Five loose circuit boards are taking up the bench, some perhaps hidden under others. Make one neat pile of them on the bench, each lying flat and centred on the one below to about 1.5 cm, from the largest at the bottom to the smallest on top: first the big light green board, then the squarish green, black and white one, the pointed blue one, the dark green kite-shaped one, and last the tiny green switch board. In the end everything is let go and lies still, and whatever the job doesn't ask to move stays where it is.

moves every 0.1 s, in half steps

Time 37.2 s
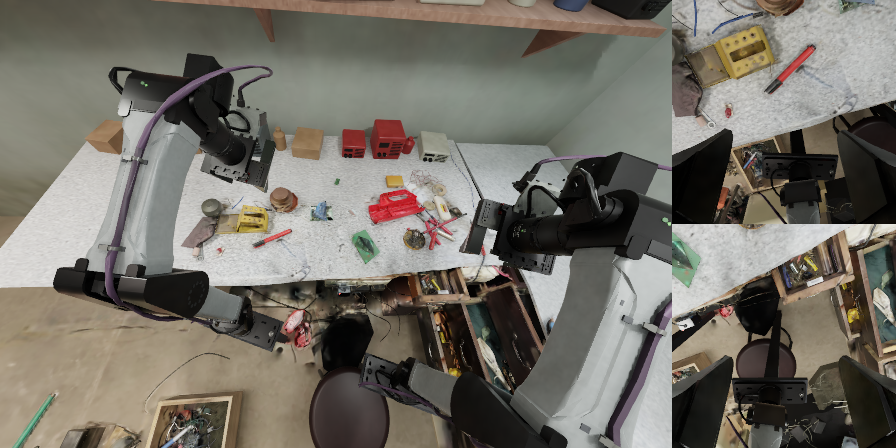C559 R586605297514588545596499473087 L453606339510590543596503471087

R486500504503500497500
R473498507507500494500
R448528537501488496500
R431548560498480499500
R417566576497462503493
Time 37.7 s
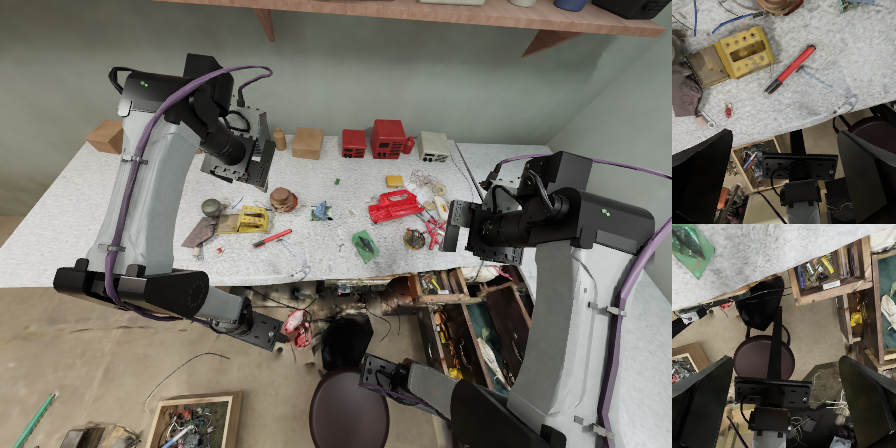C559 R576611302508590543599498484086 L453606339510590543596503471087

R410572582495448505493
R416574581495438503492
R416572579495430503500
R418568572497426503495
R418570566496422501500
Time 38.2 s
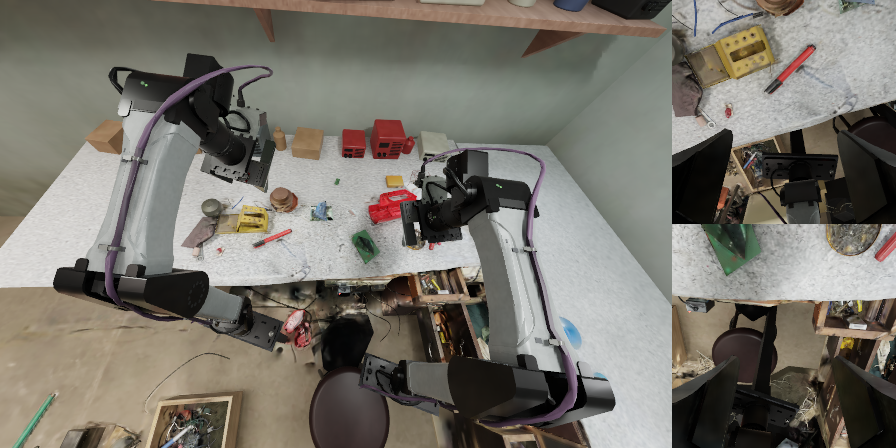C559 R560627315493593535598499522076 L453606339510590543596503471087

R419562567498418501500
R420556571502414499500
R423558568501414498500
R423556568501412498500
R422562565501414498500
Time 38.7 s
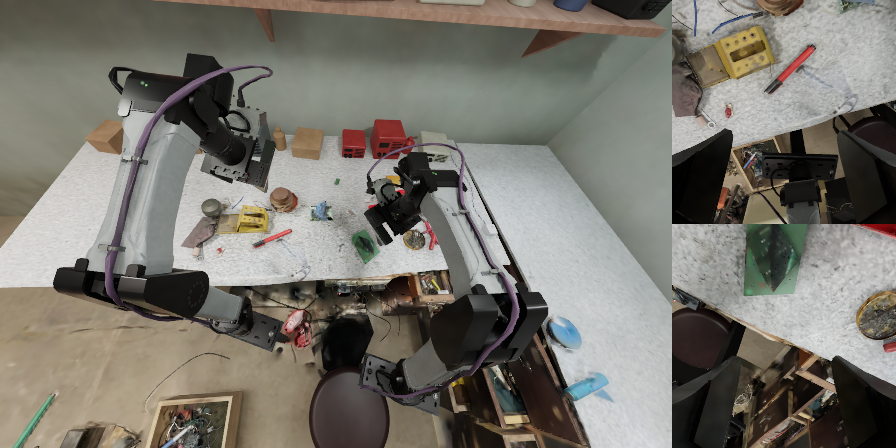C559 R547642327481596521575500566076 L453606339510590543596503471087

R424570562501414498500
R432580554501424496500
R442582553502432493500
R457586534501452496500
R472590518497470497500
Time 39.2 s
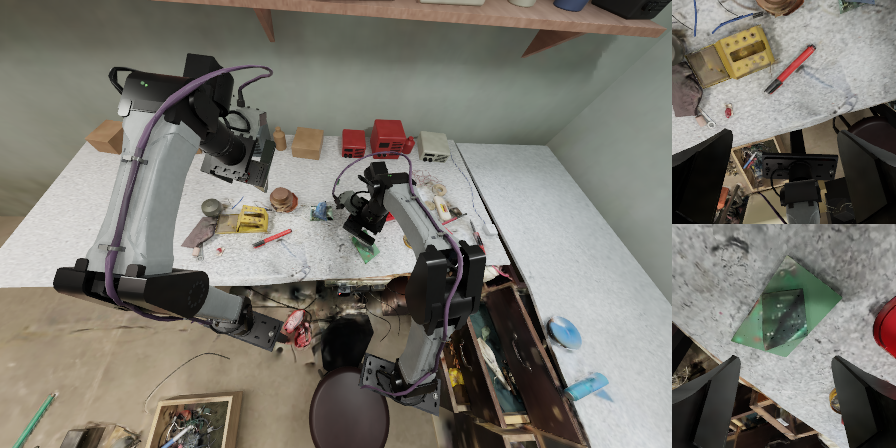C559 R536660335479597510543500590076 L453606339510590543596503471087

R487570506498484499500
R494556500498492499500
R496532501499494498500
R494518502
R496506501498496501500
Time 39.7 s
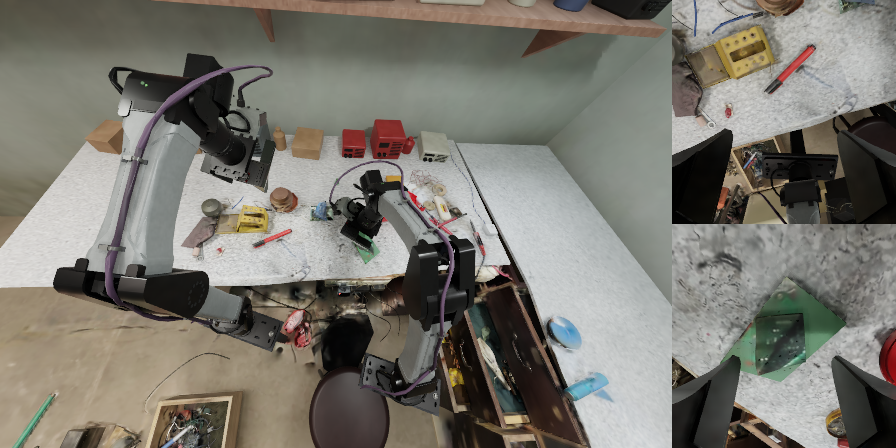C559 R535667336479597510541499591076 L453606339510590543596503471087

R497502497498496501500
R498502494
R498502494
R498502494
R498502494
R498502494
R498502494
R498502494
R498502494
R497502497
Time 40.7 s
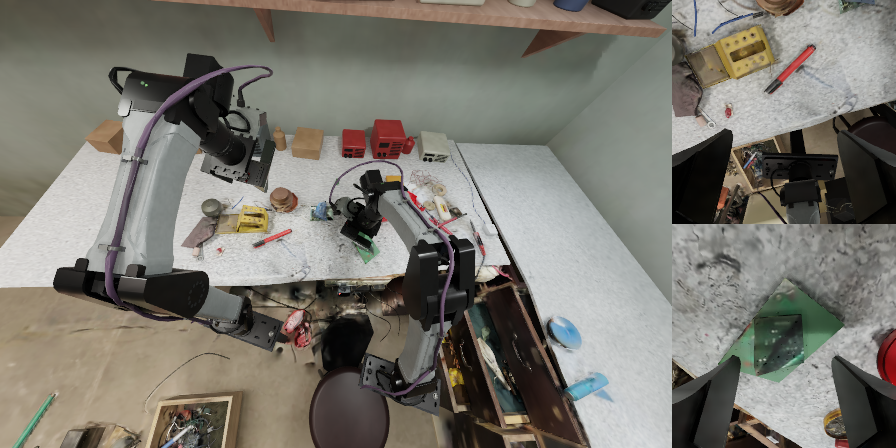C559 R535667336479597510540499592076 L453606339510590543596503471087

hold
R497502497
R497502497
R497502497
R497502497
R497510497497498505495
R497516497500498506495
R490512494502500508494
R483506492506502507500
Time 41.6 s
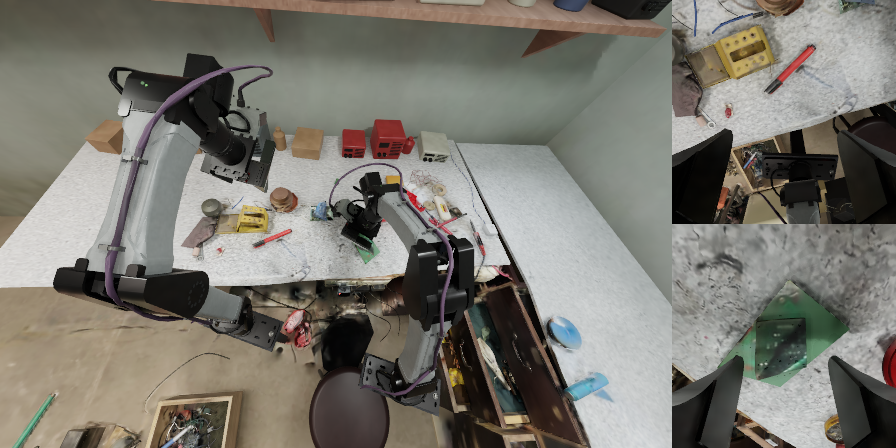C559 R535670335479597509539500592069 L453606339510590543596503471087

R482500496508504506495
R485494500510504508500
R486492504510504506500
R489496505506506507500
R489506499502506506500
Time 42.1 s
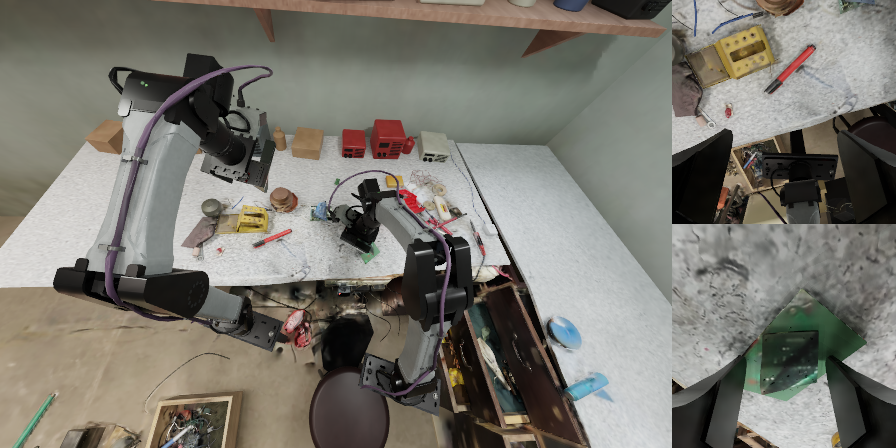C559 R535674334479597509538500592066 L453606339510590543596503471087

R491522488493506504500
R496514493497504503500
R500504500501504502500
R500504500
R500504500
R500506500
R500506500
R500504500
R500504500
R500504500
R498504501
R498504499
R498504499
R500504500
R500504500
R500504500
R498504499501504502490
R499504496498504501490
R499506496498502501460
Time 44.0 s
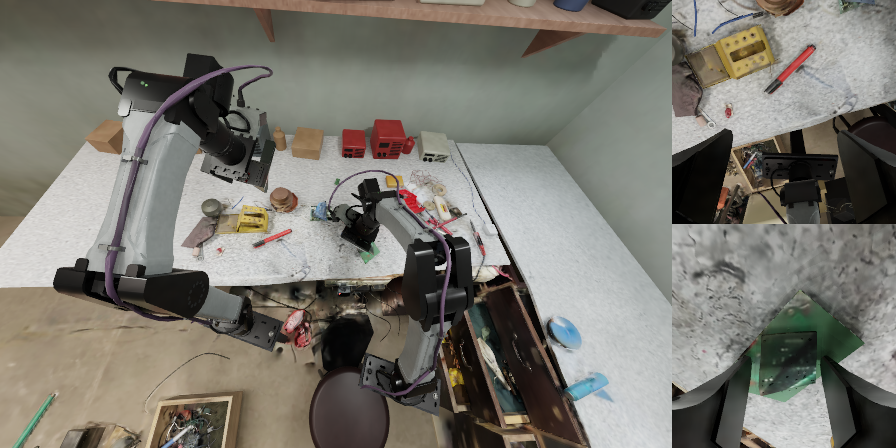C559 R535674334478597510539499592052 L453606339510590543596503471087

R498506494498502501460
R501506496498502501460
R501506498498502501460
R501506498498502501460
R501504496
R499458502504502501490
R498412507511502501490
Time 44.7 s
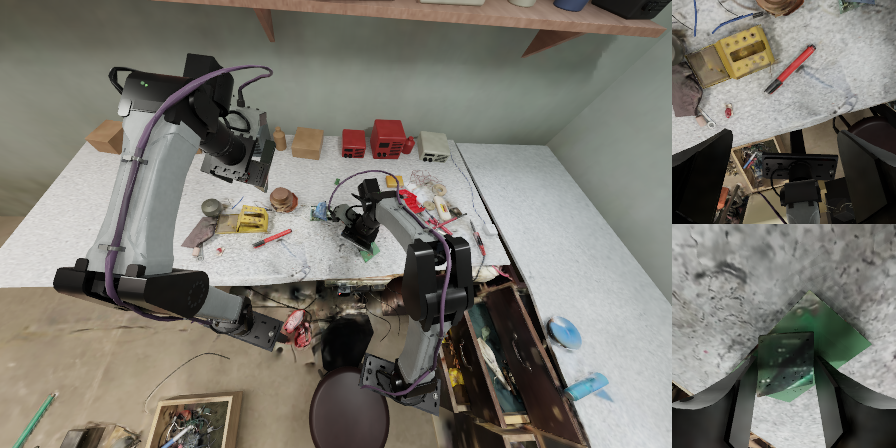C559 R535674334478597510539499592046 L453606339510590543596503471087

R524370504511510501490 L511512511
R548332502511520501490 L522524521499500502500
R592334488508534498490 L554548539498518501500
R631360471501546498490 L582568552499536496500
R652402457493552496490 L592582564501550496500
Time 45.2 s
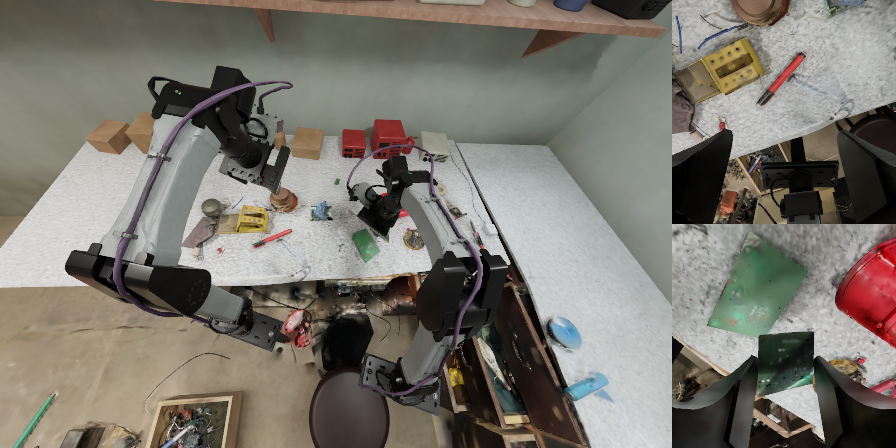C559 R548652338479596521553493584046 L461613343514591540592502462087

R655428454491554496490 L591584569503562495500
R653460459489552497490 L591578569506572492500
R650482464485552498490 L590578565508578492500
R651490470489550497490 L586578560508584490500
R650498474489550499490 L587580553508588490500
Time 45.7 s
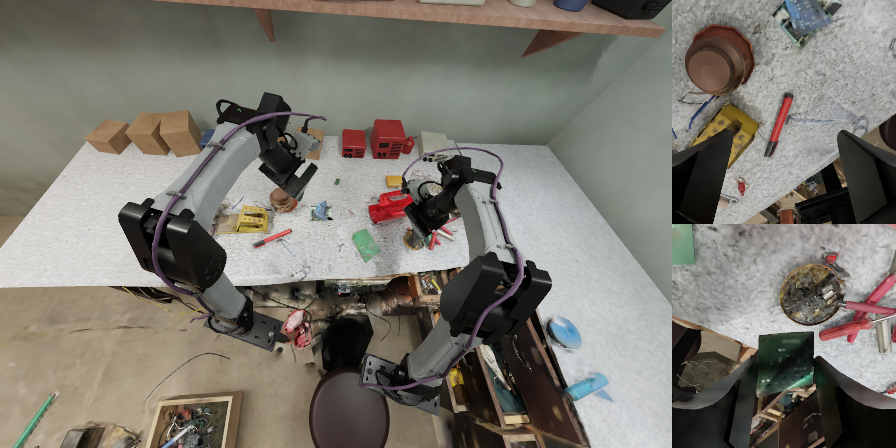C559 R580649334486596523579497561046 L475629355531590530569501428087

R646514481493544498490 L585574556511590489500
R644520490497538497490 L588566557513592488500
R611538489496524499490 L583572546509592487500
R581554486494514502490 L580576536505590486500
R545548492 L578580535507582488500
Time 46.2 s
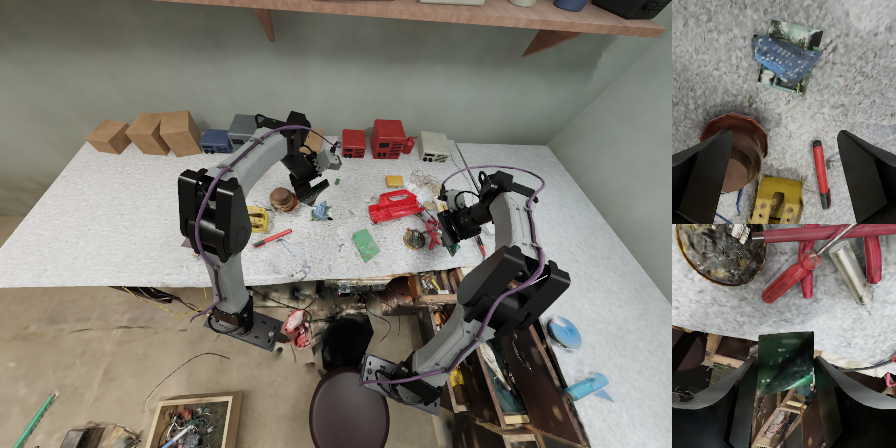C559 R604657330490597521591501542046 L488647366544589511525500403087

R522540496 L577584539509574487500
R509522502 L560588523505554488500
R505512503 L543594505499536490500
R501504504 L525572493498520492500
R497504503 L518558489496512493500
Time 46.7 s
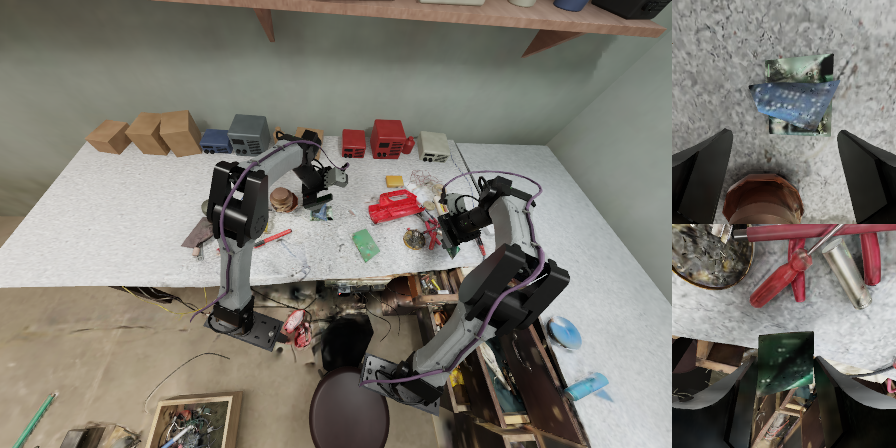C559 R605660330490597522591500541046 L494663370548588502500502400087

R496506501 L518536489496510493500
R498506499 L518522489494508493500
R498506499 L510514489493504496500
R497506497 L501510489493502498500
R497504497 L501510489493502498500
R497504497 L503510489493502498500
R498504499 L505510488493502498500
R498504499 L503510487493502498500
R498504499 L503510487491502498500
R498504499 L503512487491502498500
R498504499 L503510487491502498500
R498504499 L503510487491502498500
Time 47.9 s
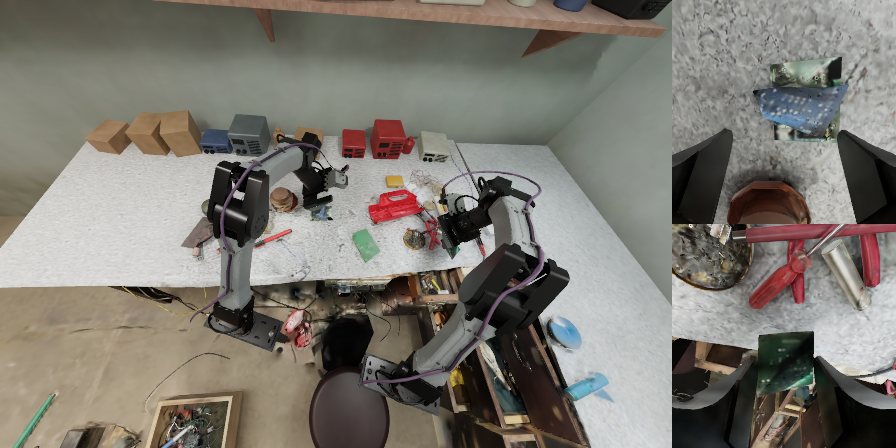C559 R605661330490597522591500542046 L495665371549587503499504400087

L503512487491502498500
L503510487491502498500
L503510487491502498500
L503510487491502498500
L505512486491502498500
L505510486491502498500
L505510488493502498500
L503510489493502498500
L503510489493502498500
L503510489493502498500
L503510489493502498500
L512514484491502496500
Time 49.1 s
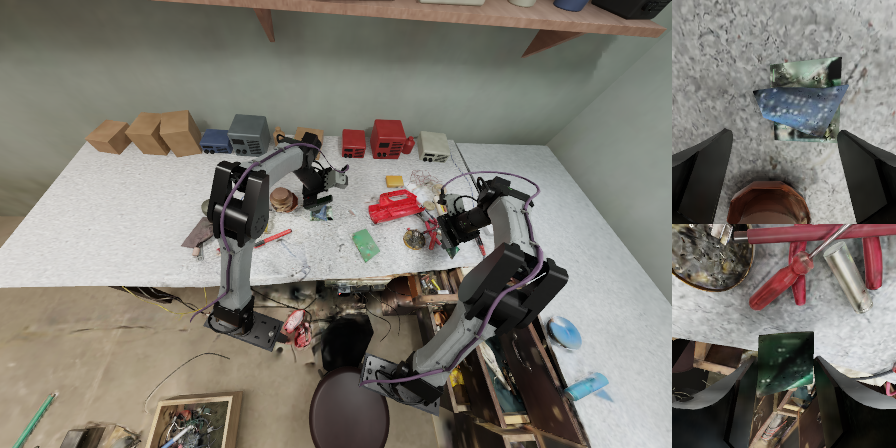C559 R605661330490597521590500543046 L495665371549587503499504400087

L520518480488500495500
L522504484497500495500
L524486487505498495500
L522492488507498496500
L517490493510496497500
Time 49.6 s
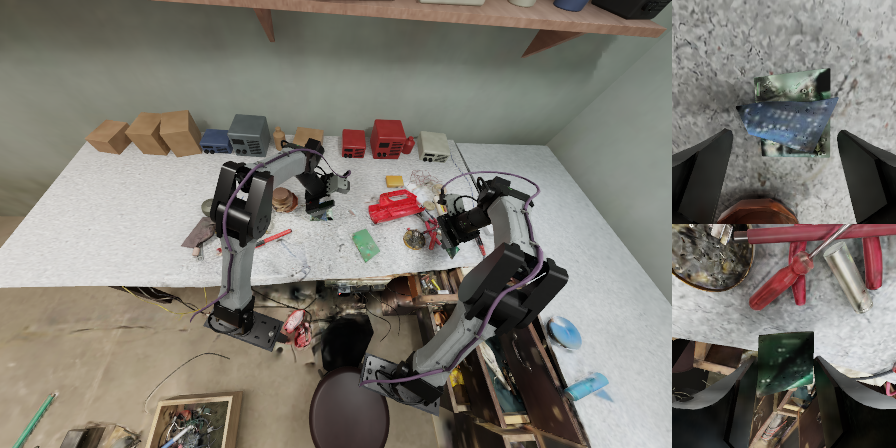C559 R605661330490597521590500543046 L497669368549587500498501400087

L512500497506496498500
L507508502504496499500
L505512503
L502522499501496502500
L501522496
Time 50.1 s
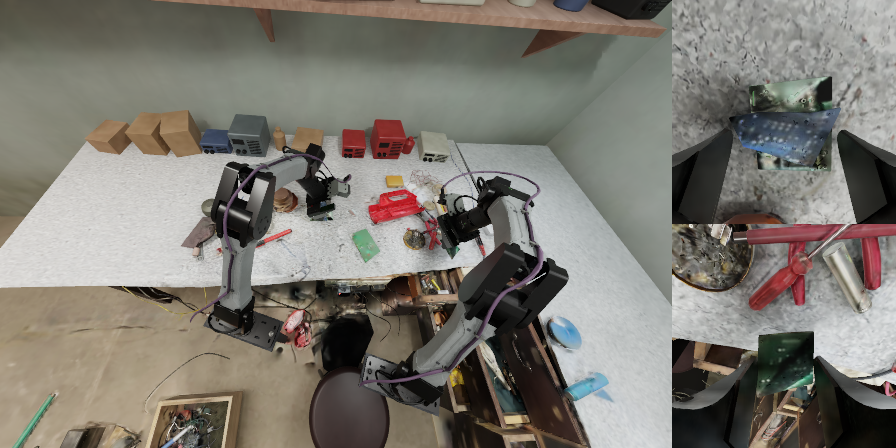C559 R605661330490597521590500543046 L498673368550587501498502400087

L501520498
L496526493495496505500
L489530489494496510500
L486532485490496511500
L485532481491496513500
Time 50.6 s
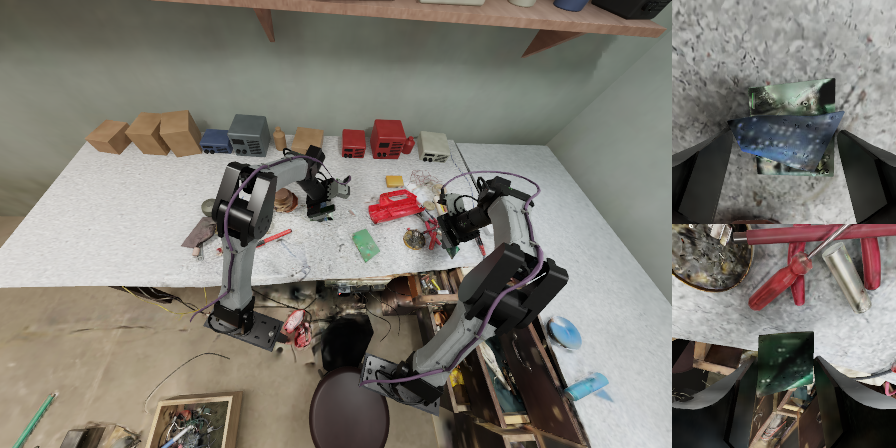C559 R605661330490597521590500543046 L498674368550587501499502400087

L492518492495498505500
L501502504502498499500
L499502502
L498504501
L498504499
L499504498
L499504498
L498504499
L498504499
L498504499
L499504498
L498504499
L498504499
L498504499
L499504498
L497504497498498501495
L497502497498498501495
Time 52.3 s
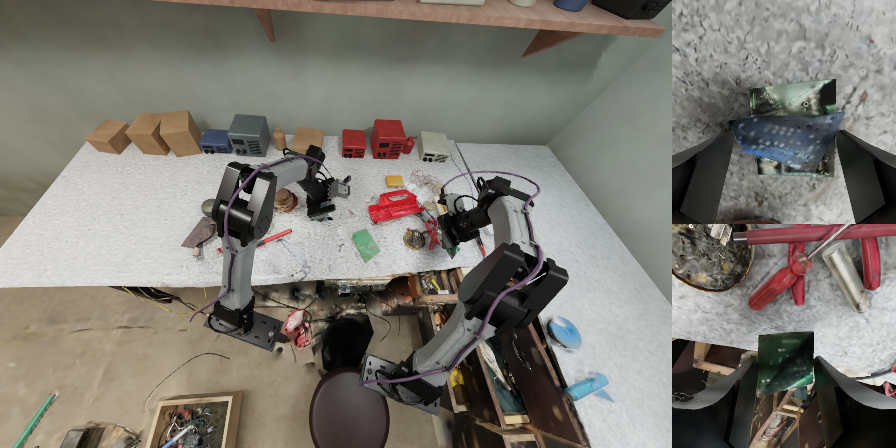C559 R605661330490597521590500543046 L498674369550587502499503400084

L497502497498498501460
L499502496498498501460
L499502496498500501460
L499502496498498501460
L499502496498498501460
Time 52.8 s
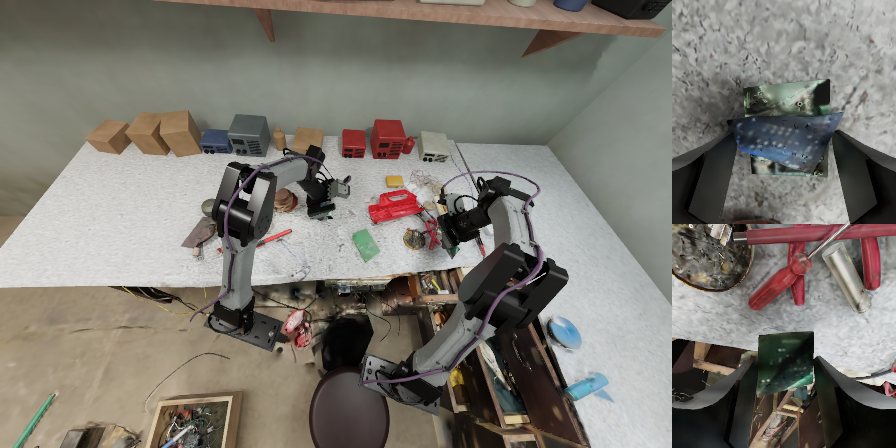C559 R605661330490597521590500543046 L498674369550587502499503400079

L499502496
L502454499504500499490
L505408505507500496490
L539384512513484494490
L571364518517470495490
L603406505508458498490
L620454501500450500490
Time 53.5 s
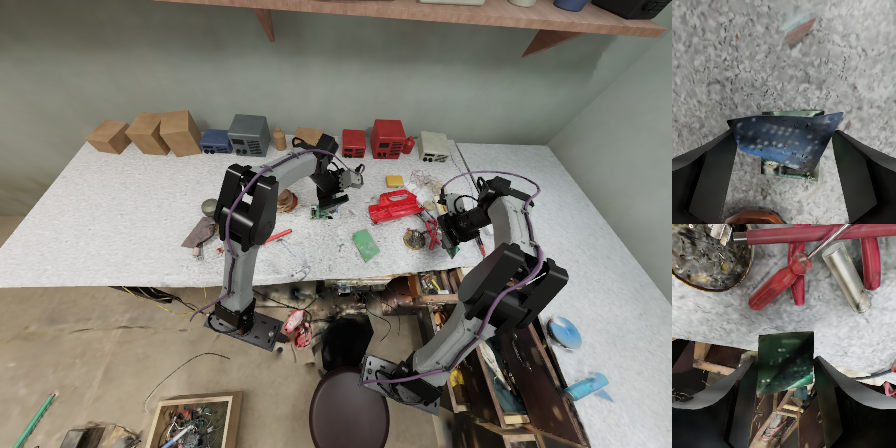C559 R605661330490597521590500543046 L510662369551586509508506401079

L601494500496452501490
L578518514498456501490
L537540515499466504490
L508546514499476504490
L496524518503482503490
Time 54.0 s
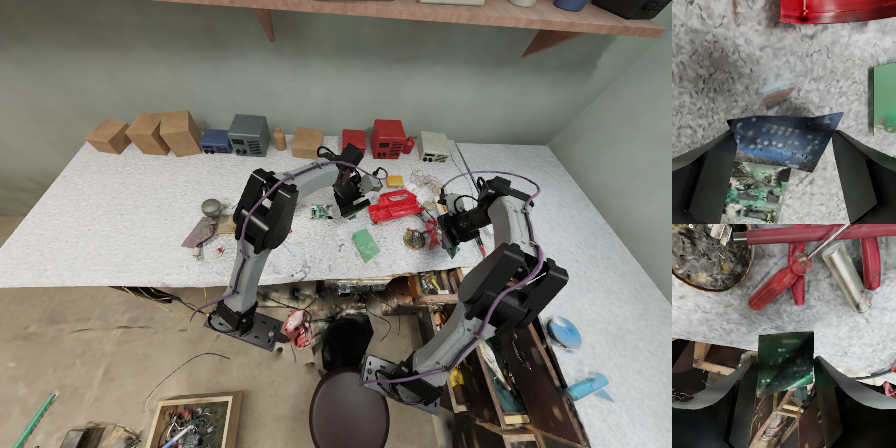C559 R605661330490597521590500543046 L522667366547587513525501403079

L495514514503488503490
L498506515504492501490
L497504513504496499490
L497504513
L497504511
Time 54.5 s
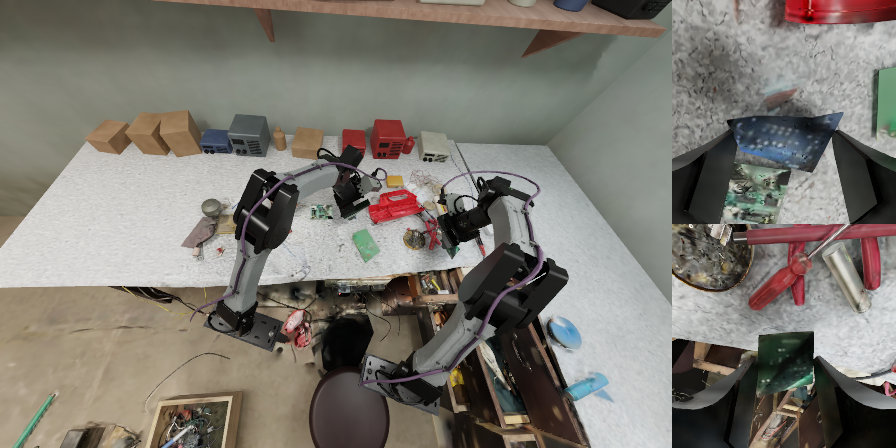C559 R605661330490597521590500543046 L522668366547587514526501404079

L497504511
L497504511
L497504511
L497504511
L497504511
L496504509
L496504507
L496504507
L496504507
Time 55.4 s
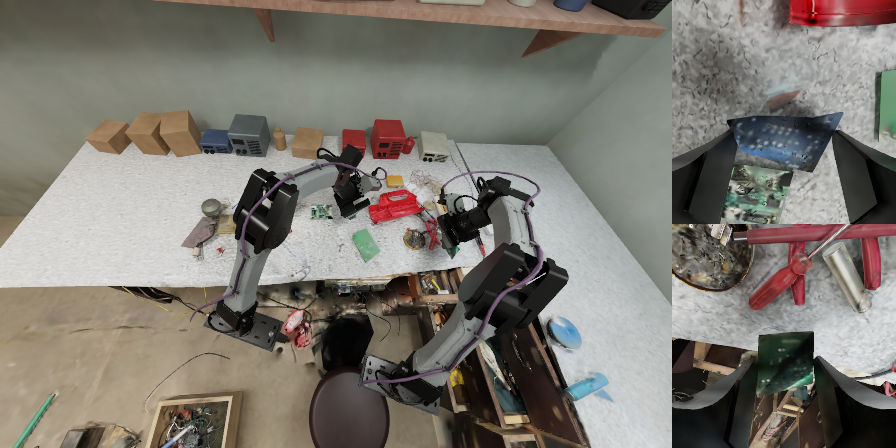C559 R605661330490597521590500543046 L522668367548587515527502404078

L495504505
L495504505
L495504505
L497504505
L497504505
L497504503
L497504503
L497504503
L497504503
L497502503
L497502503
L497502503
L497502503
L497502503
L497502503
L497502503
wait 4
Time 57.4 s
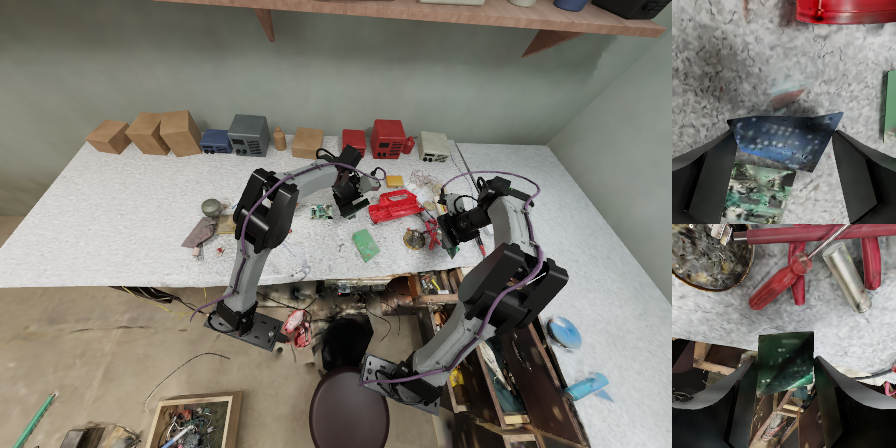C559 R605661330490597521590500543046 L522669367547587516528502404078

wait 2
L502508499
L503518497501498504490
L505524497
L506526498
L506520500
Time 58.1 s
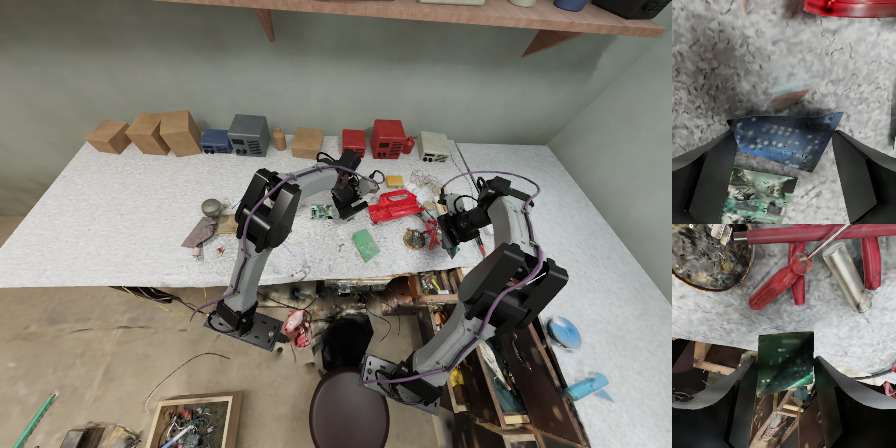C559 R605661330490597521590500543046 L521673368545588516530503404078

L508514500
L508506500
L510500497
L510498497501502496508
L507498496499504496500
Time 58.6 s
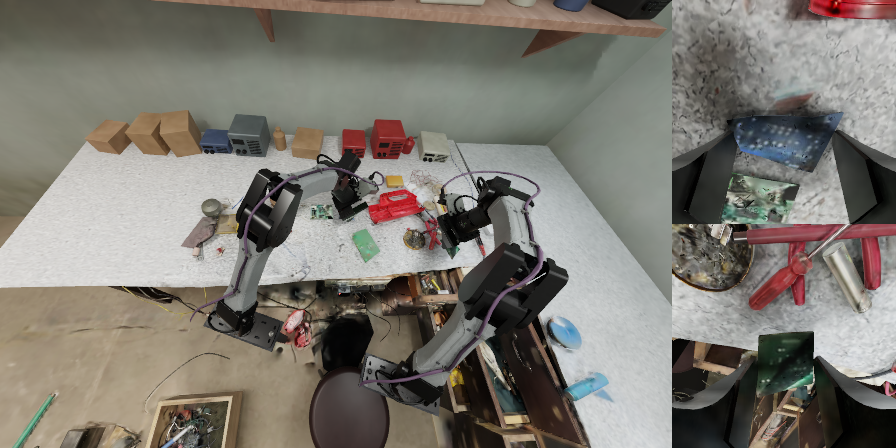C559 R605661330490597521590500543046 L521674368545588517530503405079

L507498496499504496514
L509496494499506496507
L513448494502506493506
L514398498508506492500
L477398500500516508500
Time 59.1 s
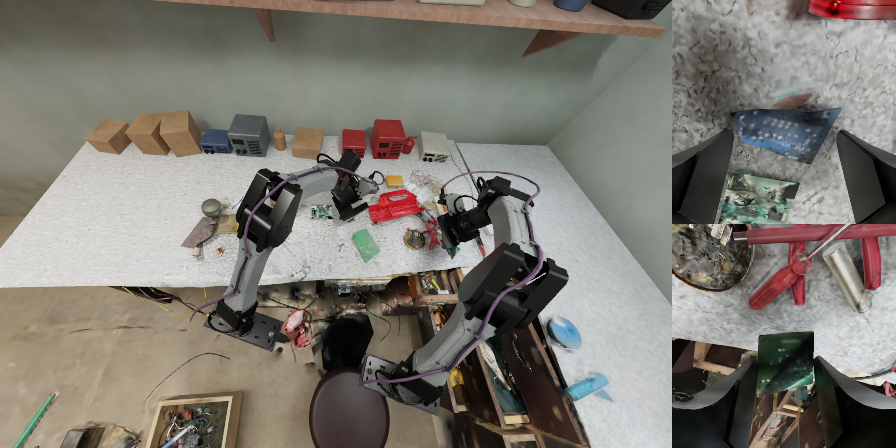C559 R605661330490597521590500543046 L521672368545588517530503405086

L440402502494528524500
L399422496492540539500
L366466480485548554500
L370516463481544553500
L392532459485538543500
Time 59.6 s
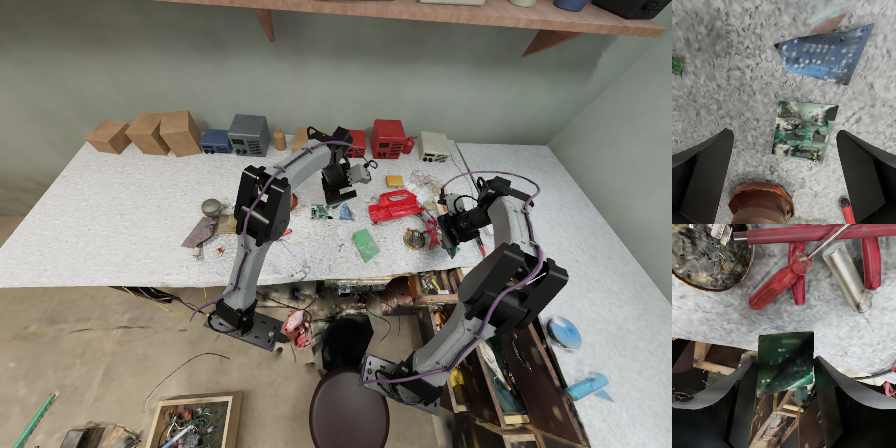C559 R605661330490597521590500543046 L506661374531594511512508401086

L432532464489528528500
L461534471492522517500
L480512480494516510500
L490500486497512505500
L500500485496508501500
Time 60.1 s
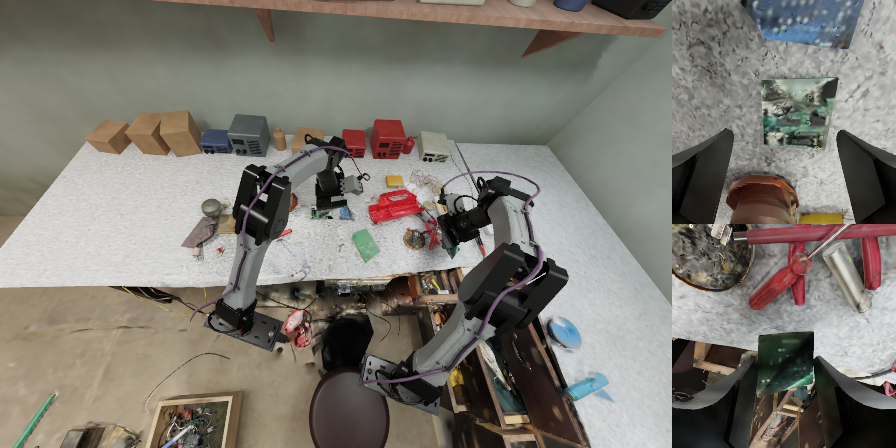C559 R605661330490597521590500543046 L500667371523597505504505400086

L505510480492506500500
L505508482492506500500
L506506484494506500500
L506502484494506500500
L507500486496506499500
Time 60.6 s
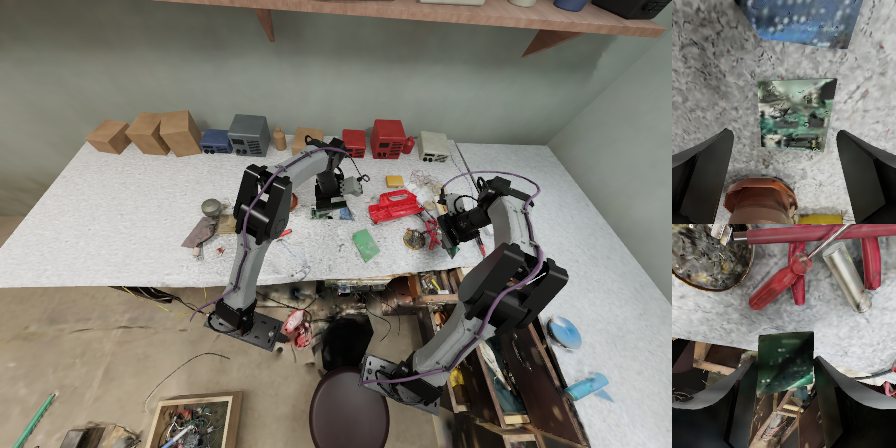C559 R605661330490597521590500543046 L499668370523597504504503400086

L505500486496506499500
L505500486494506500500
L505498486494506500500
L507498486496506499500
L507496486496506499500
L507494486496506499500
L505494488496506499500
L505494488496506499500
L505494486496506499500
L506494492498506494500
L505494497502506491500
L511496489504504491500
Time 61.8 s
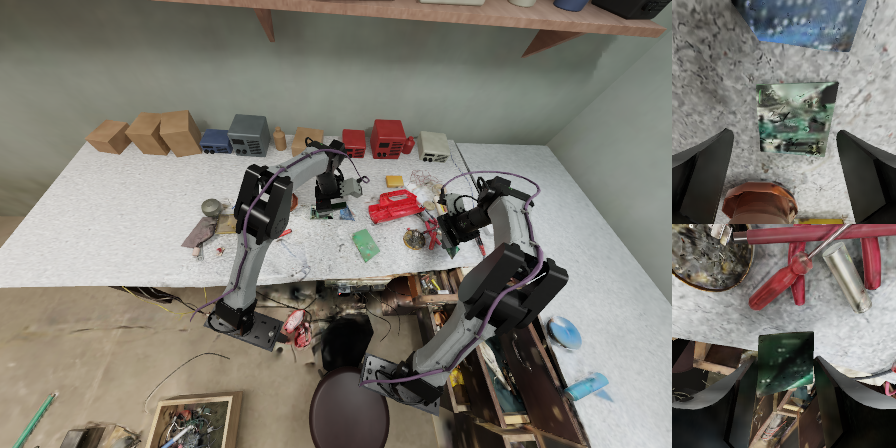C559 R605661330490597521590500543046 L499670370523597504504503400086

L516488483504502491500
L519494485502502491500
L518498491502502491500
L516502490498502494500
L512514482493504496500
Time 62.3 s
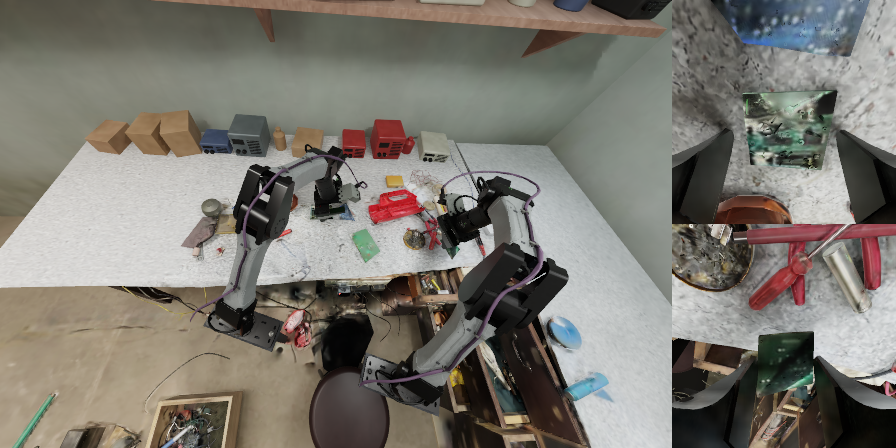C559 R605661330490597521590500543046 L498675369522597503504502400086

L511518478491504496500
L510524475489504497500
L506514484493504498488
L504506493498504499488
L505506495499504498460
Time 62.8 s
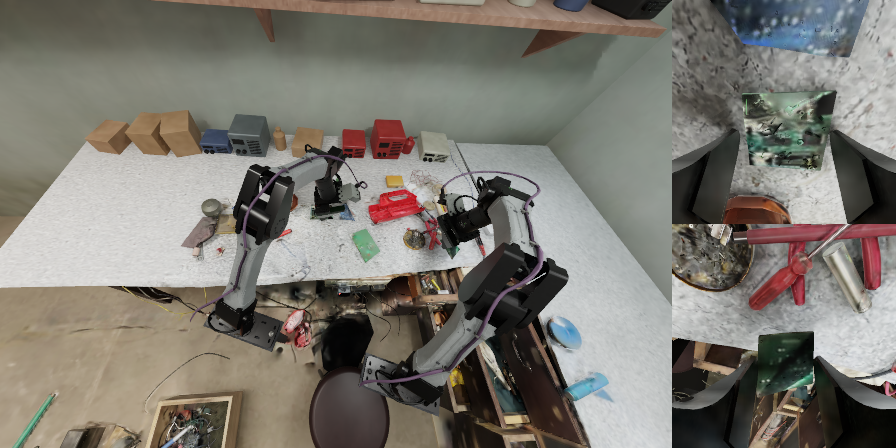C559 R605661330490597521590500543046 L499675368522597503505502400071

L504506493498504499460
L506506492498506499460
L506506492498506499460
L506506492498506499460
L506506490498506499490
L509458495503506495490
L511410501509506494490
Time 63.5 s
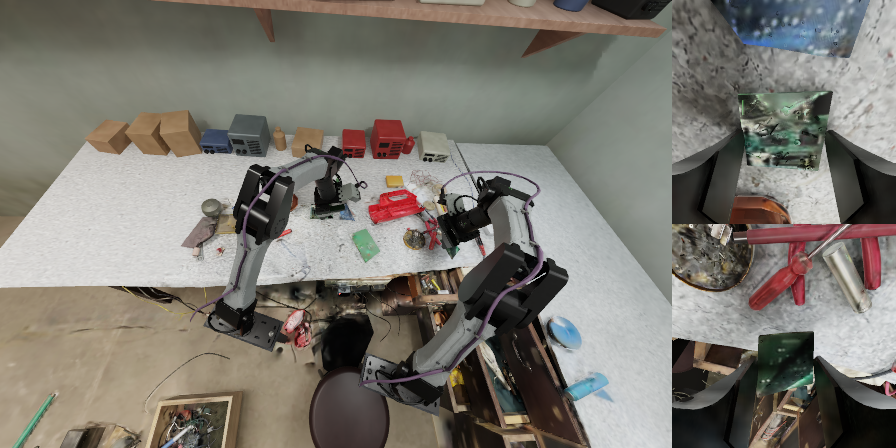C559 R605661330490597521590500543046 L499674368523597503505502400067

L531382483508524492490
L552358463508542490490
L569364432506562490490
L580380404500578494490
L580420391493586498490
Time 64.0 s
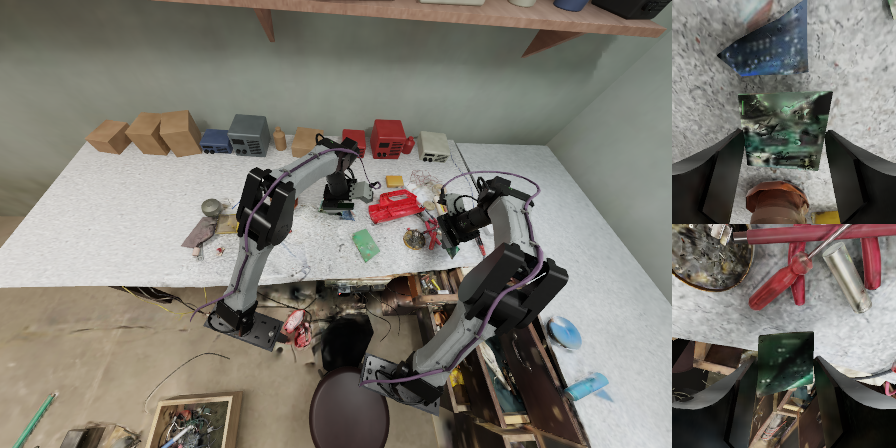C559 R605661330490597521590500543046 L510661364525597501478507403067

L577454392490588503490
L571464396490588503490
L569466396490588503490
L574474397490588503490
L571480396491586505490
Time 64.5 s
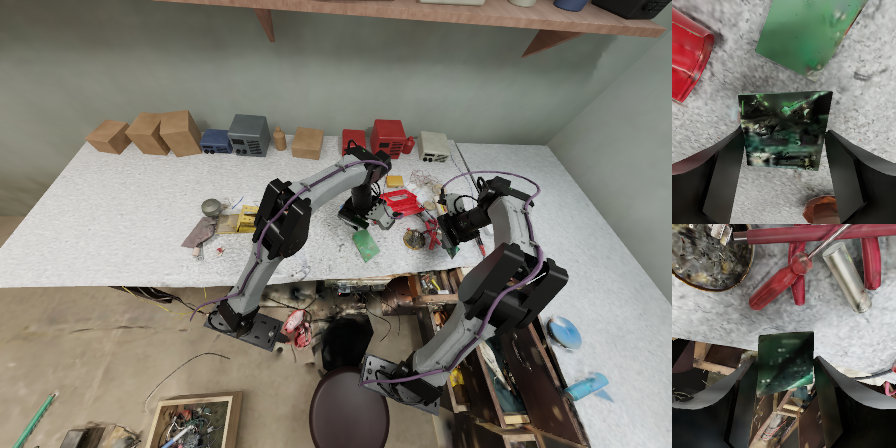C559 R605661330490597521590500543046 L528657350521597489432507427067

L566492397491580505490
L558498401491574506490
L543522420491550506490
L530544436491530506490
L509538458493514504490
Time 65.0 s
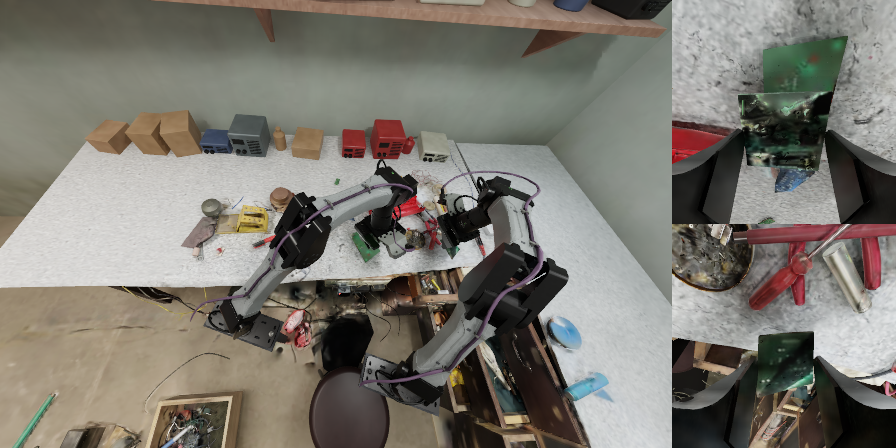C559 R605661330490597521590500543046 L540663336514597482411504455067

L504528476496508501490
L503508489498506499490
L506492490499506496490
L500494492498506499490
L494500491497506503490
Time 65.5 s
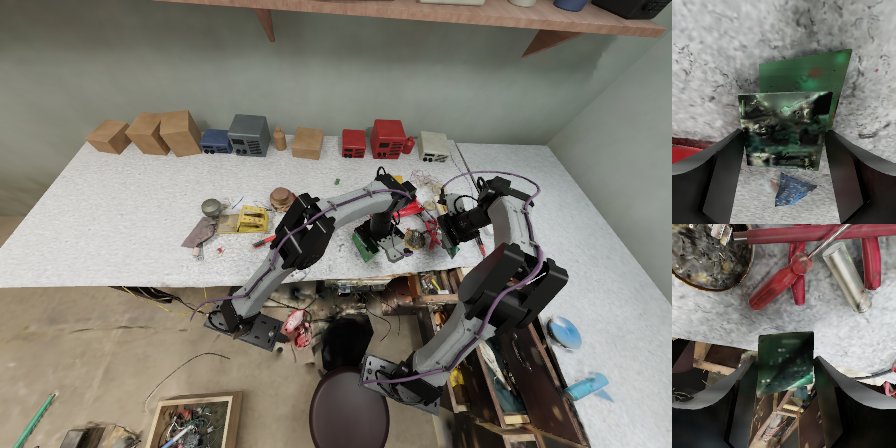C559 R605661330490597521590500543046 L541666336514597482411504455067

L494498491497506503490
L493498489495506503490
L492498488495506503490
L494496487497506503490
L494492487497506503490
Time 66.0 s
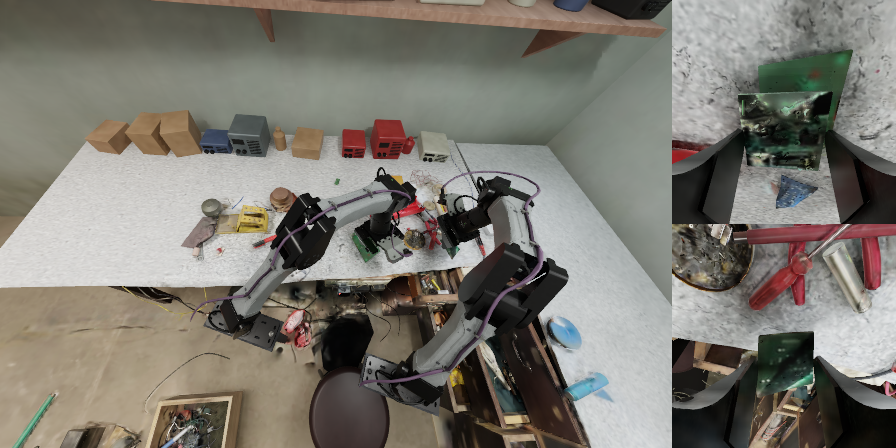C559 R605661330490597521590500543046 L541667336513597481410504456067

L494492487497506503490
L492492488497506503490
L494492487497506503490
L492492488497506503490
L492492488497504503490
L493492489497504503490
L492492488497504503490
L492492488497504503490
L493482489497506497490
L494474491499506490490
L490478480499508490490
L491470473499506490490
L501458479501506487490
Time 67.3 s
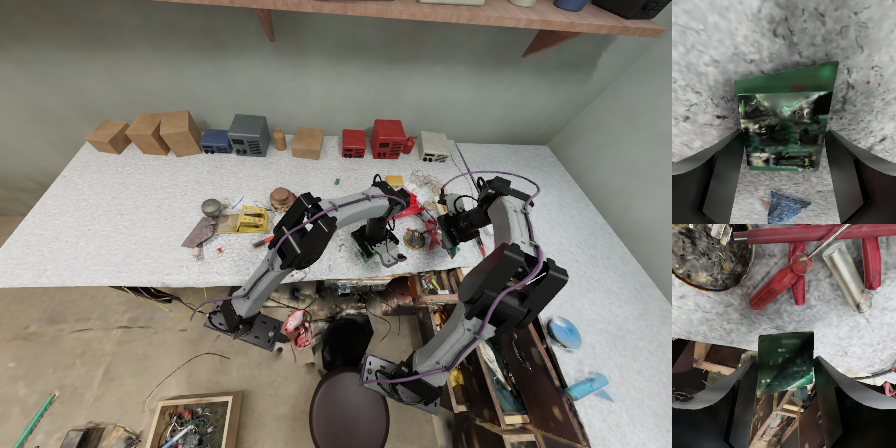C559 R605661330490597521590500543046 L538672334511597480410502457067

L506460484501506487490
L507460488501506489490
L507458488499506490490
L501474489499504496508
L494490493498502501500
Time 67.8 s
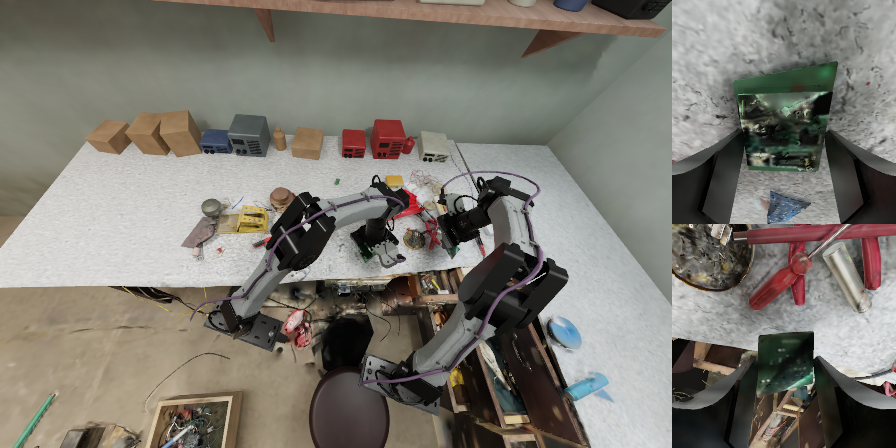C559 R605661330490597521590500543046 L538672334512597481410503457067

L496490493498502501514
L495488491498502501507
L497464495498504501515
L494440500496504501509
L490412509489482497508
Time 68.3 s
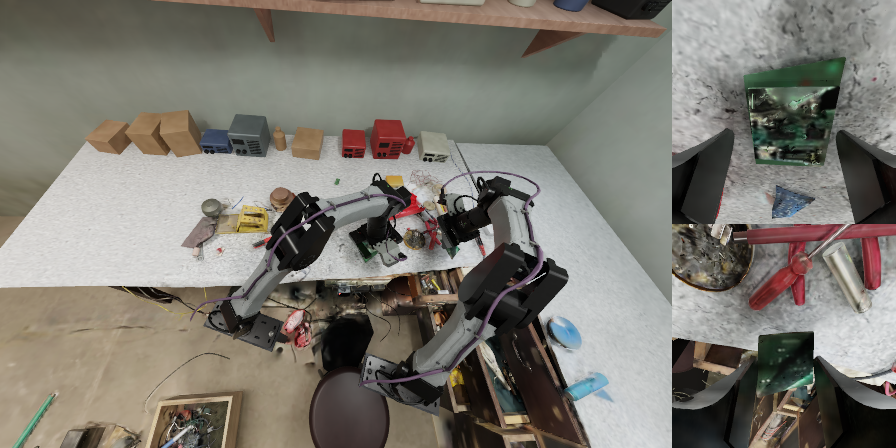C559 R605661330490597521590500543046 L540669335515597483410506457085

L479398514478462494500
L463410524467436486500
L454424529461420479500
L454442531458412474500
L467440532462408467500
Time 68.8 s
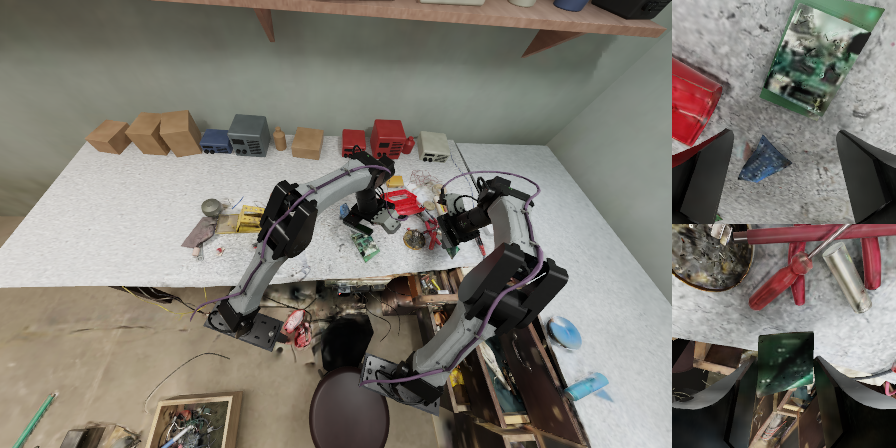C559 R605661330490597521590500543046 L532661347532593480437505422086

L482434540472408458500
L495428549481408451500
L502428562490408447500
L507432573495408443500
L503442586504410447500
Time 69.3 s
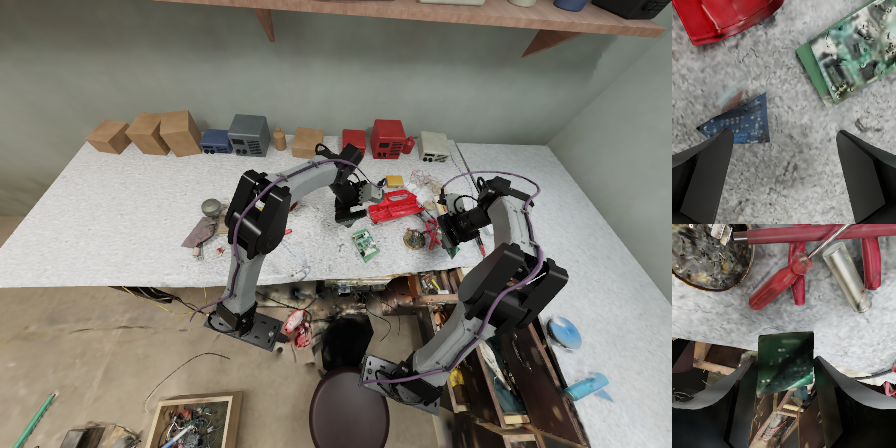C559 R605661330490597521590500543046 L523661356556583497494500400086

L500448599514412451500
L506482590513432463500
L507516579510452475500
L514514558509472481500
L515514540509486487500
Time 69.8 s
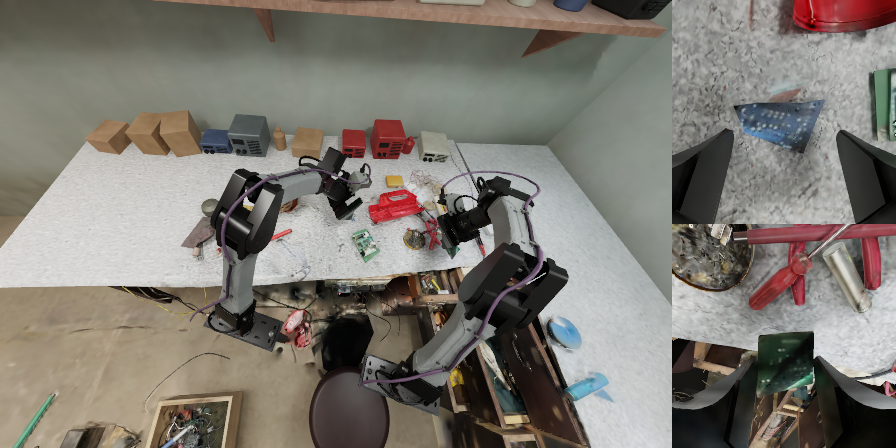C559 R605661330490597521590500543046 L521667367564574520529500404086

L510506522506492492500
L510492516507496494500
L515482508507500494500
L517482502504504493500
L516484500505504495500
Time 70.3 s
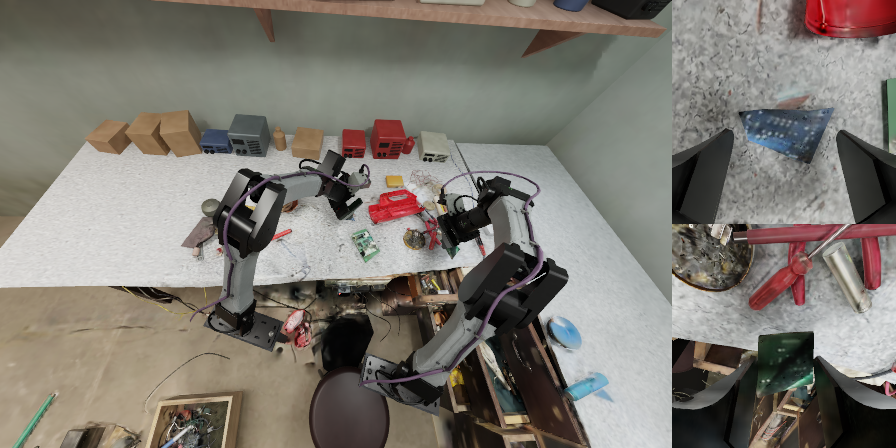C559 R605661330490597521590500543046 L522669369565573522531501405086

L515484500503504495500
L512486499503504495500
L511486501503504495500
L510486499503504495500
L512486499503504495500
L512486499503504495500
L512486499503504495500
L512486499503504495500
L512486499503504495500
L510486499503504495500
L510488499503504495500
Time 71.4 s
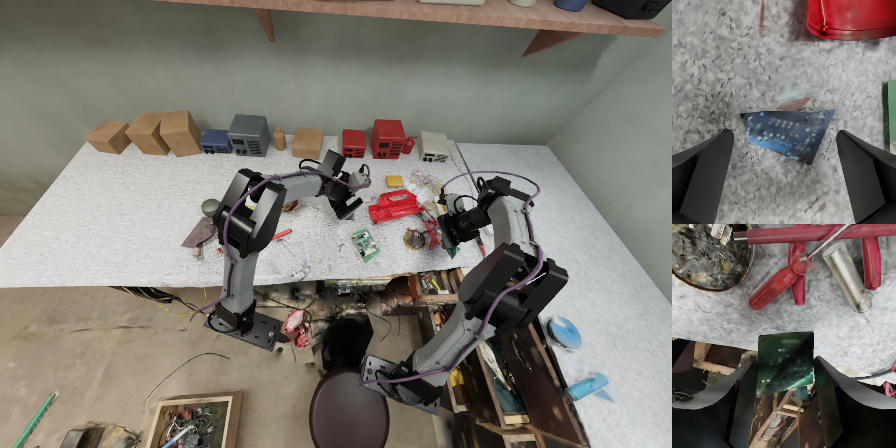C559 R605661330490597521590500543046 L522669369566572523531501405086

L508488500
L508488498
L506490498
L506490498
L505490497
L505490497
L505490497
L505490497
L505490497
L506490498
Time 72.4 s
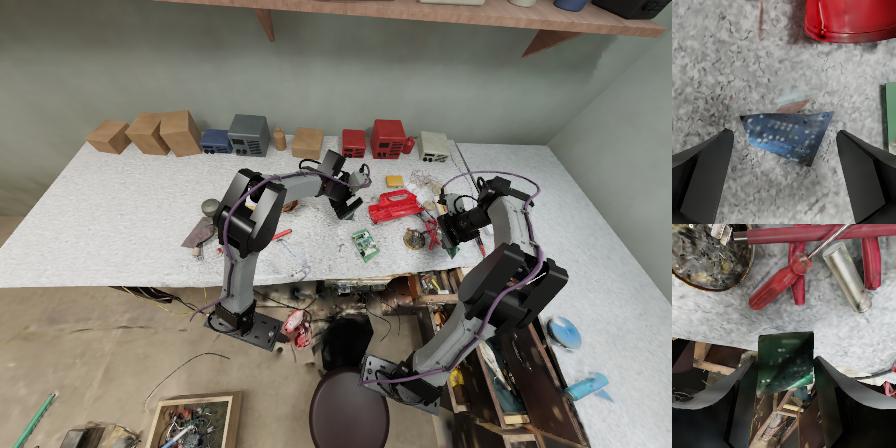C559 R605661330490597521590500543046 L522668369566571522531501405086

L504490499
L504492499
L502492499
L502492499
L502492499
L502492499
L502492499
L502492501
L502492501
L501502502501502498500
L501512502503506495500
L499518504503506495500
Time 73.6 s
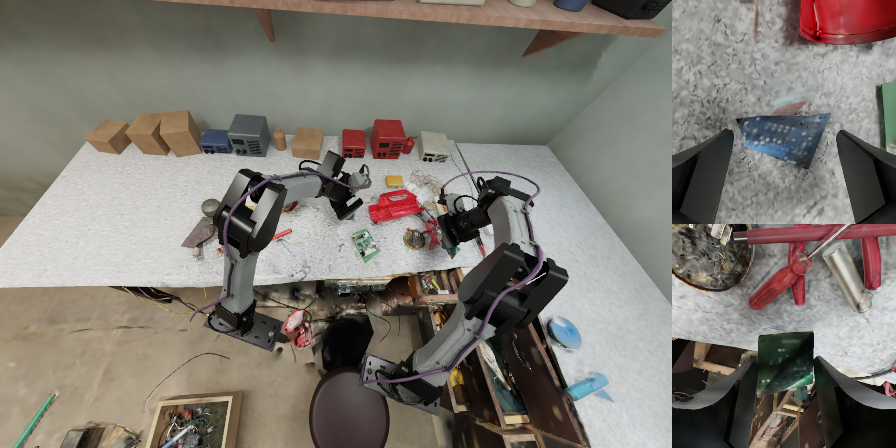C559 R605661330490597521590500543046 L523669368568570521529501404086

L500522506503506497500
L500524508
L498530507
L486544502498498507500
L475554500495494514500
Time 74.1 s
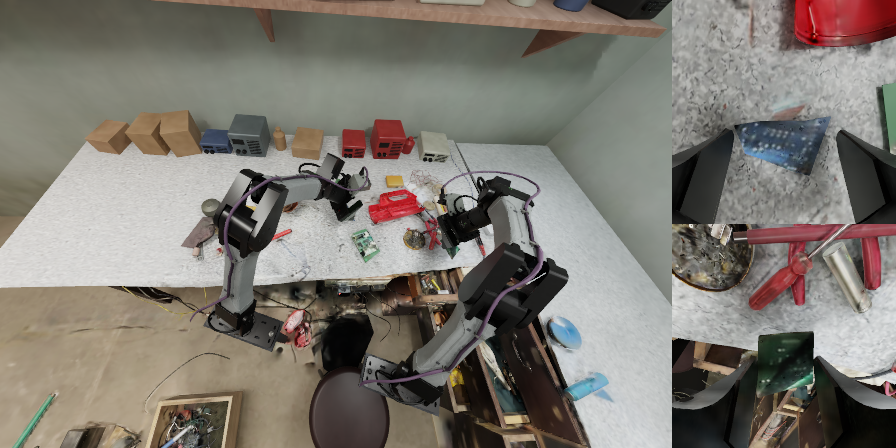C559 R605661330490597521590500543046 L524670368570568521527502404086

L472556497492494517500
L470554498492492517500
L486532504496496509500
L500510508501498502500
L503506510502498499460
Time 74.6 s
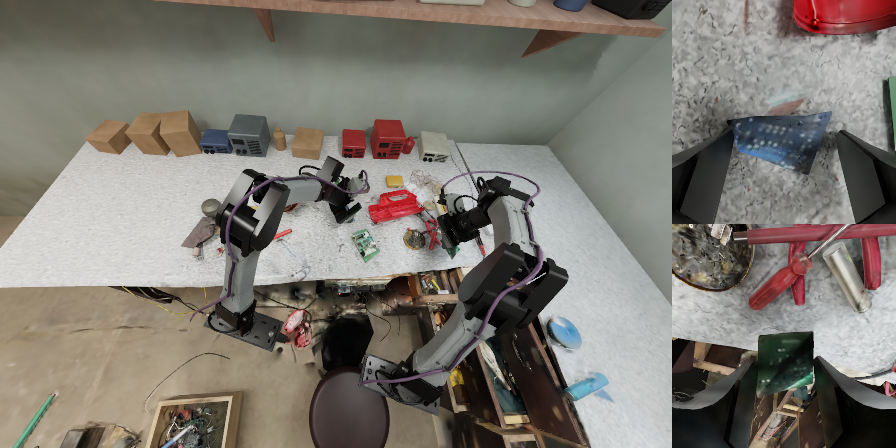C559 R605661330490597521590500543046 L523673368568570520527502404078

L501506510501498502460
L496508509501498502460
L494512508499496502460
L492512508499496504460
L490514509500496506479
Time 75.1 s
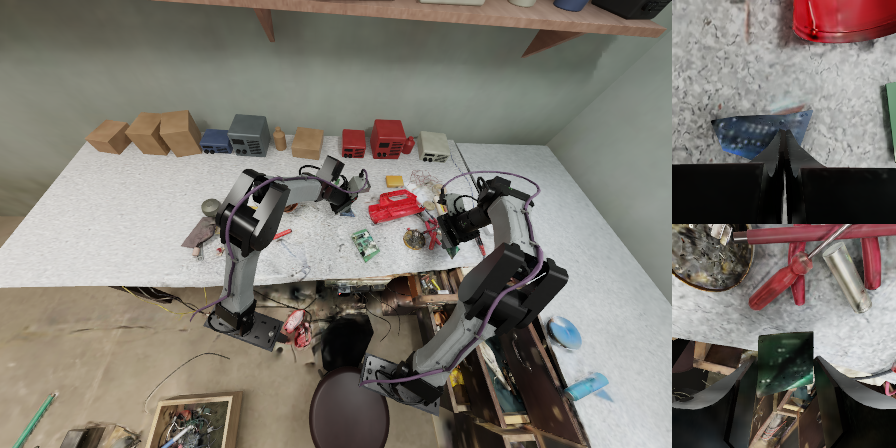C559 R605661330490597521590500543046 L524672368570568521526502404000

L497466511502496501500
L502416516507498496500
L503404489504484501500
L504394462501472504500
L518400429502456501500
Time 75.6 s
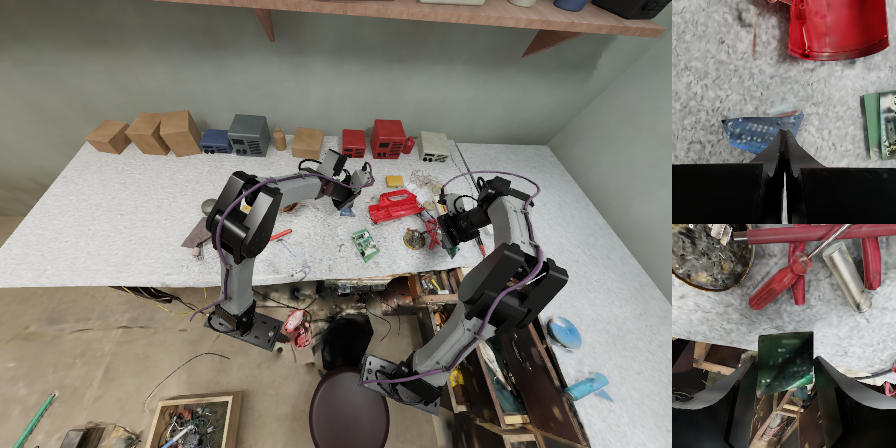C559 R605661330490597521590500543046 L526660365570566526531505405000

L529426407498444501500
L531458400496434499500
L531466415499426496500
L526472429501424496500
L523474440504426493500
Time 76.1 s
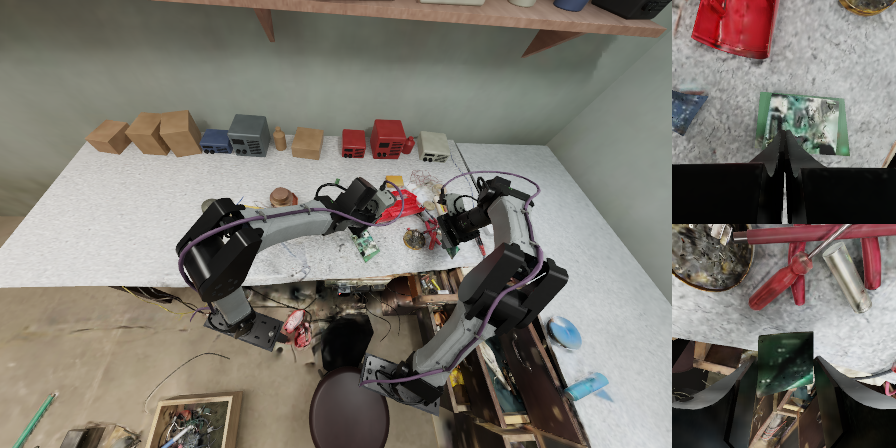C559 R605661330490597521590500543046 L536655338560570539553501415000

L513512465503438497500
L500552484502450501500
L490552509503462503500
L490544525505470503500
L493524529506478500500
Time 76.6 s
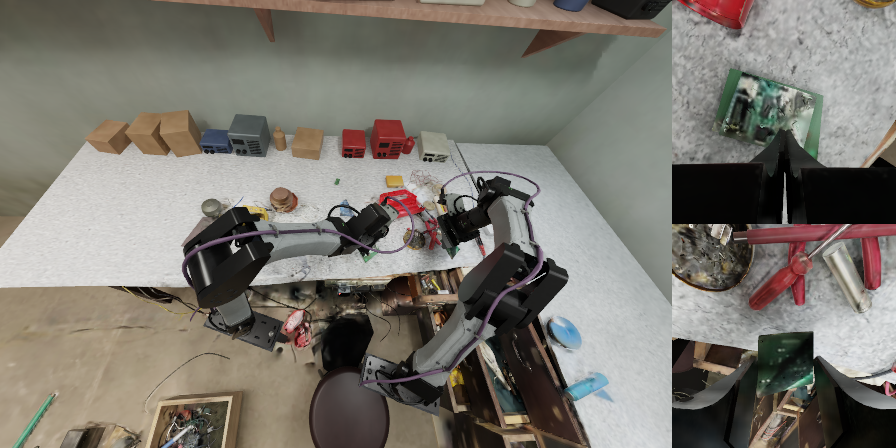C559 R605661330490597521590500543046 L538662331551571548568501426000

L497508526508484498500
L496504524506488500500
L496506522504490501500
L493506521504490501500
L495506518504490501500
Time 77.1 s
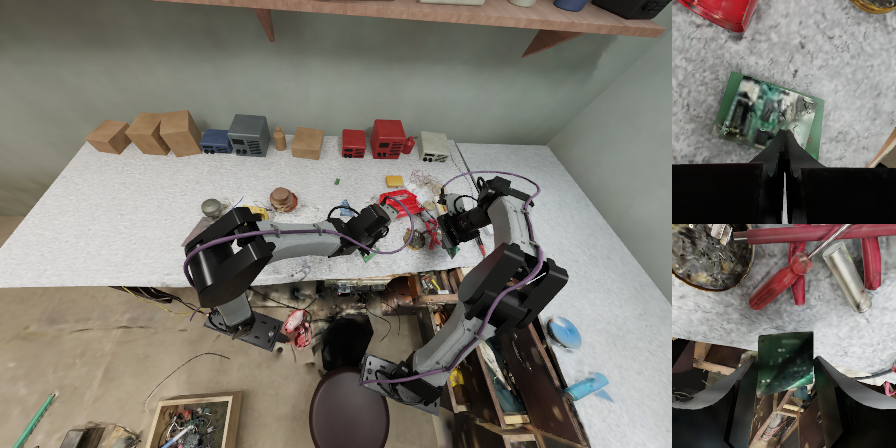C559 R605661330490597521590500543046 L538662331552570549568500427000

L495508518505492503500
L494508516503492503500
L494508516503492503500
L494508516503492503500
L494508516503492503500
L494508516503492503500
L494508516503492503500
L494508516503492503500
L496506516505492503500
L496500516504492501500
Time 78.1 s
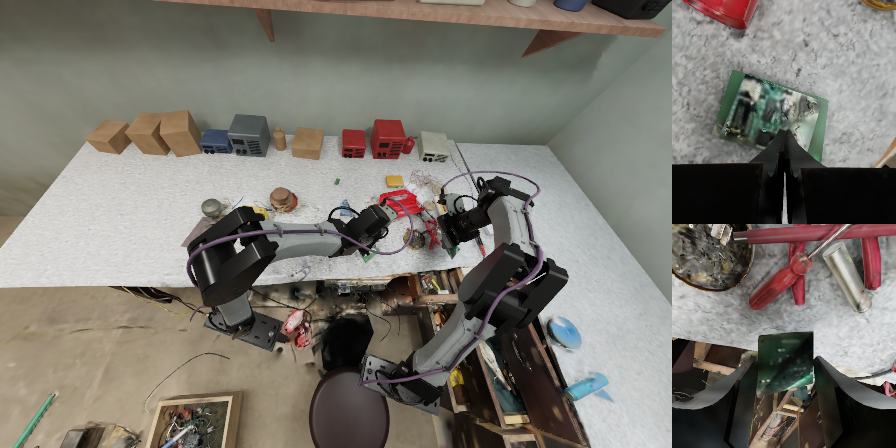C559 R605661330490597521590500543046 L538664332550571549569502428000

L499496513504494499500
L499494511504494499500
L501494510
L500496508
L500494508
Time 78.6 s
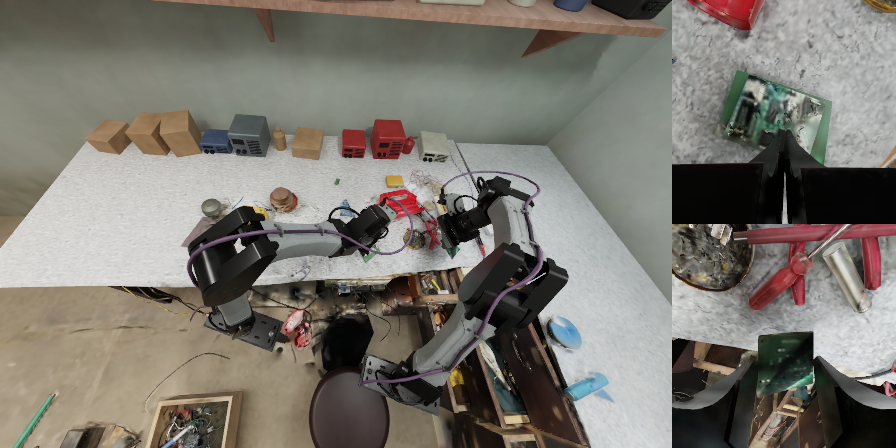C559 R605661330490597521590500543046 L538664332549571551570503428000

L500494508
L502496508
L502494508
L500496508
L502496508
L502496508
L502496508
L502494508
L504452514504498493514
L507410517505500488511
L494396547507514488540
L480390572509530487540
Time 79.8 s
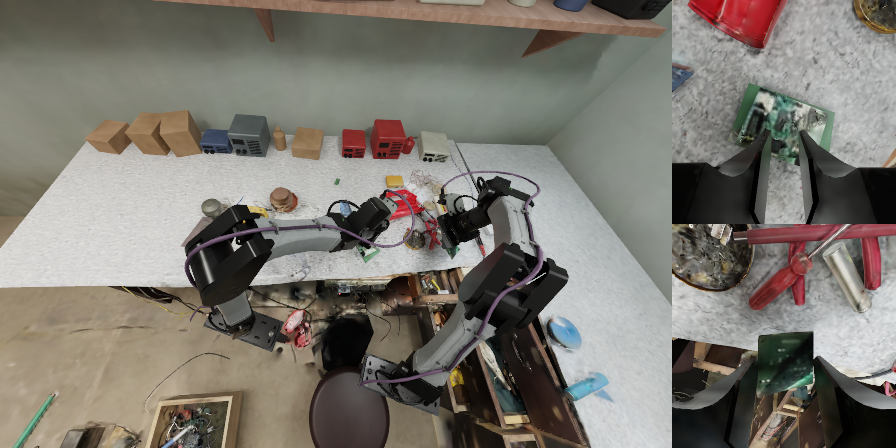C559 R605661330490597521590500543046 L537658338551568552570502429034

L460436596505544495540
L454486599501556502539
L461510593499566502531
L468528587499572502516
L472532574498568501500
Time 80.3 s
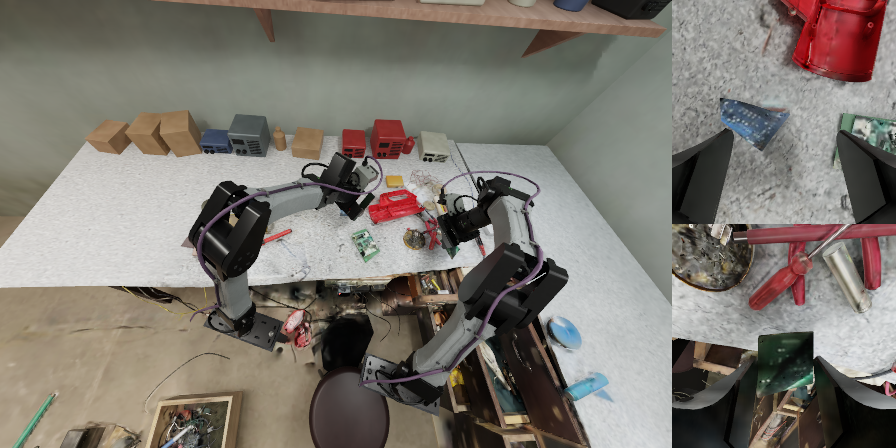C559 R605661330490597521590500543046 L525656366562566542554503416086

L478526566501564496500
L490540534500550494500
L498560507498540494500
L506556484495528497500
L514540482497522495500
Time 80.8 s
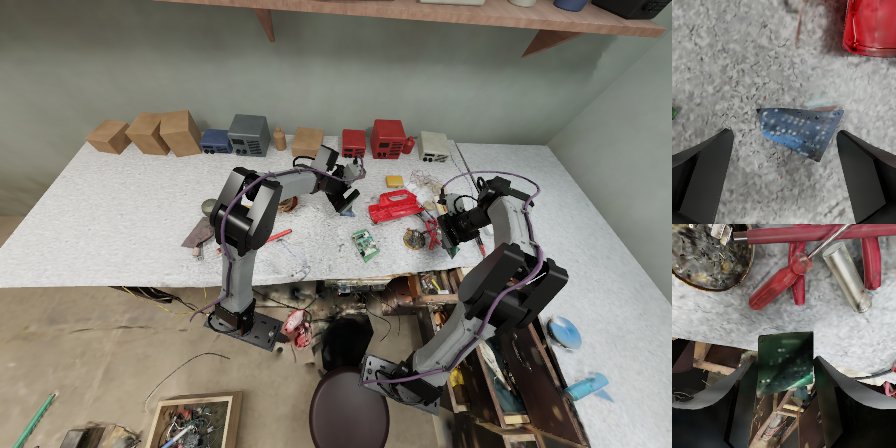C559 R605661330490597521590500543046 L520666375569567529537502407086

L514518482498516494500
L514508484500514494500
L514506484499510496500
L512508484498508499500
L510508483498508499500
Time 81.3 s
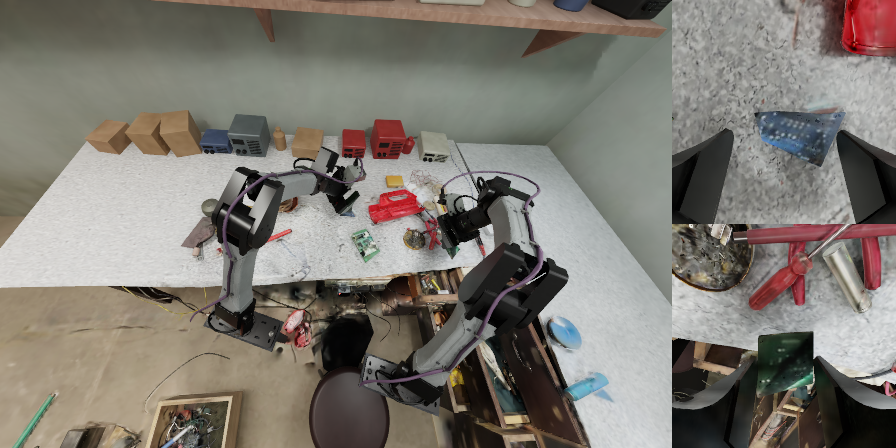C559 R605661330490597521590500543046 L521667376570566529536503407086

L508508483498508499500
L510508483498508499500
L508508483496508499500
L508508483496508499500
L508508483496508499500
L508508483496508499500
L508508483496508499500
L508508483496508499500
L508508483496506499500
L507506486
L503504489
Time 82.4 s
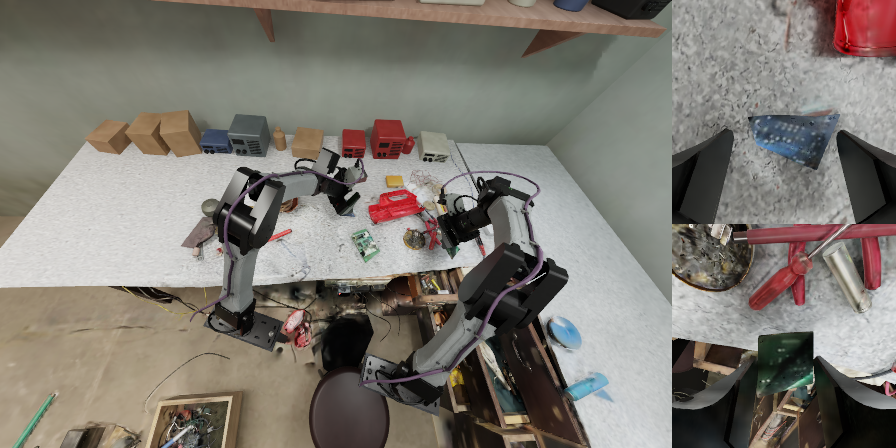C559 R605661330490597521590500543046 L522668375571565527533503406086

L500504492
L498504492
L498504492
L498504492
L498504492
L498504492
L498506492
L497504495
L498502494
L499502496
L497502497
L497502497
L497502497
L497502497
L497502497
L497502497
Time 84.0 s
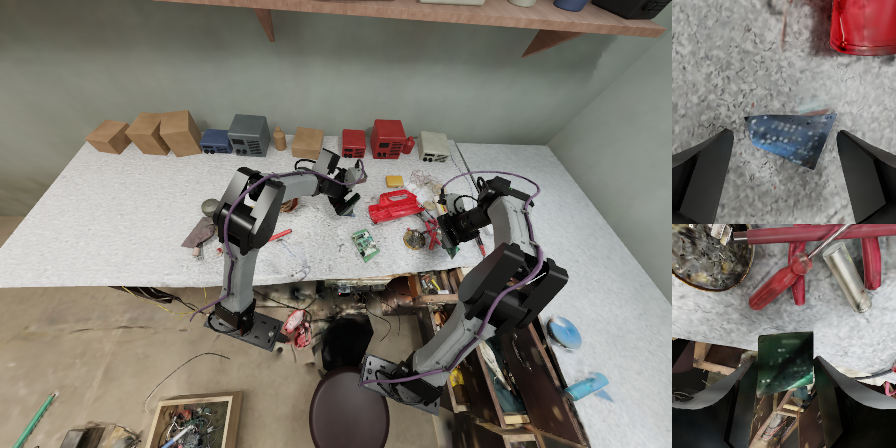C559 R605661330490597521590500543046 L522668374571565526533502406086

hold
hold
hold
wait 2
L500504500501504498500
L498512499501506496500
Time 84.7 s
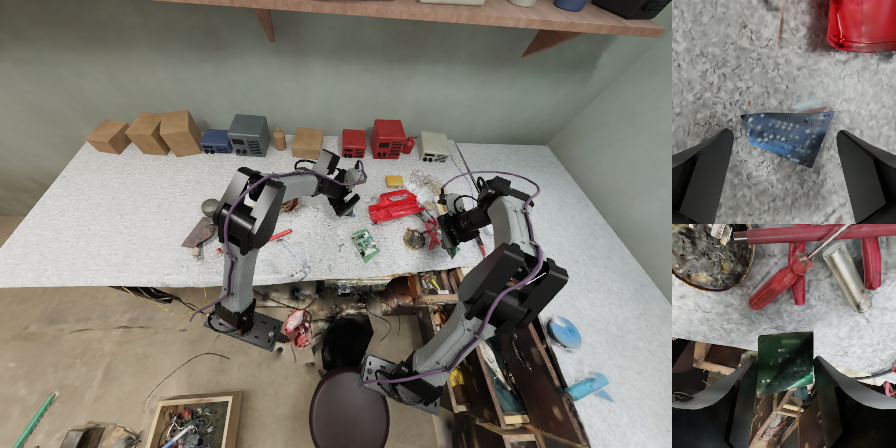C559 R605661330490597521590500543046 L522669373571566524532501405086

L498518501500508494500
L501520502502508493500
L503520510505504495500
L500518515507502494500
L493520519506496500500
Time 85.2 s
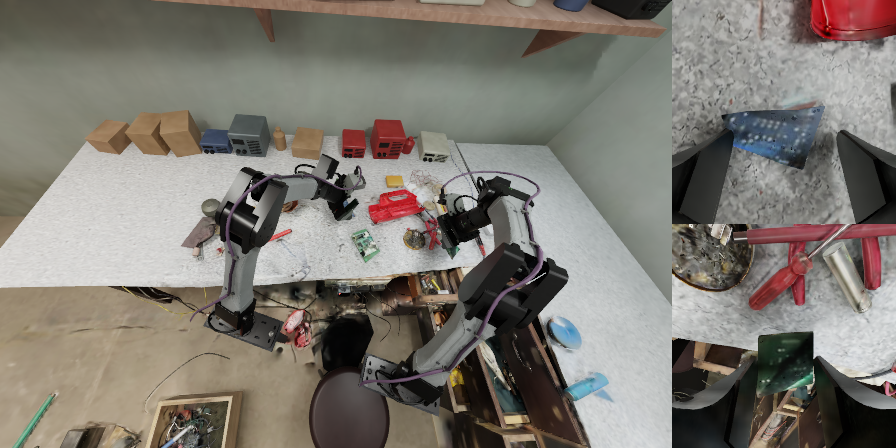C559 R605661330490597521590500543046 L522672370573565520528499404086

L482530517502492508500
L476538511497492511500
L472546505495490514500
L486530510498492507500
L497516513501494502500
L497516513501494502500
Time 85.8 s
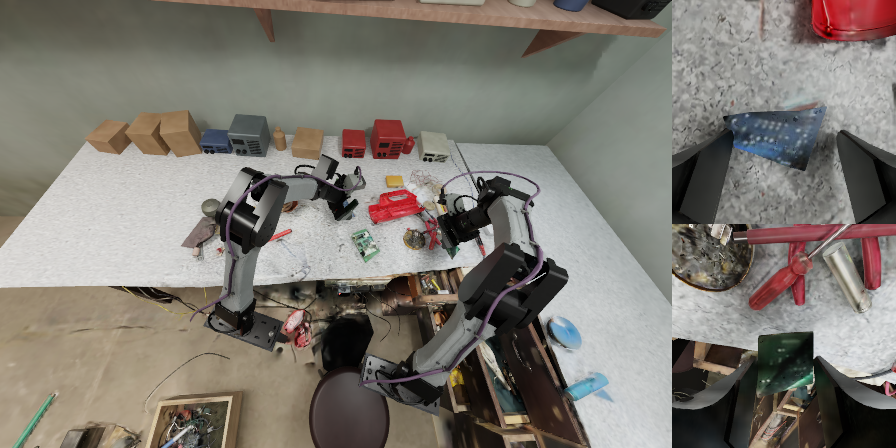C559 R605661330490597521590500543046 L522673371573565520527500404086

L495516514501494502500
L495516514501494502500
L495516512501494502500
L495516512501494502500
L495516512501494502500
L495516512501494502500
L495516512501494502500
L494514510499494502500
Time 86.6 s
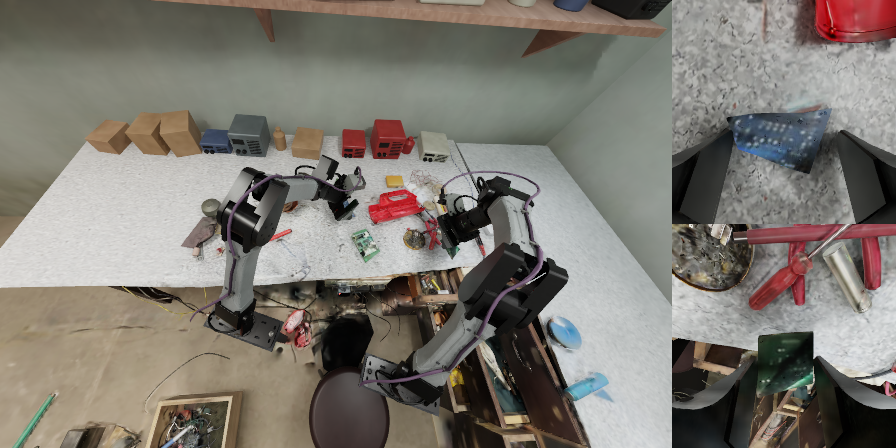C559 R605661330490597521590500543046 L523673372574564521527501404086

L494512508499494502500
L493510504497494503500
L493510504497494503500
L492510502497494505500
L492510502497494505500
L490510503497494505500
L492510502497494505500
L492510502497494505500
L492510502497494505500
L492510502497494505500
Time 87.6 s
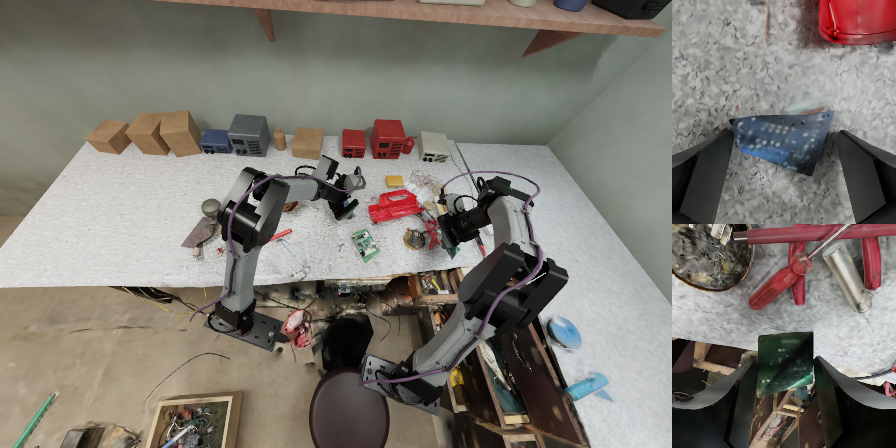C559 R605661330490597521590500543046 L523673372574564522527501404086

L486508508495492505460
L482506511494490508460
L485504506493492506460
L485504506493492506460
L492506500495496503460
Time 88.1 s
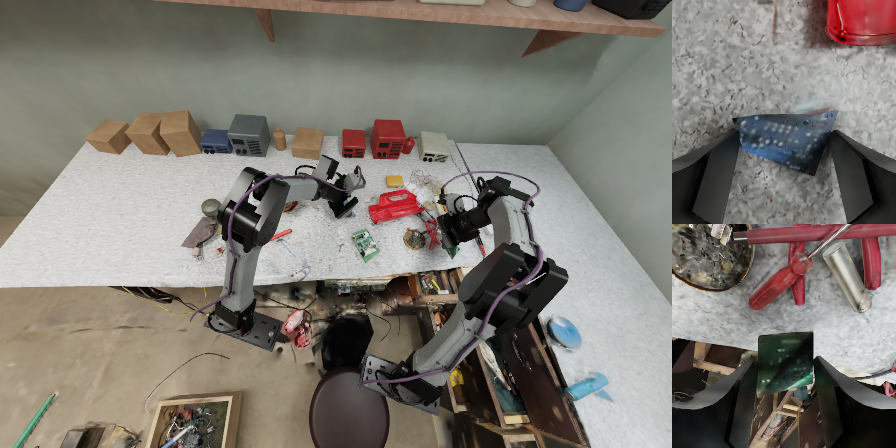C559 R605661330490597521590500543046 L523673373573564523529501404075

L497508495496500501490
L496508493
L494508493
L495510495
L495510495
L495510495
L495510495
L495510495
L495510495
L495510495
L495508495
L495508495
L495508495
L495508495
L499456502501502498490
L504402507506502492490
L514382482509490494490
L523366456511476495490
L541356423514464492490
L563354402519456487490
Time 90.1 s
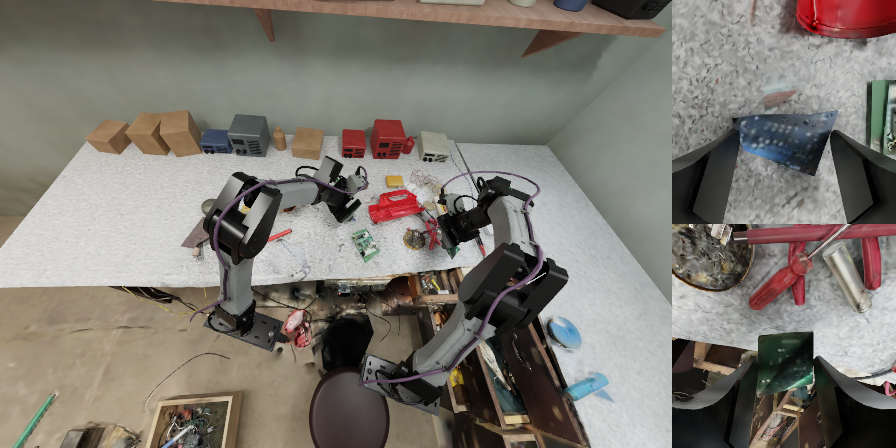C559 R605661330490597521590500543046 L522667361565571528541498409075

L571368396522450482490
L569382409523442479490
L565396425525440477490
L563404433524440475490
L553444457522452475490
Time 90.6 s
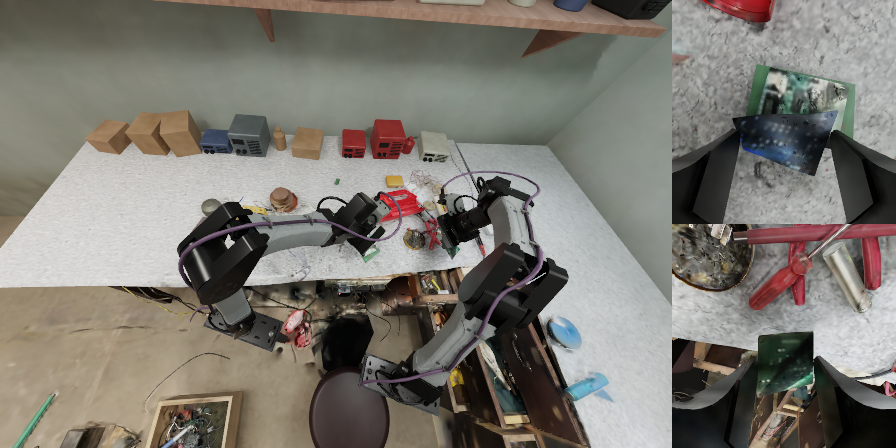C559 R605661330490597521590500543046 L532664334552573544562503422075

L544482478519464478490
L533482506517476479490
L532474525517484477490
L536456527518490474490
L533450522517496477490
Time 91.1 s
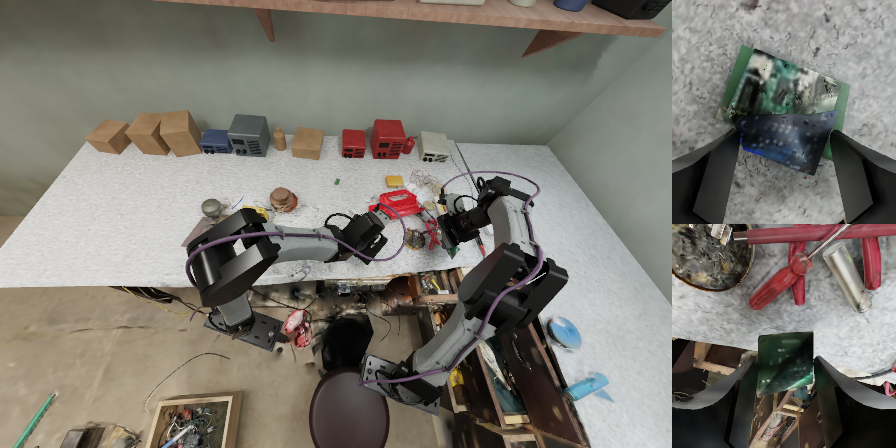C559 R605661330490597521590500543046 L533669331546572552572505431075

L532450518515500479490
L531452516512504482490
L531452516512504482490
L533452514512504482490
L534452511512504482490
L532452512512504482490
L532452512512504482490
L532452512512504482490
L532452512512504482490
L532452512512504482490
L530454513512504482490
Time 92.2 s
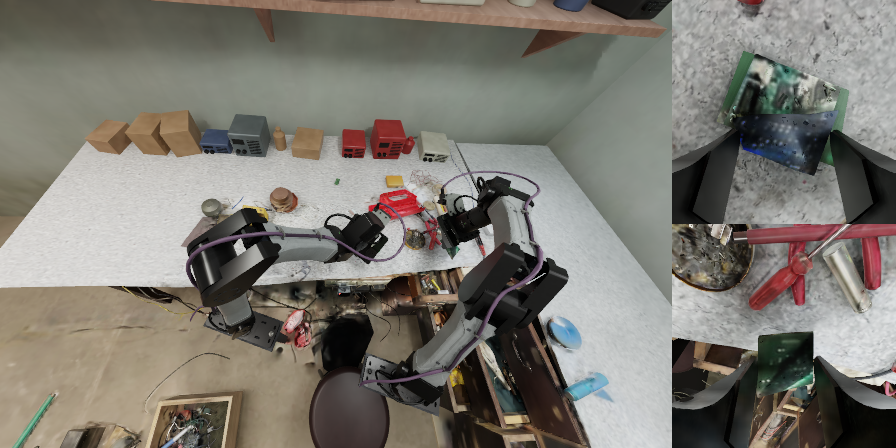C559 R605661330490597521590500543046 L534668332547570553572504431075

L526456512510504485490
L521462509509504487490
L516466506508504490490
L516466506506504490490
L514468505506504492490
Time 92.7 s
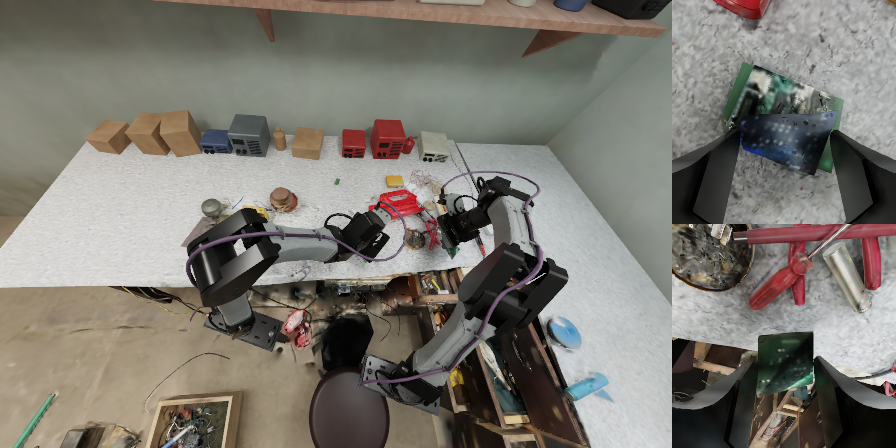C559 R605661330490597521590500543046 L536667332549568555572503431075

L514468505506504492490
L513468503506504492490
L514468505506504492490
L514470505506504492490
L514468505506504492490
L514468505506504492490
L514470505506504492490
L514468505506504492490
L514468505506504492490
L527440517512506482490
L541410530517508473490
L536442527513510478490
L527480524508510485490
L521490515506508490490
L517498508504508493490
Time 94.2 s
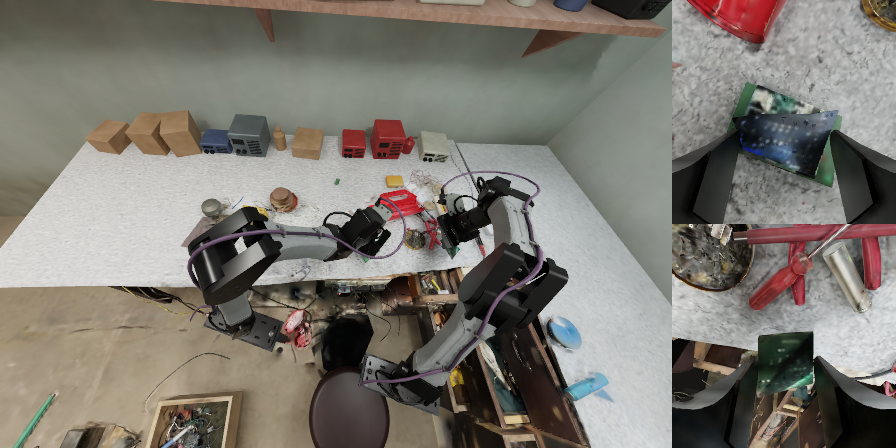C559 R605661330490597521590500543046 L538666335553564556572502430075

L513496501503506495490
L511492501503506495490
L511490501503504495490
L509490502503502497490
L509492502
L508492500
L509492502
L509492502
L509492502
L509490502
L509490502
L507490502
L507490502
L507490502
L509490502
L509490502
L507492502
L507494502503498497490
L507498502503494497490
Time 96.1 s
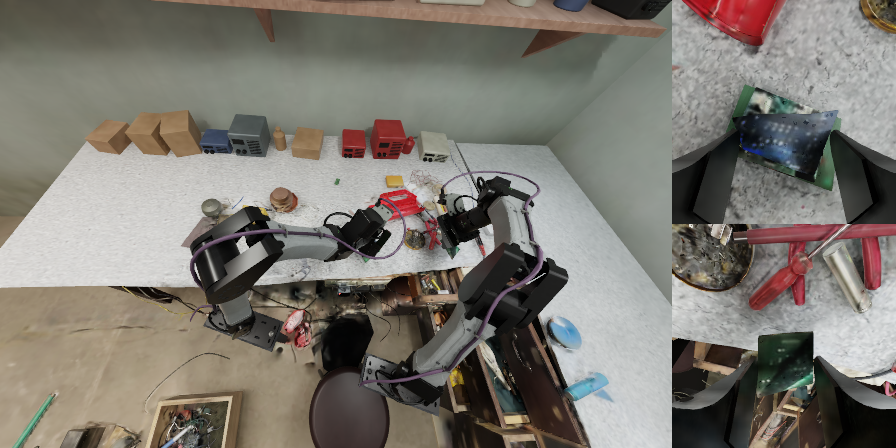C559 R605661330490597521590500543046 L538666336553563556572502430075

L500508500501492502490
L495518495499492504490
L495514495499494502490
L497506497
L499502498498498501508
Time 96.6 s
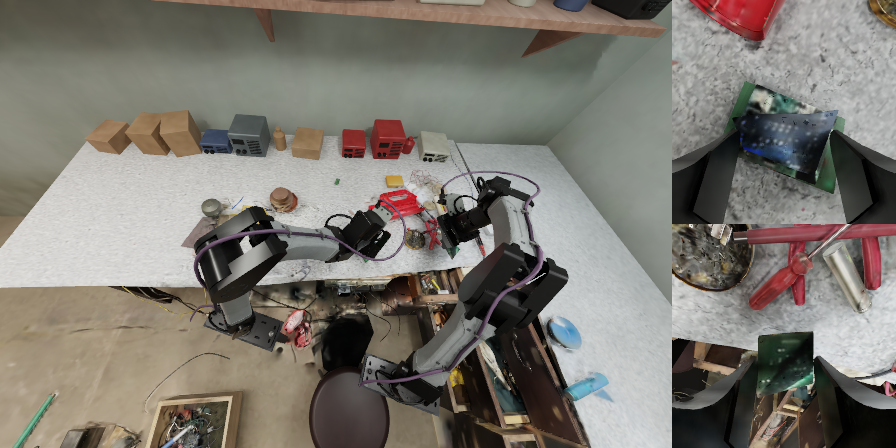C559 R605661330490597521590500543046 L538668336552564557573503431075

hold
L500500500500500500514
L502500499500500500507
L503460503501496496509
L504418507502494493500
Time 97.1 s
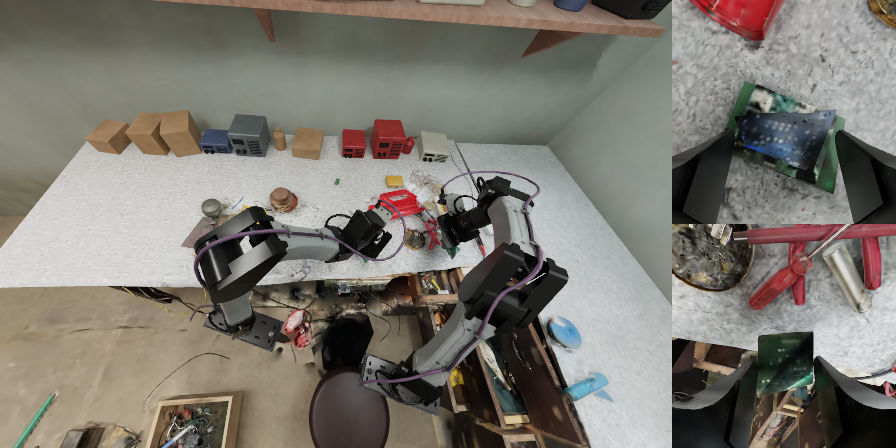C559 R605661330490597521590500543046 L538668336551564557573503432085

L491390527501494496487
L478362549499492496484
L453398585492484502477
L425458607483480513486
R484478502505502497490 L412498611477478521482
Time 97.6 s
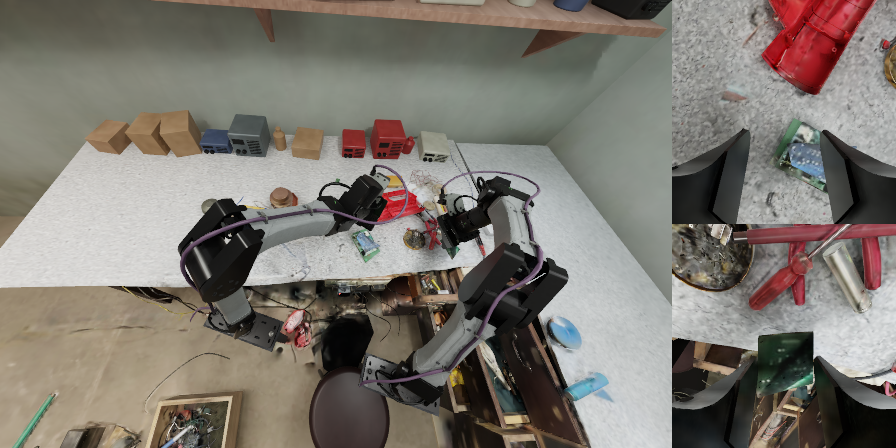C559 R605661330490597521590500543046 L532650353545562564581501442056

R468458504509502494490 L413518608473480522489
R424454510509502494490 L419516605474482519488
R393448518510504491490 L421504606477484514494
R366450524512506492490 L421500608478484512500
R357456524511510495490 L421502608478484510500
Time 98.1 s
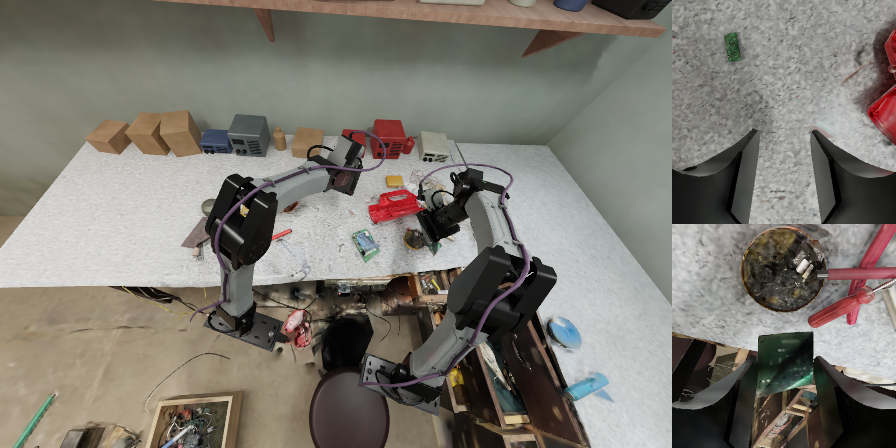C559 R585657331489597520588500547046 L516651381528571564591502459042

R357464522512514497490 L425508599476486511500
R359464523512518497490 L431514589475488509500
R359476532510518497490 L441516566477492508500
R358486540510520497490 L450516547479496508500
R366494540510520499490 L466514520481500507500
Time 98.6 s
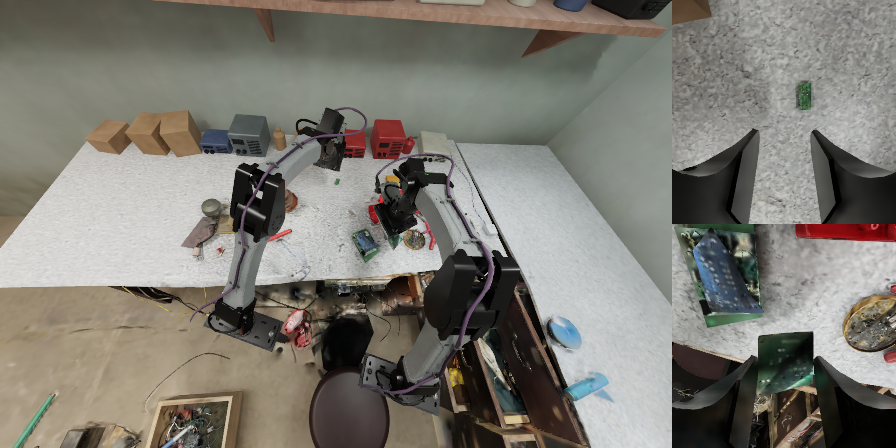C559 R552654334490597521588499547046 L504651403518576563595502470042

R377502544510520499490 L477510506485504504500
R414540527504518499490 L487508489486506504500
R448570514499518496490 L492506486488506503500
R482568509499516496490 L496512486490504503500
R499558511501514496490 L499520490492502502500
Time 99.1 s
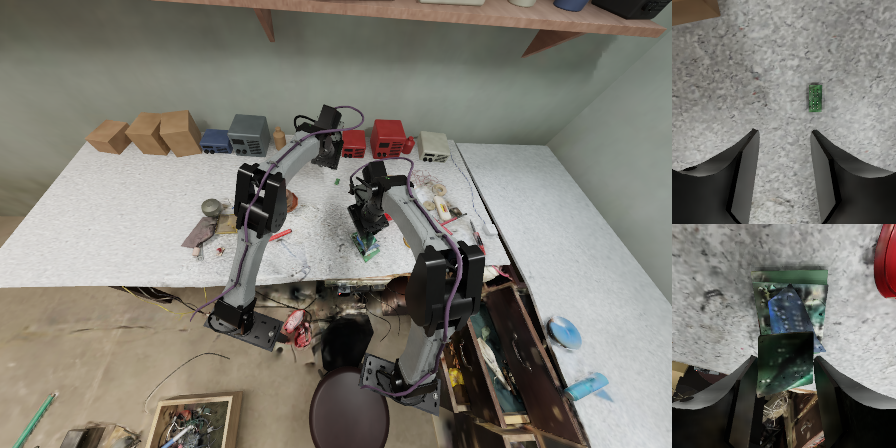C559 R536661335491598520590500543046 L502652404517578560595503470042

R507534517505510497490 L499518490492502502500
R507518519507508496490 L499518490492502502500
R507514517506506498490 L499518490492502502500
R508514512502504501490 L499516490492502502500
R507514511 L499514490494502502500
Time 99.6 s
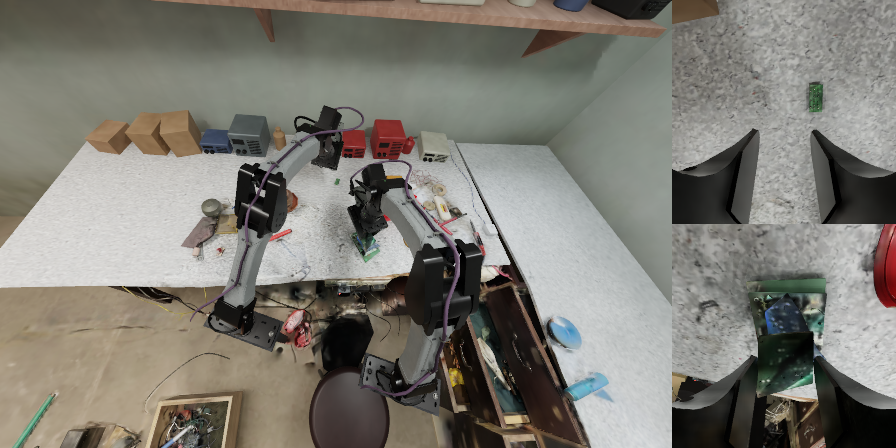C559 R536663336491597522591499541046 L502653404517578560595503470042

R504514507 L499512490494502502500
R504514507 L499508490
R504514507 L499508490
R504514507 L499508490
R504514507 L499508490
R504514507 L499508490
R505512505 L499508490
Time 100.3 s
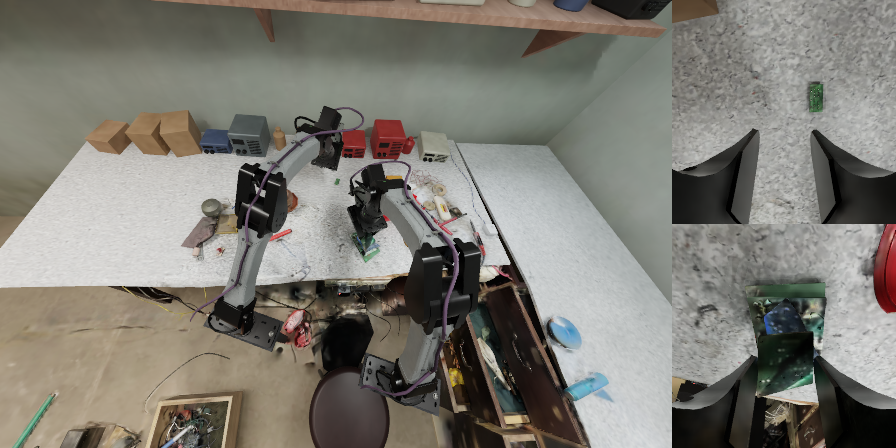C559 R536664337491597522591499541046 L502654404517579560595503470042

R505506503 L497508490
R505502503 L497508490
R504500501 L499508490
R504500501 L499508490
L499508490
R504500501 L499508490
R504500501 L499508490
L497508490
L498508492
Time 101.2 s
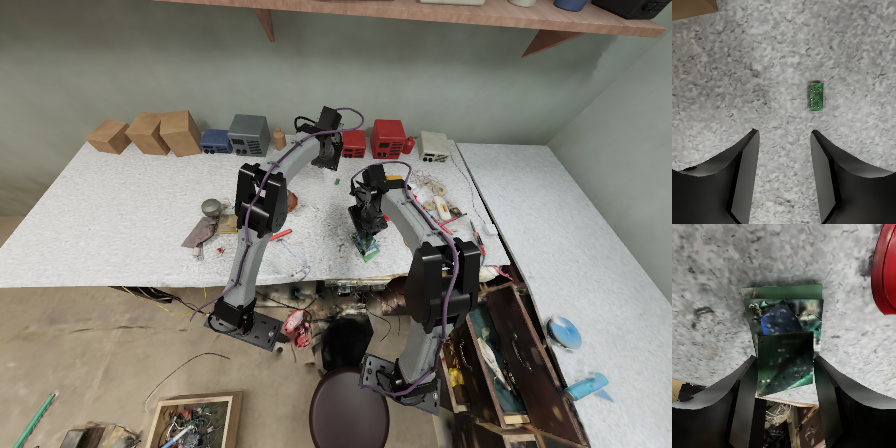C559 R536664337491597522591499540046 L502654404516579559595503470042

L498506494
L500506494
L500504494
L501504496
R507510504501498496490 L499504496
R515518508500496494490 L501504496
R513524509501496498490 L501504496
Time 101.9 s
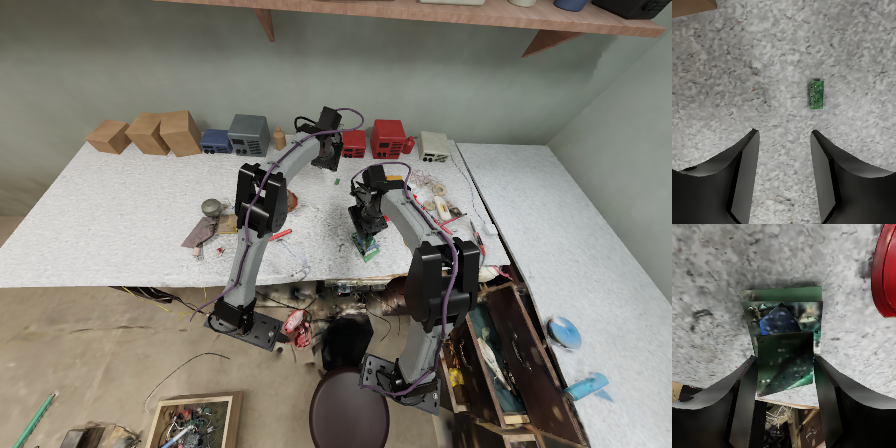C559 R537666338491597522592499540046 L502654403516579559595503470042

R509528510500494500490 L501504496
R506524507500492500490 L499504496
R500520508502492499490 L499504496
R499512504502492499490 L499504496
R499504504502492499490 L501504496
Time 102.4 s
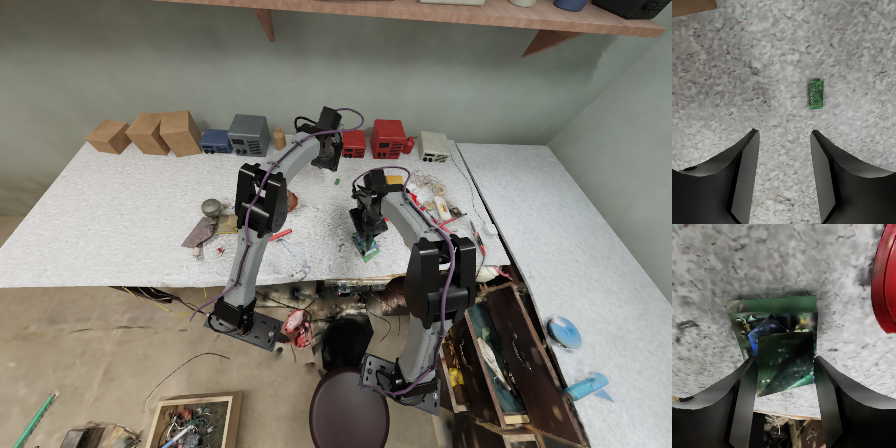C559 R538670338491597522592499539046 L502654403516579558595503470042

R497502503502492499508 L501504496
R494502502502494499500 L499504496
R494502502502494499514 L499504496
R494500500500494500507
R495454503506494500515
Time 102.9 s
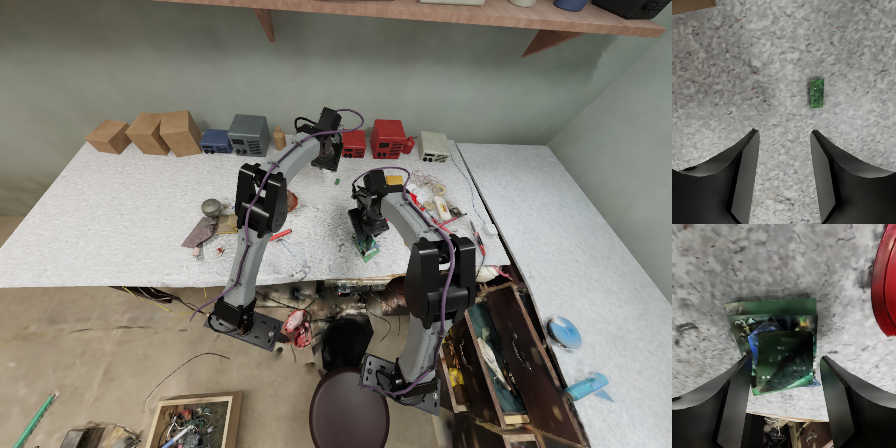C559 R538670339491597522592499539057 L502655403516580558595503470042

R493412506511494501509
R505370497511496501508
R519336485513498503500
R550336447510514499500
R576352413506530498500
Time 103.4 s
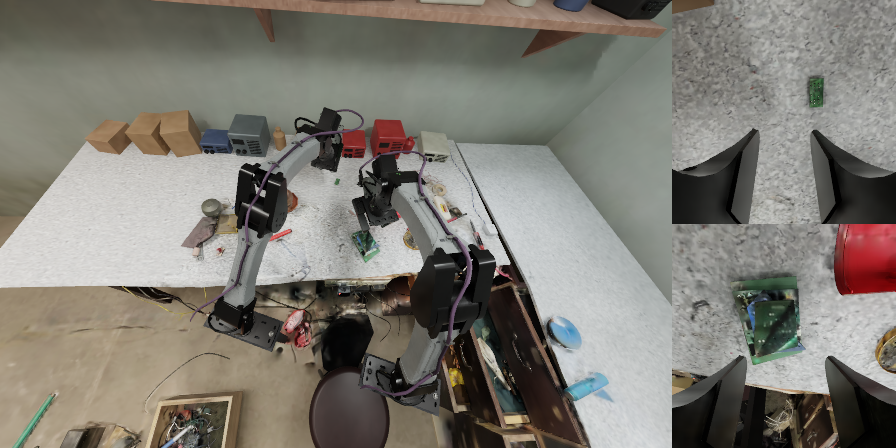C559 R542653339491595529594498535065 L502655403517580558595503469042

R586370398506542498500 L514494505
R585388392504548501500 L527490509501496502500
R581398395506550500500 L552506523
R581400400510550499500 L573524532
R583400399512552499506 L568542529504494499500
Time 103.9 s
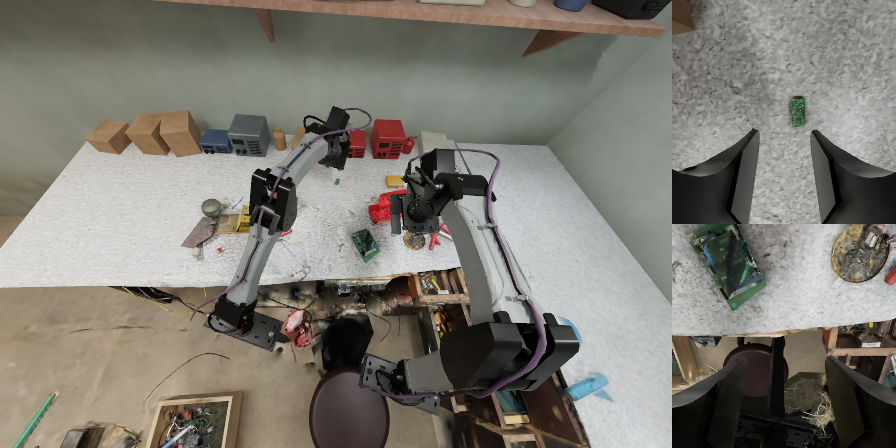C559 R559633323500593537600498504066 L510657408519579558594502467042

R583396401514552498506 L550552524506492498500
R585396400515550496508 L515524510504490501500
R585394400517548495505 L500488515512488497500
R579394400517540495508 L497476519514488496500
R572394400518532497505 L495470520514490496500
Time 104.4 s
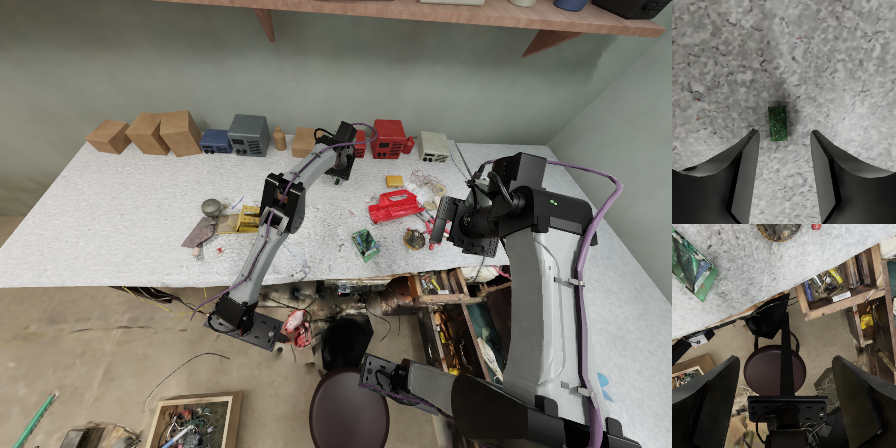C559 R578616307515589543596498470078 L514668405517583553594503466042

R566404399514524496507 L499468527515492494500
R562414400510518497505 L499494525509494495500
R549442422502506501506 L500494523509494495500
R542464441497498503500 L502490522509494495500
R521478461495488505500 L502490522509494495500
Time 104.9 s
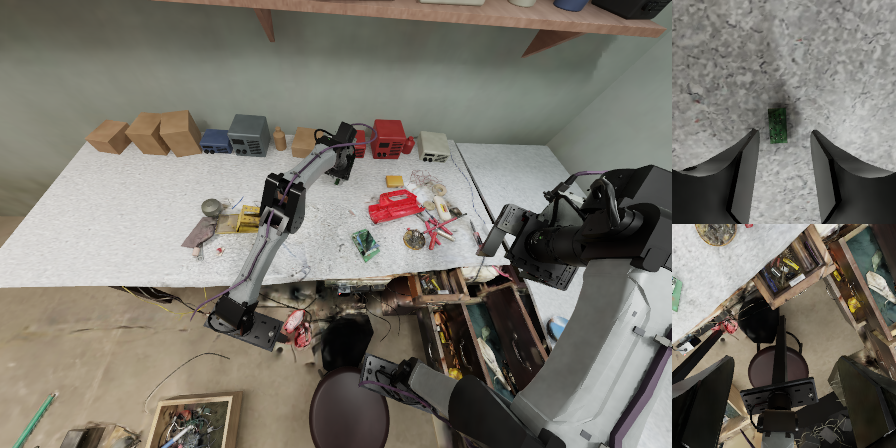C559 R595605293525587542588498452086 L514668405517583554594503466042

R508486475497486505500 L501490520509494495500
R491486484499484502500 L501490520509494495500
R484482488502484501500 L501490520510494497500
R487486497504488499500 L501486520509494495500
R494494502503492497500 L502486522509494495500
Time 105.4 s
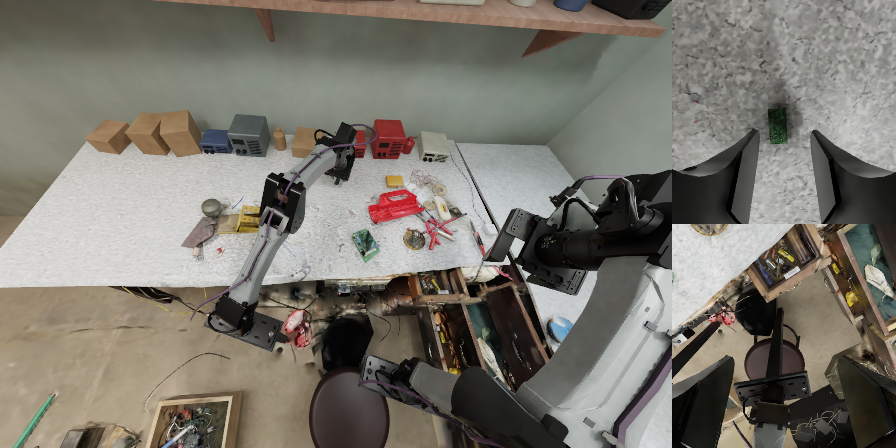C559 R597605290522589540589499453086 L514669405517583554594503466042

R494494502503492497500 L502486522509494495500
R494494502503492497500 L502486522509494495500
R495492503503492497500 L502486522509494495500
R495490503503492497500 L502486522509494495500
R495490503503492497500 L501486520509494495500
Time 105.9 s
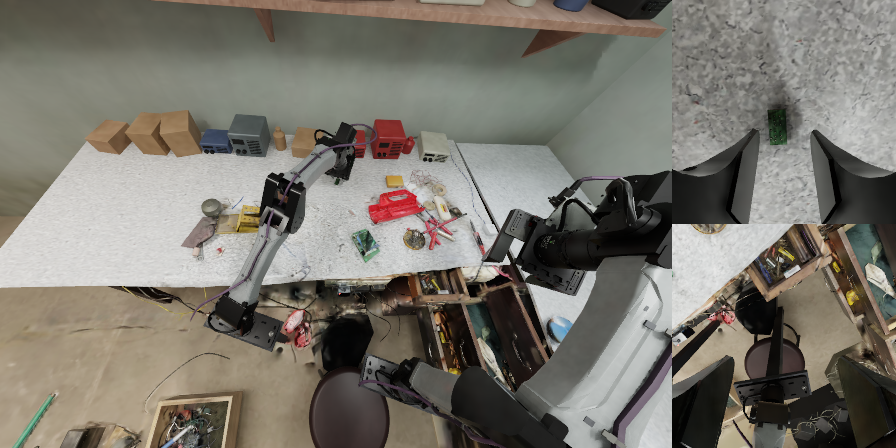C559 R597606290522589540589499453086 L514669406517582554594502466042

R495490503503492497500 L501486518508496498500
R495490503503492497500 L498490515506496498500
R495490503503492497500 L497492511504496499500
R495490503503492497500 L494498508
R496490501503494497500 L496498507
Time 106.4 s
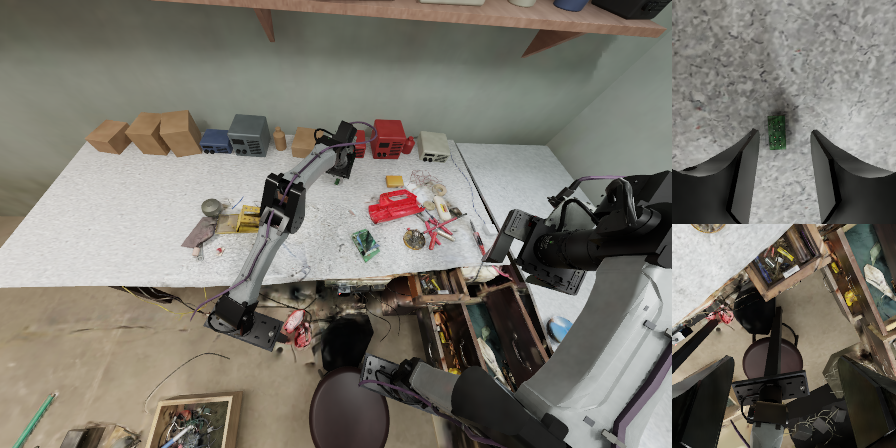C559 R597606290522589540589499455086 L515668407518581556594502467042

R496490501503496497500 L496498507
R496492501 L496498507
R496490501 L495498505
R496490501 L495496505
R496490501 L495496505
R496490501 L495496505
R496490501 L497498505
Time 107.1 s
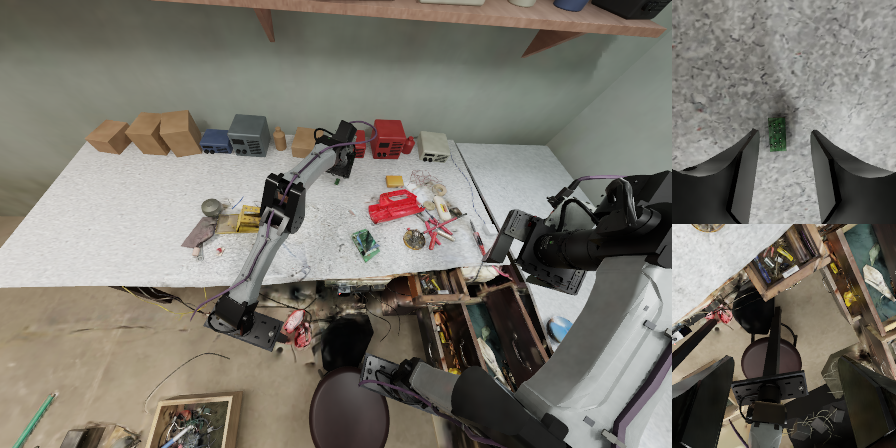C559 R597606290522589540589498455086 L515667408518580556594501467042

R496492501 L495500503
R496492501 L494500502
R496492501 L494500502
R496492501 L494502502
R496492501 L494500502
R496492501 L494502502
R496492501 L494502502
R496492501 L494500502
R498492501 L494500502
R498492501 L494500502
R498494501 L494502502
R498494501 L494500502
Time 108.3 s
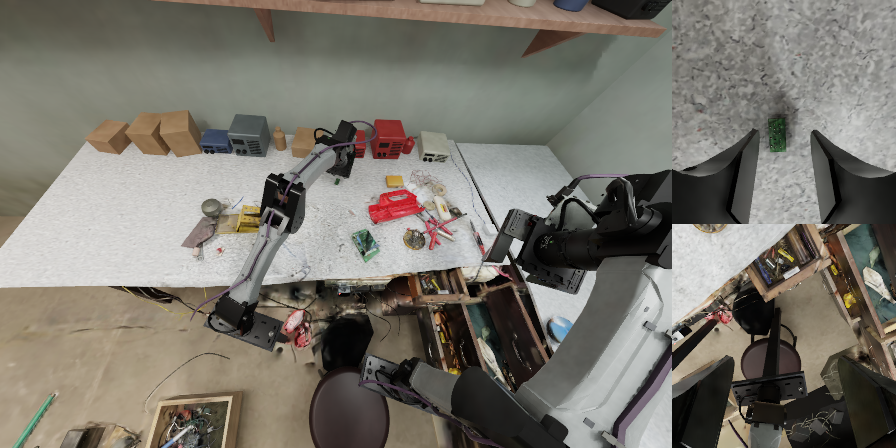C559 R597605290521589540590498456086 L515667408518580557595501467042

R498496501 L494500502
R498496501 L494500502
R500496500 L494500502
R500496500 L494502502
R500496500 L494500502
R500496500 L496500501
R500496500
R500496500
R500496500
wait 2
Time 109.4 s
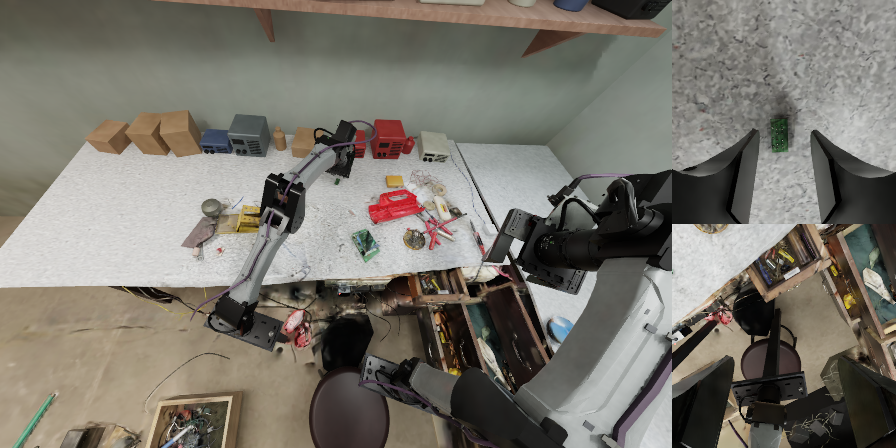C559 R596605290522589541590498456086 L514667408518580557595502468042

hold
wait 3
L498482501506496498500
L494460502512494497500
L490468503512492497500
L490460503513492494500
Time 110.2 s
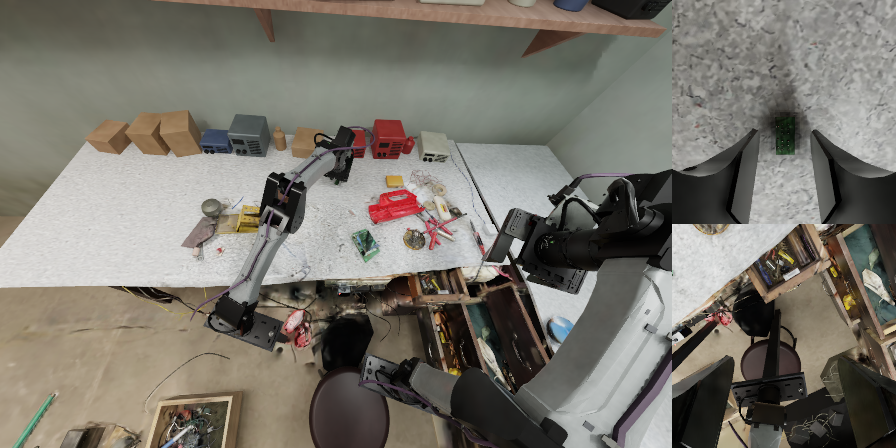C559 R597605291522588541590498456086 L512673407514582555596504471042

L493444512518494491500
L492440517520494490500
L494450516518496491500
L498464515515496494500
L498494501505498497500
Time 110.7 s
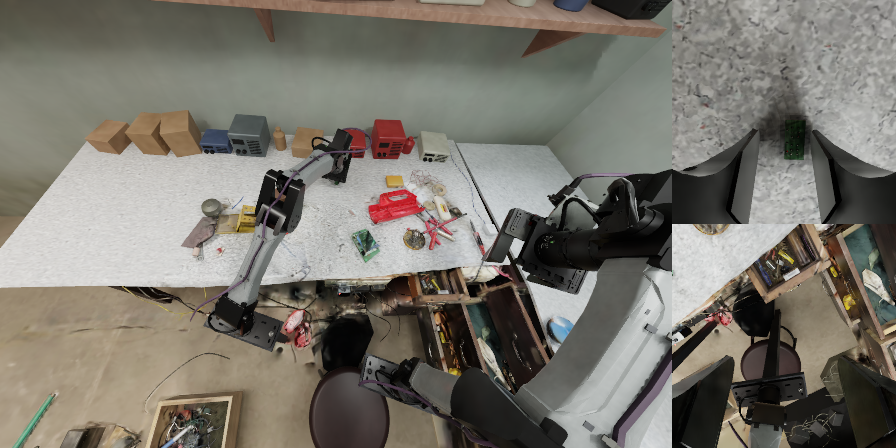C559 R597605291522588541590498456086 L511674408513580559597503474042

L496526486494500502500
L494534477490502503500
L492544469485502504500
L503524479492506502482
L511506489498508501482
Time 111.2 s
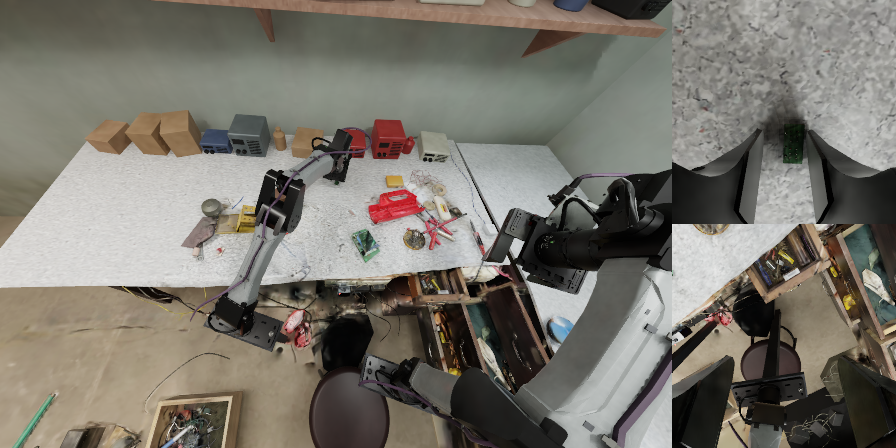C559 R597605291522588541590498456086 L511674408514579560597502474030

L510506489498508501464
L509506487498506501475
L507508488498506501485
L507508488498506501485
L508506490498506501485
L507506488498506501490
L508450492503506497490
L509392495509506495490
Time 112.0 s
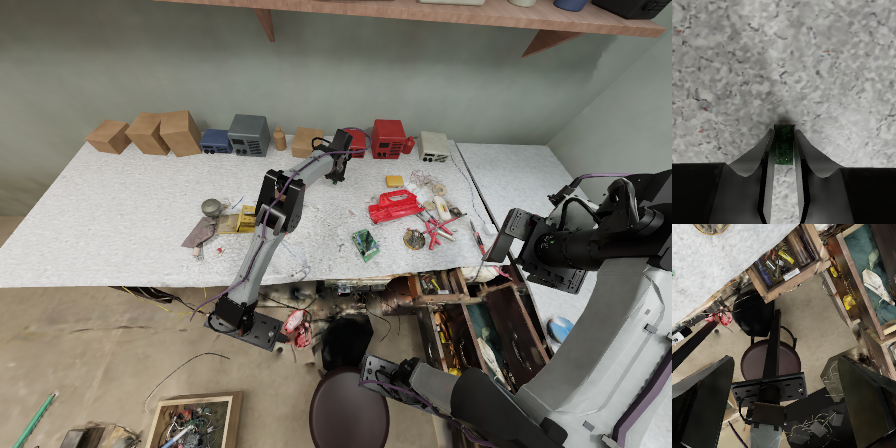C559 R597605291522588541590498456086 L511674408514579559597502474015

L517378456505494497490
L528370420504482499490
L537380376502468499490
L550394348502460499490
L549416338501452498490
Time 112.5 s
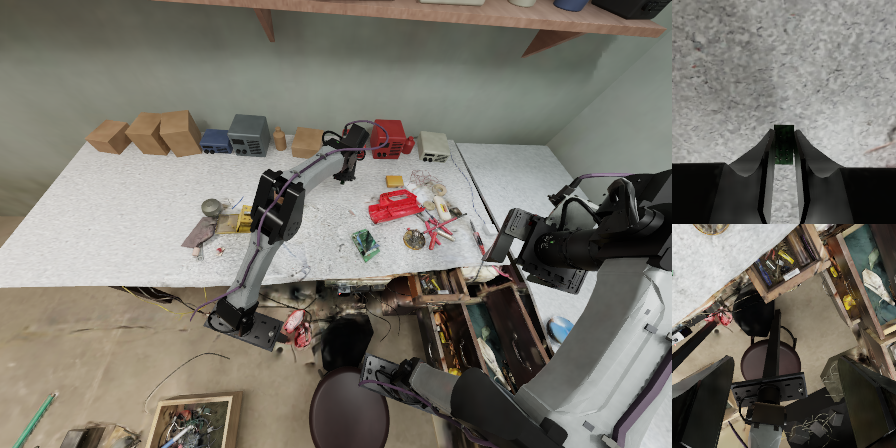C559 R597605291522588541590498456086 L519658392506578562599503487015

L538434341501446498490
L530436349503440495490
L527430354504438493490
L523458349501440498490
L522480345501442502490
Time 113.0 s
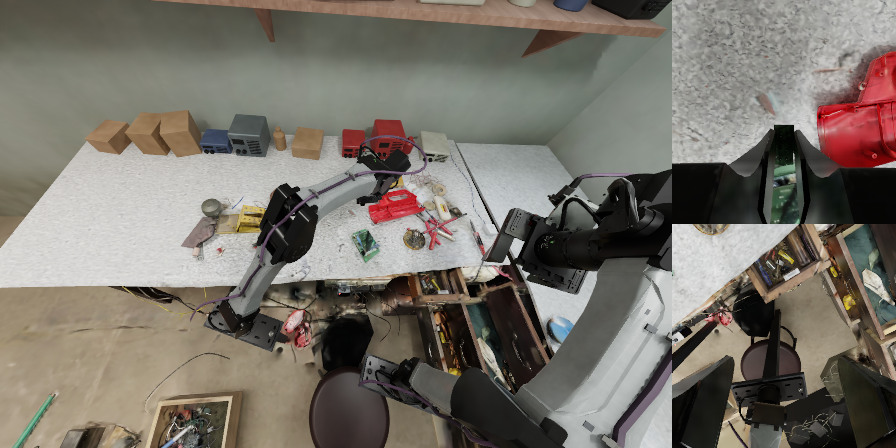C559 R597605291522588541590498456086 L534652364490579561599499517015

L517490348501446504490
L512498352500448506490
L499534380499458511490
L485562407497470513490
L470556444497480513490
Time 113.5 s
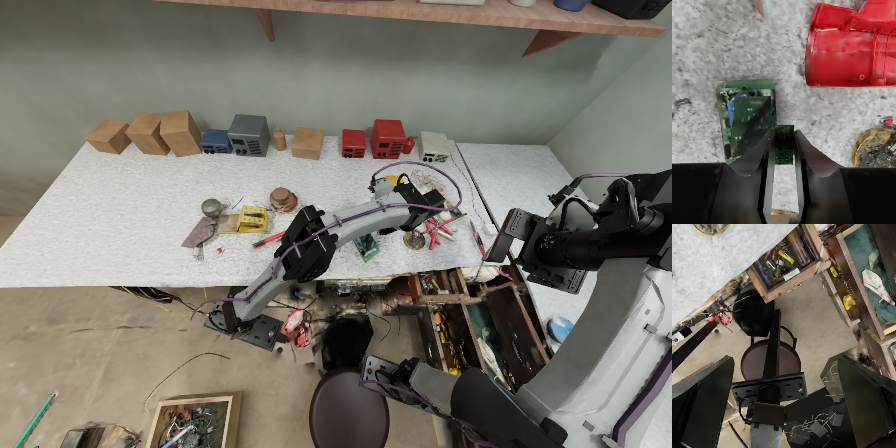C559 R597605291522588541590498456086 L544655340480579558592495538015

L463540471499486513490
L468516488501492510490
L473506491503496510490
L475510492499500511490
L475518490495500512490
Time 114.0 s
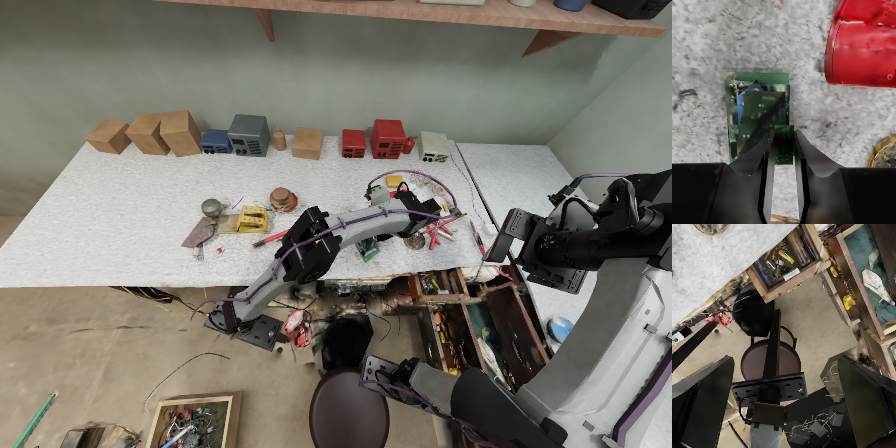C559 R597605291522588541590498456086 L542659338476579556590497543015

L477516492495500512490
L477514492495502512490
L477514492495502512490
L477510492494502510490
L479510491496502509490
L478510489496502509490
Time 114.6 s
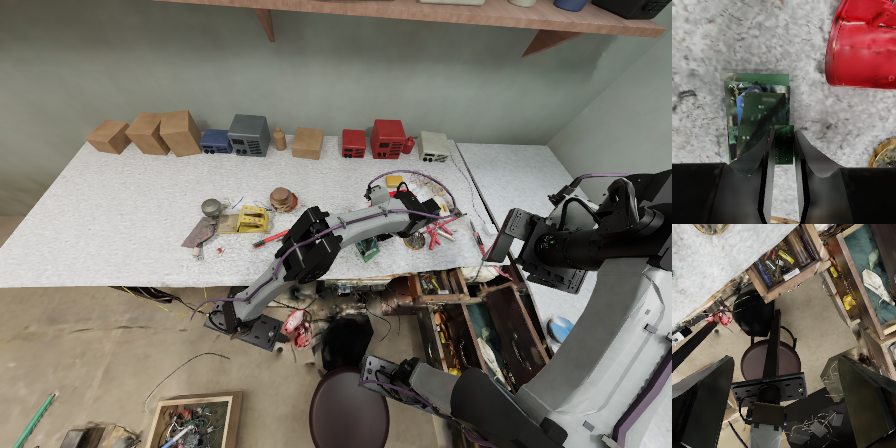C559 R597605291522588541590498456086 L542659339476579556590497543015

L478510489495502512490
L478508489495502512490
L478508489494502510490
L478506489496502509490
L478506489496502509490
L478506489494502510490
L478506489494502510490
L479502497497498511490
L478496504499494511490
L474490503502492506490
L462486496501490504490
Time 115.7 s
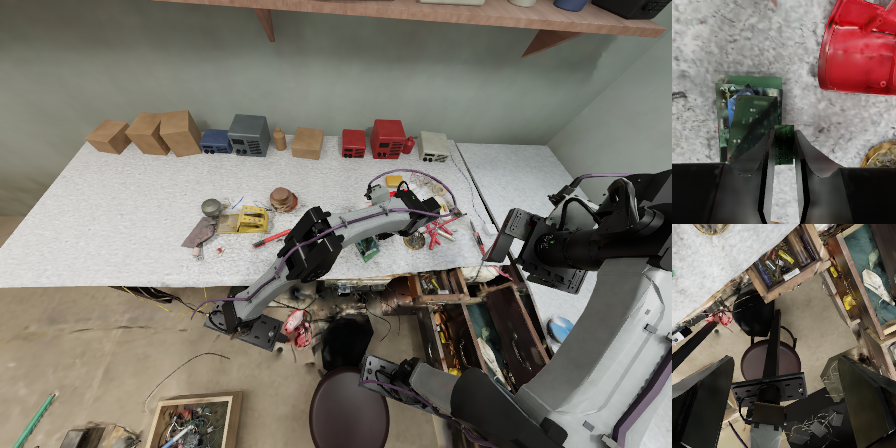C559 R597605291522588541590498456086 L543660340476579556589495545015

L453494488499492504490
L450494484501492504490
L466486489502494501490
L479478493
L487472497
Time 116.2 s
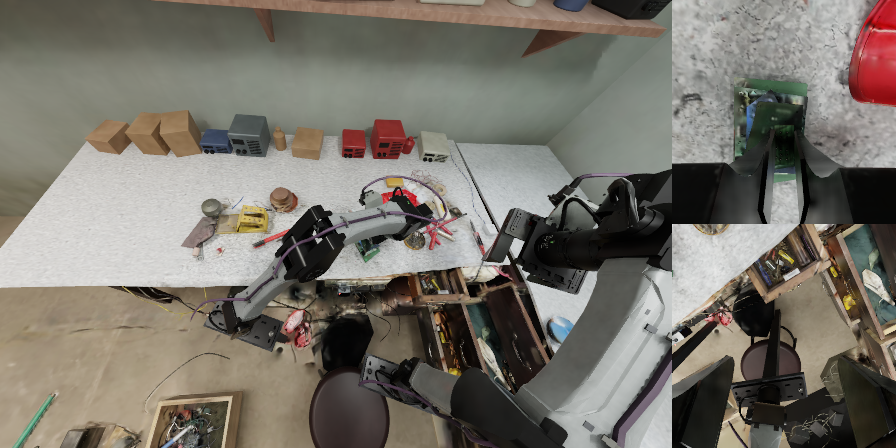C559 R597605291522588541590498456086 L539666339471579554587499549015

L482470496
L483484490499502504490
L481500484496504509490
L481500484496504509490
L481498484496504507490
L481498484496504507490
L481498484496504509490
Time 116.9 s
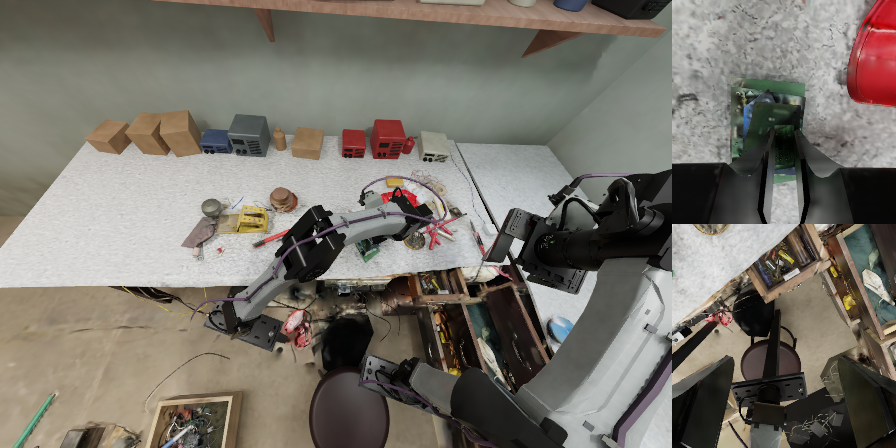C559 R597605291522588541590498456086 L539666339472579554587498549015

L481498484496504509490
L479498485496504509490
L479498485496504509490
L479498485496504509490
L479498485496504509490
L479498485496504509490
L482494488498502507490
L485492490497502505490
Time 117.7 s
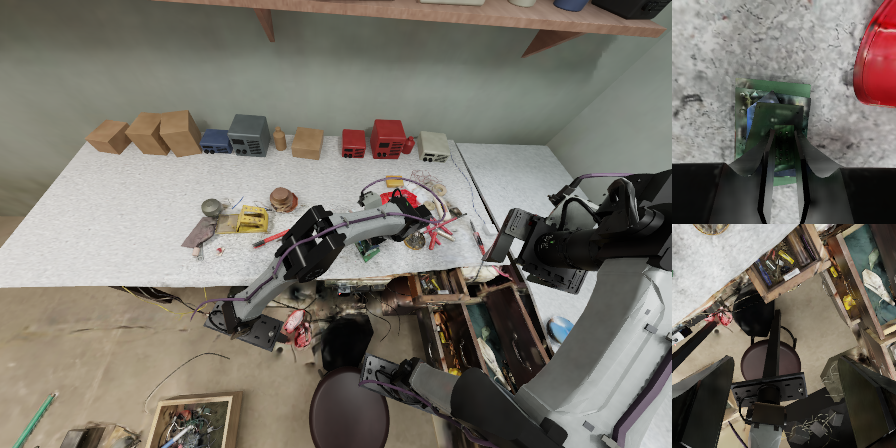C559 R597605291522588541590498456086 L538667339471579553587499549015

L485492492497502505490
L487492491
L488492493
L488492493
L488492493
L487492491
L487492491
L490494492
L490492494
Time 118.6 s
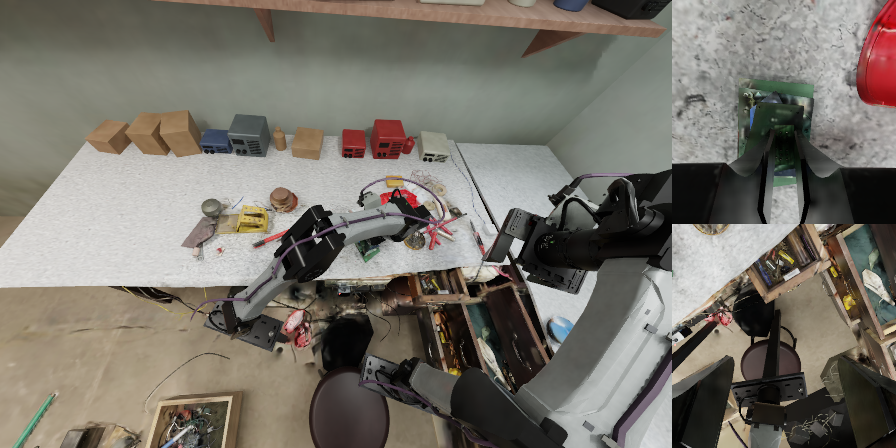C559 R597605291522588541590498456086 L538667338470579553587500549015

L490492494
L490492494
L492492492
L492492492
L492494494
L492494494
L492492494
L492492494
L492492494
L496460493500504500490
L497424490503504495490
L497422490503504495490
L502422491504502493490
L504450491504500493490
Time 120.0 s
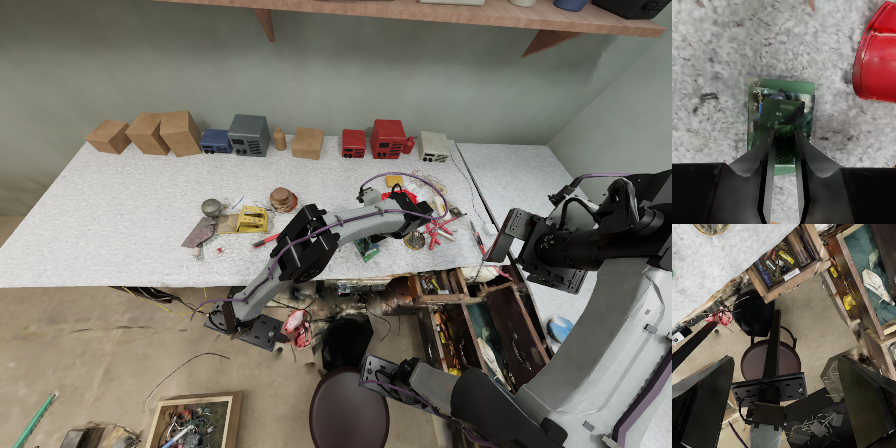C559 R597605291522588541590498456086 L536661338471579554588500548015

L500476485502498493490
L500488484503498495490
L498492484503498495490
L506490490504498491490
L512490497506498490490
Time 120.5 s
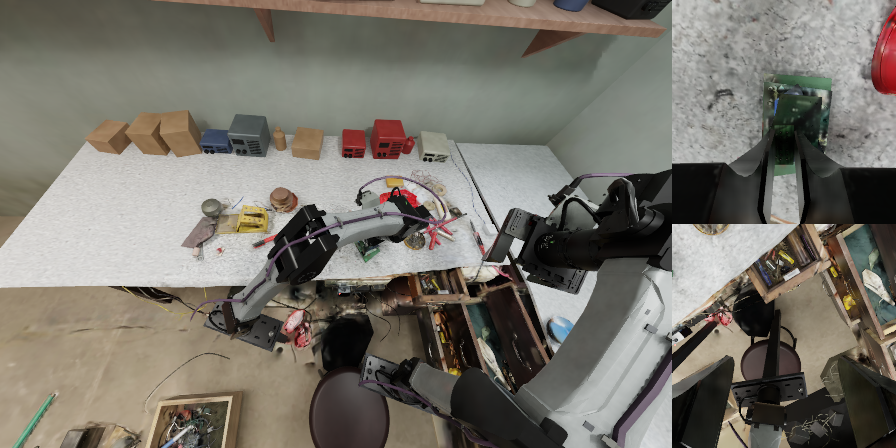C559 R597605291522588541590498456086 L534662335469579552588504547015

L517486502507498488490
L519482503507498486490
L513498503504498493490
L509512504501498498490
L512510505
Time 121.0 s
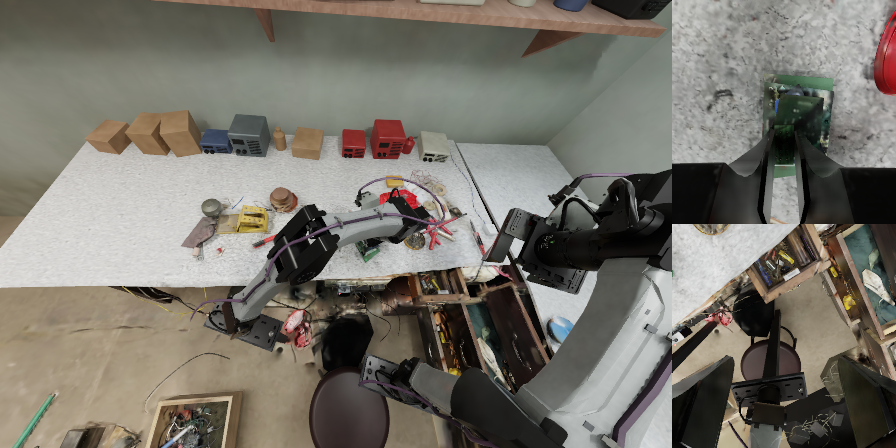C559 R597605291522588541590498456086 L534663335469579553588503547015

L512510505
L512510505
L511510503
L511510503
L511510503
L512510505
L512510505
L512510505
L511508503
L510508506
L509508504
L509508504
L509508504
L509508504
L509508504
L509508504
L509508504
L509506504
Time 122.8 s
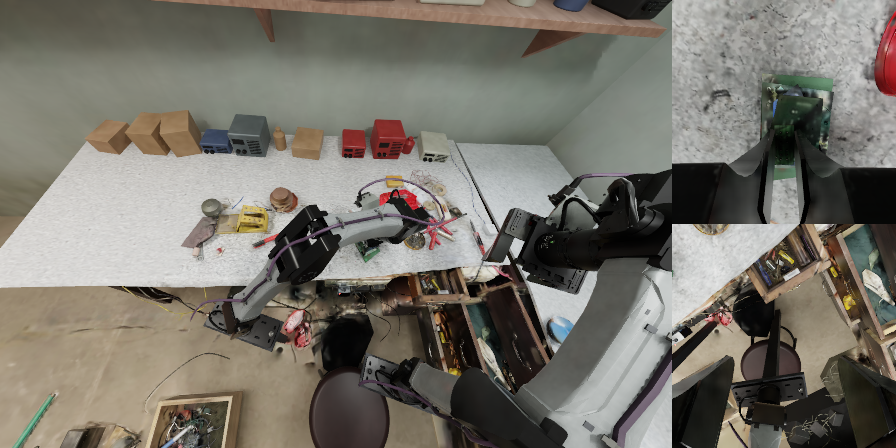C559 R597605291522588541590498456086 L534664335469579552588504547015

L507500502
L507496502
L504496501
L502496501
L502496499
L502496499
L502496499
L502496499
hold
L502496499
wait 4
L506492507501500498490
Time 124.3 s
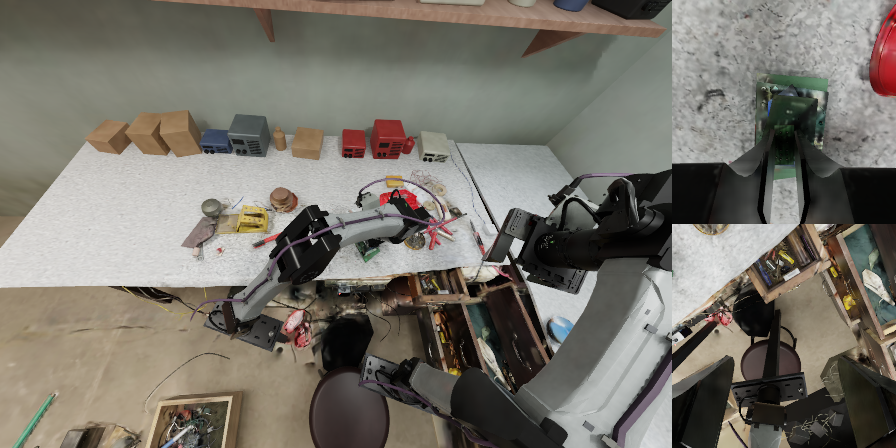C559 R597605291522588541590498456086 L535664335470579553588502548015

L512486515503502495490
L510490516
L505500511
L500506506
L497506505
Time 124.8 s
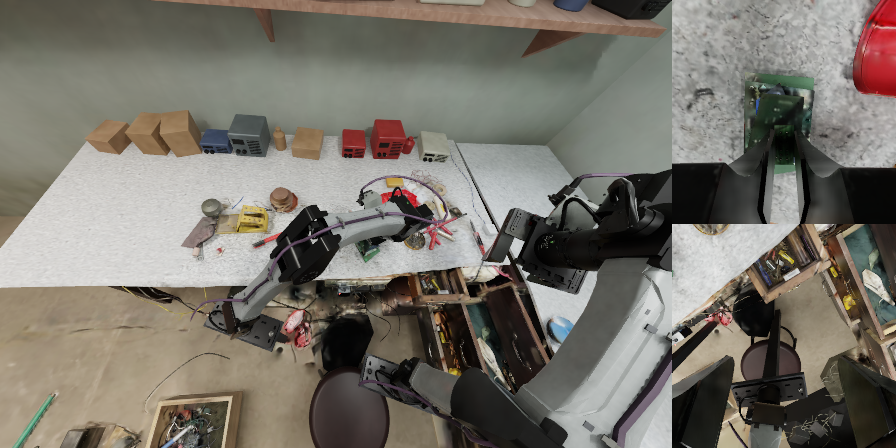C559 R597605291522588541590498456086 L537663337472579554588498548015

L493512498497502505508
L488520493496500507500
L488518493496500507514
L486518495496500507507
L486472495499500502515
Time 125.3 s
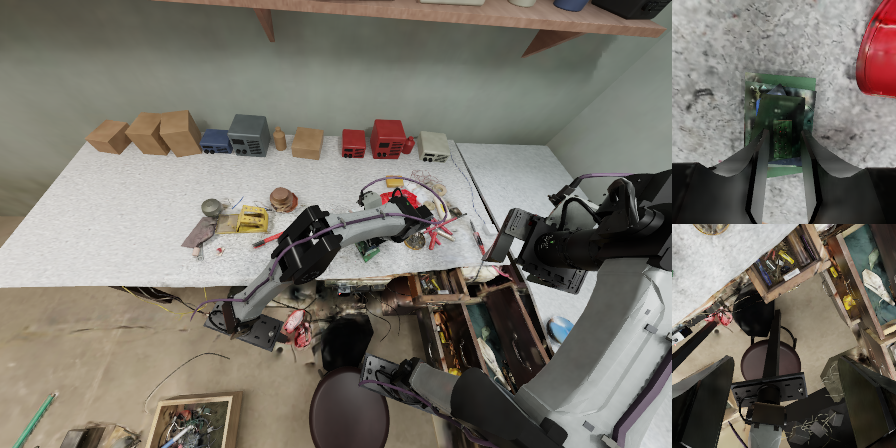C559 R597605291522588541590498456086 L537664337471579554588499548026

L489428497501500498509
L480402487501514498540
L468388473500528500534
L447388456497544505539
L440394448495556505520
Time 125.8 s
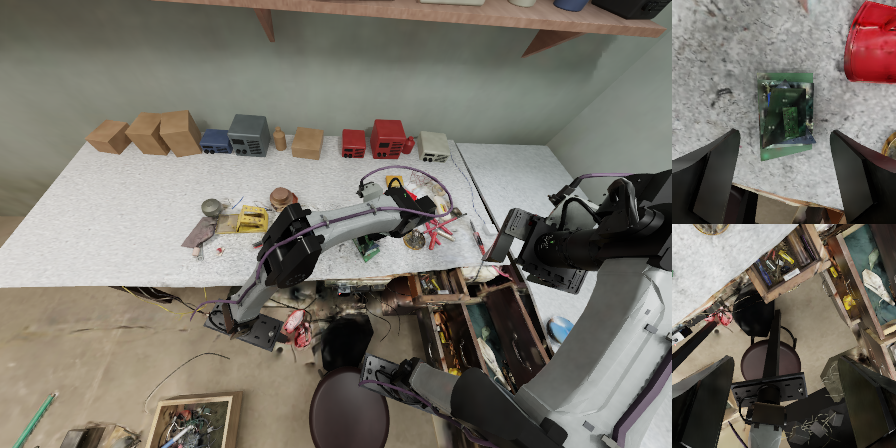C559 R597605291522588541590498456086 L533650334478579557592498538080

L450414453497556503512
L463432462498552501500
L476454473498538501500
L481470476496528501500
L491480482496520501500
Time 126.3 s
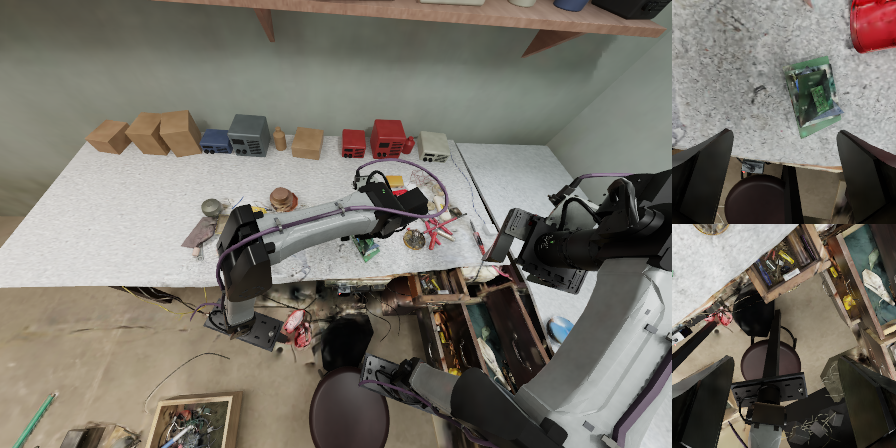C559 R597605291522588541590498456086 L526639329489579560599501517086

L491486484496514499500
L496502493498508501500
L496516501499504504500
L496516501
L496512501
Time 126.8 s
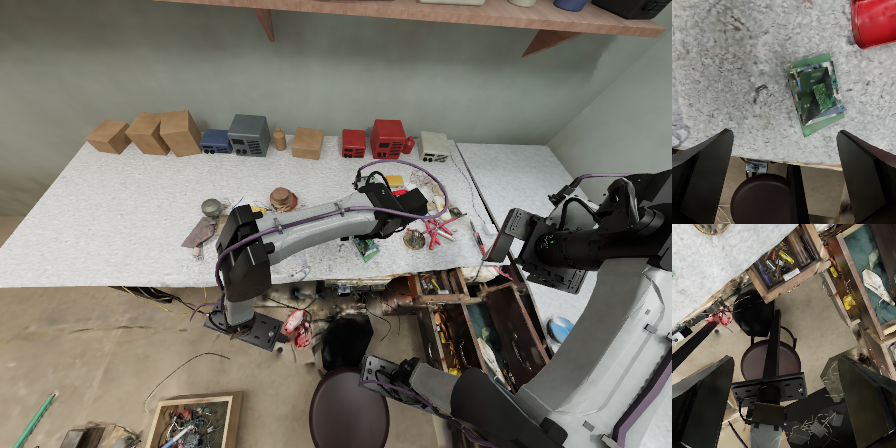C559 R597605291522588541590498456086 L526640329489579560599502515086

L496512501
L496512499
L496512499
L496512501
L496512501
L496512499
L496512499
L496510499
L494510500
L494510500
L496510499
L496510499
L494512500
L494510500
L496510499
L494512500
L494512500
L494512500
L494512500
L494512500
L496508499
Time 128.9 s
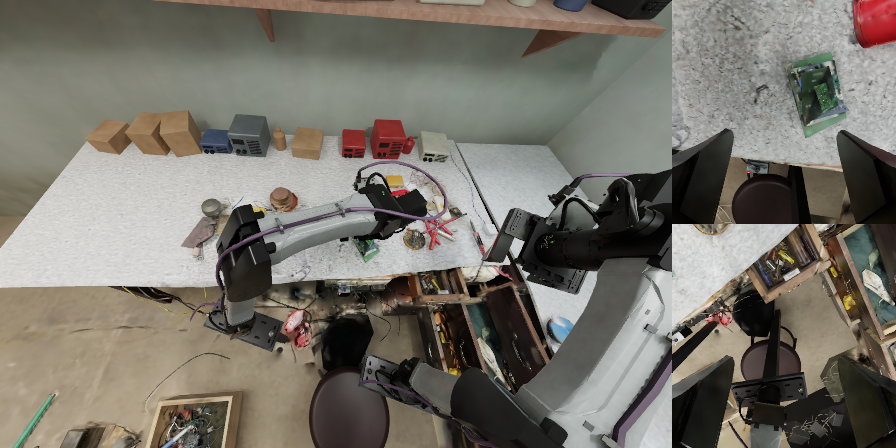C559 R597605291522588541590498456086 L526641329489579560599503515086

done
